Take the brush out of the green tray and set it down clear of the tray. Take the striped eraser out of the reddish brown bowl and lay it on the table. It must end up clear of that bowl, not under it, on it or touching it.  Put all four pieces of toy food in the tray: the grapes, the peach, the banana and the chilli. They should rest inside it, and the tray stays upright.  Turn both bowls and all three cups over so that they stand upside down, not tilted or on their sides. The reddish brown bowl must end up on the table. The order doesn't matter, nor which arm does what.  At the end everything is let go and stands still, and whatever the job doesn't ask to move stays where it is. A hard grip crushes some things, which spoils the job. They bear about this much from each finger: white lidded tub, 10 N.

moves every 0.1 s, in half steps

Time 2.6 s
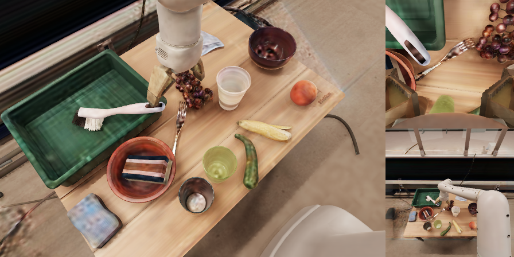C563 R490627339494597478574519565161e581524341

R486496474504490498500e480494493
R452488412511464496500e432478472
R419476338519436493500e377460442
R410468297525422493500e353450418
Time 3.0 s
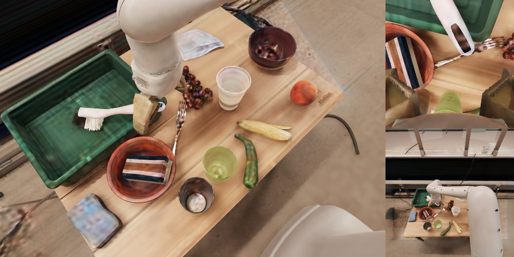C563 R483625325501599484558512581161e571521337

R424466305525426496500e367454412
R452474364518448497500e412468433
R479488436508476499500e461484468
R496498486503494500500
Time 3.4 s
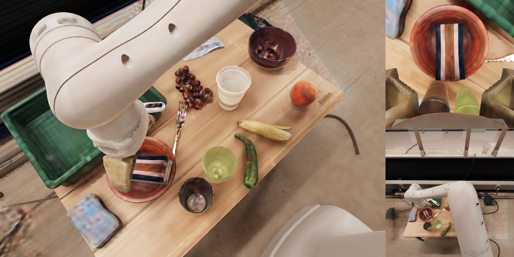C563 R473621297507600498525500597161e552515324

hold
hold
hold
R499504501500500500460
R500508500500500500460
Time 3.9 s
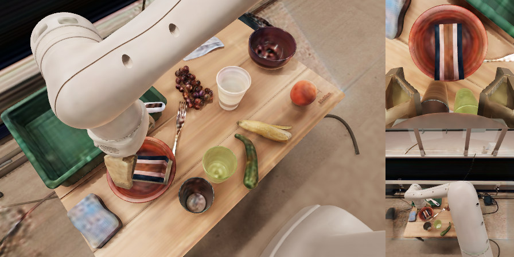C563 R473621297507600498525500597148e552515324

R500518500500500500460
R501526499500500500478
R501532499499500499490
R501532499
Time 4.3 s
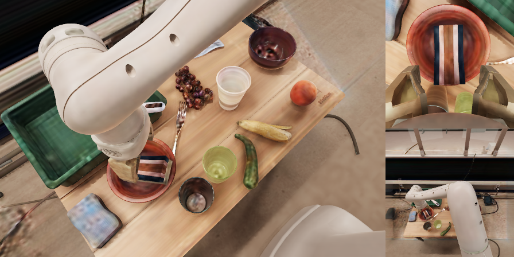C563 R473625297507600498525500597107e551517325

R501534499
R501524499
R501526499500500500493
R500530500500500500493
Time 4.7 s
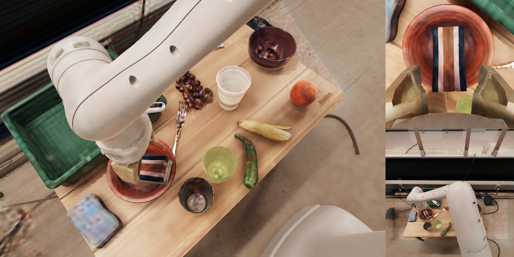C563 R472630297506600498525500597102e549519326

R501534499
R501534499
R503534497
R503534497
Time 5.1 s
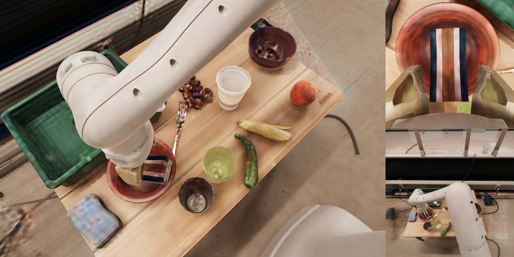C563 R472636297507600498525500597100e547522326

R501534499
R501532499
R501528499500500500493
R503526497500500500493
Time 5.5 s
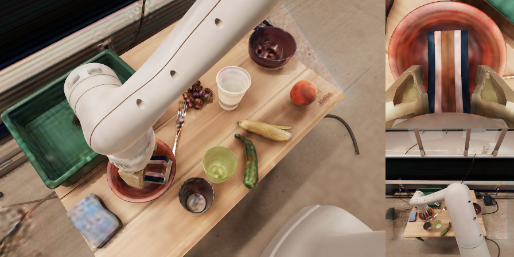C563 R472641297506600498525500597097e546524327

R503518497500500500460
R501510499500500497460
R500504500499500499460
R501504499500500500460
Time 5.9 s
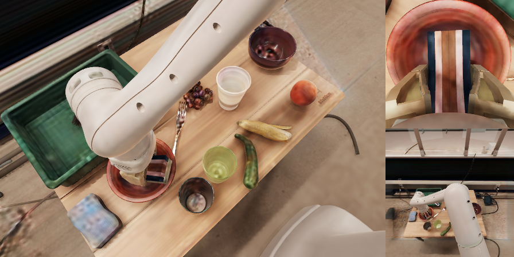C563 R472642297507600498525500597076e545525327

R501504499500500500460
R503504500500500500460
R503490500
R501478499
R500472500
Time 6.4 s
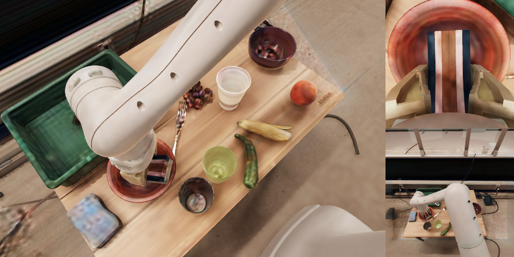C563 R473641297507600498525500597076e546524327

R499468501
R497466503
R496462502
R496462502
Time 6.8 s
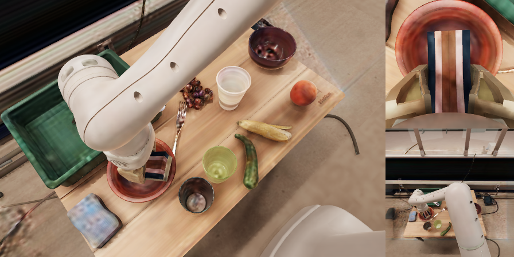C563 R473635297507600498525500597076e547521326

R497462503
R497470503
R497470500
R497466500
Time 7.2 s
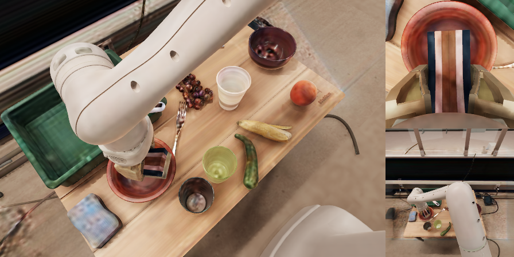C563 R473631297507600498525500597076e549519326

R496462502
R497462503
R499462501
R499462501
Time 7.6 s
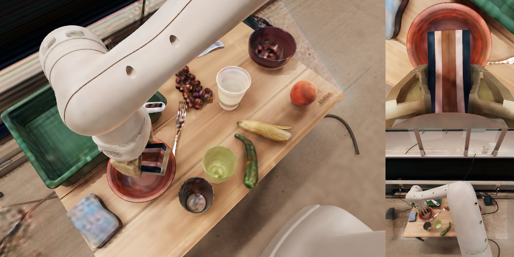C563 R473624297507600498525500597076e551516325

R499464501
R499470501
R497470500
R497466500
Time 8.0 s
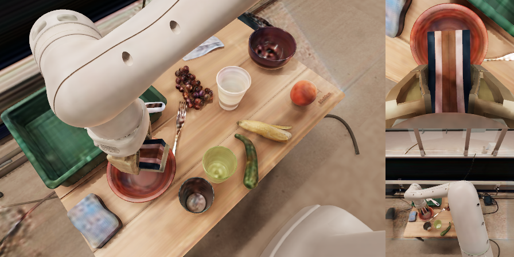C563 R473619297507600498525500597076e553514324

R496464502
R497462500
R499462501
R497462500e508472485
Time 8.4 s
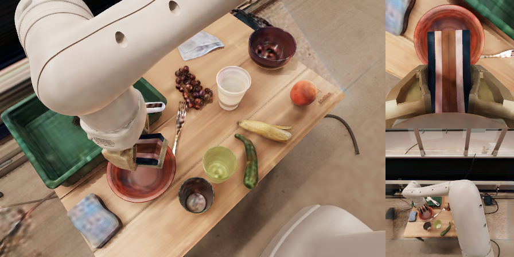C563 R473613297507600498525500597076e554511323

R499464501e507472483
R497470500
R499484499
R499492499
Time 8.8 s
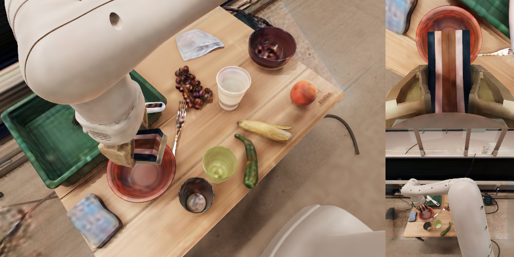C563 R473609297507600498525500597076e556508321

R499494499
R499494499
R499496499
hold
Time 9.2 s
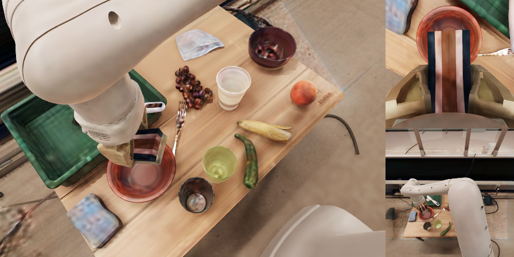C563 R473609297507600498525500597076e556508322

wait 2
R487502521500504503490e499508507
R455510575502514513490e506530527
R426526659504530525490e516558551
R425540738508544534490e531582573
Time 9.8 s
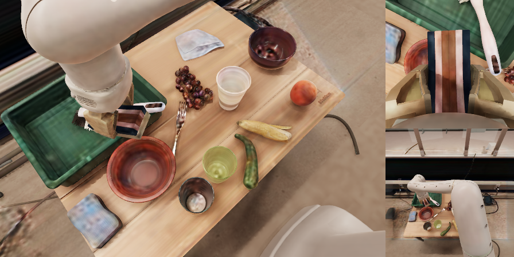C563 R461610318493600502537501593076e557515327

R454550803515554535490e546600584
R501558834518558532490e559608584
R522544701508534515490e540568551
R550544685509532511490e541562541
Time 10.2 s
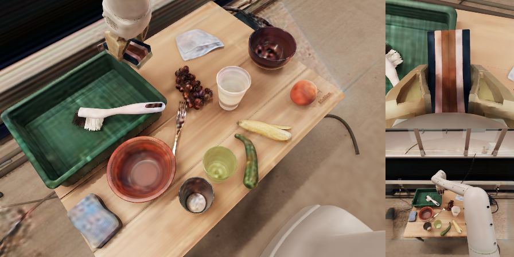C563 R458617370477596517563501577076e566531340

R555538701515534513490e542564540
R572540678512532508490e543556536
R540526573503514503490e521528516
R508512512
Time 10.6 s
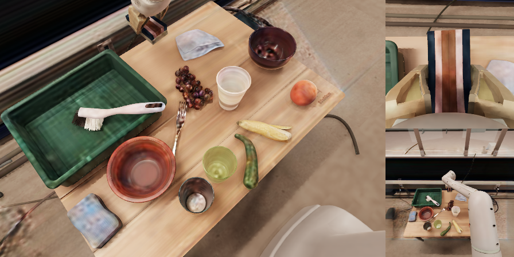C563 R467622396476593527575500567076e572539345

R500504500
R501504501
R501504501
R501504501
hold
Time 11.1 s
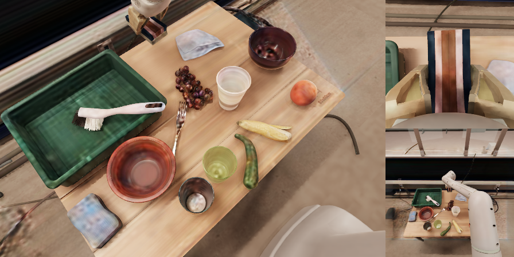C563 R467622396476593527575500567076e572539345

hold
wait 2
R500512500
R500524500
R501532499
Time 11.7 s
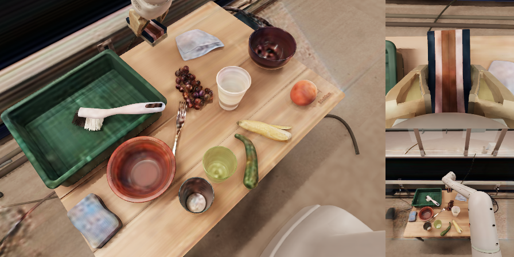C563 R467625396475593527575501567076e572541346

R501534499
R503534500
R503532500
R503526500
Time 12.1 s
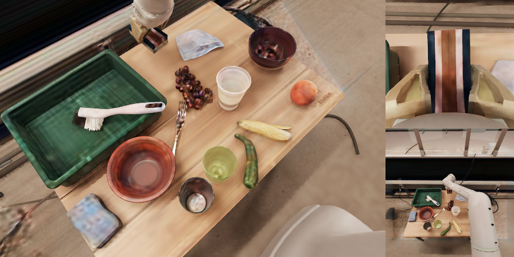C563 R467631396475593527575501567076e571543347

R501528501
R501530501
R503532500
R501532499
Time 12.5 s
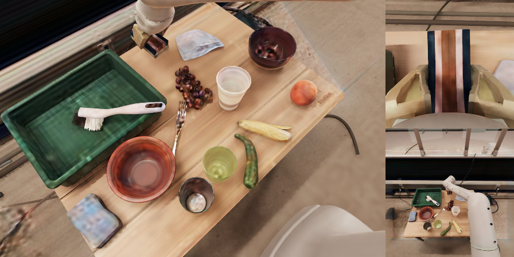C563 R467636396475593527575501567076e570546347

R501534499
R501534499
R501520499
R501520499
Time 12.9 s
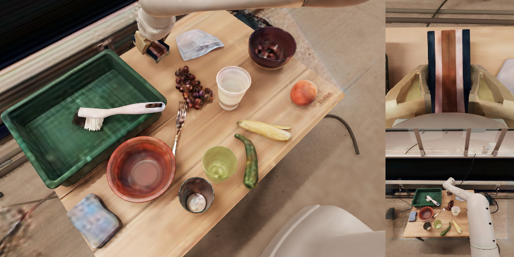C563 R467641396476593526575501566076e570549348

R499524499
R500534497
R500526497
R500524497
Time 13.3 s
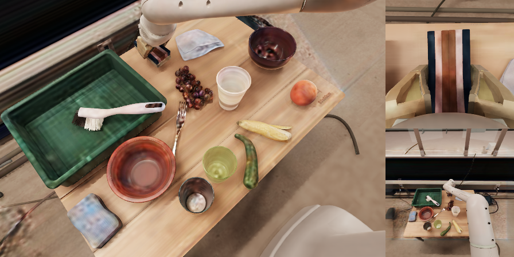C563 R467646396476593527575501566076e569551348

R499524499
R497524497
R497518497
R497510497
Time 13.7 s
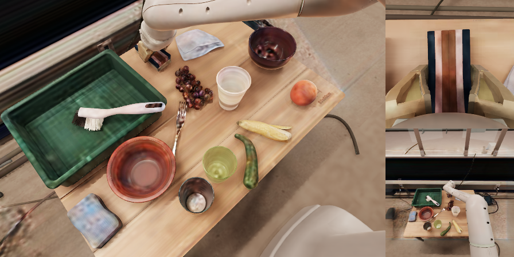C563 R467650396476593526575501566076e569553349

R499506499
R499502499501500499525
R499500499501500499525
R497486497499498499520
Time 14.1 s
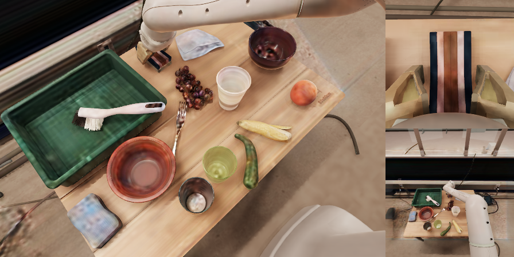C563 R467650396476593526575500567098e569553348

R499474499
R497464503
R499464501
R499472501
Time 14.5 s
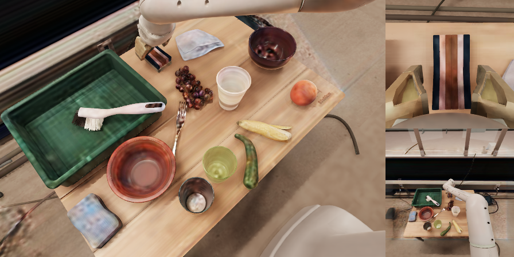C563 R467645396476594526574500567099e569551348

R500472500
R501470501
R501466501
R501466501
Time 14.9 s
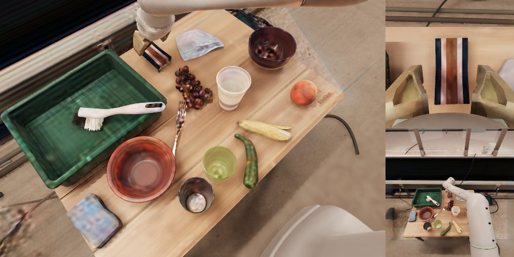C563 R467640396476594526574500567099e570548348

R501474501
R501476501501500501469
R501474501500500500469
R501480501500502500481
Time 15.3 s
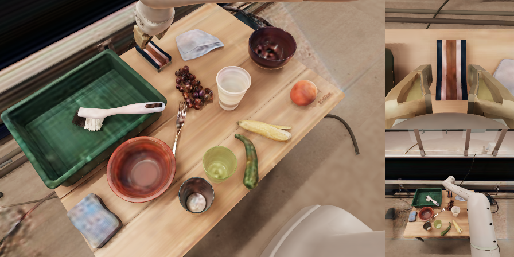C563 R467636396476594526574500567070e570546347

R500490503
hold
hold
hold
R501496493e503494500
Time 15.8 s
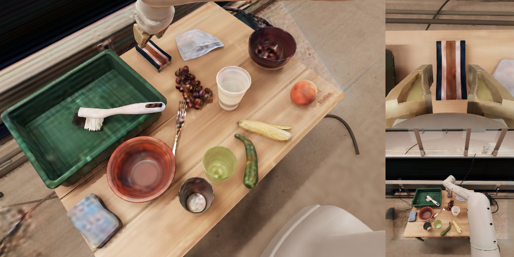C563 R467635396476593526575501566069e571545347

R501488474496502502500e510486498
R504480447490506505500e521472497
R512472423485510508500e534458495
R521464401482512508500e543446493
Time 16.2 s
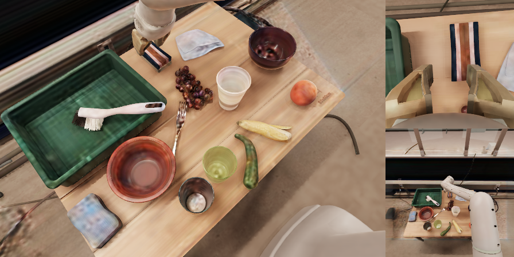C563 R468632385474594521578507563069e573541346

R534458383481514507500e552438487
R549456369478516504500e558432482
R567458361477518501500e565426478
R585462359479520497500e569424473
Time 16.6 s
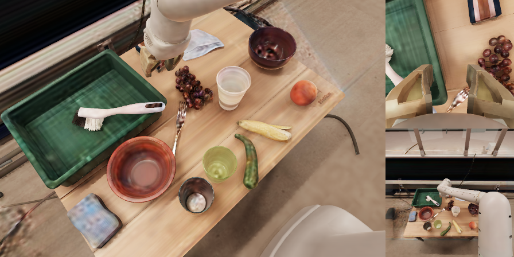C563 R479625354474596507586520548069e586526342

R603468359481522494500e572422467
R619476365484524491500e573424460
R633484377488524487500e571426456
R641492392492526482500e567432455
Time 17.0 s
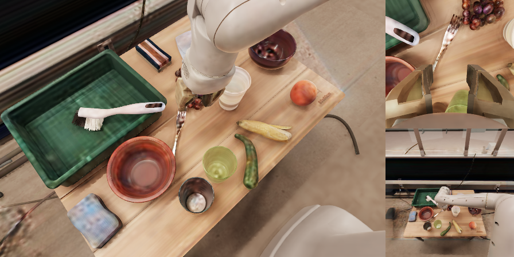C563 R504622326483599499594516529069e599512335

R642498409495526482500e562438454
R637504426497524482500e557446454
R627506444500522482500e548454457
R607506458502520486500e539462462
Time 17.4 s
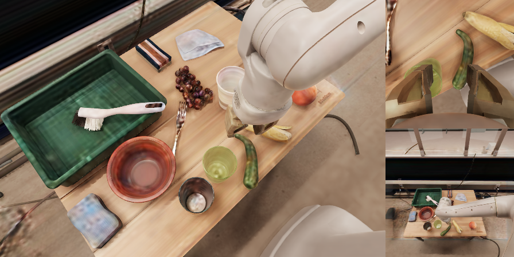C563 R531624311496600499599504511069e608502327

R580506472504516490500e531472471
R549504487502508494500e519484482
R518500495e509494492
R504498498
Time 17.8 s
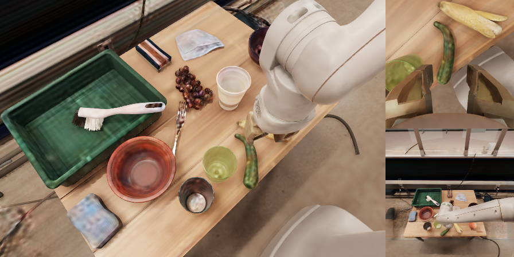C563 R539624309500600500600500506069e612499324

hold
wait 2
R503512500
R503524500
R501532499
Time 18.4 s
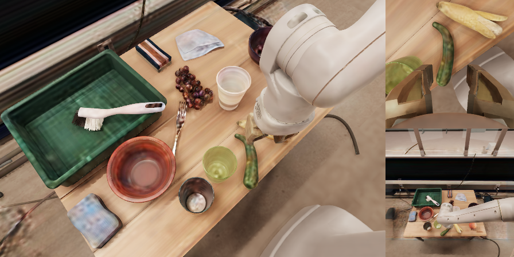C563 R539626309499600500600501506069e612500324

R500534497
R500534497
R500534497
R500534497
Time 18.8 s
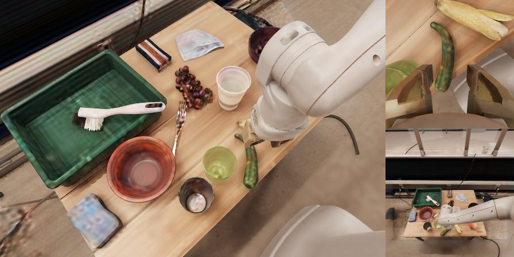C563 R539632309499600500600501505069e608503328

R500528497
R500528497
R499530499
R500532497
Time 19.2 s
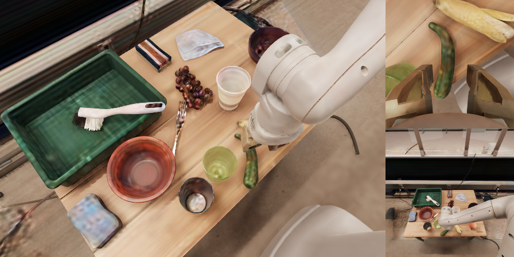C563 R539638309499600500600501505069e605506331

R500534497
R500534497
R501534496
R501528496
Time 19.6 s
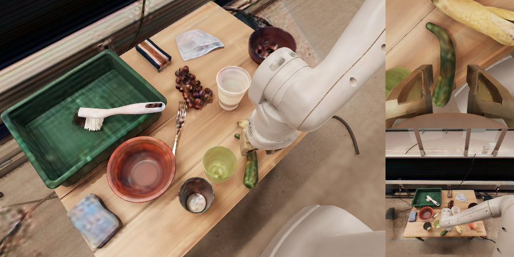C563 R539644309499600500600501506069e601510334

R500528497
R500530497
R501534496
R501526496
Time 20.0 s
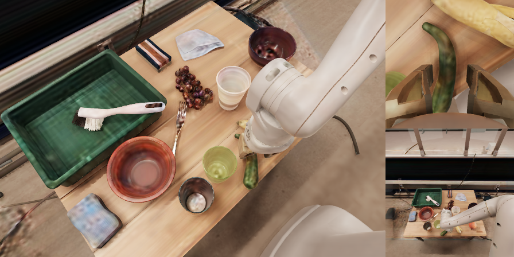C563 R539649309499600500600501506069e599513336

R500522497
R499524499
R500518497499500499460
R498508496499500499460
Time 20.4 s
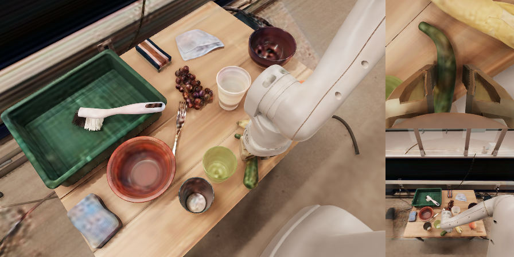C563 R539652309500600500600500506055e597516338

R499502499500500500460
R499502499500500500465
R499502499500500500471
R500502497500500500472
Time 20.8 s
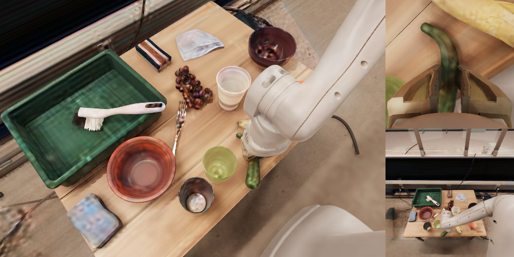C563 R539652309500600500600500505029e596516338

R500502497500500500472
R500502500500498500472
R500490500
R501478499
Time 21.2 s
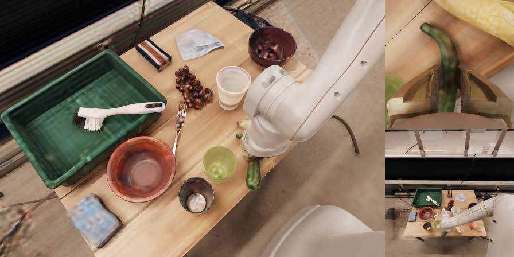C563 R539652309500600500600500506029e596516338

R500472500
R499470504
R499468504
R499464504
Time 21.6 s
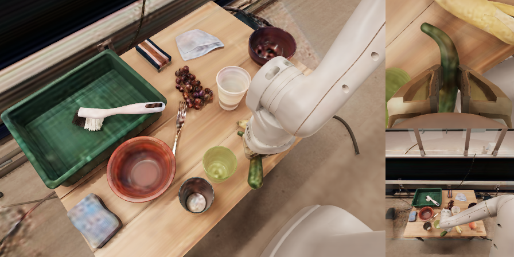C563 R539647308500600500600500506029e599512335

R499464504
R499464504
R499472504
R499472504
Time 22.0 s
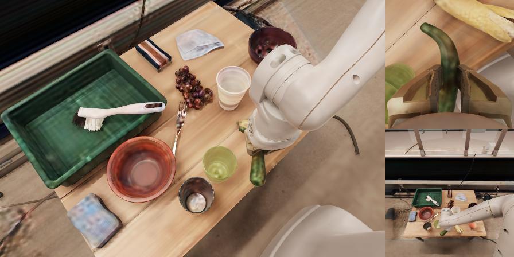C563 R540641308500600500600500506029e603508332

R499468504
R496466504
R497466503
R499466504
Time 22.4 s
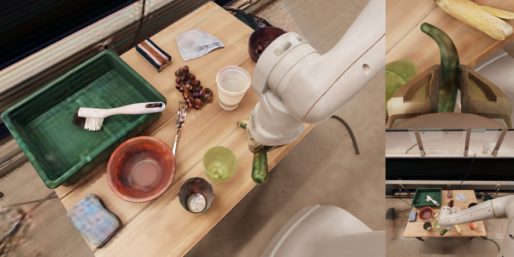C563 R539635308500600500600500506029e606505329

R499464504
R499464504
R499472504
R499472504
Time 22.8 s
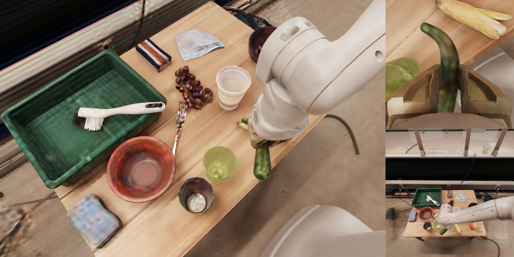C563 R539630308500600500600500506029e609502326

R499470501
R499466501
R500466503
R499464504
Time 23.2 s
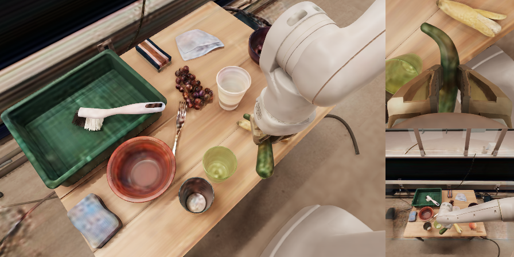C563 R539624308500600500600500506029e612499323

R499464504
R500464503
R500474503
R497486503
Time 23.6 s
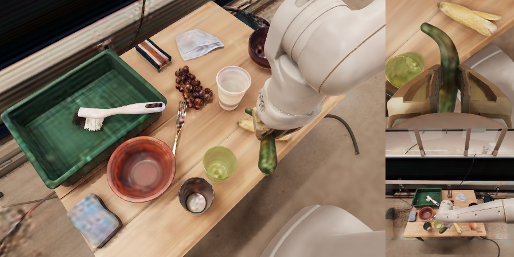C563 R539619308500600500600500506029e615497321

R499494501
R500494500
R501494501
R500496503
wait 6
R494498500e497502503
R476496503499498501490e486506509
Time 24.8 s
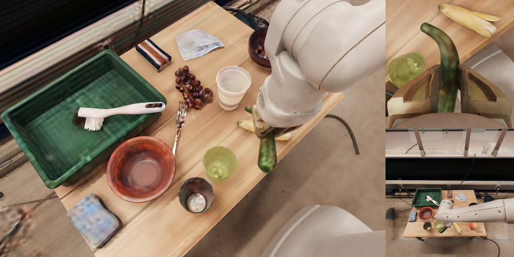C563 R539618309500600500600500506029e615496320

R451494504495494503490e471514520
R424492508493490505490e452522530
R403492510493488505490e436530537
R385492513493486505490e420536539
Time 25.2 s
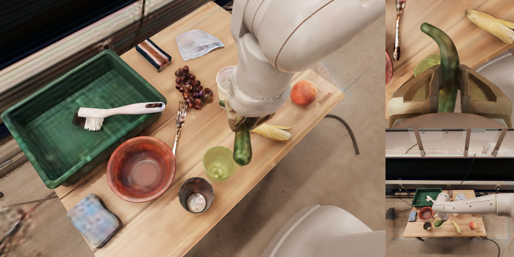C563 R522615312497600496599504513029e605501326

R369494515490484505490e406542540
R358498516490482505490e395548538
R351504518492482503490e383554533
R345512518495480503490e371560525
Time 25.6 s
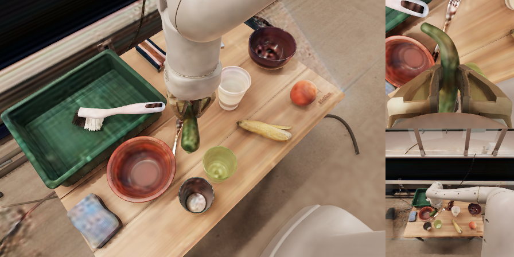C563 R494613317494599490597508524028e585510332

R344520517496480502490e364564516
R346528514497480500490e358566503
R348534512499480499490e356568490
R353538506500480497490e356570479
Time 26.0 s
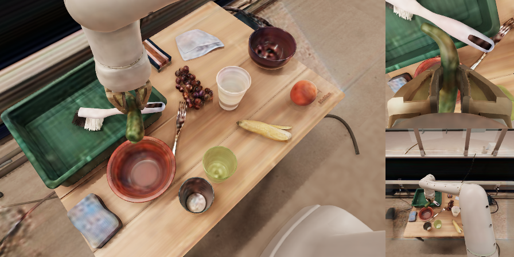C563 R467616323494599488593510536028e562521333

R360542502503478497490e359572466
R368546495505478497490e366570456
R379546489505480497490e373570447
R390542483507480495490e384566441
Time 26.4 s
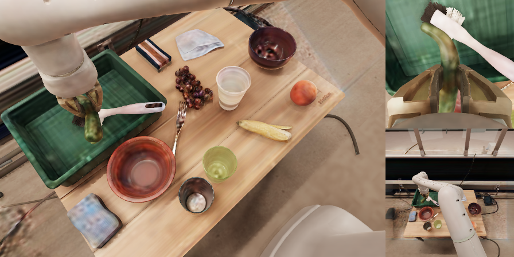C563 R439623325497600491586507551028e534536324

R401538479508480497490e397562438
R412532473510482498490e408558438
R426528472508484497490e424552441
R439524473507486498490e436544446
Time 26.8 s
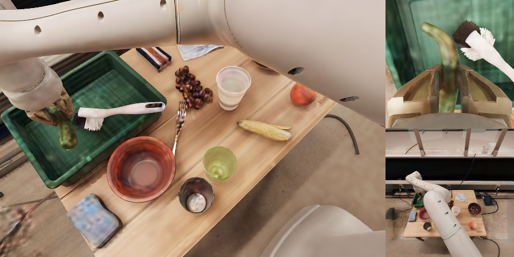C563 R424627322499600496580503560028e518545314

R452520476507488498490e450536453
R466514481504490498490e464528465
R479510484503494500490e477518477
R491508489e491508489
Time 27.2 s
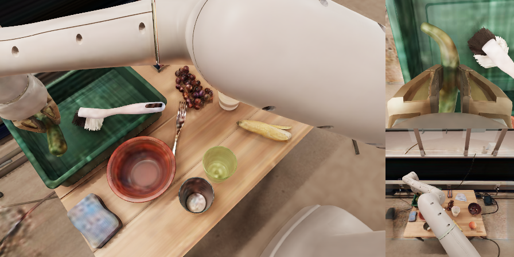C563 R417629319500600500576501565028e511550308

R497506495
R498504496
R498504496
R500504494
R501506496
R500504497
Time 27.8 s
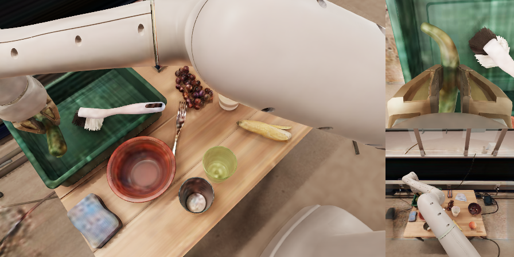C563 R416629319500600500576500565028e511551307

hold
hold
hold
hold
R500512500
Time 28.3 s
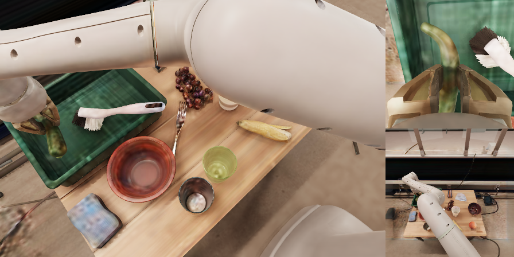C563 R416629319500600500576501565028e511551307

R500524500
R501532501
R501534501
R503534503e494500498
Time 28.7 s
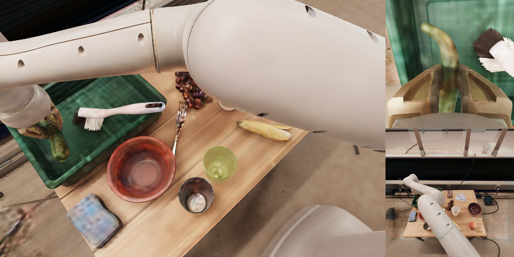C563 R416634318500600500576501565028e510553307

R503532503e494498498
R503518505
R501522499
R501528499
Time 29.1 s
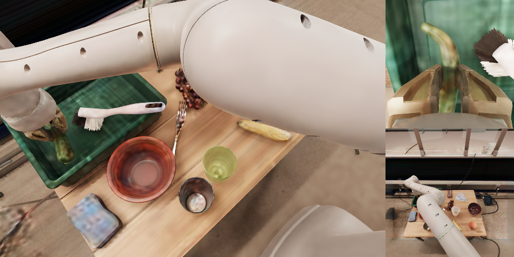C563 R416640319499600500576501565028e509553307

R503532500
R501526501
R501526501e493502493
R501526501e493500493
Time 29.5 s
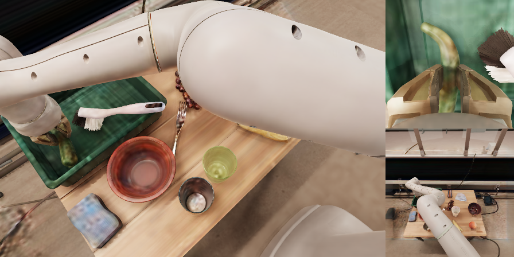C563 R416645319499600499576501565028e509555307

R503522503
R501518499
R500512500
R500508500
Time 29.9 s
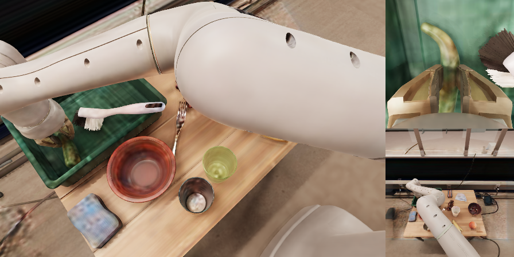C563 R416648319500600500576500565028e508556306

R500502500500500500525
R500498500500500500525
R500486500500500500520
R500474500e498476493
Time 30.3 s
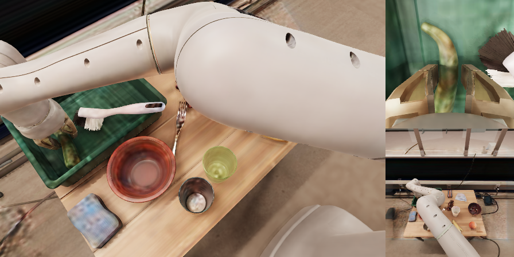C563 R417647318500600499576500565051e508555306

R499466499e499470492
R497464503
R497466500
R500466500
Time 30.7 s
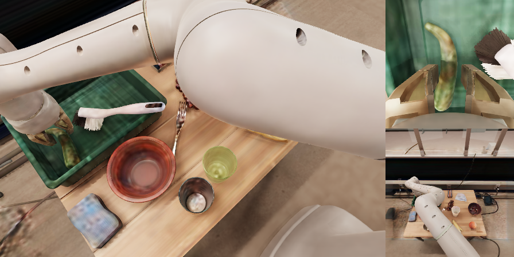C563 R417641319500600500576500565051e508551306

R499472499
R499470499
R500468500
R499464501
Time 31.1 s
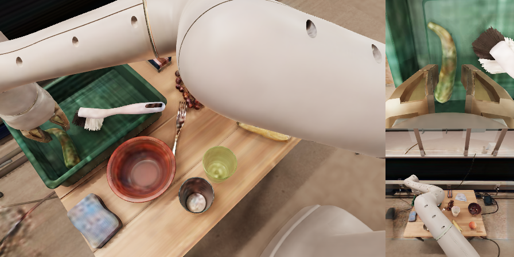C563 R417636319500600500576500565051e509548305

R499464501e499472489
R499466499e499472489
R499464501
R499472499
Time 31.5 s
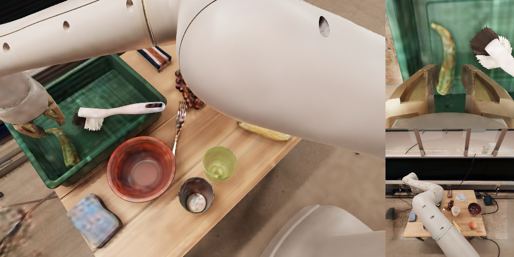C563 R416631319500600500576500565051e509544304

R500474500500500500538
R499474499500500500538
R499480499500500500524
R499490499500500500505e498488493
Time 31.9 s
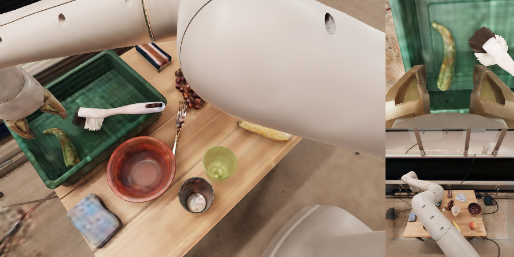C563 R416627318500600499576500565088e509543303

R500496500e500490494
R500496503
hold
hold
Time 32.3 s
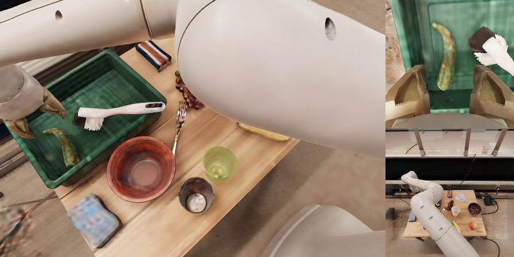C563 R416626319500600500576500565088e509542303

hold
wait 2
R502500504e503496503
R510502516501502501500e511490512
R522504535503504503500e524482524
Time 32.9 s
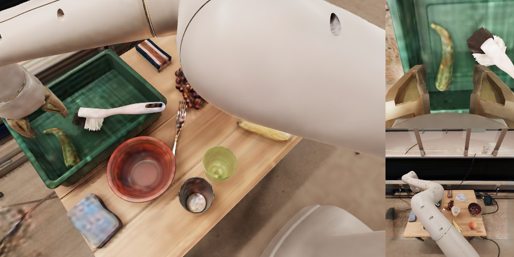C563 R417627320500600500576500565088e511540304

R535504555504506504500e538472539
R548502569506508505500e550464547
R560502577507508507500e564458554
R573500583509506508500e576452559
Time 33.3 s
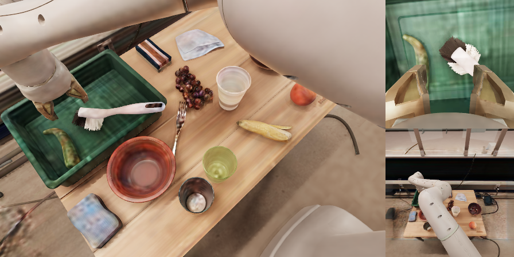C563 R427628333496600506578500562088e521534313

R585498585509506511500e589446563
R594494583509504511500e601442560
R604488579511502512500e611440558
R611484571511498515500e622436552
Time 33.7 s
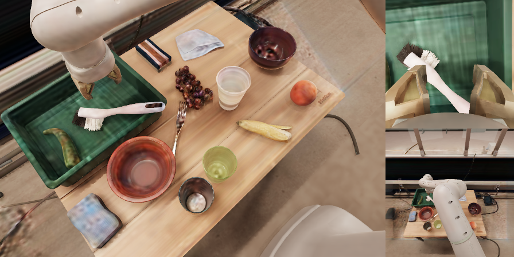C563 R443629346489599512579501561088e537524323

R620480561512496516500e632434544
R626476547512494516500e638434534
R629474532512488516500e643436522
R634474520512486516500e645436511
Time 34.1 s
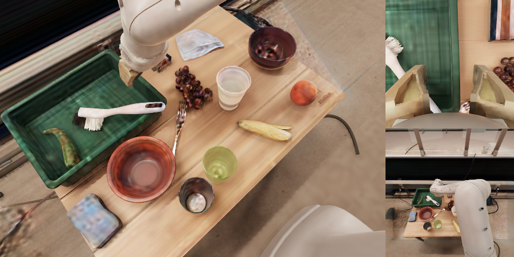C563 R469625355475595520573505569088e566510329

R638474504514484515500e646438498
R638476491512482513500e644442485
R640480477511480512500e637444475
R643484469510480509500e632448465
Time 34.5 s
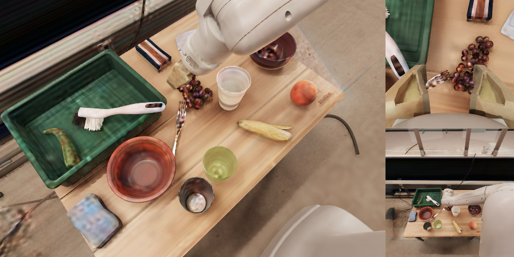C563 R493622352464590523562505578088e590500328

R642488460509478508500e622452456
R638494456506478505500e612456449
R635500453507480501500e599462446
R623504451506482500500e585468447
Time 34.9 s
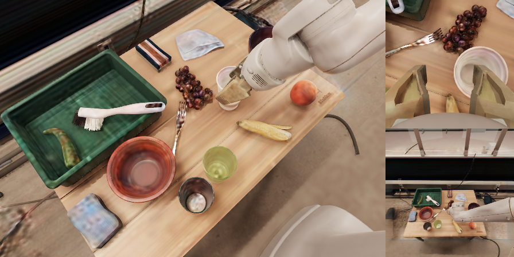C563 R523622340456588520546503589088e614490317

R613506453504484498500e572472449
R601508458503486497500e561476452
R581508465503490497500e546482460
R559506475501494499500e534488471
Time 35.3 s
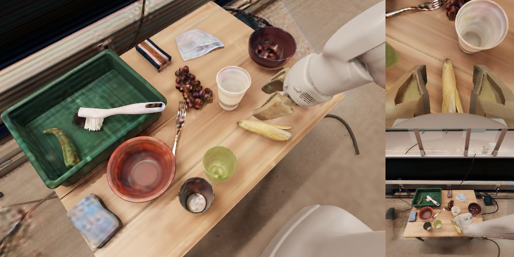C563 R540624332456588518538500592088e624486309

R536502484e522492482
R515500495e509496492
hold
hold
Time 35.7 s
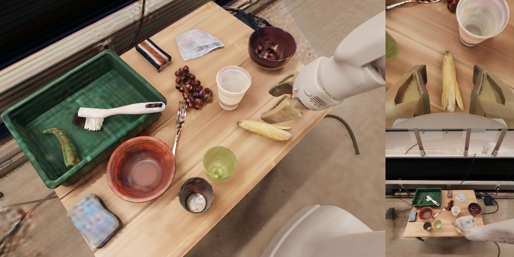C563 R544624330456588517537500593088e627485307

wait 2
R500512500
R500524500
R501532499
R501534499
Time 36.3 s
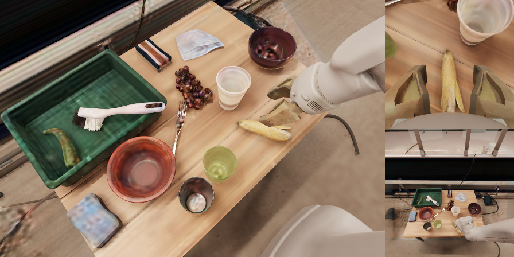C563 R544628330456588518537500593088e626489311

R500534500
R500534500
R501532499
R501526499
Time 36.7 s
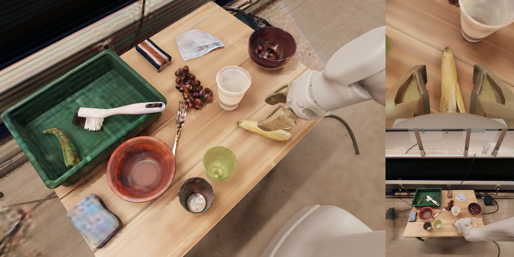C563 R544634330456588518537500593088e625494318

R500526500
R500528500
R501532499
R500534500
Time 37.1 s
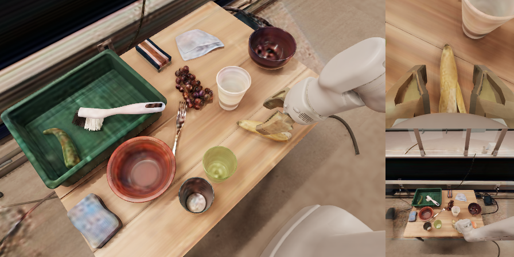C563 R544640330456588518537500593088e625499323

R500534500
R500534497
R501524499
R500524500
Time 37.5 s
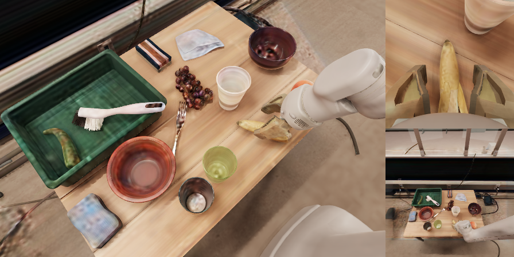C563 R544645330456588517536500593088e624505328

R499528501
R500534500
R501524499
R501522499
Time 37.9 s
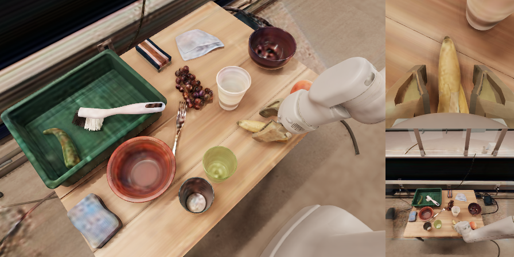C563 R544649330456588517536500593088e623509331

R501522501
R500516500499500499460
R501508501499500499460
R499502501500500500460
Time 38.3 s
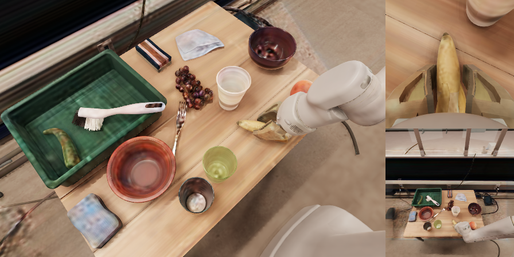C563 R545652330456588517537500593056e623512333

R497502500500500500460
R497502500500500500460
R499502501500500500465
R500502500500500500466
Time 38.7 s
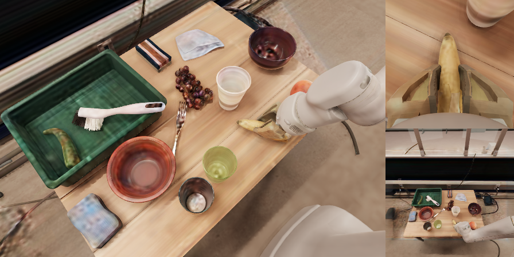C563 R544652330456588517537500593035e623512333

R500502500500500500466
hold
R500488500
R501476499
R500474500
R497474500
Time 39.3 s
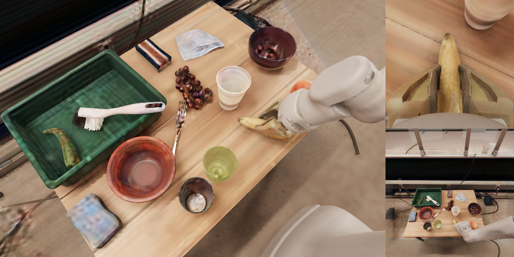C563 R545649330456588517537500593035e623508331

R499470499
R497466500
R499466501
R499470501
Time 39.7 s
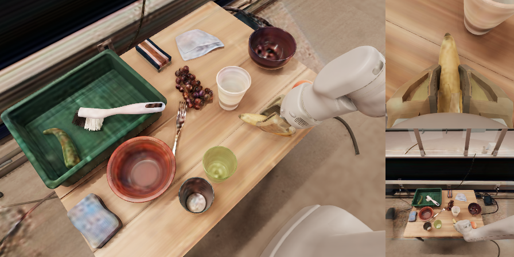C563 R544643330456588517537501593035e624503326

R500470500
R500468500
R499466501
R499466501
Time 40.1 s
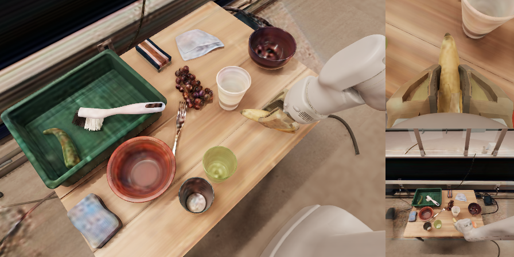C563 R544637330456588517537501593035e625497321

R500466500
R500466500
R499468501
R499468501
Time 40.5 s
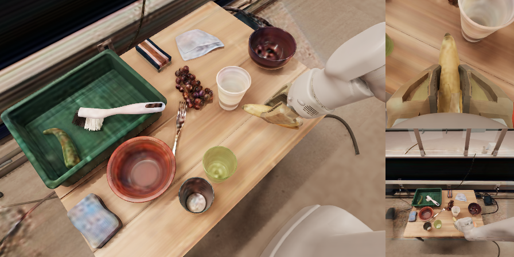C563 R544632330456588517537501593035e625491315

R499468501
R499466501
R499466501
R499466501
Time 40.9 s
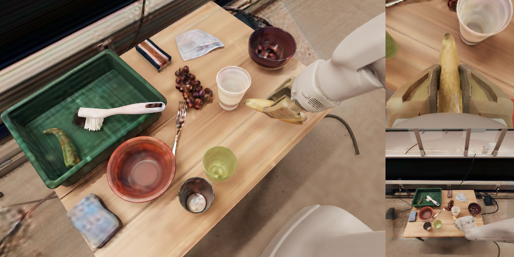C563 R544626330456588517537501593035e626486308

R500466500
R500466500
R499478501
R497490500
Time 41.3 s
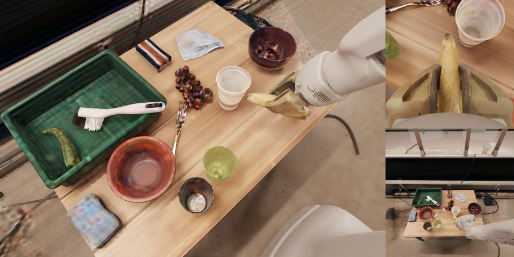C563 R544621330456588517537500593035e627483303

hold
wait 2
R492498501e496500502
R472494505501496501490e488504511
R444490512502494504490e479510524
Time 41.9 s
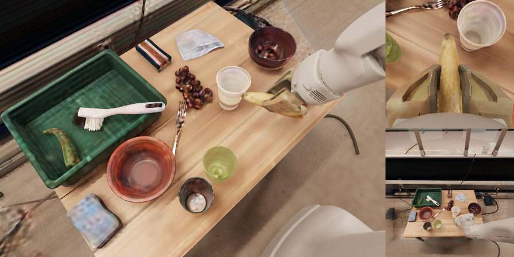C563 R541620331455588517535500594035e625483305

R419488519502494504490e467518537
R397486523502494504490e455524548
R377484527500492506490e444530554
R363484531500490506490e433536561
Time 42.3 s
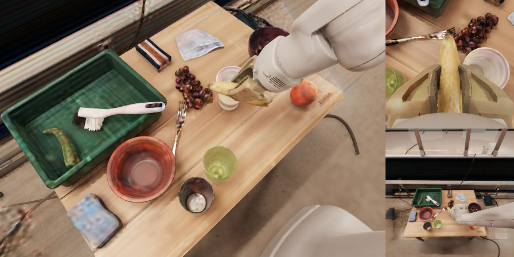C563 R519616337451586516529499596035e616488314

R355486534502490504490e423542563
R349490535500490503490e415550563
R348496536499490501490e408556562
R351502536499490499490e402562557
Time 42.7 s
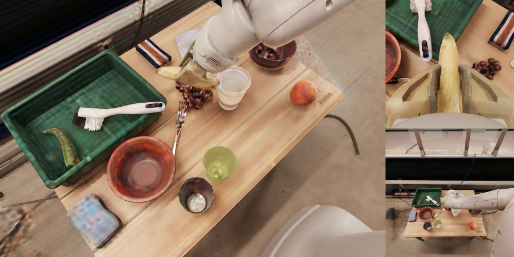C563 R489613345449585513522498598035e600498326

R355510534498488496490e397566553
R359516533498486496490e395570546
R366524531497484497490e395572538
R376530526496484496490e396574531
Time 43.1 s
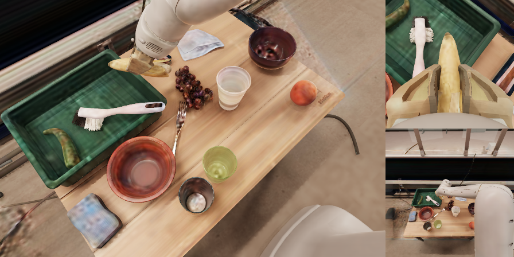C563 R461614352449586507511498599035e580511334

R387534523497484495490e399576523
R395536516497484495490e403574516
R406538513497484495490e411572510
R417536509498484496490e419566504
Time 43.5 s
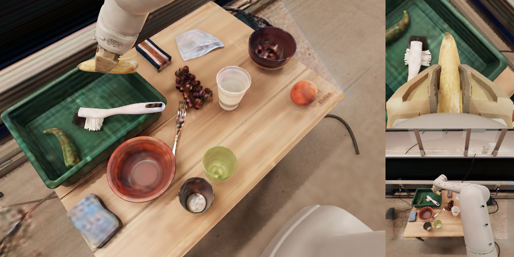C563 R441619356452588500499499600035e562524337

R431534506498486496490e431560500
R444530503499488499490e442552497
R455526500499490499490e454542497
R470522500500492497490e466532496
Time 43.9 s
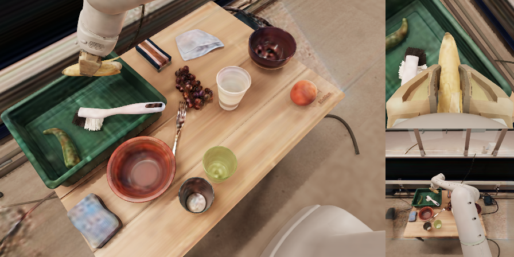C563 R431624357453588496491500600035e552533337

R482514500e479520497
R493508499e492510501
hold
hold
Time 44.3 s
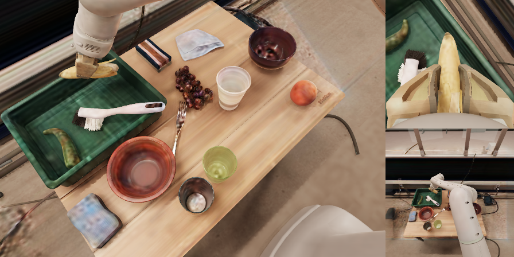C563 R428625356454588495489500599035e550536336

R502502504
R502502504
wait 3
R501512501
R501524501
R500532500
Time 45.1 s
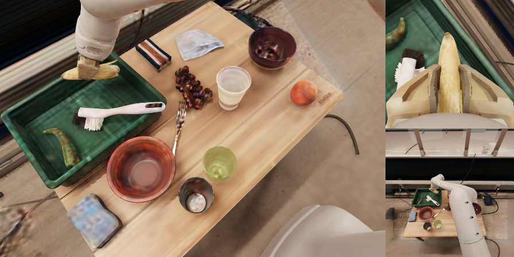C563 R429627357454588495489500599035e549537337

R501532499
R501532499
R500532500
R500534500
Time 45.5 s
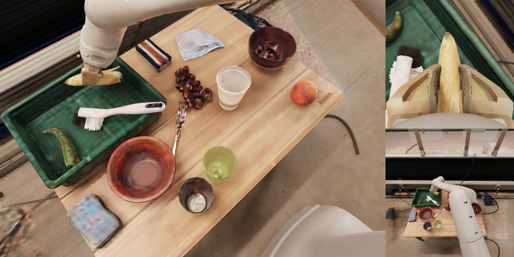C563 R429634357454588495489500599035e548540337

R500522500
R500520500
R500524500
R500532500
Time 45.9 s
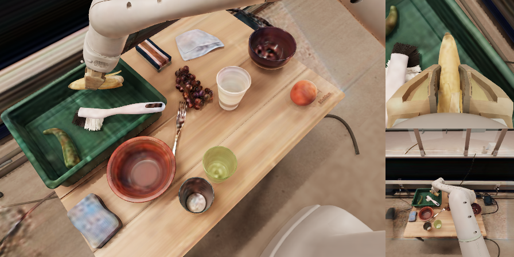C563 R429639357454588495489500599035e548543338

R500532500
R499524499
R499522499
R497526497
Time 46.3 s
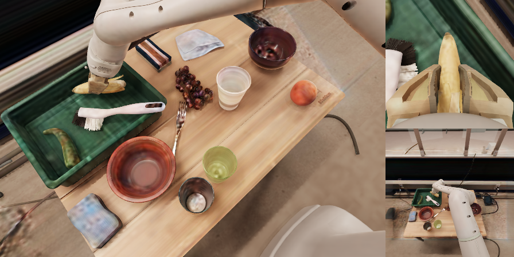C563 R429644357454589495489500599035e547545338

R497522497
R497516497
R497512497
R499510499
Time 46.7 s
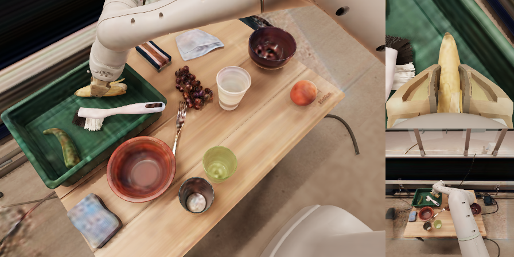C563 R429647357454589495489500599035e546547338

R499508499
R497502497500498500531
R497498497499498501531
R497486497499500501526
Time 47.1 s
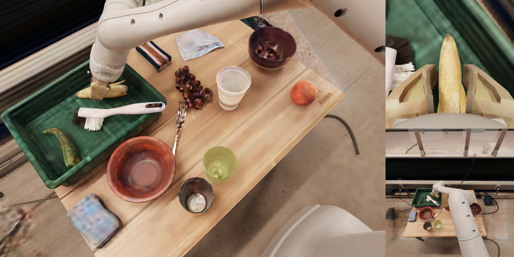C563 R429647357454588494488500599060e546547338

R500476497500500500507
R500466500
R499464499
R499466499
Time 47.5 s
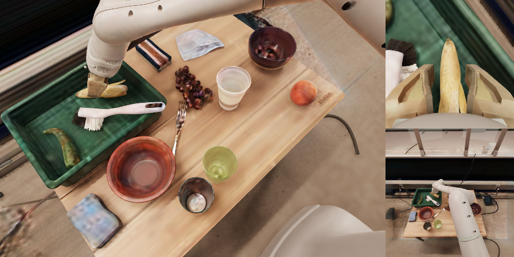C563 R429643357454589495488500599064e547545338

R499466499
R500472500
R500472500
R501470499
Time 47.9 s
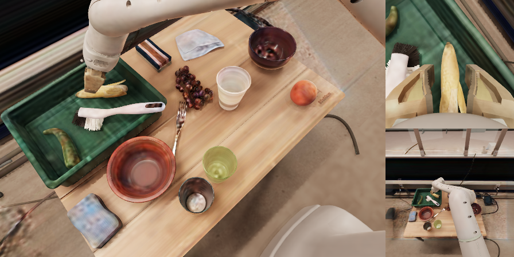C563 R429637357454589495489500599064e548542338

R500466497
R499464499
R499466499
R499464499
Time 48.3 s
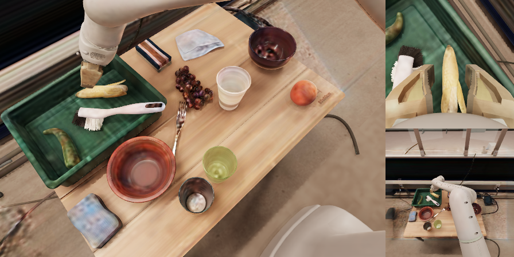C563 R429631357454589495489500599064e549539337

R499470499
R497472500500500500540
R500472500500500500540
R497480500500500503535
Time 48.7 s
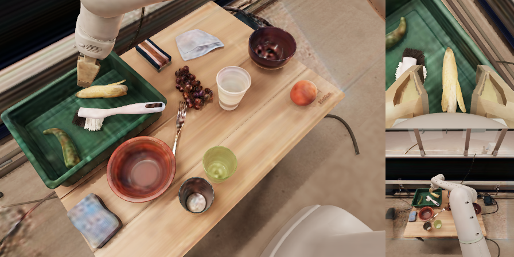C563 R429627357454589495489500599097e549537337

R497490497500500503516
R500498497500500500506
hold
R499496499
R499496499
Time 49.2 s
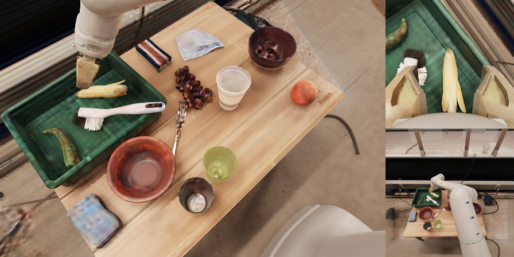C563 R429626357454588495489500599112e550536337

hold
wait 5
R503500500e504500501
R507500498499498504500e512496505
R514498499501498508500e527488508
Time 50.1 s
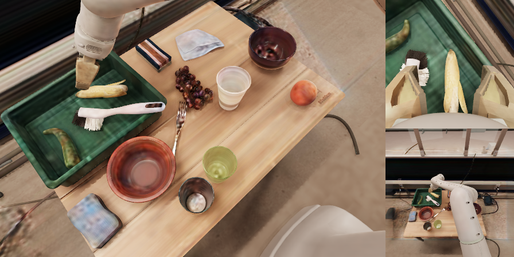C563 R429626356452587494488500599112e552535337

R527496503501498511500e543482514
R537492498500496516500e558476516
R546490496498496520500e569472518
R557486489499496523500e579468516
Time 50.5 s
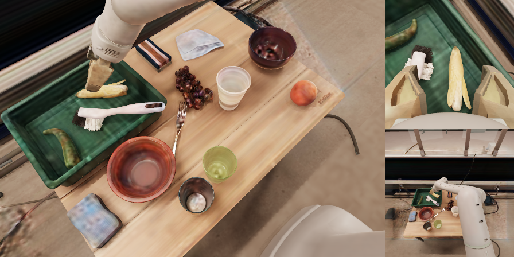C563 R436624353441581492485499599112e562531340

R568484483500496524500e589464514
R579478477499494526500e597460511
R590474468497494527500e602458505
R602470460497494527500e609458500
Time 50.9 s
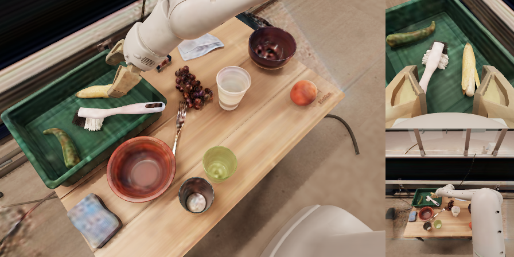C563 R451620346427568487480497598112e580523341

R613468451496494529500e612456495
R620464446496496529500e613456487
R628462440496496529500e611456480
R633460431496494529500e609458473
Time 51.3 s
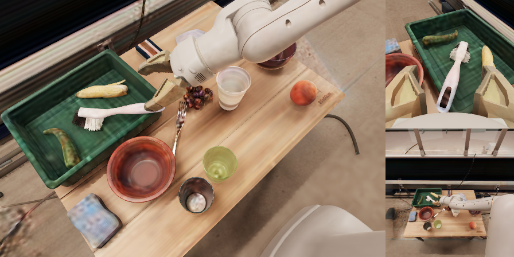C563 R474613332415550481476496597112e601515339

R639462431493496526500e606460468
R639462431493498523500e600462463
R636462431493498523500e591464460
R629462433493498520500e582466458
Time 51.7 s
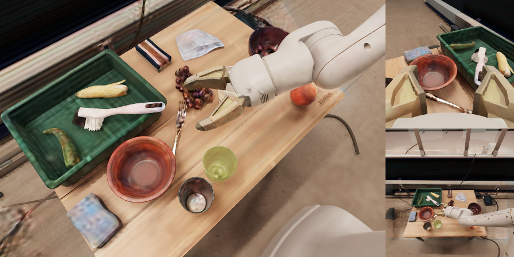C563 R498606319409535477474497597112e617508333

R619466437493498517500e572470457
R608468444494500516500e563474459
R595474450494502513500e553478464
R577478461496502510500e542482468
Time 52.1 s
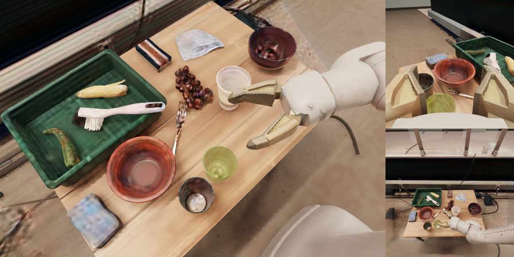C563 R522600305406522475474500597112e630503325

R556482472498500506500e530486475
R532488485499500504500e519492485
R512494495e508498497
R503498497
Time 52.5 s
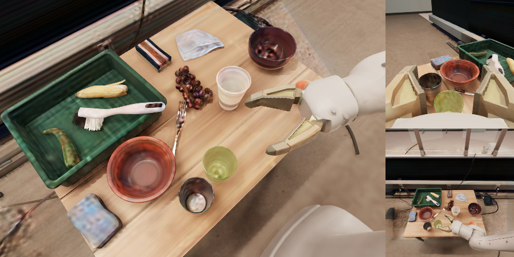C563 R527598302405520474474500597112e633501322

hold
hold
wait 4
R500512500
R500526500
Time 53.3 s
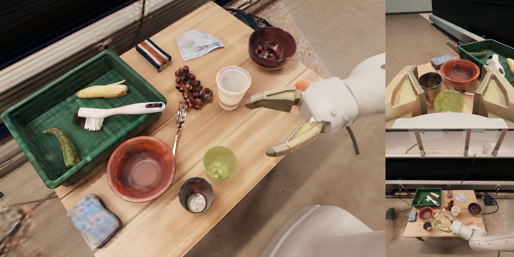C563 R528599302405519474474499596112e633502323

R501532501
R500530503
R499530501
R499530501
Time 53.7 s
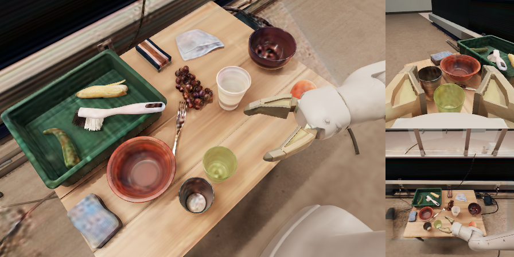C563 R528605302405519475474500597112e632508329

R499530501
R497524500
R497524500
R497528500
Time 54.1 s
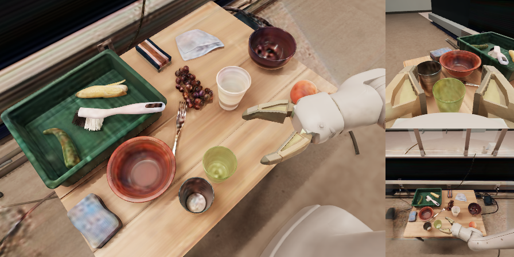C563 R528610302405519475474500597112e631514333

R497532500
R497532500
R497530500
R499530499
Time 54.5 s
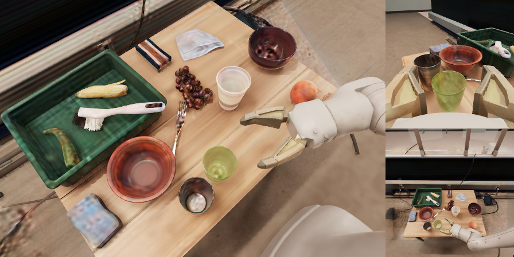C563 R528616302405519475474500597112e629520337

R499530499
R497526500
R497526500
R497528500
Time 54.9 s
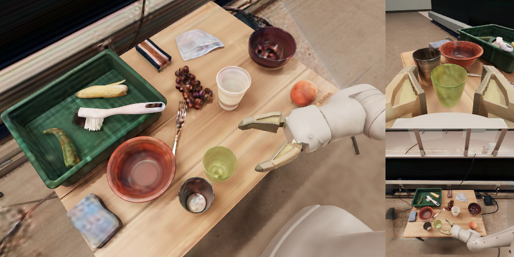C563 R528621302405519475474500597112e628525341

R499530499
R500530500
R499532501
R497532500
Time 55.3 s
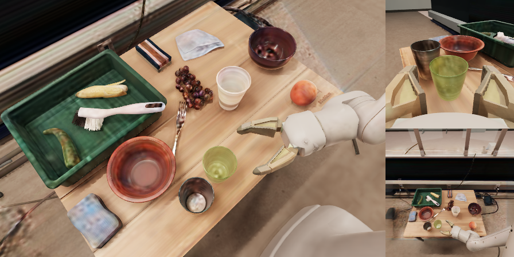C563 R528628302405519475474500597112e626532344

R499532499
R499526499
R491524498500500500495
R484524497500500500495
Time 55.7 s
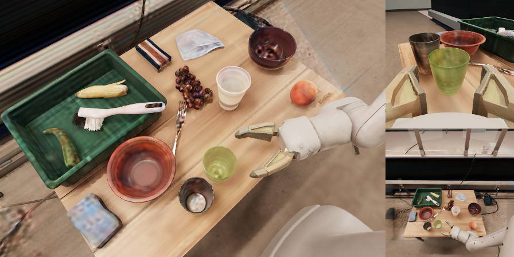C563 R527633302405519475474500597110e625537347

R483526495500500500491
R481526494500498500493
R481528494
R483528495
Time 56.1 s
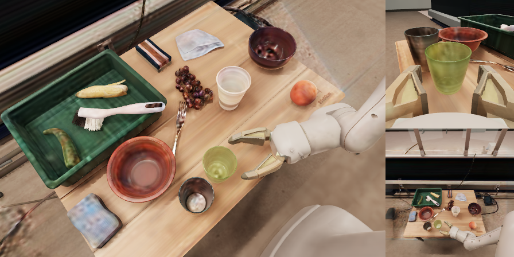C563 R524637301405519475474500597102e621543350

R483522493499500499495
R480518493499500499495
R477514493500498500492
R480512493500498500494
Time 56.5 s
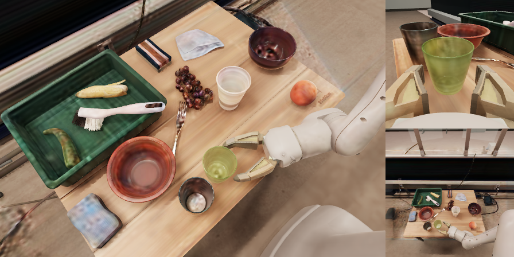C563 R520641300405519475474500597094e619548352

R486508495
R486508495500500500494
R484508494500500500495
R484506494
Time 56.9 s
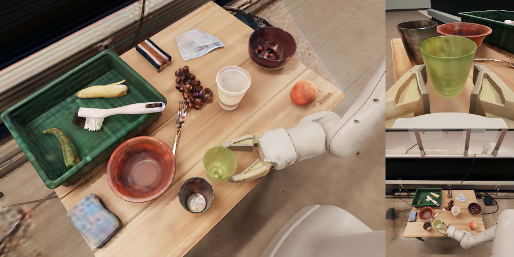C563 R518642300405519475474500597088e617550352

R490504496
R494502498501498499495
R497502497501500499495
R497500500500500500490
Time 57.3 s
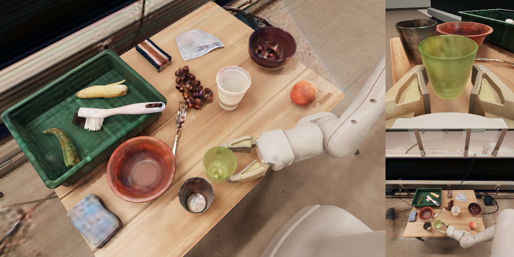C563 R517642299405519475474500597082e616551352

R499500499500498500490
R500500500500500500490
R499500501500500500490
R499500501500500500490
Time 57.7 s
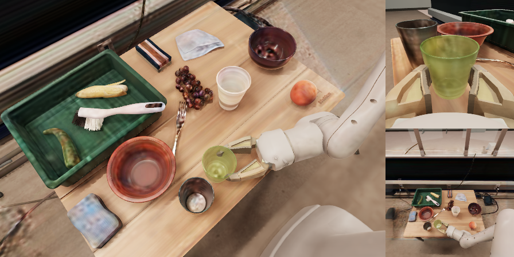C563 R517642299405519474474500597072e616551352

R500500500500500500490
R500500500500500500495
R500500500500500500495
R500490500500500500495
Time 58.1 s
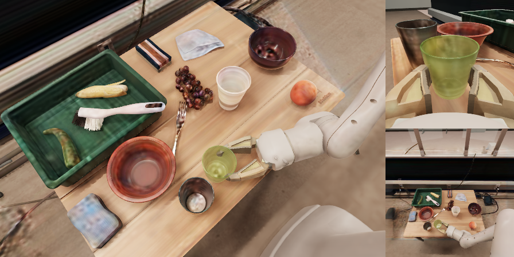C563 R517642299405519474474500597072e616551352

R500480500500500500505
R500472500
R501470501
R501474501
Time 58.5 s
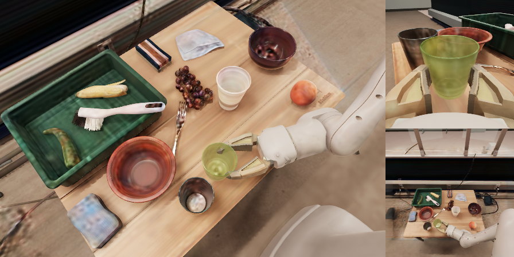C563 R517638299405519474474500597072e617546351

R501484501
R500494500
hold
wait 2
R484496534499510499500e520504496
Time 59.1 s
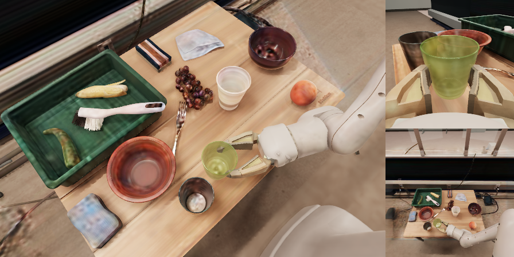C563 R516636300405520475475501597072e618545350

R455488602493528499500e553512491
R451480625492534501500e562516491
R477488571496520502500e538510493
R497496519
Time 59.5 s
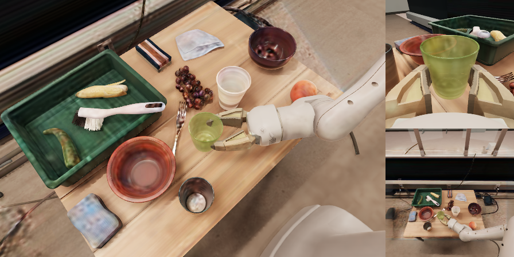C563 R509634317402519490490504599072e626547349

hold
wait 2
R499500501456510496500
R500500500412518491500
R501500501400520489500
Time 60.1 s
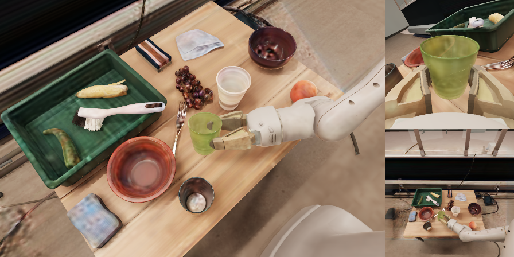C563 R509634316402519489499545589072e630549348

R500500503402520490500
R500498503402520490500
R501498501400520489500
R502498504402522490500
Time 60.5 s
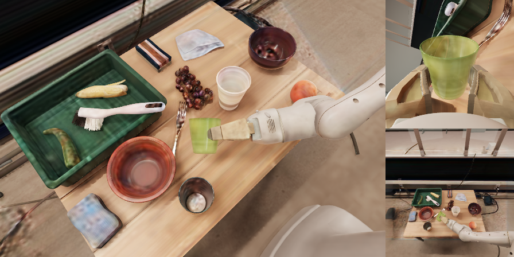C563 R509634316403520489513590543072e637553347

R502498504402522490500
R502500504399522491500
R503498505399522491500
R503498505399522491500
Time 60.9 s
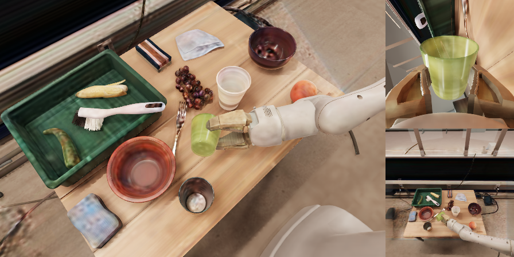C563 R509634316403520489523589459072e651565341

R502496507399524491500
R500498506399522491500
R500498503400520492500
R500498503399522491500
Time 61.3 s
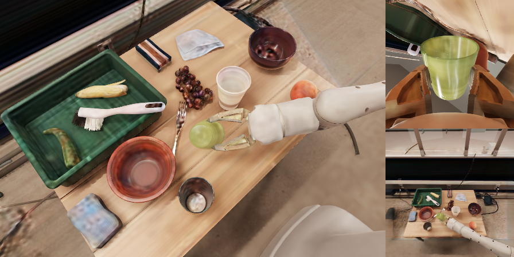C563 R509634316402519490517534407072e659575337

R500500500399522491500
R500512500443512495500
R501524501486502498500
R500520500
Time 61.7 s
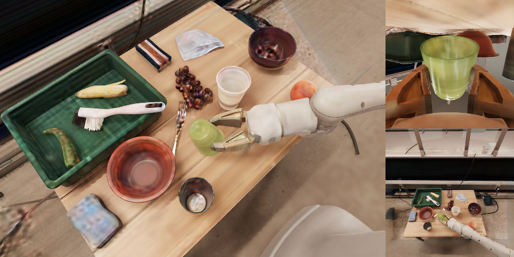C563 R510636317402519490510500401072e661580336

R500518500
R499518499
R500518497
R498516496
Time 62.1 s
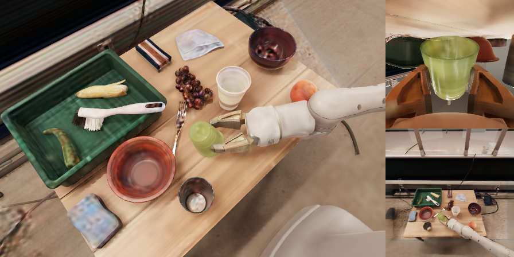C563 R510639317402519490510500400072e661582336

R504516498
R510516498
R513518501
R514520502
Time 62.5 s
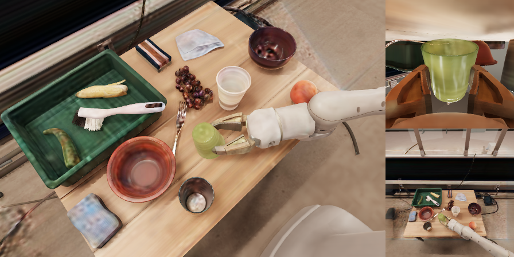C563 R511641317402519490511500401072e662585335

R514522502500502497500
R513520501e505500497
R510514498501500499526
R508508499500500497526
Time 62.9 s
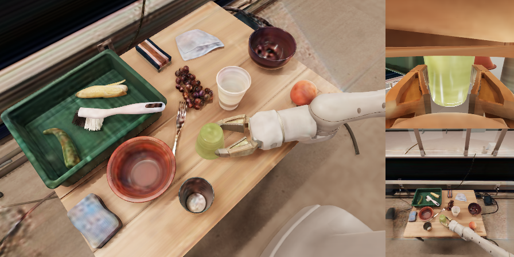C563 R513645317403520490510500400087e664586333

R516496500499500499532
R523488501500500500518
R521488503500500500510
R519484503
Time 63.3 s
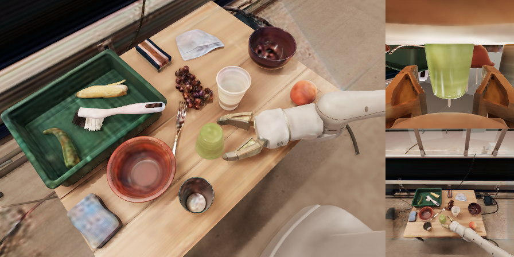C563 R517643317403521490510500400112e667584331

R518480500
R520476502
R520476502
R519478503
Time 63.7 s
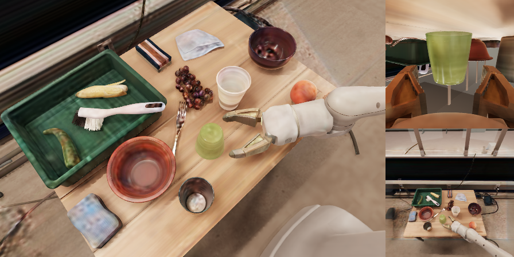C563 R520639318403521490510500400113e671579329

R511474502
R506470500
R501468499
R500470500
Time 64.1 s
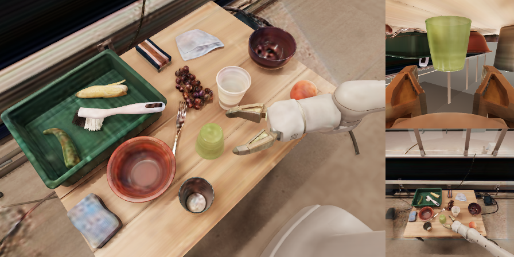C563 R521633318403520490510499400113e672574328

R500470500
R501470501
R501476501
R501474501
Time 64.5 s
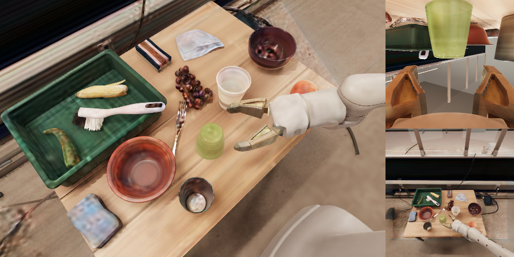C563 R521628318403520490510499401113e672569327

R500472500
R500470500
R500470500
R501468501
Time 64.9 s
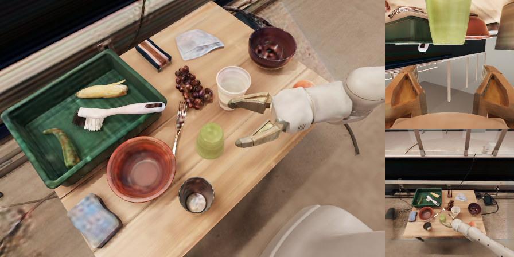C563 R521623318403520490510499401113e672565326

R501468501
R501476499
R501478499
R500476500
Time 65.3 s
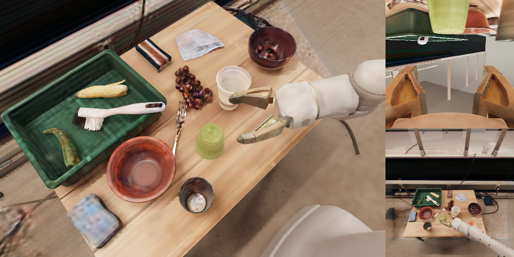C563 R521617318403520490510499400113e673560325

R500484500
R501494499
hold
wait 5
R502502510500504500500e501500499
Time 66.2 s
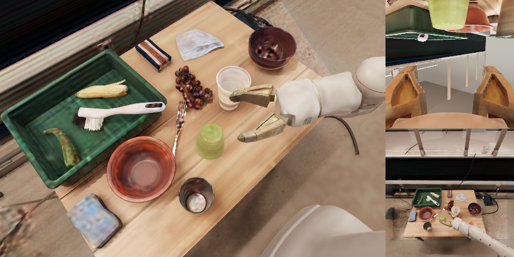C563 R521616318403521491509500400113e673558324

R511506533501516499500e509498492
R522510560501530499500e517494483
R536512580501540499500e524490476
R550506592501546501500e527488473
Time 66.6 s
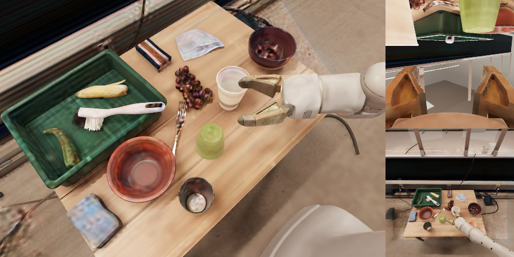C563 R526617332403521514486500401113e676557321

R558498591502546504500e528486471
R560492580502542507500e527488473
R553490560502534507500e520492478
R535494536503520505500e513494485
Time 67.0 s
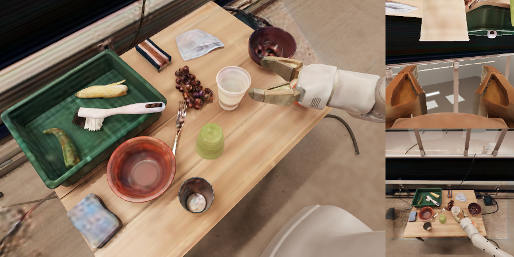C563 R537615346410516540459499409113e681554317

R515498513501508501500e505498494
R503502503
hold
hold
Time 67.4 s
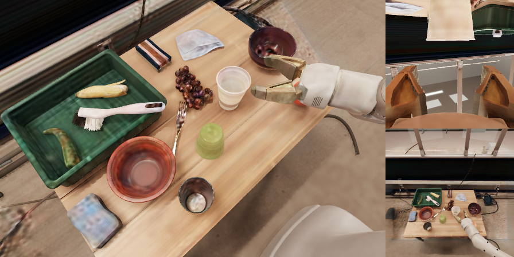C563 R538615347411516542457499410113e681555316

hold
R500512500
R500524500
R500534500
R499534499
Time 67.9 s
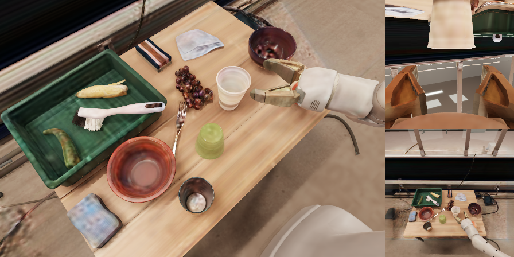C563 R538619347411515542457500410113e682558317

R499534499
R499534499
R497534497
R497534497
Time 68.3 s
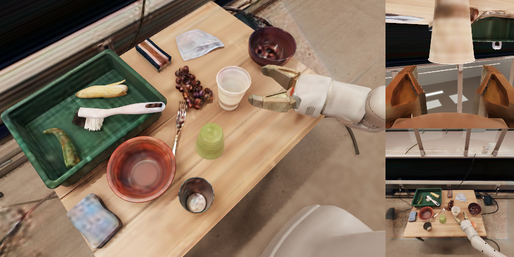C563 R538625348411515542457500410113e682565318

R497524497
R494524500500498500495
R490526502500498500495
R487532502500500500494
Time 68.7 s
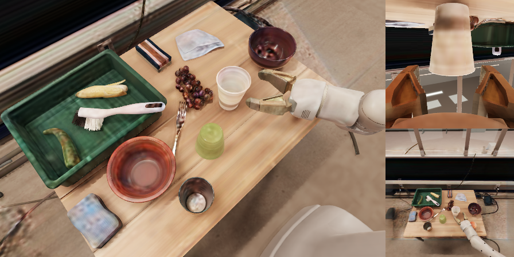C563 R537629348411515542457500410108e681570319

R486532501500500500495
R487534502
R487532502
R489530501
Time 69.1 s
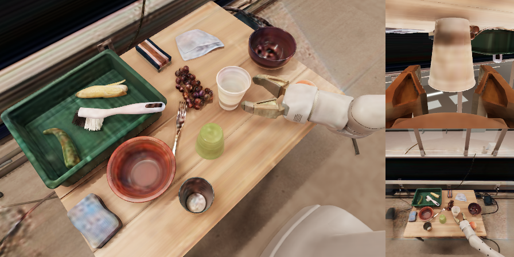C563 R536634349411515543457500410104e680575321

R483524504499498499495
R479520506499498499495
R476518506500498500494
R478518504500498500494
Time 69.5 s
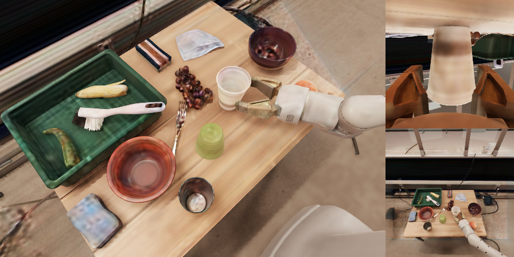C563 R532638351411515542458500409097e676579324

R483516504500500500494
R483512504500500500494
R483510504500500500494
R483508504500498500495
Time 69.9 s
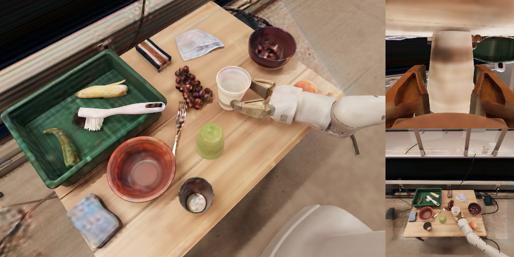C563 R529639352411515542457500410089e673581327

R487508502
R494506500499500499494
R497506497499500499495
R498504496500498500494
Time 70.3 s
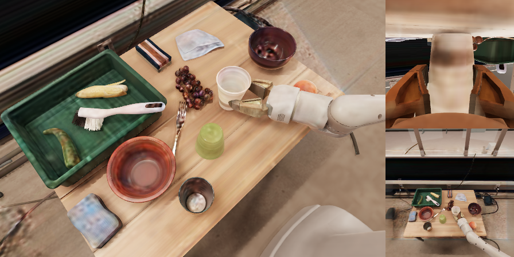C563 R528640352411515542457500409082e672581328

R498502496500498500494
R500502500500500500494
R500502500500500500494
R500502500500500500494
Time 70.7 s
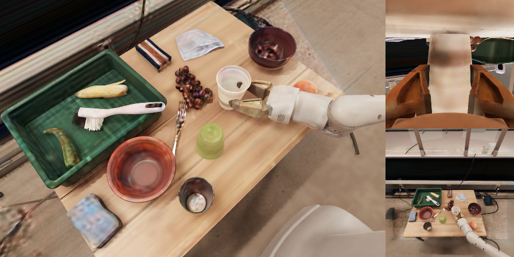C563 R528640352410515542458500409075e672581328

R500502500500500500494
R500502500500500500494
R500502500500500500495
R500502500500500500495
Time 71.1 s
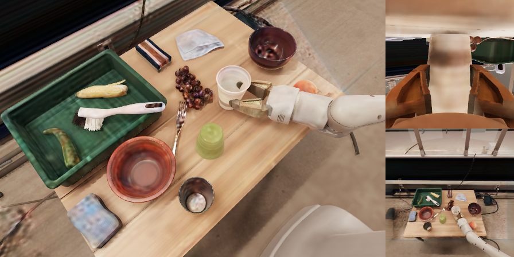C563 R528640352410515542458500409074e672581328

R500492500500500500507
R500482500
R500470500
R499464499
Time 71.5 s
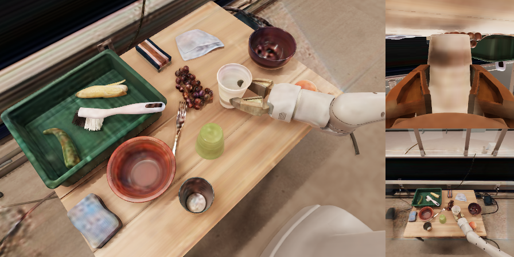C563 R528638352411516542458500409074e672579328

R499468499
R497480500
R499490501
R499494499
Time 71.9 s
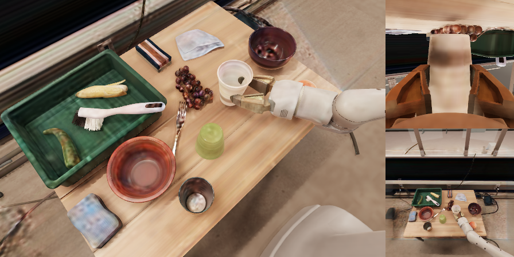C563 R528635352411516542458500409074e672576328

R499494499
R499494499
R499494499
R499496499
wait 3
R502498491512496495500e495482506
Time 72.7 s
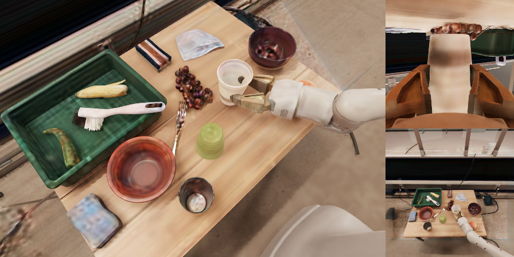C563 R528634352410515542458500409074e672575328

R508494473543482482500e484442515
R518488449577468467500e470396522
R529480440593462465500e460372521
R530478441586462469500e460376512
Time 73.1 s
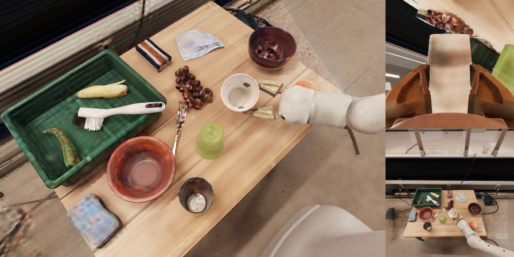C563 R532631341406514530483555418074e667557331

R523484462558472479500e469414505
R510492485524488491500e486460501
R504498498507498498500
hold
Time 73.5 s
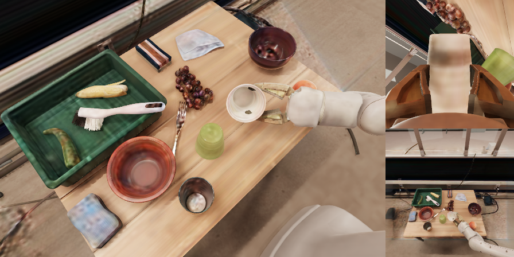C563 R534629338404515524493569428074e663548332

hold
hold
R500502500542492489500
R500502500586486478500
R497502497600482474500
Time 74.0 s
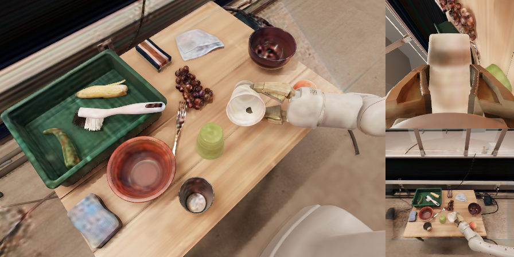C563 R534629339404515525505593463074e659545334

R498502496598482474500
R497502497598484474500
R497502497599484473500
R497502497599482473500
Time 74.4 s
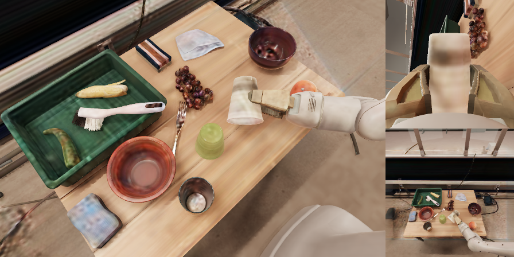C563 R534630339404515525524590537074e649541339

R497502497598482474500
R497502497598482474500
R498502496598482474500
R499500499600482474500
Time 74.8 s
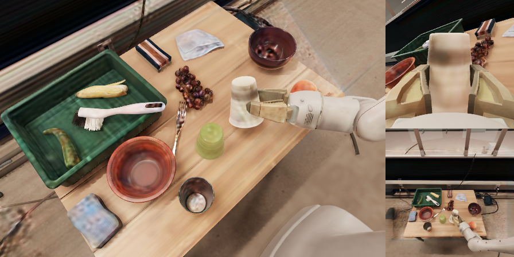C563 R534629338404516524528534589074e641538342

R499502499600482474500
R499514499556490485500
R499524499511498496500
R500522500
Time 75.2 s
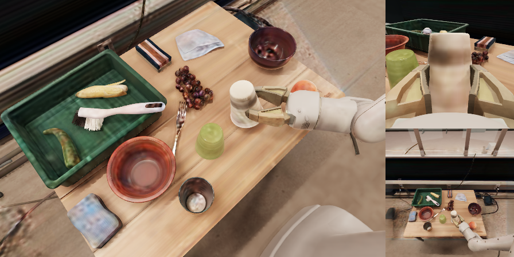C563 R534632338404516524524500597074e636539345

R500518500
R499518501
R499518501
R499516501
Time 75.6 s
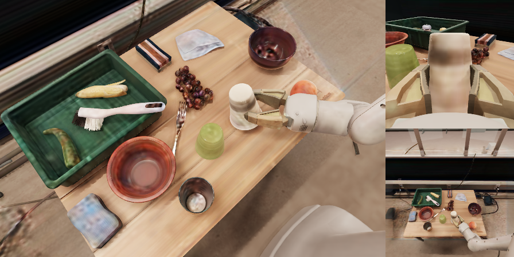C563 R534635338404516524525500597074e635542346

R503514500
R507514498
R510514498
R511516499500500497500
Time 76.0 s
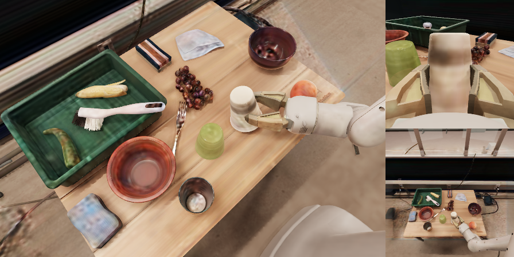C563 R535637338404516524524500597074e635544347

R511520499
R511520499
R510514498500500497523
R508508499499502499523
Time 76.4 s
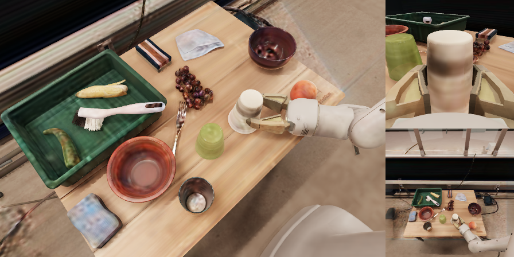C563 R537640337404517524524500597088e636545347

R515498498500502500530
R524492494500500500518
R521490497500500500510
R520486499
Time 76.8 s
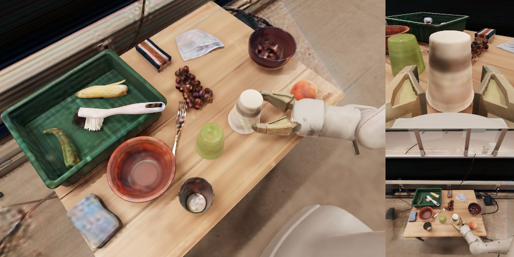C563 R540638337404517524524500597112e638544346

R521480497
R521476497
R521476497
R518478497
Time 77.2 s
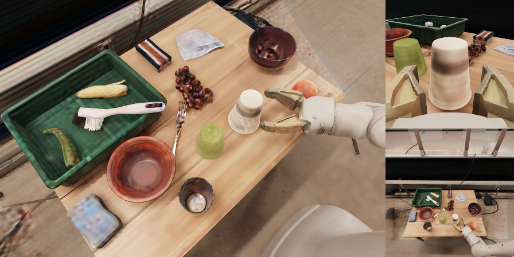C563 R544634336405517524524500597112e642539343

R511476499
R503472500
R501468501
R501468501
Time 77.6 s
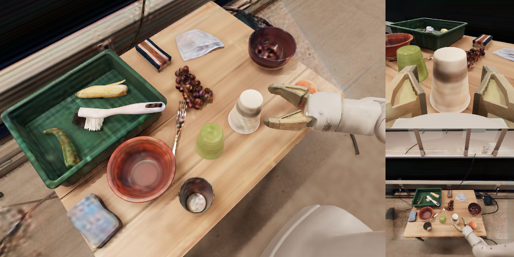C563 R545629335404517524524500597112e643533340

R501468501
R501470501
R501476501
R501476501
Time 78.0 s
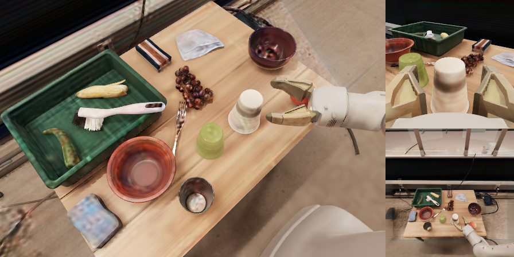C563 R545623335404517524524500597112e644527336

R501472501
R501468501
R501468501
R501468501
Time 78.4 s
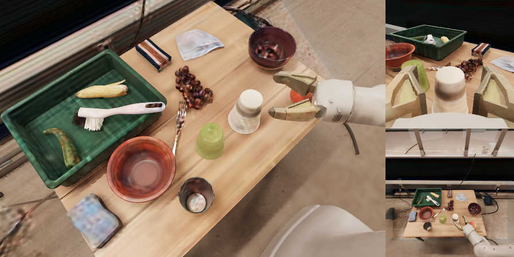C563 R545618335404517524524500597112e645522333

R501468501
R501476501
R501478501
R501478501
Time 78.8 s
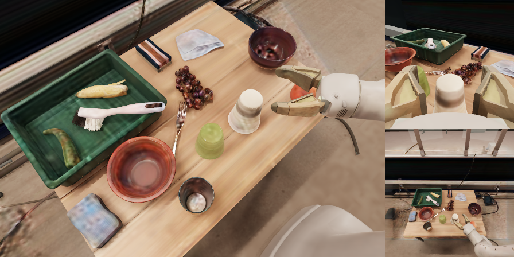C563 R545612336404517524524500597112e646516329

R501484501
R501494501
hold
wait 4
R487504488500494500500e489504509
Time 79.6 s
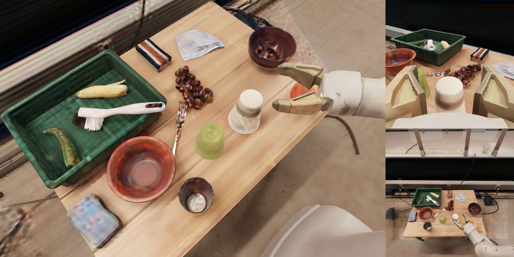C563 R545611335404517524524500597112e645515328

R452516458500480500500e454516534
R413532415500462500500e408536565
R385546374499446501500e363552582
R381554344499438501500e332562584
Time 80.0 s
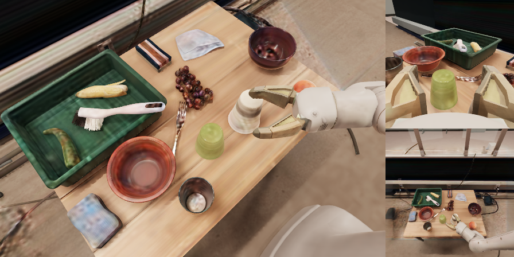C563 R528617317401516496496500600112e628521338

R395558329499436501500e317566571
R420554333500440500500e323562549
R447546360500452500500e352550529
R470530410500470500500e402534515
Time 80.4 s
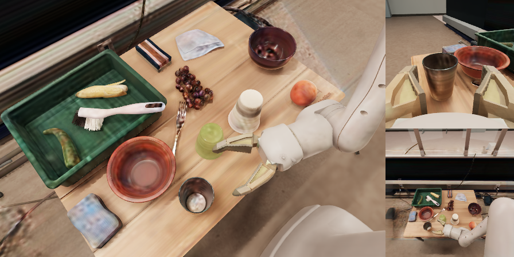C563 R514626288409516462461500592112e599531347

R488516460499486499500e455518506
R496506489
hold
hold
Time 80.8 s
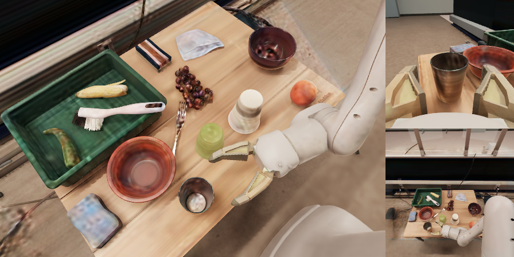C563 R513627285411516458458500591112e595532348

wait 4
R494512498500500500494
R490522496500500500494
R490528494500500500493
R490528494
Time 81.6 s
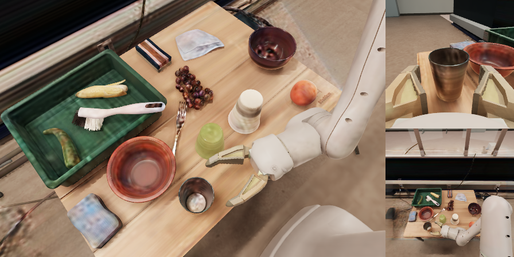C563 R512631284411516458457500590106e592536349

R490528494
R490528494
R491524495
R485518492499500501494
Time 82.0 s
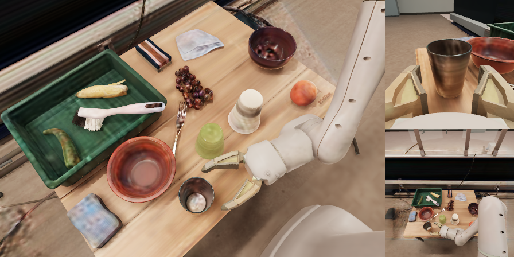C563 R509636283411516458457500590103e588543351

R480516490499500501494
R477516487500500500491
R478514489500500500494
R478510489500500500491
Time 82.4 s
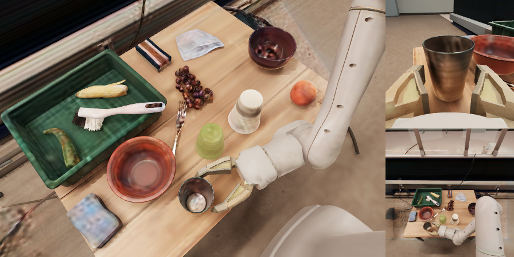C563 R505639281411516458458500591092e584548351

R478510489500500500494
R487504491500500500489
R496502496500500500489
R499500499500500500489
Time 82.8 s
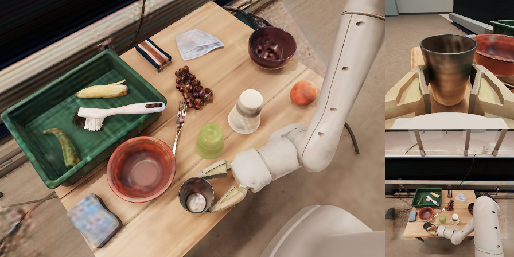C563 R503640280411516458458500591080e582549352

R500500497500500500489
R499498499500500500489
R500498500500500500489
R500500500500500500489
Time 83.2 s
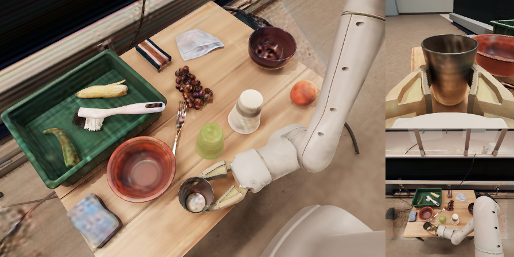C563 R503640280411516458458500591070e582549352

R500500500500500500494
R500500500500500500494
R500488500500500500494
R500476500500500500504
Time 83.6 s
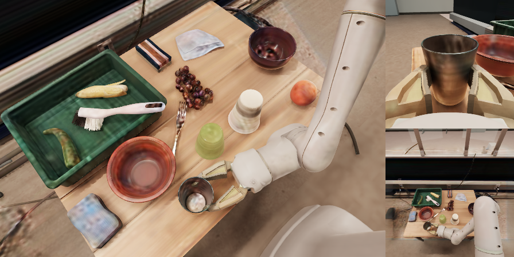C563 R503639280411516458457500591070e582548351

R500470500
R500470503
R500468503
R500466503
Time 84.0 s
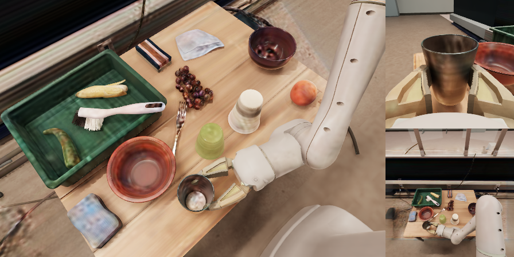C563 R503634280411516458457500590070e584542350

R500466503
R500468503
R500472503
R500484503
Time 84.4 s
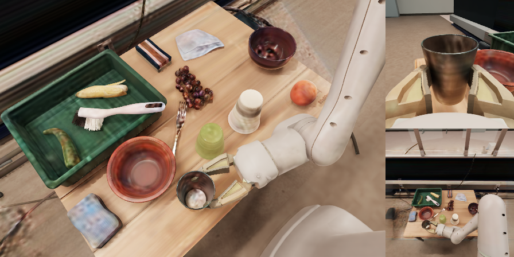C563 R503628280411516458457500590070e586537348

R500492503
hold
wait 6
R485500492494500498500e482504500
R443500471478502491500e433510491
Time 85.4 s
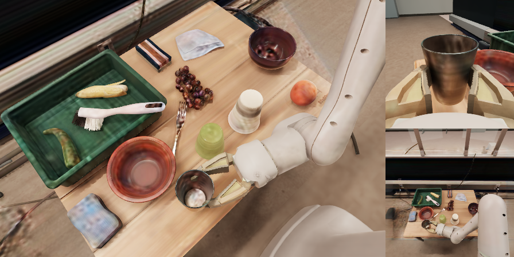C563 R500628280410516459459505591070e583537347

R394502439462504485500e375520478
R368506405453504480500e336526462
R374512383452504476500e329526445
R398514383460502478500e352522441
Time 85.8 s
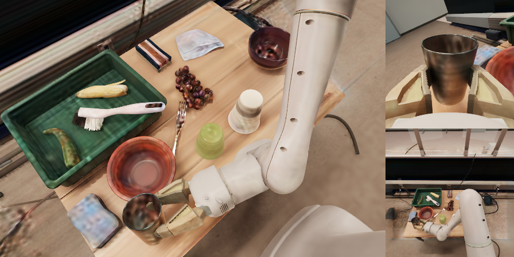C563 R479629267410516459467535587070e559540341

R438510413475498486500e401516455
R473506458490498494500e456506477
R494502489
hold
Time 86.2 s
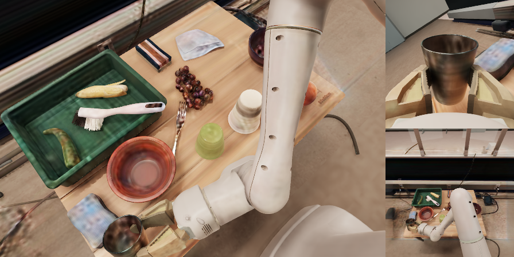C563 R471630256411518457469547583070e547542336

hold
hold
R499502499462508483500
R500502497423514464500
R499500504411518456500
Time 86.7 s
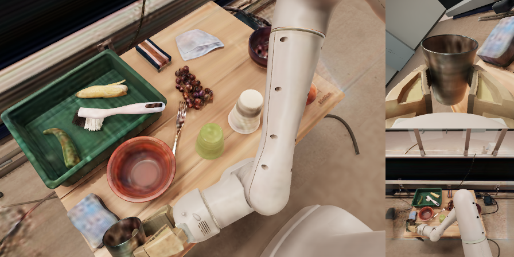C563 R471631255412518456485578561070e552546339

R498498509412520457500
R498498509412520457500
R501502508410520457500
R499500510410522457500
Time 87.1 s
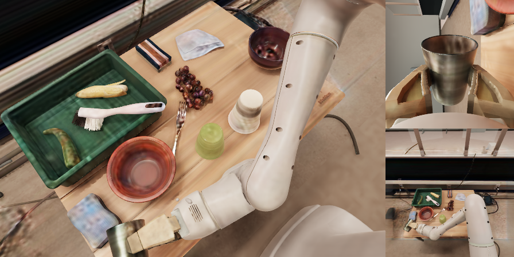C563 R471630254412518456515598509070e564554346

R499502510411522456500
R501500508410520457500
R501500508410520457500
R499500510408520456500
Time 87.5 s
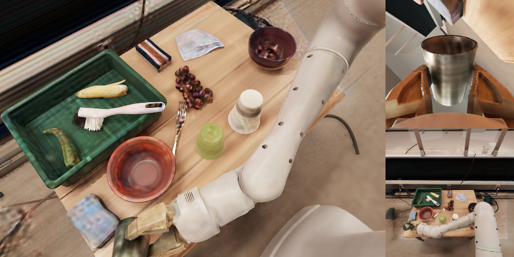C563 R471631255412518456544566439070e581572351

R498498509408520456500
R498500509410520457500
R500500506410520457500
R500512506447512475500
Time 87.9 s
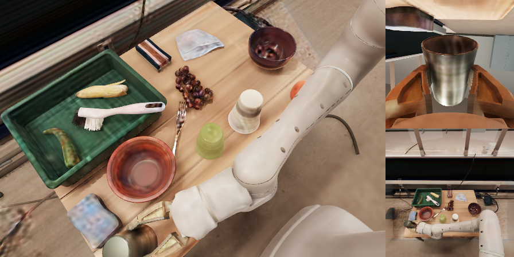C563 R471631255412517457545504411070e592586351

R500524506486504495500
R500530503
R501528501
R500526500
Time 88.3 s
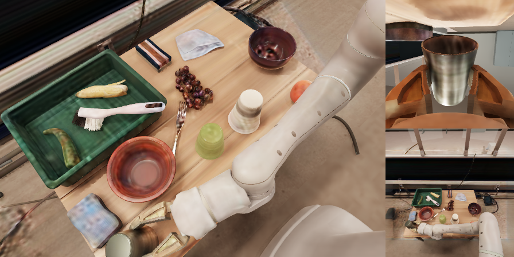C563 R471635255411517457544500410070e594592351

R500528500
R501524501
R501520501
R504516504
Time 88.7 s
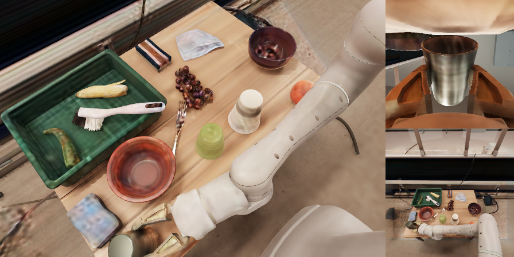C563 R471639255411517457544500410070e595596350

R509516505500500497500
R510516506
R512518508
R513520509503502497500
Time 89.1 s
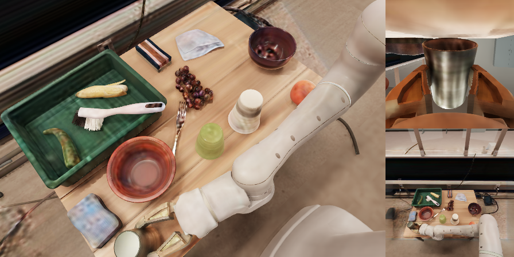C563 R473641256411517457544500410069e596597350

R513522506
R510516504501500499528
R509510505500500497528
R515498508500500500535
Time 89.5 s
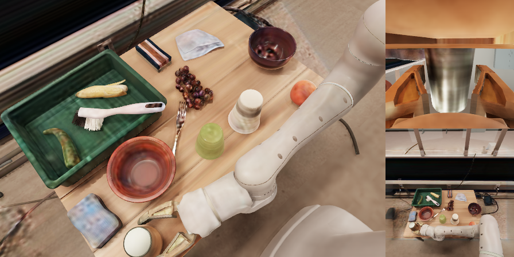C563 R475644257412519457543500410098e598597350

R522490511500500500519
R519490512500500500510
R516486512
R518480510
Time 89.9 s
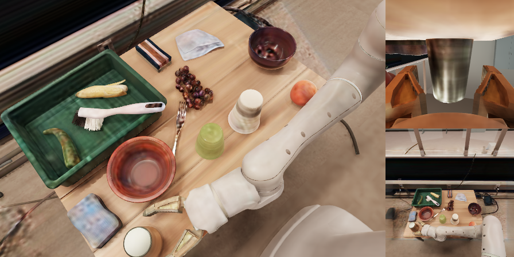C563 R478641259412519457543500410113e602594351

R519476512
R518476510
R516480509
R510476506
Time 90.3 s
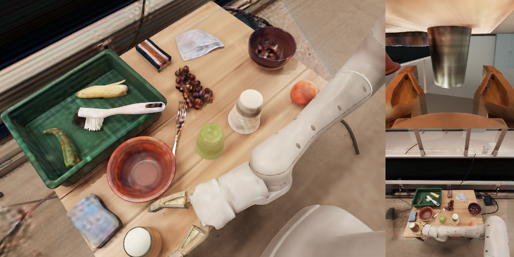C563 R481637260412519457543500410113e606590352

R504472504
R500468503
R500468503
R500470503
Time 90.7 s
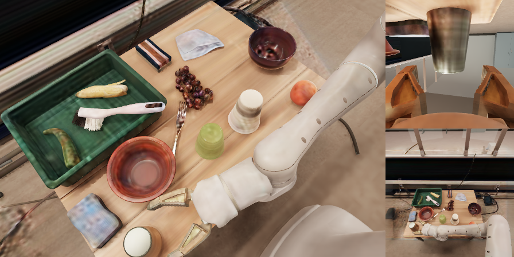C563 R482631260412519457544500410113e606583352

R500470503
R500470503
R500474503
R501476501
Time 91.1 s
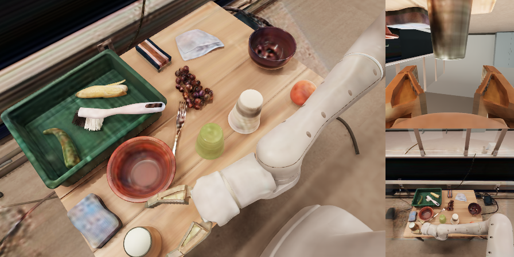C563 R481626261412519457544500410113e606579352

R501474501
R500470503
R500468503
R500468503
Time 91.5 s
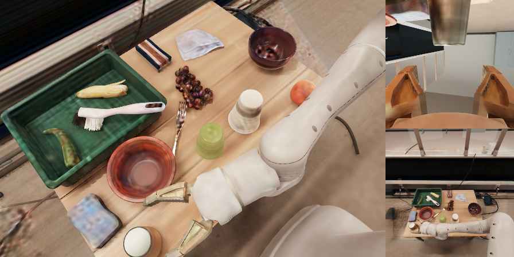C563 R482620260412519457544500410113e606573352

R500470503
R500470503
R501476501
R501478501500500500494
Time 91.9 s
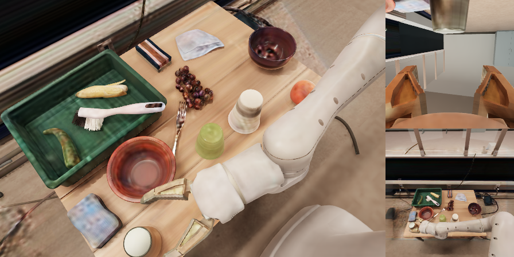C563 R481614260412519457544500410113e606567352

R500478503500500500494
R500484503500500500487
R501494501500500500487
R503500500500500500487
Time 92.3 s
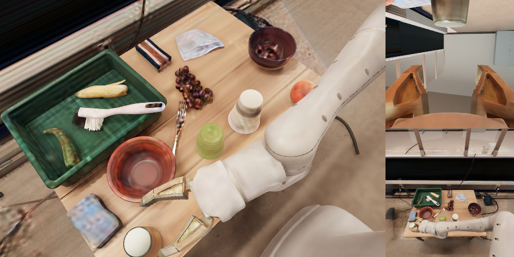C563 R481612261412519457544500410095e607564351

R503500500500500500487
R501500501500500500487
R501500501500500500487
R501500501500500500487
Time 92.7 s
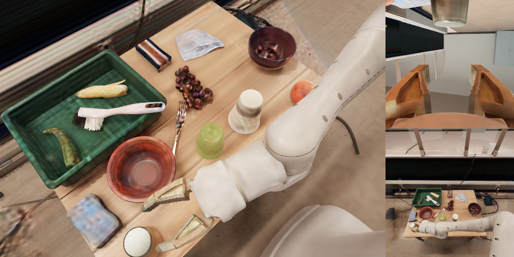C563 R482612261412519457544500410079e607564351

R500500500500500500487
R500500500500500500487
R500500500500500500487
R500500500500500500491
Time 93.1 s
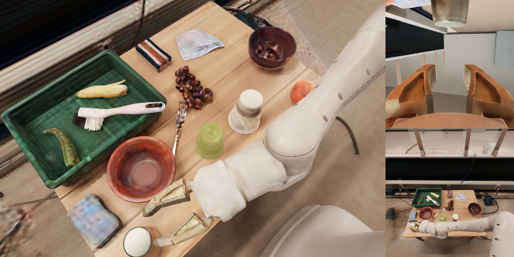C563 R482612261412519457544500410058e607564351

R500500500500500500495
hold
hold
hold
R499500499501498501500e497498500
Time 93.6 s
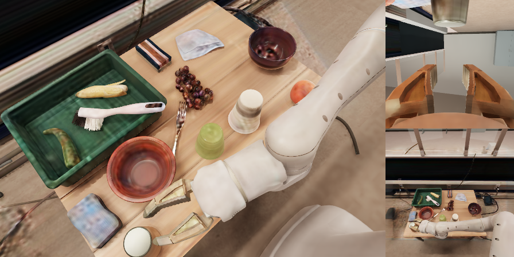C563 R482612261412519457544500410055e607564351

R493496499506496505500e492494501
R483492498510492509500e484490500
R477488496518486513500e476486500
R471486493524480518500e470482500
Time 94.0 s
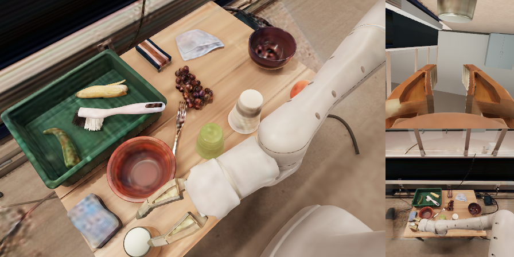C563 R479610260414516452550512414055e604562351

R466484494528476522500e463478499
R463488494534472525500e457476500
R463492494538468526500e454472497
R464498495544466528500e449470495
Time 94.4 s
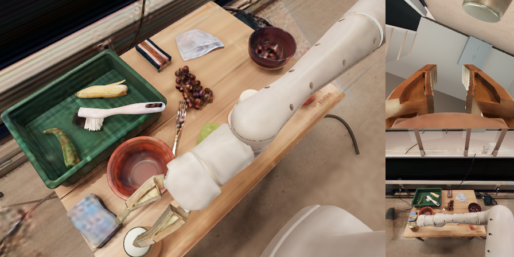C563 R472607259423515438562543434055e596557351

R464504498549462530500e446468495
R468512503553458531500e441466491
R467520513556456531500e438462488
R467528522560456529500e438462485
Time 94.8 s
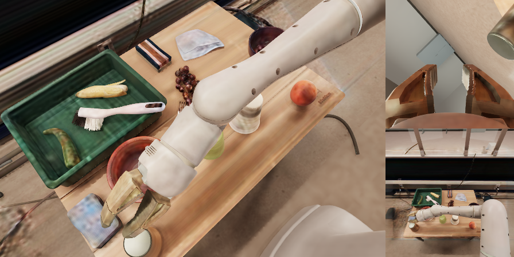C563 R466611261440527424562575477055e585550349

R468534533564454527500e438460483
R470536546564452524500e438458480
R468536563565452520500e438458477
R468534578568454517500e442460475
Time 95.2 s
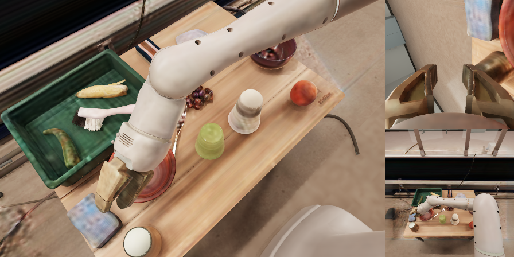C563 R462619272461555426547581535055e574542345

R468526594566456513500e443460474
R468514605564458509500e446460471
R467502613563460505500e449460471
R469488617560464502500e451464470
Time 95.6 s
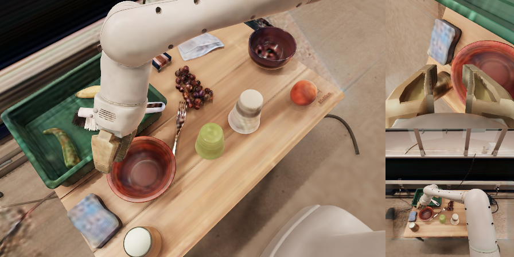C563 R457622295477583449525556579055e564535340

R470474618555468498500e457466470
R476462615551474494500e460468470
R478452606546478493500e464470471
R483448595542482492500e470472474
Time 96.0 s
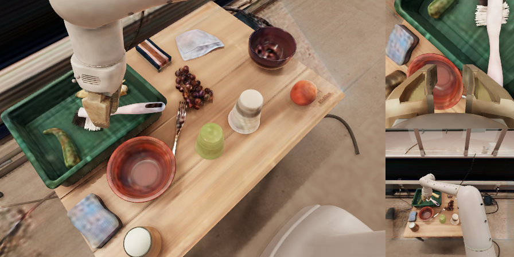C563 R454615319488597479511523597055e557529335

R487446582536486492500e475476477
R491448567529490494500e480480480
R493456553524492494500e485484484
R495466539517494496500e487488488
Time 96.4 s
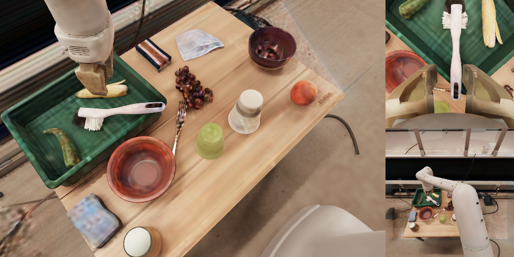C563 R453606333494600497505503600055e553525332

R496480520508498497500e491492492
R498490509e496496496
hold
hold
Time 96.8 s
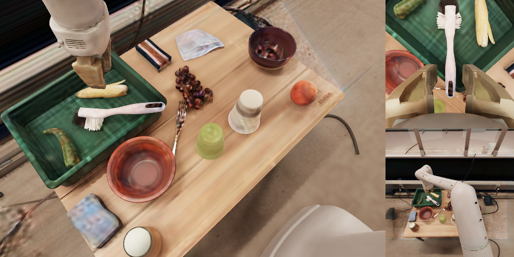C563 R452604335495600500505500600055e552525331

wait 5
R500512500
R500524500
R500534500
R503538500e496496499
R503536503e497492497
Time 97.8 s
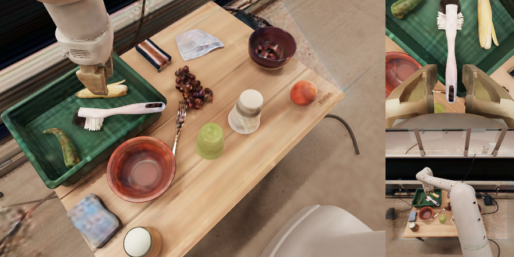C563 R452609334495600499504501600055e551525331

R503530503
R501530499
R501528499
R501528501
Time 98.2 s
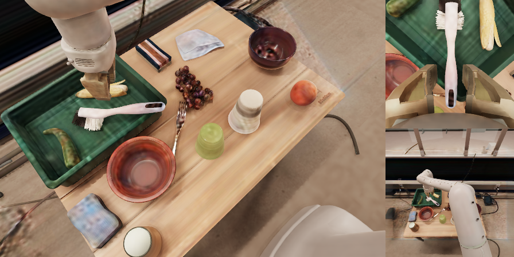C563 R452614334495600500504500600055e550526331

R501532501e494498498
R503536503e494498498
R503532500
R500532497
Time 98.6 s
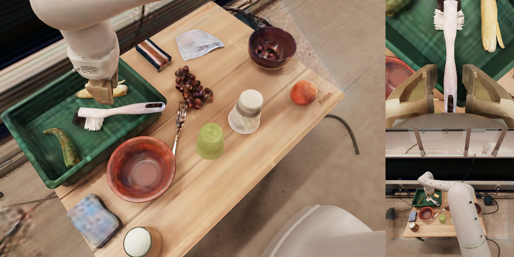C563 R452619335495600500504500600055e549526331

R501538499
R503538500
R503528500
R503528500
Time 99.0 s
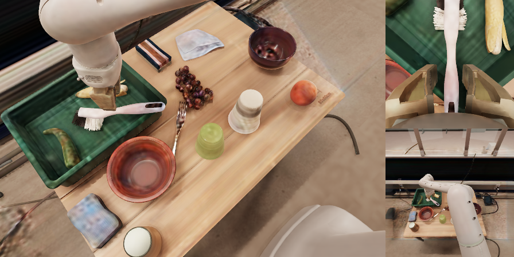C563 R452625334495600500504500600055e548528331

R501532501
R504538501
R504536501
R503536503
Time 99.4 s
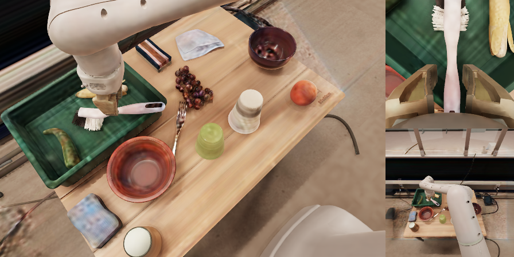C563 R452631334495600500504500600055e547531332

R504536504
R504526501
R504526501
R503532503
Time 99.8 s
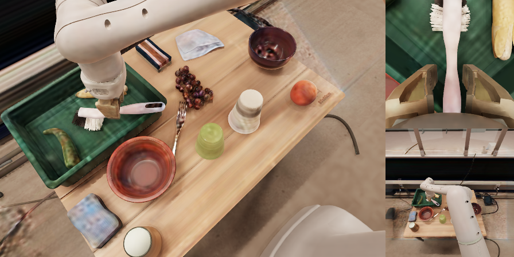C563 R452635334495600500504500600055e546533332

R504538501
R504526501
R503522503
R503526503
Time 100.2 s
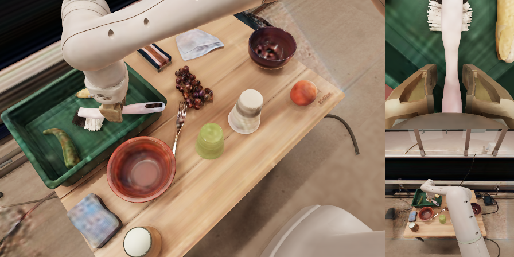C563 R452640334495600500504500600055e545535333

R504520501500500500460
R503510500500500500460
R501506501500500500460
R501504501500500500475
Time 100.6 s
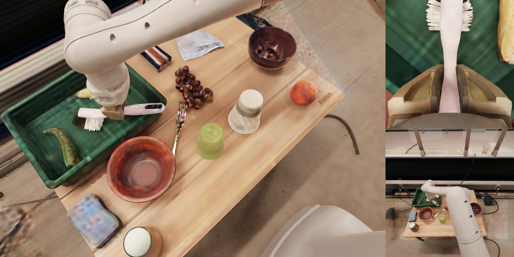C563 R452641334495600500504500600026e545536333

R501504501500500500476
R501504501500500500476
R501492501
R501480501
R501476501
R500470500
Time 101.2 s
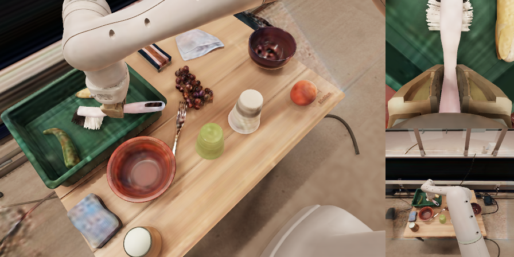C563 R452639335495600500504500600026e545535333

R500466500
R499462501
R497462500
R497464500
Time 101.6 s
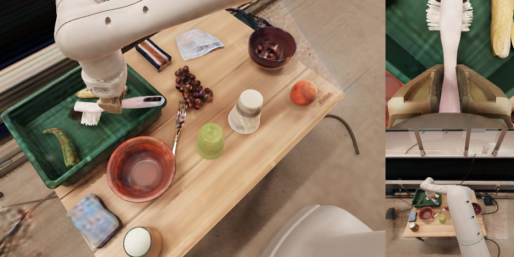C563 R452633335495600500504500600026e547532332

R497464500
R499462499
R499462499
R497462500
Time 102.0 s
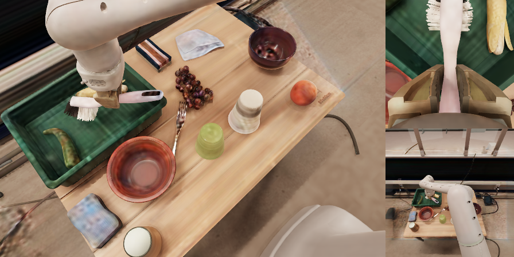C563 R453628335495600500504500600026e548529332

R497462500
R497462500
R497464497
R497474497
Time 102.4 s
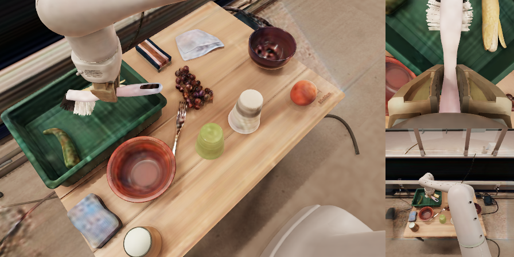C563 R453621335495600500504500600026e549527331

R496486496
R496492496
R498494496
R498494496
R498494496
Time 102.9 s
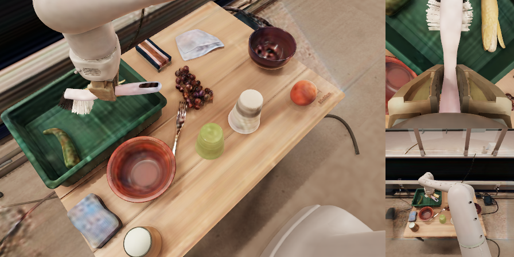C563 R452620335495600500504500600026e549526331

R500496497
hold
hold
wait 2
R503502497499498501490e504498501
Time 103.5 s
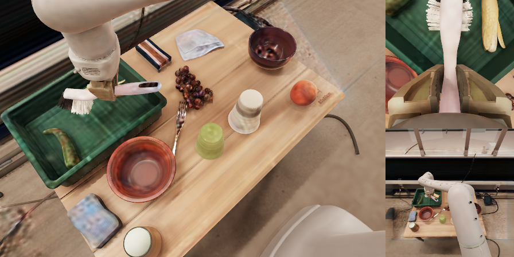C563 R452620335495600500504500600026e549526331

R512502487496492504490e519490506
R524502476495484509490e539480510
R542500468494476513490e560470513
R558500455491470516490e577464515
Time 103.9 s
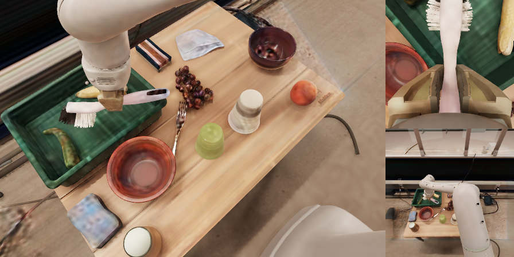C563 R458621327488599494488505599026e558521332

R573498447491468519490e593458513
R588498439493466520490e603452508
R602498433493464520490e608450502
R612500428493464520490e610450493
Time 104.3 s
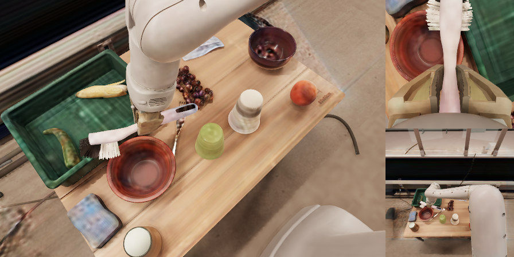C563 R475622311477596483461507592026e576513333

R619502429496466520490e610452488
R622504434497468519490e605454481
R620506440497472516490e596458476
R612508449498478514490e585464474
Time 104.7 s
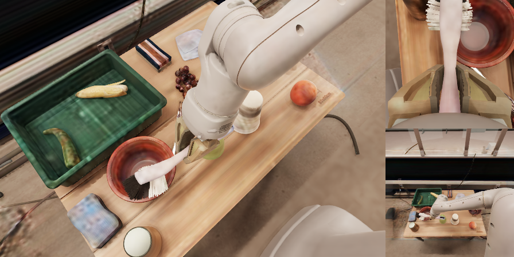C563 R498623296470592474440503580026e595504330

R597508460499482513490e571470474
R575506473501488508490e553478480
R544504486500494503490e532488488
R517500496e512496495
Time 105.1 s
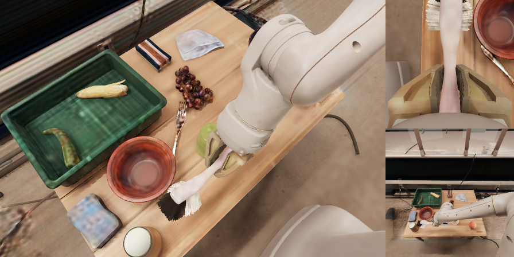C563 R511625290468590471433500574026e604500326

hold
hold
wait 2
R499512501
R500524500
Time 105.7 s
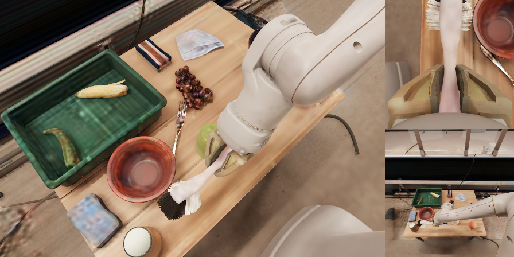C563 R511625291467590471433500575026e604500327

R501534499
R501534499
R500534497
R500534497
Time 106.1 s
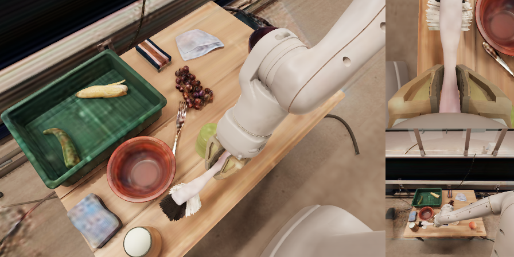C563 R511631291467590471433500575026e600503329

R501532496
R503528497
R500530497
R500532497
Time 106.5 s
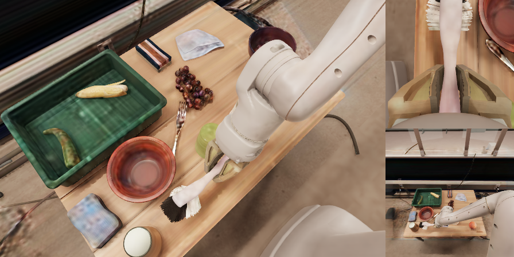C563 R511637291467590471433500575026e596506331

R501534496
R503534497
R503534497
R500526497
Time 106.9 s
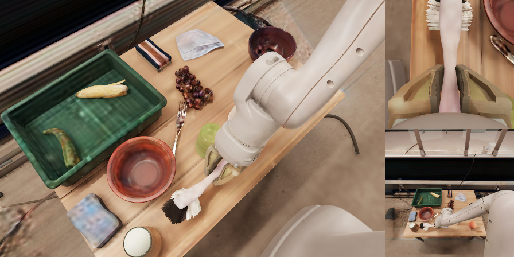C563 R511642291467590471433500575026e593509334

R500526497
R500528497
R500526497
R500522497
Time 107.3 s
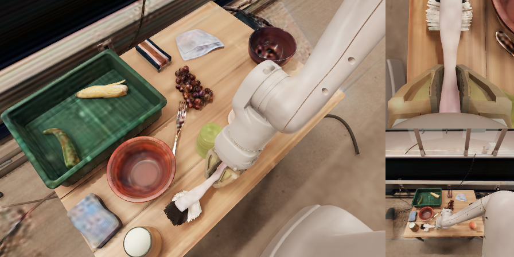C563 R512647291468590471433500574026e591513336

R499520499
R497514497
R497508497
R497502500499500501532
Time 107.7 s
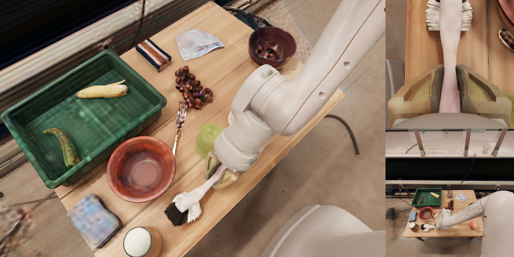C563 R511649291468590471433500574028e590515337

R497500500500500500532
R499488501500502500526
R500476500500502500507
R499468501
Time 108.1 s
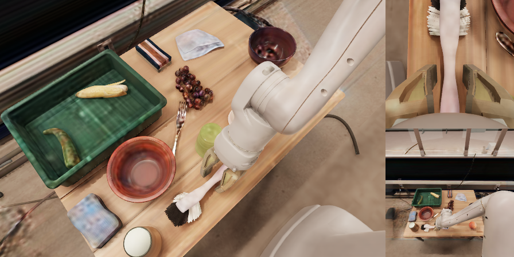C563 R511647290468590471434500575056e591513336

R500468503
R499470501
R500470500
R501476501
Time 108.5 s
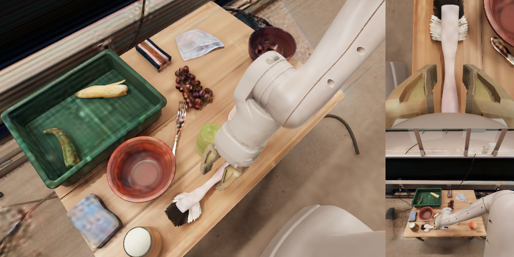C563 R511641290467590471434500575056e594508333

R501476501
R501474501
R500470503
R499468504
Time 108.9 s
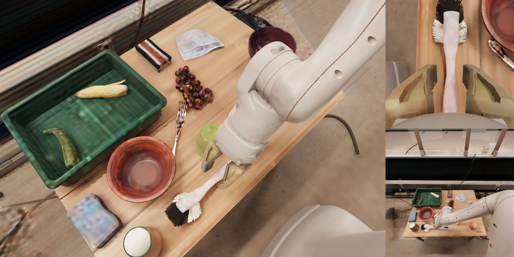C563 R511636290468590470433501575056e597505331

R497468503
R499468501
R500476503
R499474504
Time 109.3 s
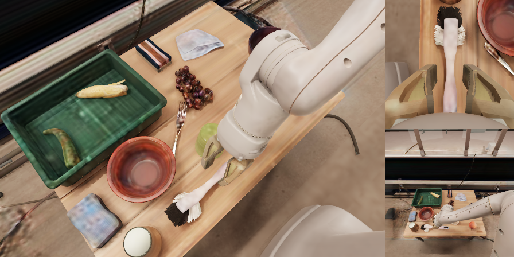C563 R511630290468590471433500575056e600502328

R499472501
R497468503
R497468503
R499468504
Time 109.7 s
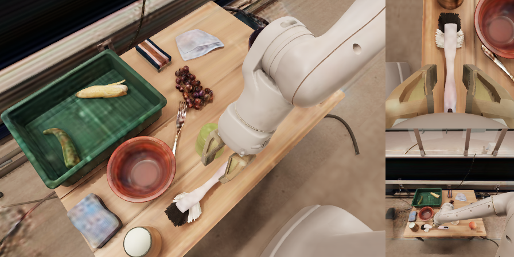C563 R511625290468590471433500575056e604500326

R499468501
R500476503
R499478501500500500540
R500476503500500500540
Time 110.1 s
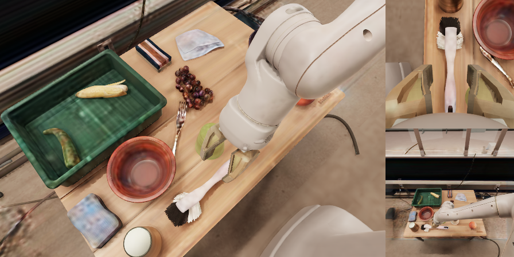C563 R511620290468590470433501575070e607498324

R497482503501500501540
R500492503501500501527
R500498500500500500515
R500500500500500500505
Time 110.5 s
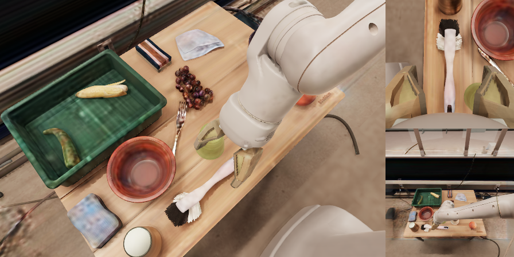C563 R511618290467590471433500575115e608497323

hold
hold
R517506539502510494500e515498498
R568516632510538480500e555492490
R649520733515574462500e603484474
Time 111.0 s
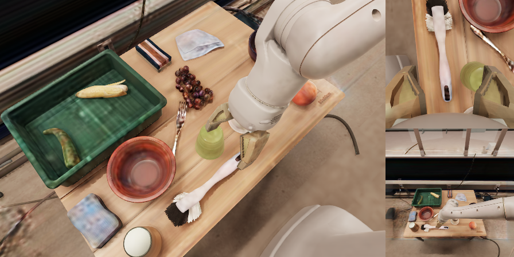C563 R521621307473594480448503585116e614496322

R615510669511554475500e578486478
R662502676511564472500e587484465
R741494702512586460500e606482450
R686492646508562473500e581486460
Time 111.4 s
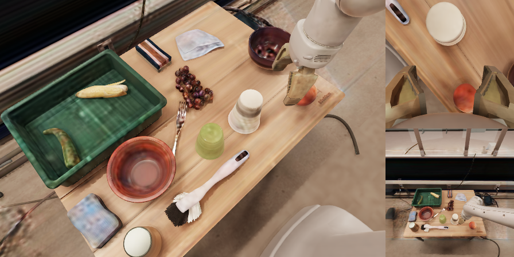C563 R558621344491600497495503600116e632493315

R659486592504550480500e563488462
R637486565503542481500e548490467
R593492542504526490500e534492477
R520496510501506499500
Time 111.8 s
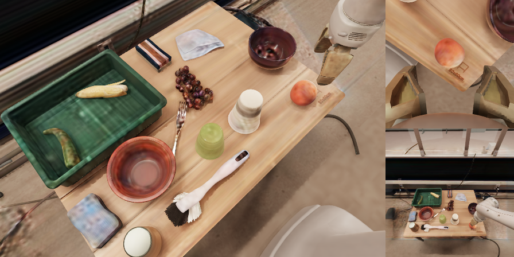C563 R579619355500600500517500599116e640492310

hold
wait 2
R499510501
R500524500
R499532499
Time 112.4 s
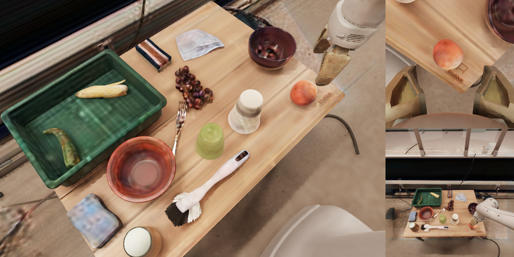C563 R579622355500600500517500598116e640493311

R500534497
R498534496
R500536494
R500536494
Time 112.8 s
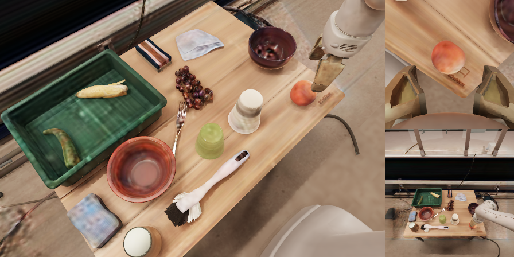C563 R579628355500600500517500598116e639495314

R500524497
R500524497
R499528499
R498534496
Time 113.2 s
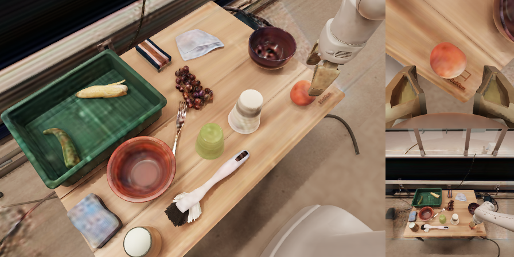C563 R579632355500600500517500598116e638497317

R498536496
R500536494
R500534494
R500532494
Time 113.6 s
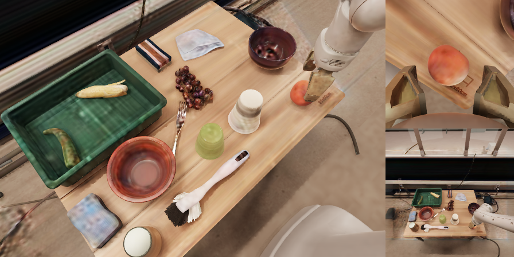C563 R578638355500600500517500598116e636500321

R500530497
R500526497
R498524496
R498516496
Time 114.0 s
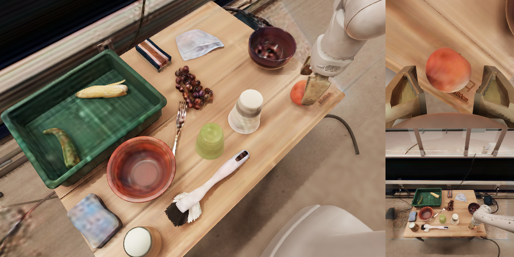C563 R578642355500600500517500598116e635502324

R500516497
R500518497
R500518497
R500512497500500500460
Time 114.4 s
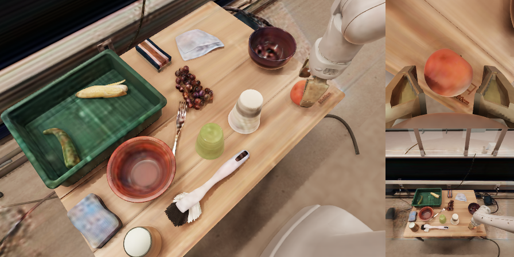C563 R578645355500600500517500598109e634503325

R500506497500500500460
R498504496500500500460
R498504496500500500460
R498504496500498500460
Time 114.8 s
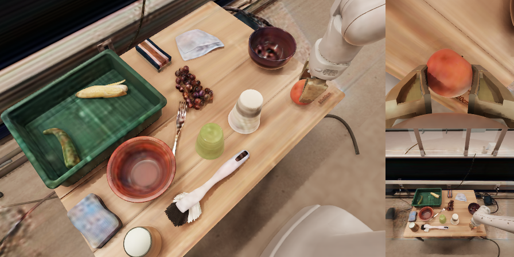C563 R579645355500600501518499598075e634503325

R498502496497498500460
R498502496497498500460
R499502499500500500460
R500494500
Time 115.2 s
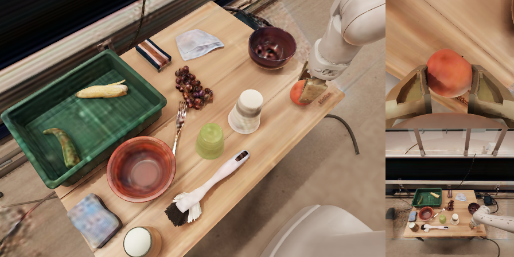C563 R578645355500600500518500598075e634503325

R501484499
R501472499
R501466501
R500470503
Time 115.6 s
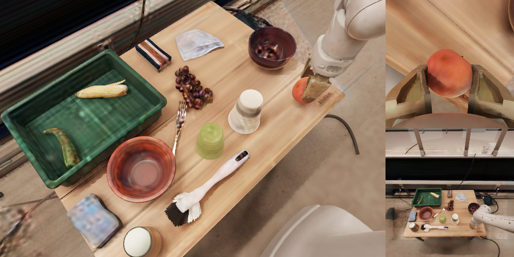C563 R578641354500600500517500599075e635501323

R500482503
R500492503
R501496501
hold
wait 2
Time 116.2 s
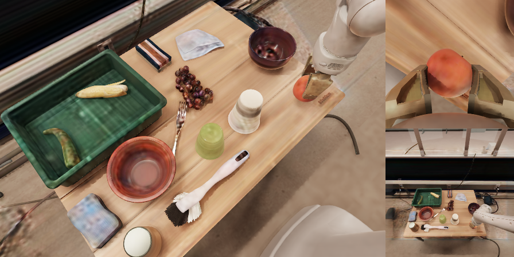C563 R578640354500600500517500599075e635500322

hold
hold
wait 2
R478496507e491504508
R422488522502496504490e463510524
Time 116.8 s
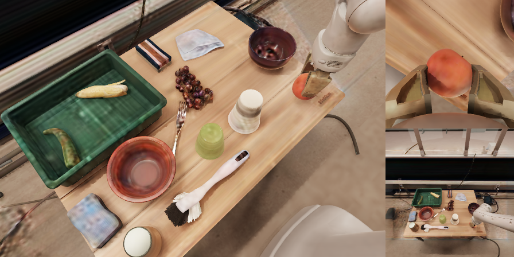C563 R578639355500600500517500598075e635500322

R342480534505492510490e422520546
R271470535507488514490e383532560
R219460522504486517490e351540563
R188452494503484518490e326546555
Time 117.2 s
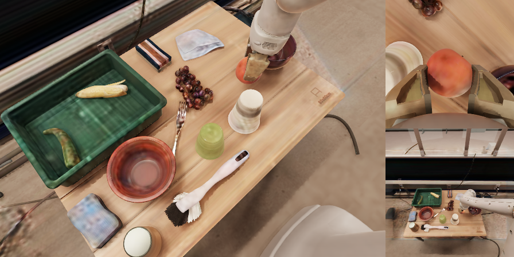C563 R538631364491600504512497599075e616505332

R180450460500484518490e313548540
R305474458498490511490e379532519
R319476445499492510490e383530506
R292464436498494511490e361538497
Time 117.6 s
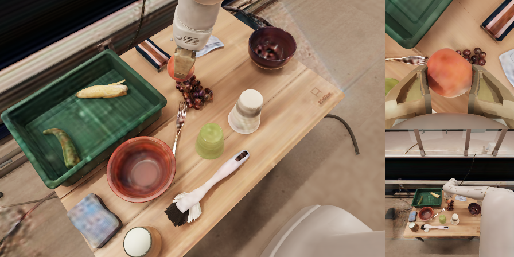C563 R485621357480598504507497600075e586513336

R264460401495490514490e342542488
R326476410495492509490e374534482
R396490440497494503490e420522485
R459500471e464510492
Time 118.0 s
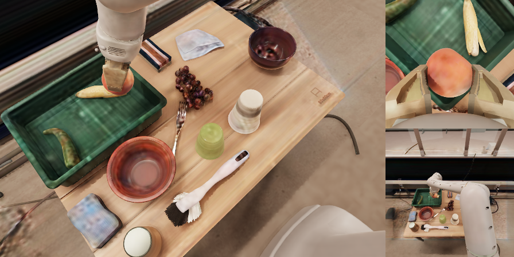C563 R455615343474597500502500600074e565519334

R491506492
R500504500
R500504500
R499504499
R499504499
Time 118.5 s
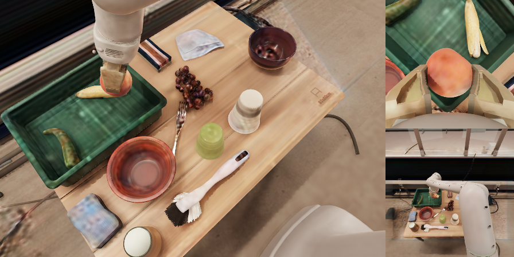C563 R455616343474597500502500600074e564519334

hold
hold
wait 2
R500512500
R500524500
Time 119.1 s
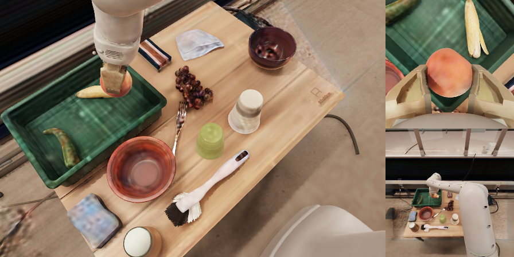C563 R454617343474597501502500600074e563520334

R501532499
R501534499
R501532499
R501532499
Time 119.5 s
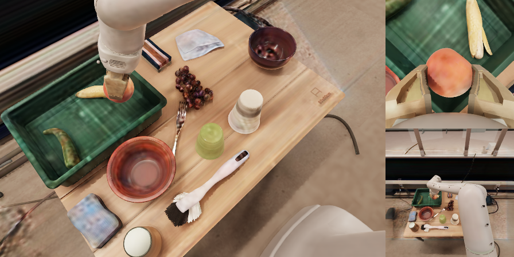C563 R454623343474597501502500600074e562522335

R501532499
R501530499
R501528499
R501530499
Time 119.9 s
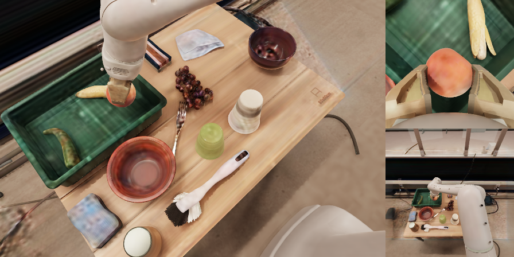C563 R454629343474597501502500600074e561525336

R503532497
R503534497
R501532499
R501524499
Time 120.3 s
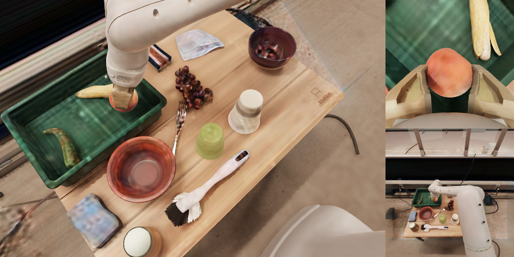C563 R454634343474597501502500600074e559527337

R500524497
R500528497
R501526496
R503522497
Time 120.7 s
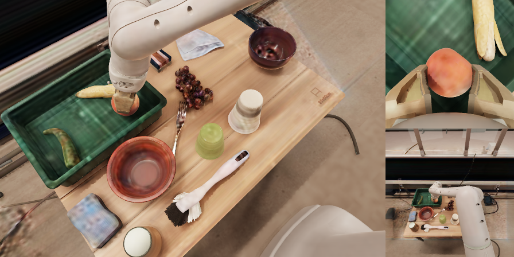C563 R454639343475597501502500600074e558529337

R501518499
R501514499
R500508497
R500502497500500500523
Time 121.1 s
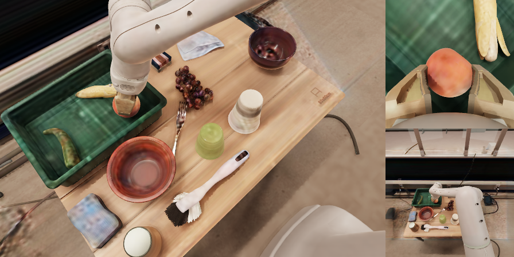C563 R455641343475597501502500600074e558530338

R500500497500500500523
R501488499500500500519
R500474500
R500466500
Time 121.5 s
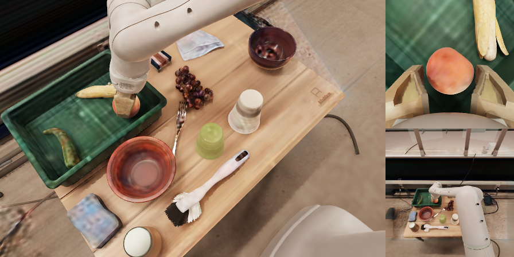C563 R455639342475597501502500600096e558529337

R499466499
R499472501
R499472501
R500468503
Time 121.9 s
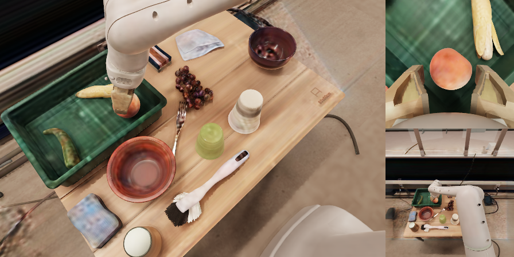C563 R455635342475597501502500600096e559527337

R500464503
R500464503
R500472503
R500474503499500501517
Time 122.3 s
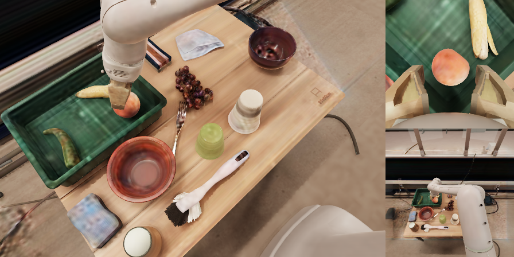C563 R454628342475597500502500600099e560524336

R501472501499500501517
R500480503501500501510
R500490503
R501496501
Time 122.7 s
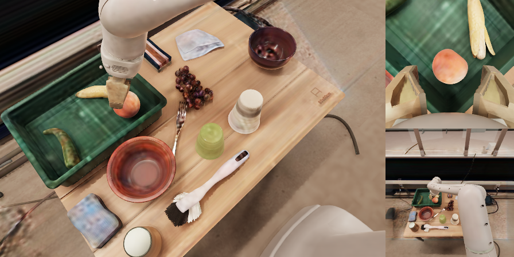C563 R454626342474597501502500600113e561523335

hold
hold
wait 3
R509502508499506499500e506502502
R533506526495522493500e515502508
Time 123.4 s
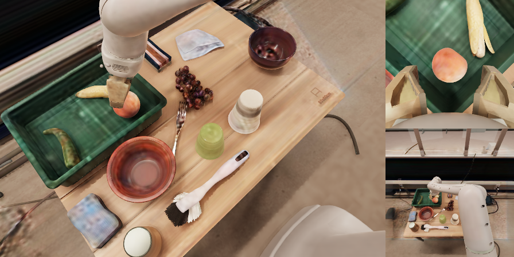C563 R456626343475597501506501600113e563523336

R564514551492540488500e531504514
R591518569489554485500e544506520
R611522580489564482500e554508524
R624520580490568481500e560508523
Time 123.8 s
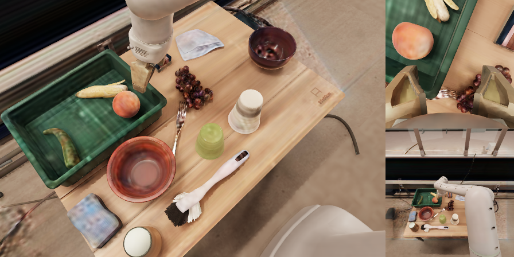C563 R472628355486599502540504592113e569523339

R623518572490566481500e558508522
R613516560493560483500e554508518
R589512544496546486500e542508513
R558508525497528492500e527506508
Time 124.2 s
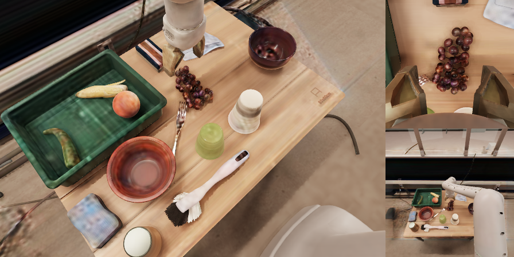C563 R495631367499600501576500565113e580525342

R522506509498512496500e510504504
R504504501
hold
hold
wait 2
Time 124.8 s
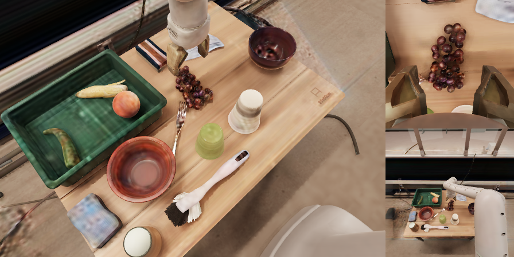C563 R497631368500600500578500563113e581525343

hold
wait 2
R500512500
R500524500
R501532499
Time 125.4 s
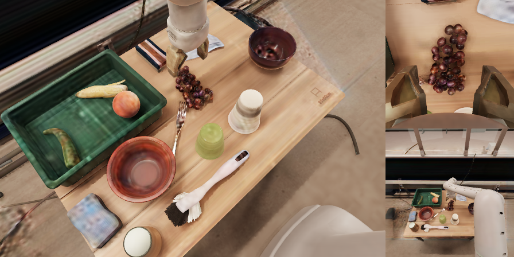C563 R497633368500600500578500563113e581526343

R503532500
R503532500
R503532500
R503526500
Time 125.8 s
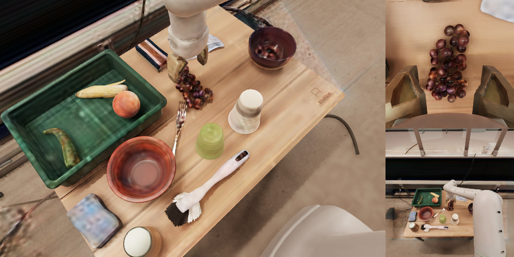C563 R497640368500600500578500563113e579529344

R503526500
R501530501
R503534500
R501534499
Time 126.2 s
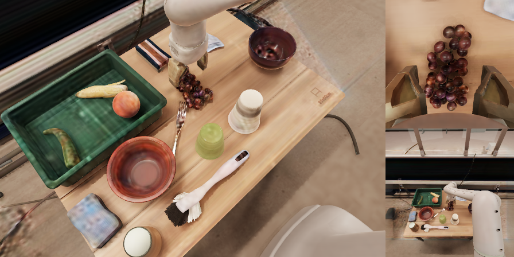C563 R497645368500600500578500563113e578532345

R501528499
R501528499
R503528500
R503526500
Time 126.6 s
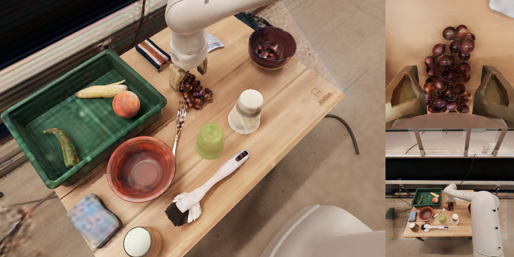C563 R497650368500600500578500563113e577535346

R503522500
R501520499
R501512499500500500460
R503506500500500500460
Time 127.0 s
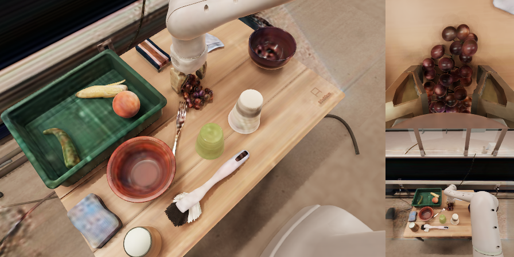C563 R497653368500600500578500563100e576536347

R501502501500500500460
R501502501500500500460
R500502500500500500460
R501502501500500500460
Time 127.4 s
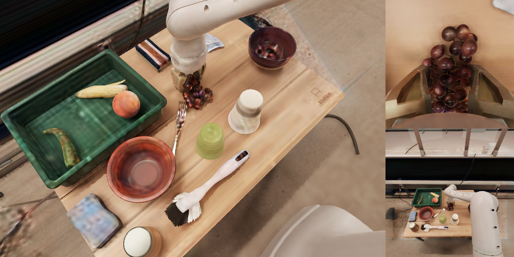C563 R497653368500600500578500563073e577536347

R501502501500500500460
R500490500
R500478500
R500474500
R499468501
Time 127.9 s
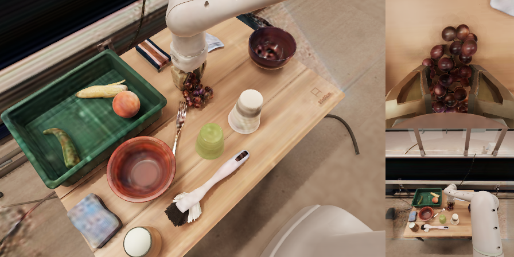C563 R497651368500600500578500563073e577535346

R500466500
R500462503
R500464503
R499466501
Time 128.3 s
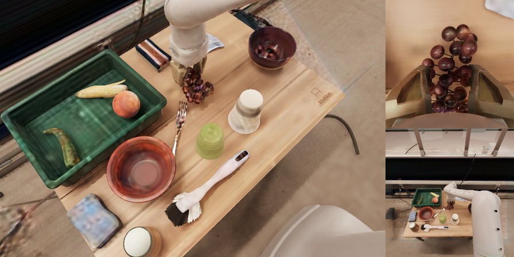C563 R497645368501600500578500563073e578532345

R499466501
R500464503
R500462503
R499460501
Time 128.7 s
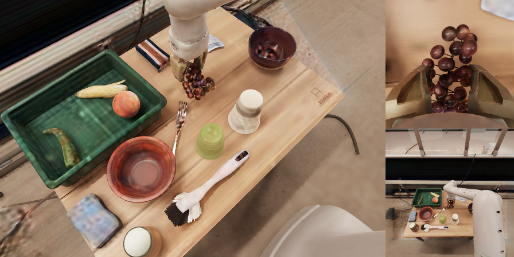C563 R497640367501600500578499563073e579529344

R497460503
R497462503
R499464501
R499462501
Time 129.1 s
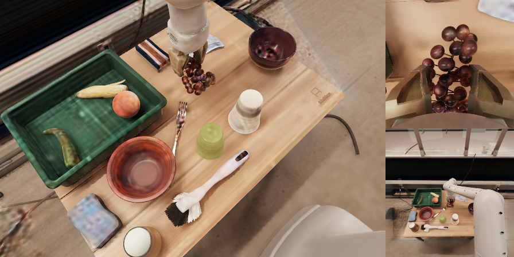C563 R497634367501600500578499563073e580526343

R500462503
R499462504
R500462503
R499460501
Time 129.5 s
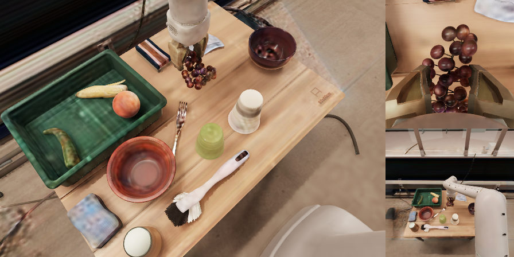C563 R497628368501600500578499563073e582523342

R499460501
R499462501
R499476501
R499486501
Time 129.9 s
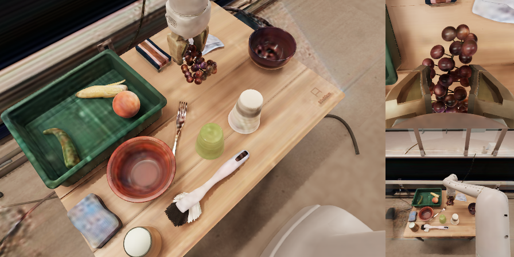C563 R497623368501600500578500563073e583521341

R499492501
R499492501
R500496500
hold
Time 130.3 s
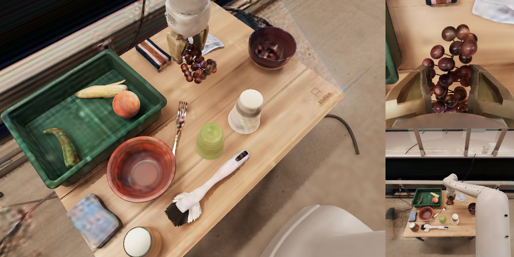C563 R497622368500600500578500563073e582521341

hold
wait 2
R486502498e487504499
R447508491496500499490e446512498
R394518475494500498490e390526488
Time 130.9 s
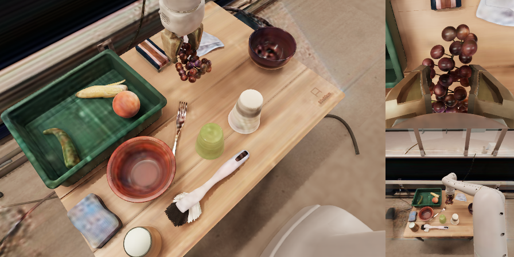C563 R491622368500600498579501562073e575523340

R344526453e342536473
R311524427498498496490e313544449
R294516404500496497490e303546424
R293508384503492500490e311546405
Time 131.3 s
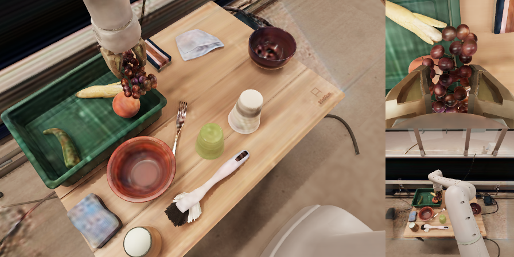C563 R455624355501600497579501562073e544530330

R314500375504488501490e336542398
R353496386506490502490e374534407
R407498421504492501490e422522437
R461502463e466512470
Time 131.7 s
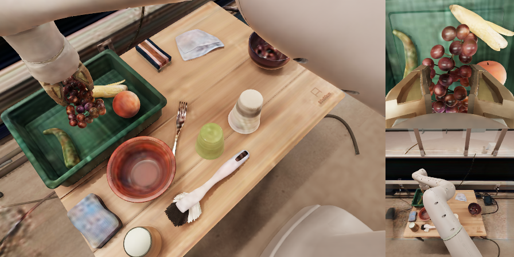C563 R430623336500600499575501566073e522535316

R491506492
R499504499
R499504499
R499504499
R499504499
hold
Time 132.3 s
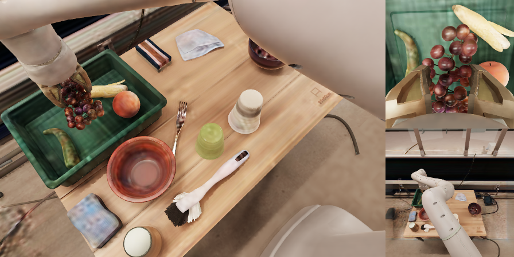C563 R430623336500600499575500567073e521536315

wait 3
R500512500
R500524500
R500532500
R501534501
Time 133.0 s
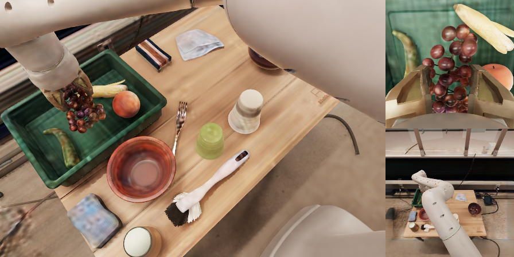C563 R429627336500600500574500567073e520537315

R501532501
R503532503
R503532503
R503530503
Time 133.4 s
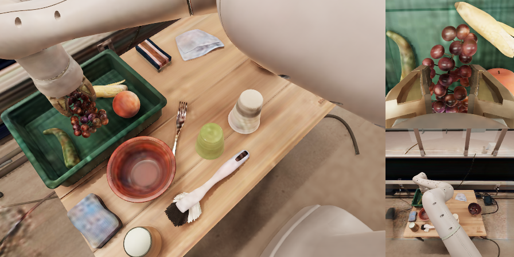C563 R429634335500600500574500567073e519540315

R503530503
R503532503e496506499
R504532504e496506499
R503532503
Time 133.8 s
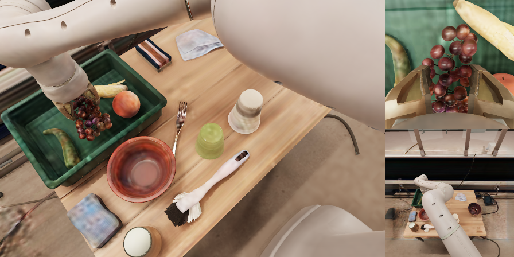C563 R430639336500600499575500567073e518542315

R500532500
R500524500
R500524500
R499526501
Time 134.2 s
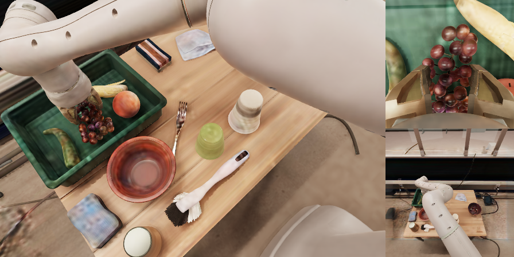C563 R430644336500600499574500567073e518544315

R500526500
R500522500
R500518500
R499512501
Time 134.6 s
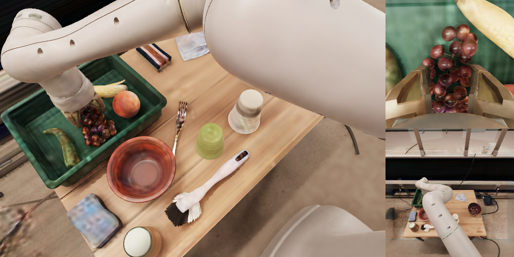C563 R430648336501600499574500567073e517546315

R499508501
R499502501501502501519
R499498499501500501519
R499484499500500500516
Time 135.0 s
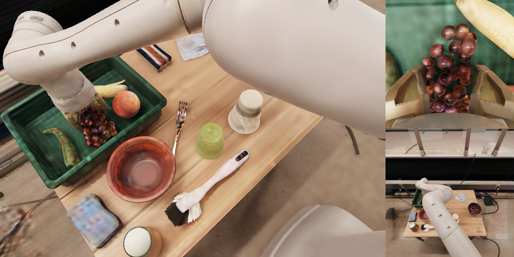C563 R430649336501600500575500566089e517546315

R499472499
R497466500
R497466500
R500466500
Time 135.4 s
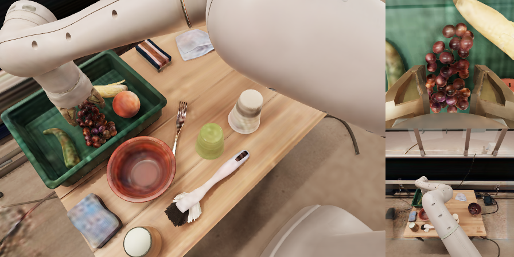C563 R430643336501600500575500566090e518544315

R497466500
R500466500
R500472500
R499472499
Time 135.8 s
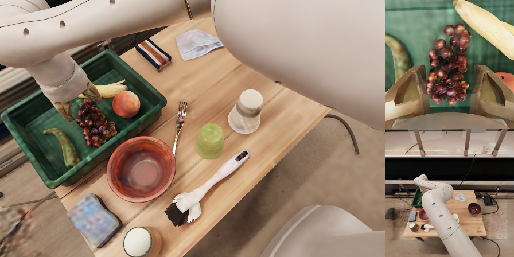C563 R430638336500600500575500566090e519541315

R500472500
R497466500
R497464500
R497466500
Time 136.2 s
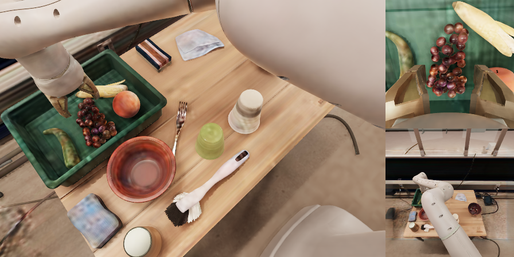C563 R430632336501600500575500566090e519538314

R499466501
R497466500
R497470500
R499474499500500503460
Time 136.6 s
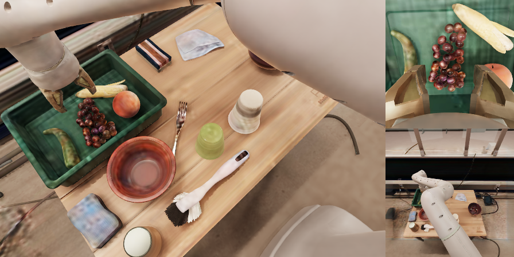C563 R430627336500600500575500566083e520536314

R500472500499500501460
R500482500500500500469
R500492503501500501488e498490493
hold
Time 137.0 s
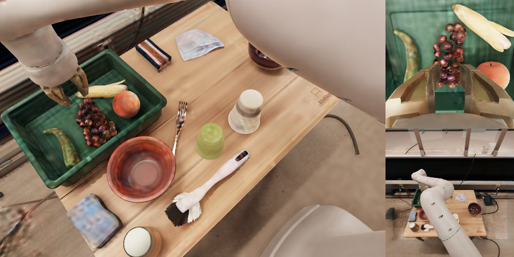C563 R430624336500600500575500566046e520534314

R499496501
hold
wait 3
R514502515500504497500e509498508
R556506557501512496500e534490530
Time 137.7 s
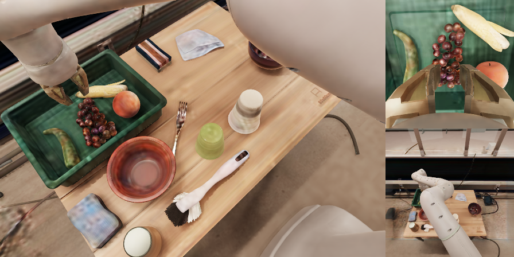C563 R430624336500600500575500566046e520534313

R618514615504522493500e576478565
R680516659505532488500e617466588
R728514674506538487500e648460596
R764512672506540487500e674456593
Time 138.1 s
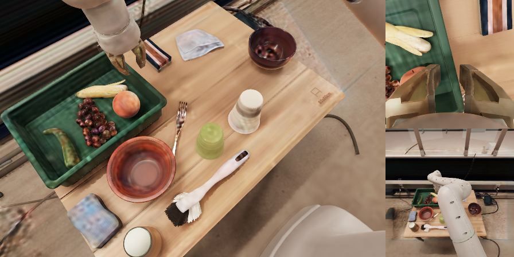C563 R468628366510599503587490549046e543527329

R787510652506540487500e690454578
R680502590504526493500e620472542
R676500567504524493500e618474530
R709504557505526488500e639470524
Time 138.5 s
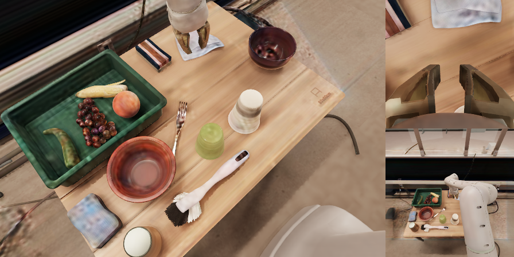C563 R509630384518598504593482531046e570521339

R743502563506530487500e660466518
R689498536505524491500e626472505
R616498517504514496500e578482499
R550498507501506499500e535490499
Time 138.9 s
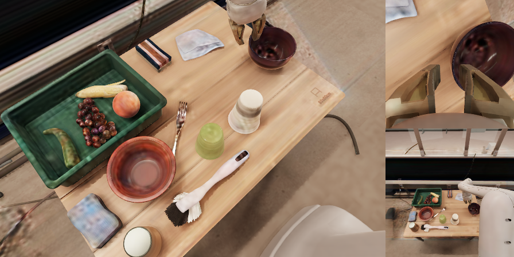C563 R541630390524597504595476518046e592516341

R511498502
hold
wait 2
R506512502
R509522502
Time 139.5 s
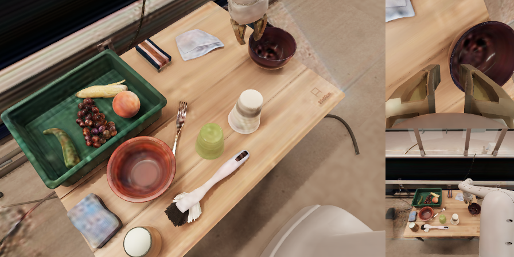C563 R542631391524597504596476517046e593516341

R511532502
R514534502
R514534502
R514534502
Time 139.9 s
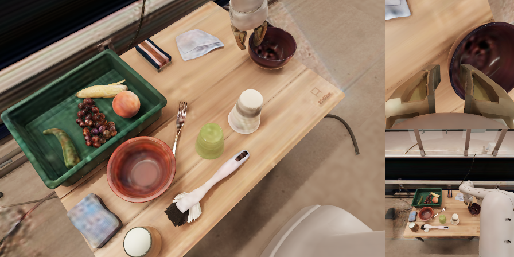C563 R543637391523597504596476518046e592519342

R511532502
R511530502
R511530502
R513528501
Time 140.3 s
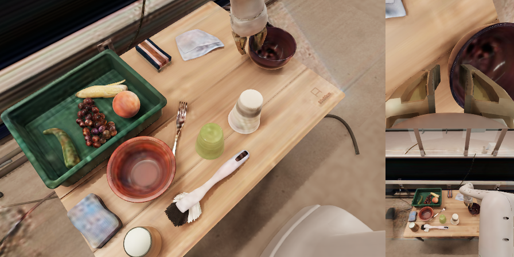C563 R544642391523597504596476518046e592521344

R513526501
R510522501
R510520501
R510520501
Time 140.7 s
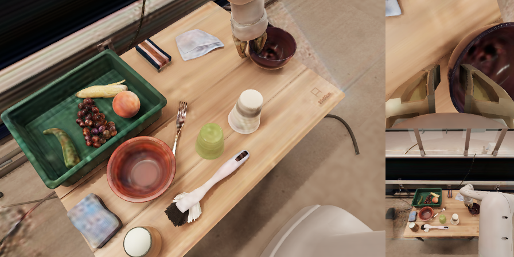C563 R545645391524597504596476518046e592523344

R510520501
R507514501
R507508501500502500491
R504504501500502500491
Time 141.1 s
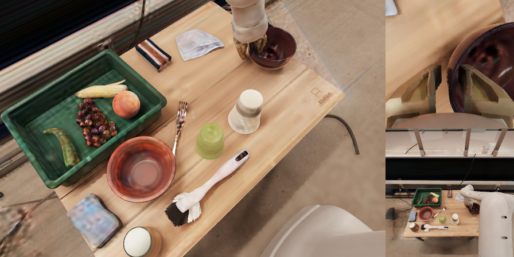C563 R546647392523597504596476517040e592524345

R506504500500500500482
R504504498500500500482
R503502500500500500482
R501502501500500500485
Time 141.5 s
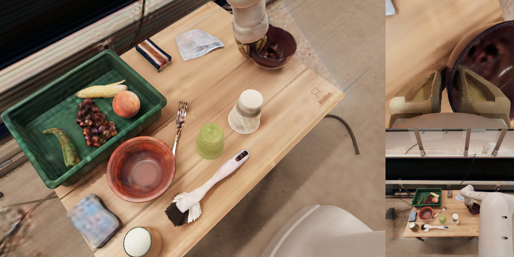C563 R546648392523597504596476517017e592524345

R501502501500500500487
R500500500500500500489
R500500500500500500493
R500500500500500500493
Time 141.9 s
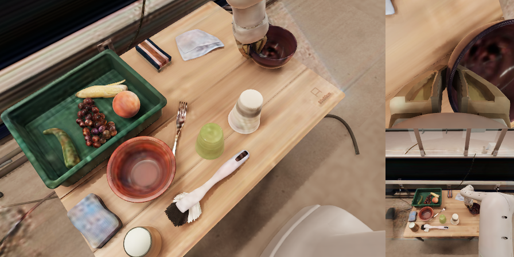C563 R546648392524597504596476517016e592524345

R500490500500500500493
R500480500
R500470500
R500466500
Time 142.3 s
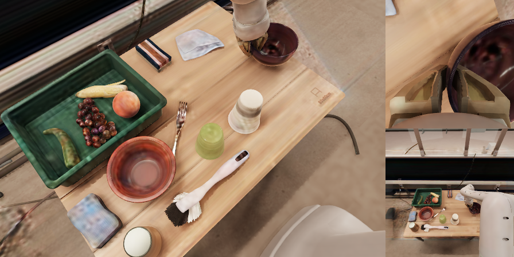C563 R546644392524597504596476517016e593522344

R500470500
R500484500
R500494500
hold
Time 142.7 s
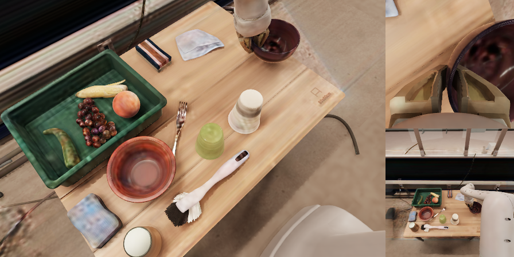C563 R546642392523597504596476517016e594521344

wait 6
R496488496492498509490
R491476495484496518490
R494474500486498519490
R491478498487498521490
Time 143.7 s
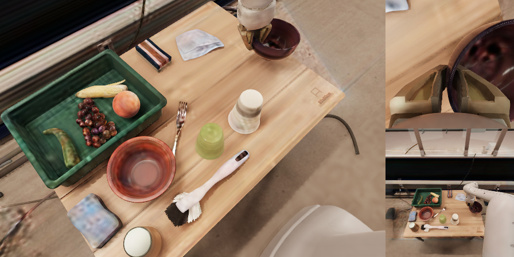C563 R545638390513599495597488522016e600520343

R485480492484496524490
R488480495486496522490
R488484492487498521490
R484486488484496524490
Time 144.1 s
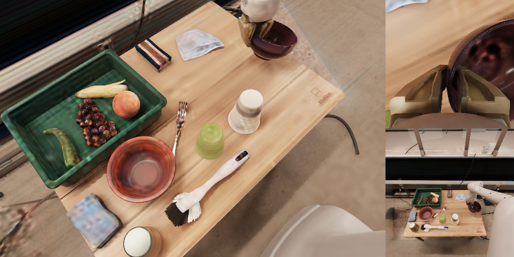C563 R542634388500599486597504525016e607521343

R485488490484496521490
R487490491487498521490
R482488487486498522490
R485490490487498521490
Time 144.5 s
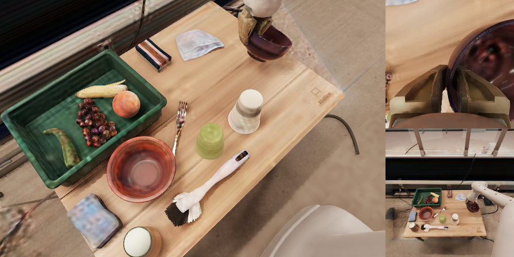C563 R538630386484596475594522527016e613524344

R485492490486496522490
R481490486484496524490
R485492490487498521490
R484492488487498521490
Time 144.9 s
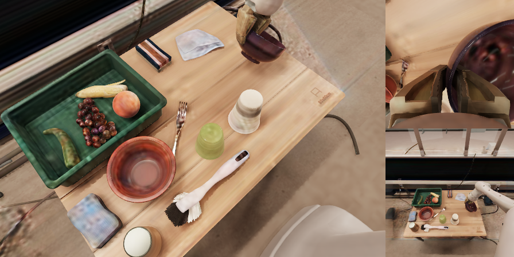C563 R534627383469588465587541527016e619529345

R481492486486498525490
R484494485487498523490
R484494488489498522490
R479492487487498523490
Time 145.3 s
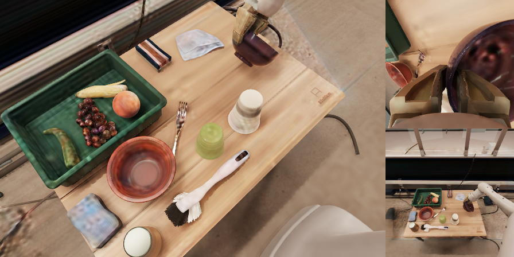C563 R530624380456579456578557525016e623534346

R481494488489498522490
R484494488487498523490
R481492486486498525490
R484496485489500522490
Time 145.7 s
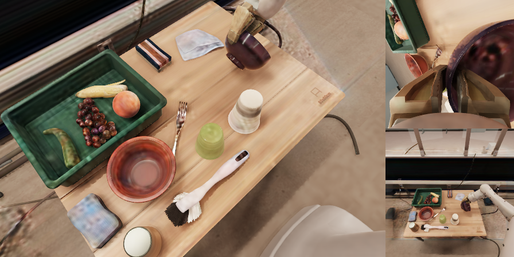C563 R526622378446568450568570522016e626540348

R481496486489500522490
R478492486487500526490
R482496487489500525490
R482496487489500525490
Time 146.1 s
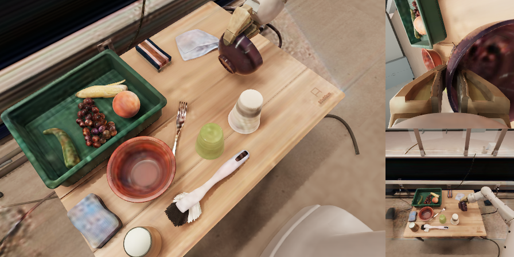C563 R522619374435552444552584517016e630549349

R478494486487500526490
R479496487489500522490
R481496488490500523490
R478494486489502528490
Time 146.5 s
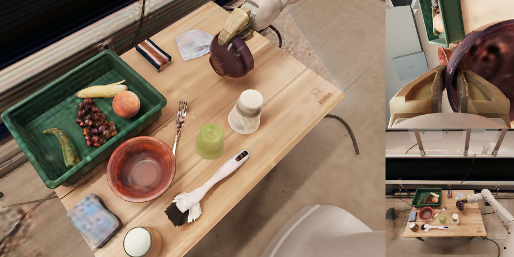C563 R518617372429538441539591512016e632556349

R481498486487502523490
R481498486489502522490
R478494486490502526490
R479496487490502523490
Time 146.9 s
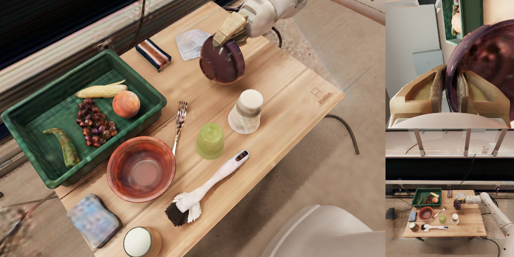C563 R513615369423520439521598505016e633565350

R481498488490502523490
R479498487490502523490
R481500486489504522490
R487502491492502515490
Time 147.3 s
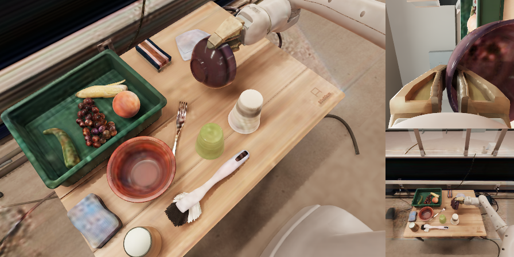C563 R510614366420504440505600499016e633575349

R488504492494502513490
R487504491494502516490
R485506490491502516490
R487506491492502515490
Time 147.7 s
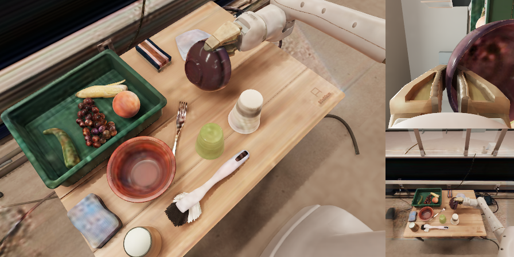C563 R507614365420492441494600495016e632582349

R491506492495502512490
R494510495496500504490
R496512499
R496512499
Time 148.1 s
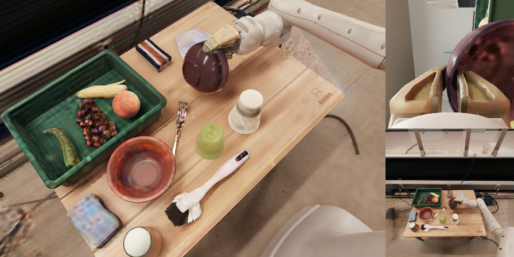C563 R506615364420488442490599493016e632586349

R497514497
R498514496
R498514496
R497514497
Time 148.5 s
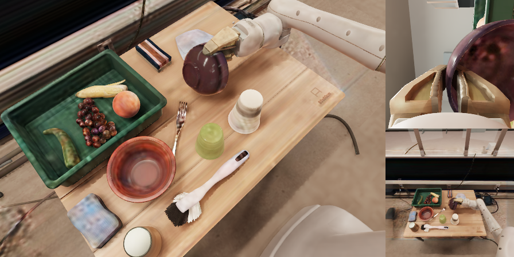C563 R507617364420488442490599493016e631587349

R497516497
R497512497
R497512497
R497512497
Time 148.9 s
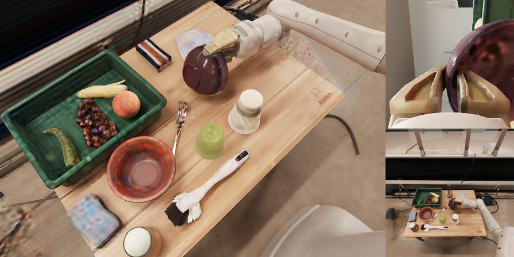C563 R507619364420488442490599493016e631588349

R497514495
R498514496
R497512497
R497508497
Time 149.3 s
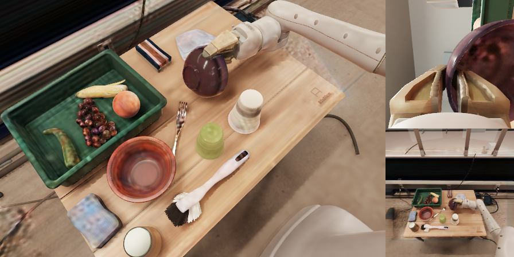C563 R507620364420488442490599493016e631588349

R497508497
R497508497
R497508497
R497508497
R498508496
R498508496
R498508496
R498506496
R498506496
R498508496
R500508497
R500506497
R500506497
R500506497
R506514502503500497508
R513522509504500493500
R515522508504500493500
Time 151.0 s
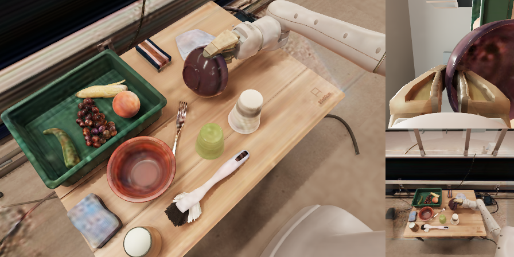C563 R507620365420488441490599493017e631588349

R519526512505502491500
R524532516506500490508
R528534517506500490500
R528534517506502490508
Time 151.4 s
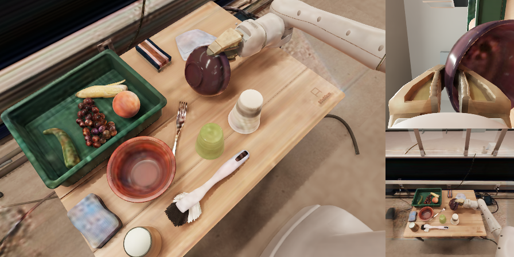C563 R510621367420491441493600495022e631587349

R528536517506502490500
R532540521508500488508
R531542519506500487500
R529542518508502485508
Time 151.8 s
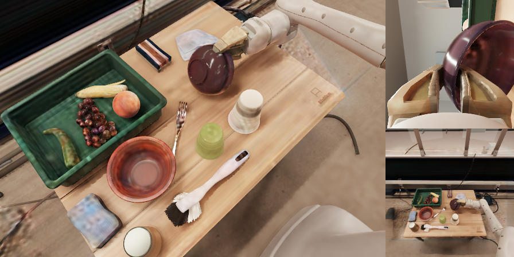C563 R514624371419496441496600498028e632586349

R523538510508500488500
R523538510506500490508
R522536509506500490500
R519532506506500490508
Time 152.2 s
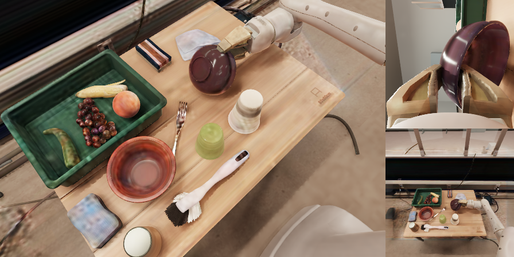C563 R517626373419500441500600501034e633585349

R514530505506500490500
R516530506505500488540
R519528506506500487540
R516508509506500490540
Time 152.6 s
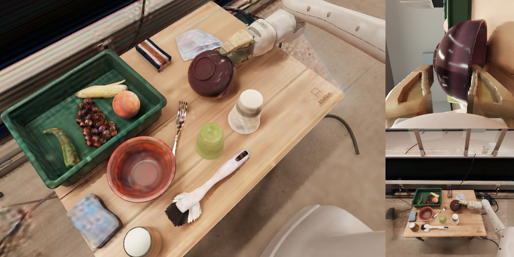C563 R520632373420509441507600505073e634583349

R518498516509500490540
R521496519509502490540
R522496520508502488540
R525494520507500493540
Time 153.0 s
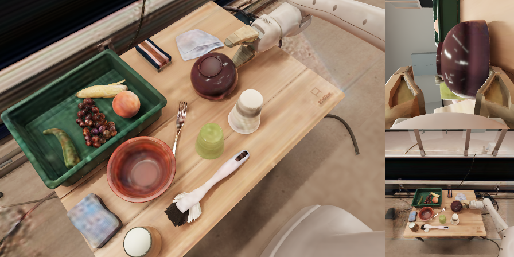C563 R523633376420518442515598510125e635579349

R525492523504500496527
R521492519503500497512
R519490517
R522490520
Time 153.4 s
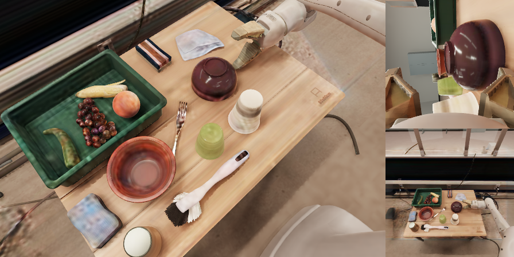C563 R527633379421521442517598512153e636578349

R522490520
R521486519
R524480518
R525478520
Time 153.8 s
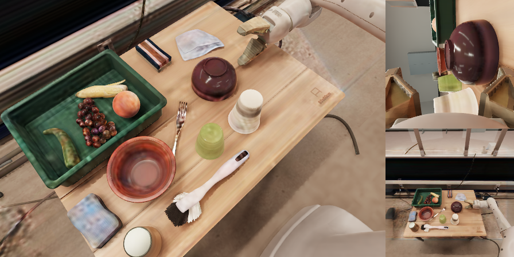C563 R531632382421521442517598512153e636578349

R521478519
R513472512
R506464505
R503458503
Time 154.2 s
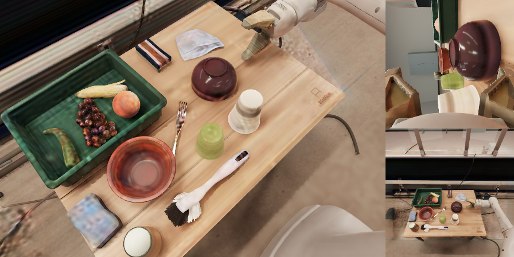C563 R533629383421521442518598512153e637576349

R502458504
R502458504
R503458503
R503464503
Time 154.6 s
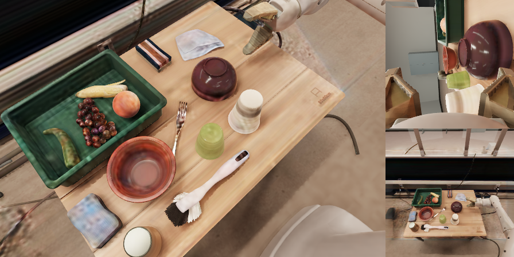C563 R533622383421521442518598512153e638572348

R502466504
R501462501e504468498
R501458501e504464498
R500462503
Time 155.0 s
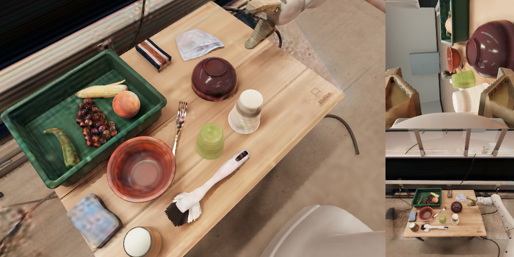C563 R534617384421521442517598512153e639567348

R499460501
R499460501
R500466500
R501468501500502503495
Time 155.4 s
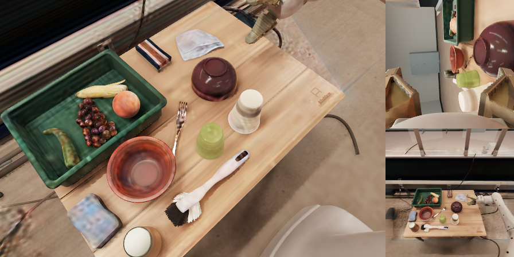C563 R533612383421521442517598512152e639564348

R501466501500502503495
R503474503500500500495
R501482501500500500495
R501488501500500500495
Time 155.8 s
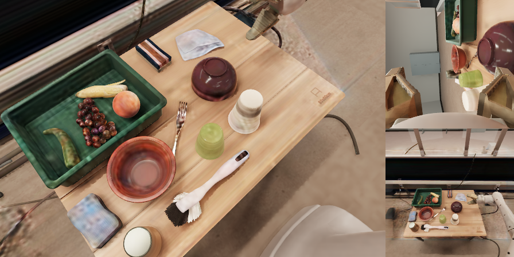C563 R534609383421521442517598512145e640563347

R500490503500500500495
R500490503499500501495
R500490500500500503495
R500494500501500501495
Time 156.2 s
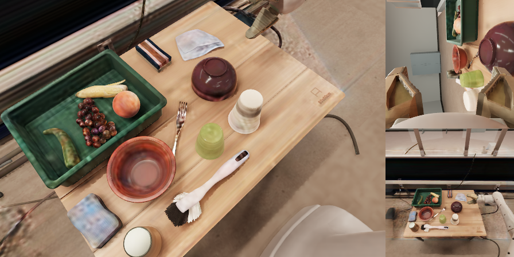C563 R533608384421521442517598512138e640563347

R500496500500500500495
R501498501500502500495
R501500501500500500495
R501500501500500500495
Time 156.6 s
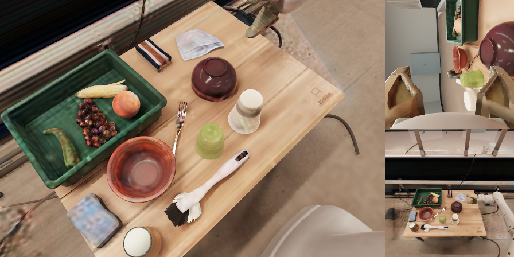C563 R534608384421521442517598512131e640562347

R500500500500500500495
R499500499500500500495
R499500499500500500495
R500500500500500500495
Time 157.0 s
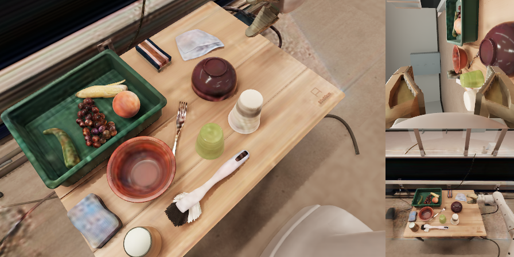C563 R534608384421521443517598512124e640562347

R500500500500500500495
R500500500500500500495
R500500500500500500495
R500500500500500500495
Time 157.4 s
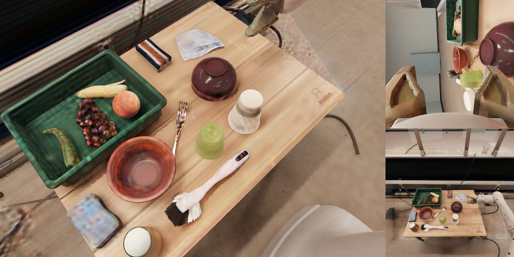C563 R534608384421521443517598512118e640562347

R500500500500500500495
R500500500500500500495
R500500500500500500495
R500500500500500500495
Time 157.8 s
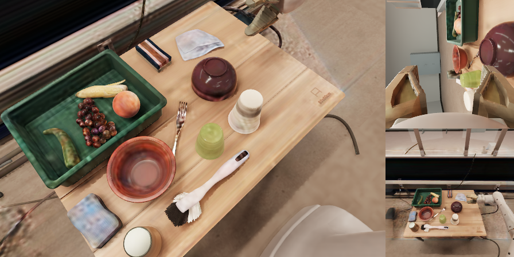C563 R534608384421521443517598512111e640562347

R500500500500500500495
R500500500500500500495
R500500500500500500495
R500500500500500500495
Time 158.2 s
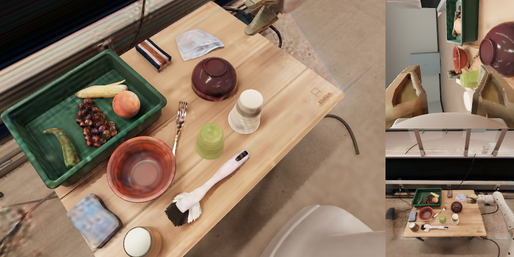C563 R534608384421521443517598512104e640562347

R500500500500500500495
R500500500500500500495
R500500500500500500495
R500500500500500500495
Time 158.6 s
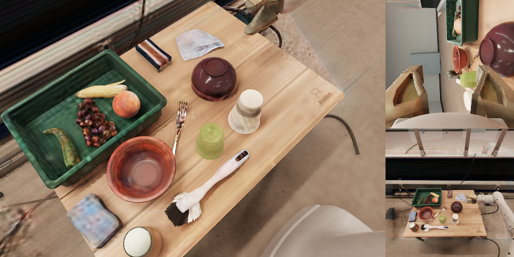C563 R534608384421521443517598512097e640562347

R500500500500500500495
R500500500500500500495
R500500500500500500495
R500500500500500500495
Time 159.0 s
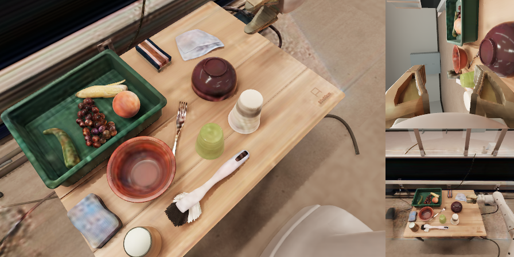C563 R534608384421521443517598512091e640562347

R500500500500500500495
R500500500500500500495
R500500500500500500495
R500500500500500500495
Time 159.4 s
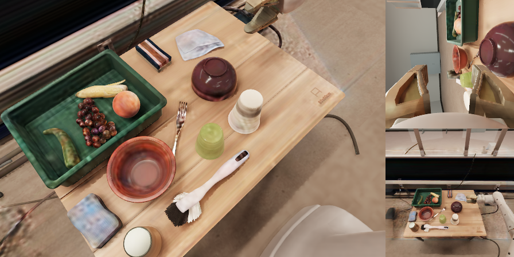C563 R534608384421521443517598512084e640562347

R500500500500500500495
R500500500500500500495
R500500500500500500495
R500500500500500500495
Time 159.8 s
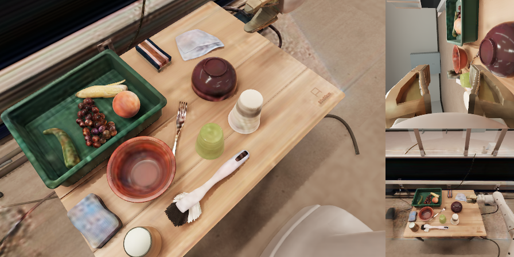C563 R534608384421521443517598512077e640562347

R500500500500500500495
R500500500500500500495
R500500500500500500495
R500500500500500500495
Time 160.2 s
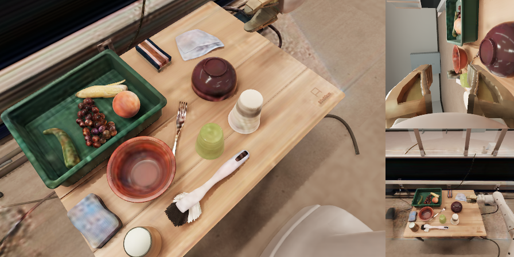C563 R534608384421521443517598512070e640562347

R500500500500500500495
hold
hold
hold
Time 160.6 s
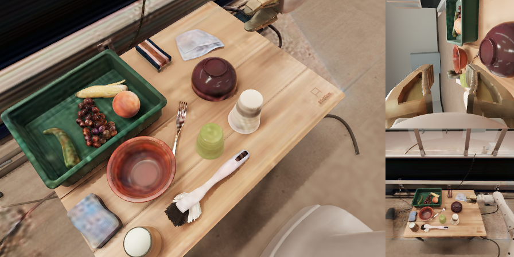C563 R534608384421521443517598512066e639562348

hold
R478504486501496496500e486492504
R424514447509484484500e447472515
R362526394519468469500e394444524
R322530342530454460500e346420524
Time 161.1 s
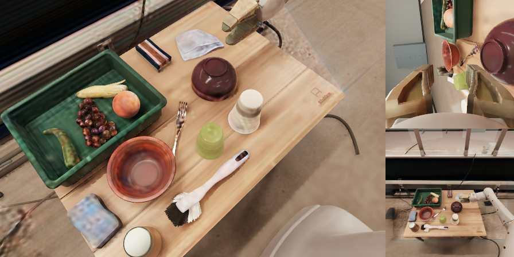C563 R516613370434538435530592524066e627555350

R314534309540448458500e318406513
R326534295547446462500e308400493
R355528302552448471500e317404474
R389520324550454483500e343414460
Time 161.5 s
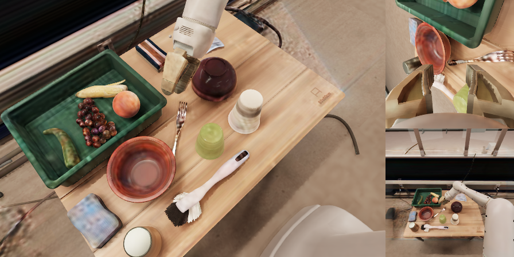C563 R485621333470572438536569563066e594537348

R424512363540462490500e381430459
R455504415525476496500e425456471
R479500466510490498500e467482486
R497500495
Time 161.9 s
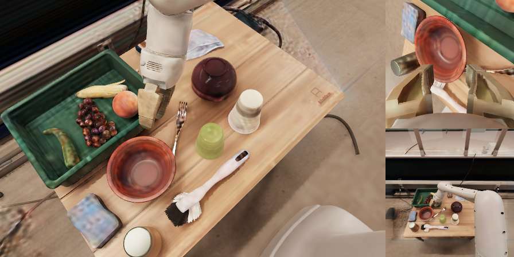C563 R477622318480582446528558577066e579529343

hold
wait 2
R499512501
R499524501
R499532501
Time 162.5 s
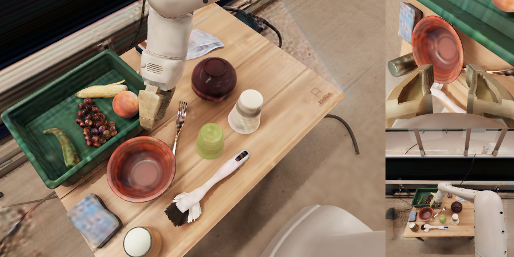C563 R477624318481582446528557577066e579530344

R500534500
R499534499
R499534499
R500536497
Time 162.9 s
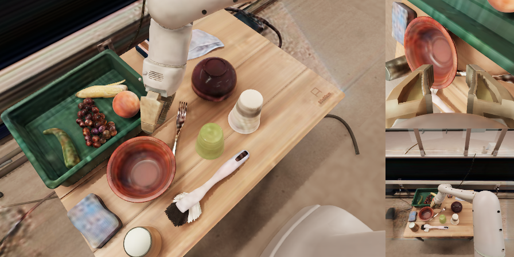C563 R477630318481582446528557577066e577533345

R500528500
R498526493
R495528488
R496532483
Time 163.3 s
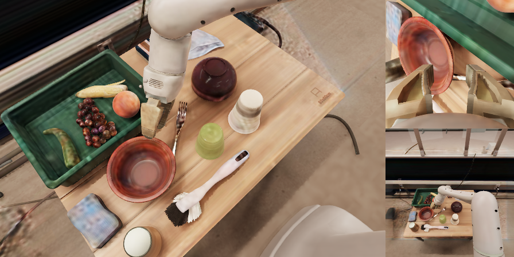C563 R476634318480582446528557577066e576535345

R496530483
R496530483
R496530483
R498524487
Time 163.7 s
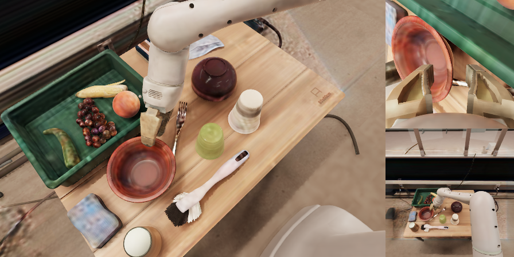C563 R475640314481582446528557577066e574538346

R498524487
R495526485
R496530480
R498522485
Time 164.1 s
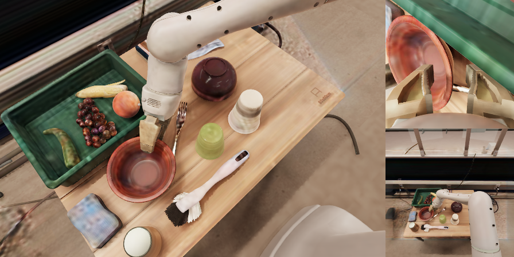C563 R474644312480582446528557577066e572540346

R498520487
R496520489
R499516489500500500460
R500508494500500500460
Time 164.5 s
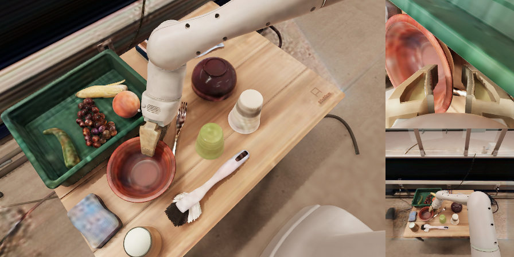C563 R474647310480582446528557577053e570541346

R501504499500500500460
R501502499500500500467
R500502500500500500479
R500502500500500500488
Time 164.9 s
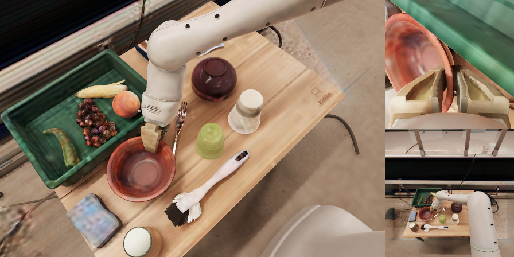C563 R474647310481582446528557577013e570541346

R500502500500500500488
R500502500500500500488
R500490500
R500478500
R500474500
R500470500
R500466500
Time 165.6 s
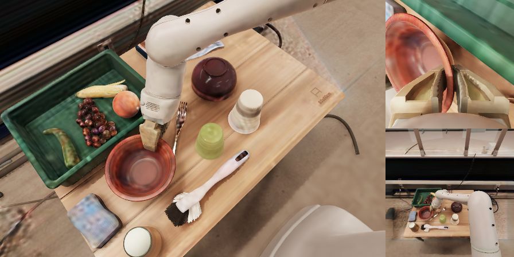C563 R474643310481582446528557577013e571539345

R500462500
R499462501
R500464503
R500464503
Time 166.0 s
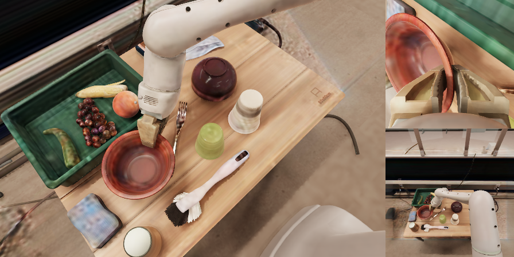C563 R474637310481582446528557577013e573536344

R499464501
R499462501
R499462501
R500462503
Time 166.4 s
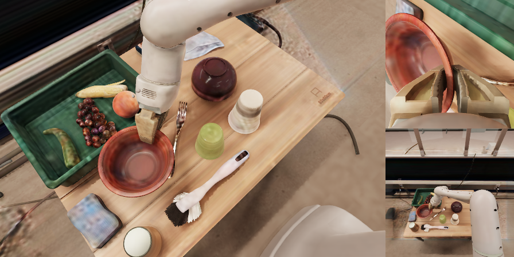C563 R474632310481582446528557577013e574533344

R499462501
R497462503
R497474503
R500486503
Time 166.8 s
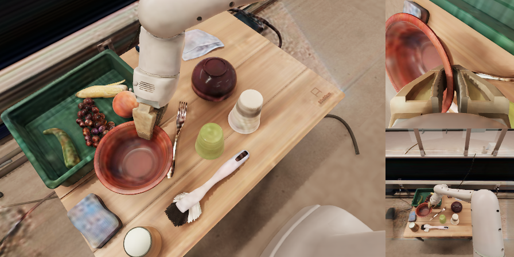C563 R474626310481582446528557577013e575530343

R501492501
R499492501
R500494500
R500494500
R500494500
hold
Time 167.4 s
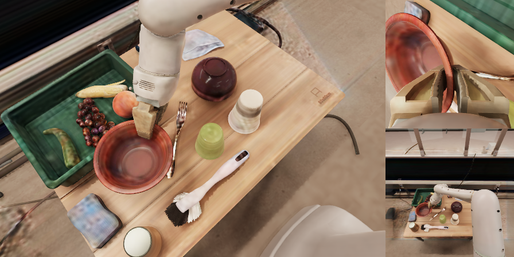C563 R474625310481582446528557577013e576530343

hold
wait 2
R509500508496506496490e509504505
R531502528485522490490e533510514
R562506557472542480490e569520524
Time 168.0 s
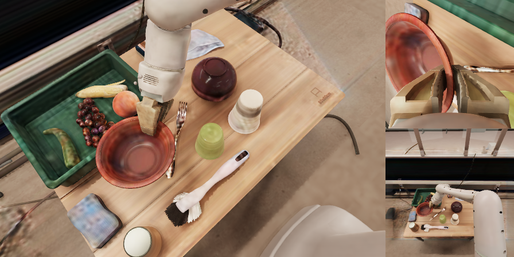C563 R476625311480580443535560572013e578530343

R597508583459560471490e607530530
R624504601445576465490e641538531
R646496613435586461490e667544522
R660486618427590462490e688548508
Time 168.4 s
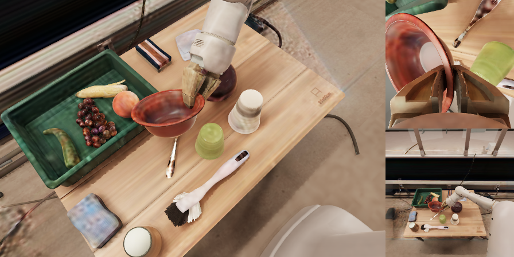C563 R498623328465562430575564519013e603536349

R669476617419590465490e698550491
R676468612415586473490e698552472
R678464607414580480490e693550454
R676462597417572488490e678548441
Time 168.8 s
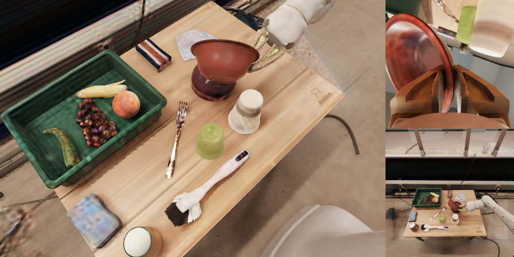C563 R535613351428524435570527433013e644547343

R664464583426560496490e655544434
R644470566438548501490e628538434
R615478548454536504490e594528445
R572490527473522503490e557518462
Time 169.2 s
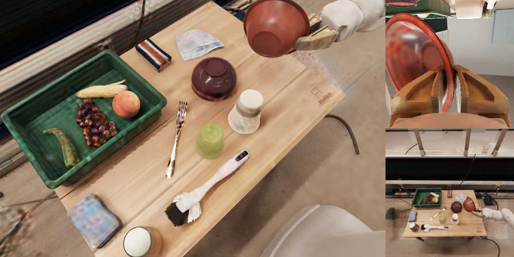C563 R560607363411501455545495411013e667553332

R530500511490508502490e525508484
R506502502
hold
R499504499
R499504499
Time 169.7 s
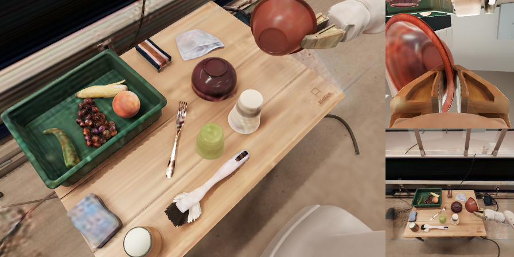C563 R563606364410499456543493410013e670554330

hold
hold
hold
R500500500462500480490
R500500500422500461490
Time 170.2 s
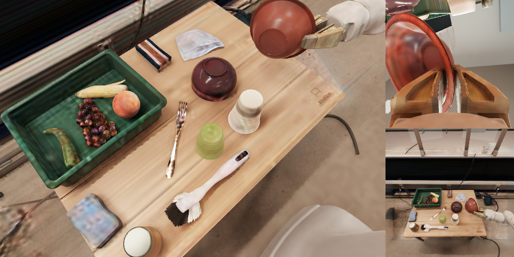C563 R563607364410499457542479412013e669553331

R499500499412500454490
R496500499414498456490
R497500500412498457490
R497500497411498456490
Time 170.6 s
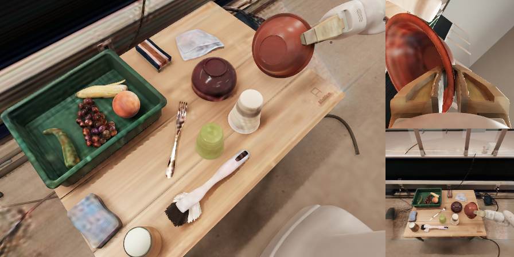C563 R563607364410499457522413455013e662546335

R498502496412498454490
R497500497414498456490
R499512499450498475490
R500524497488498492490
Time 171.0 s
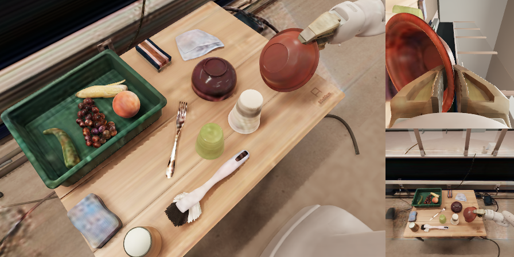C563 R563608364410500457500400500013e656542338

R500530497
R499532499
R500532500
R500532500
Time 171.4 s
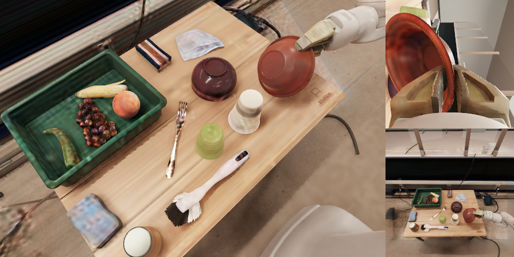C563 R563613364410500456500400500013e655546339

R500524500
R500524500
R500528500
R500530497
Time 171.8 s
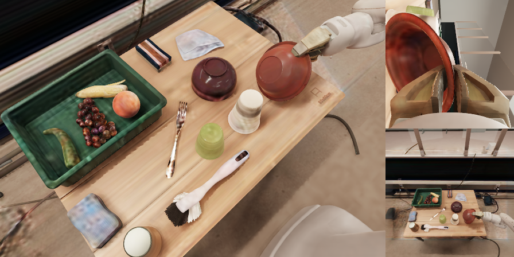C563 R563619364410500457500400500013e654550341

R500526497
R500522500
R512512505500500500527
R522504509500500500527
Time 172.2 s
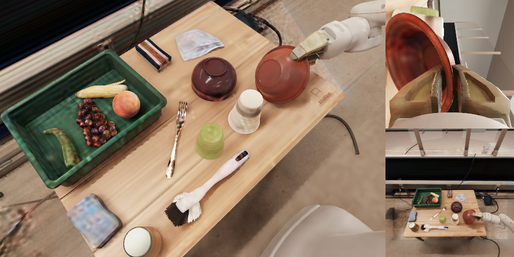C563 R563622364410500456500400500018e654552342

R523502510500500500521
R525504511501502499539
R529506512501502496536
R531506514501500496522
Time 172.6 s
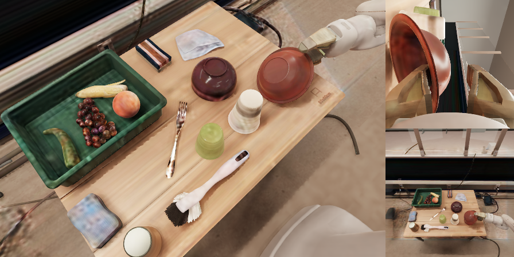C563 R568622367410501457499400499071e655552341

R526510513504500493540
R525516511504500490540
R520514510504500490526
R516516509506500490539
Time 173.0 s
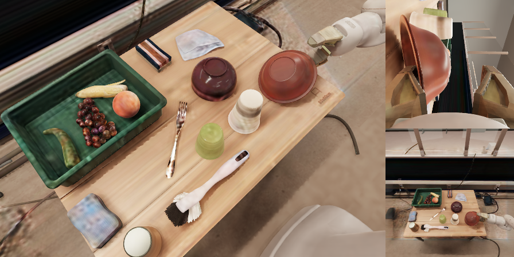C563 R573625369410507457493400497118e655552341

R513522506506500487533
R509518505505500488520
R509518505505500488520
R513522506506500487517
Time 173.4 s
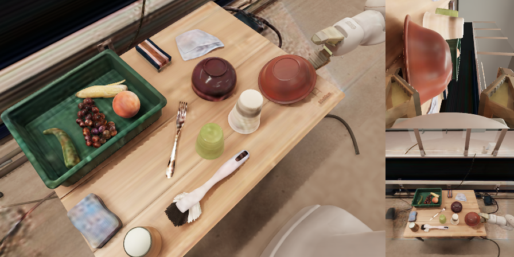C563 R575630370411516457485401493156e655550341

R513520506506500487509
R517510507504500493500
R520504510
R526502513
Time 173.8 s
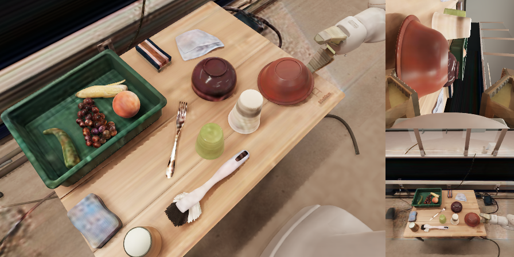C563 R578631372412521457482402490160e655549341

R528502511
R528496511
R525494511
R523492510
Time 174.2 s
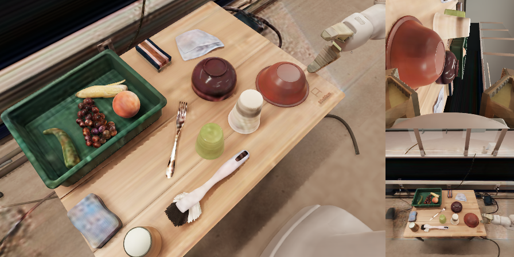C563 R582630374412521457482402490160e655549341

R520492507
R520494507
R513484506
R506474502
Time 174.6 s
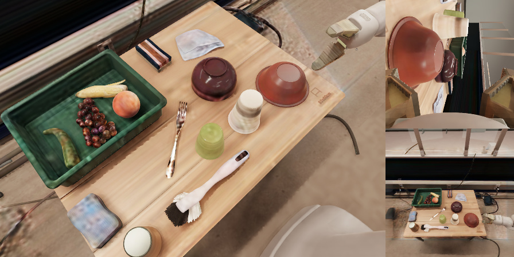C563 R585629375412521457481402491160e656549340

R503468500
R503472500
R503474500
R503474500
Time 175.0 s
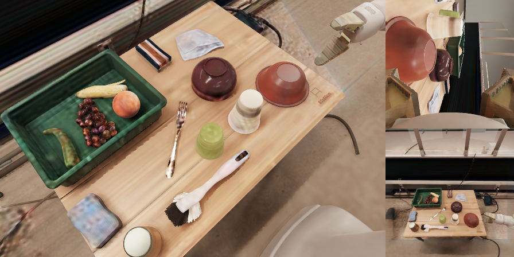C563 R585623375412521457481402491160e657545339

R503482500
R503492500
hold
hold
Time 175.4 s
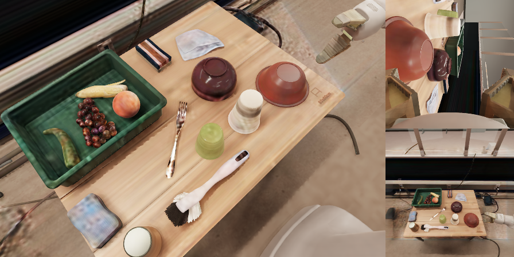C563 R585621375412521457481402491160e657544339

hold
hold
hold
hold
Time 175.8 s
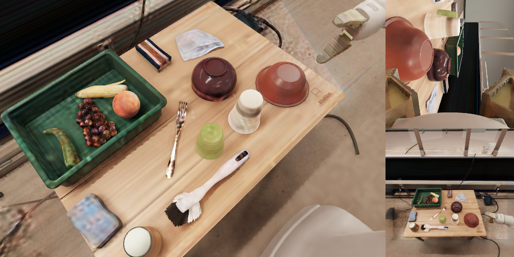C563 R585621375412521458481402491160e657544338

hold
hold
hold
hold
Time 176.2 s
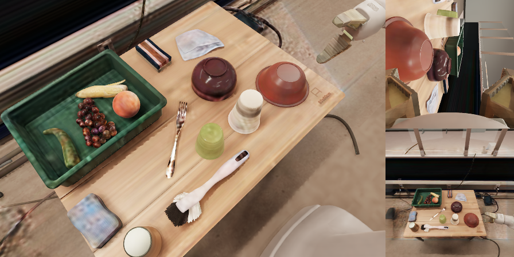C563 R585621375412521458481402491160e657544338

hold
hold
hold
hold
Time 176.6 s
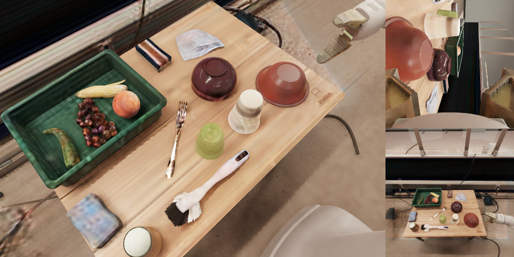C563 R585621375412521458481402491160e657544338

done
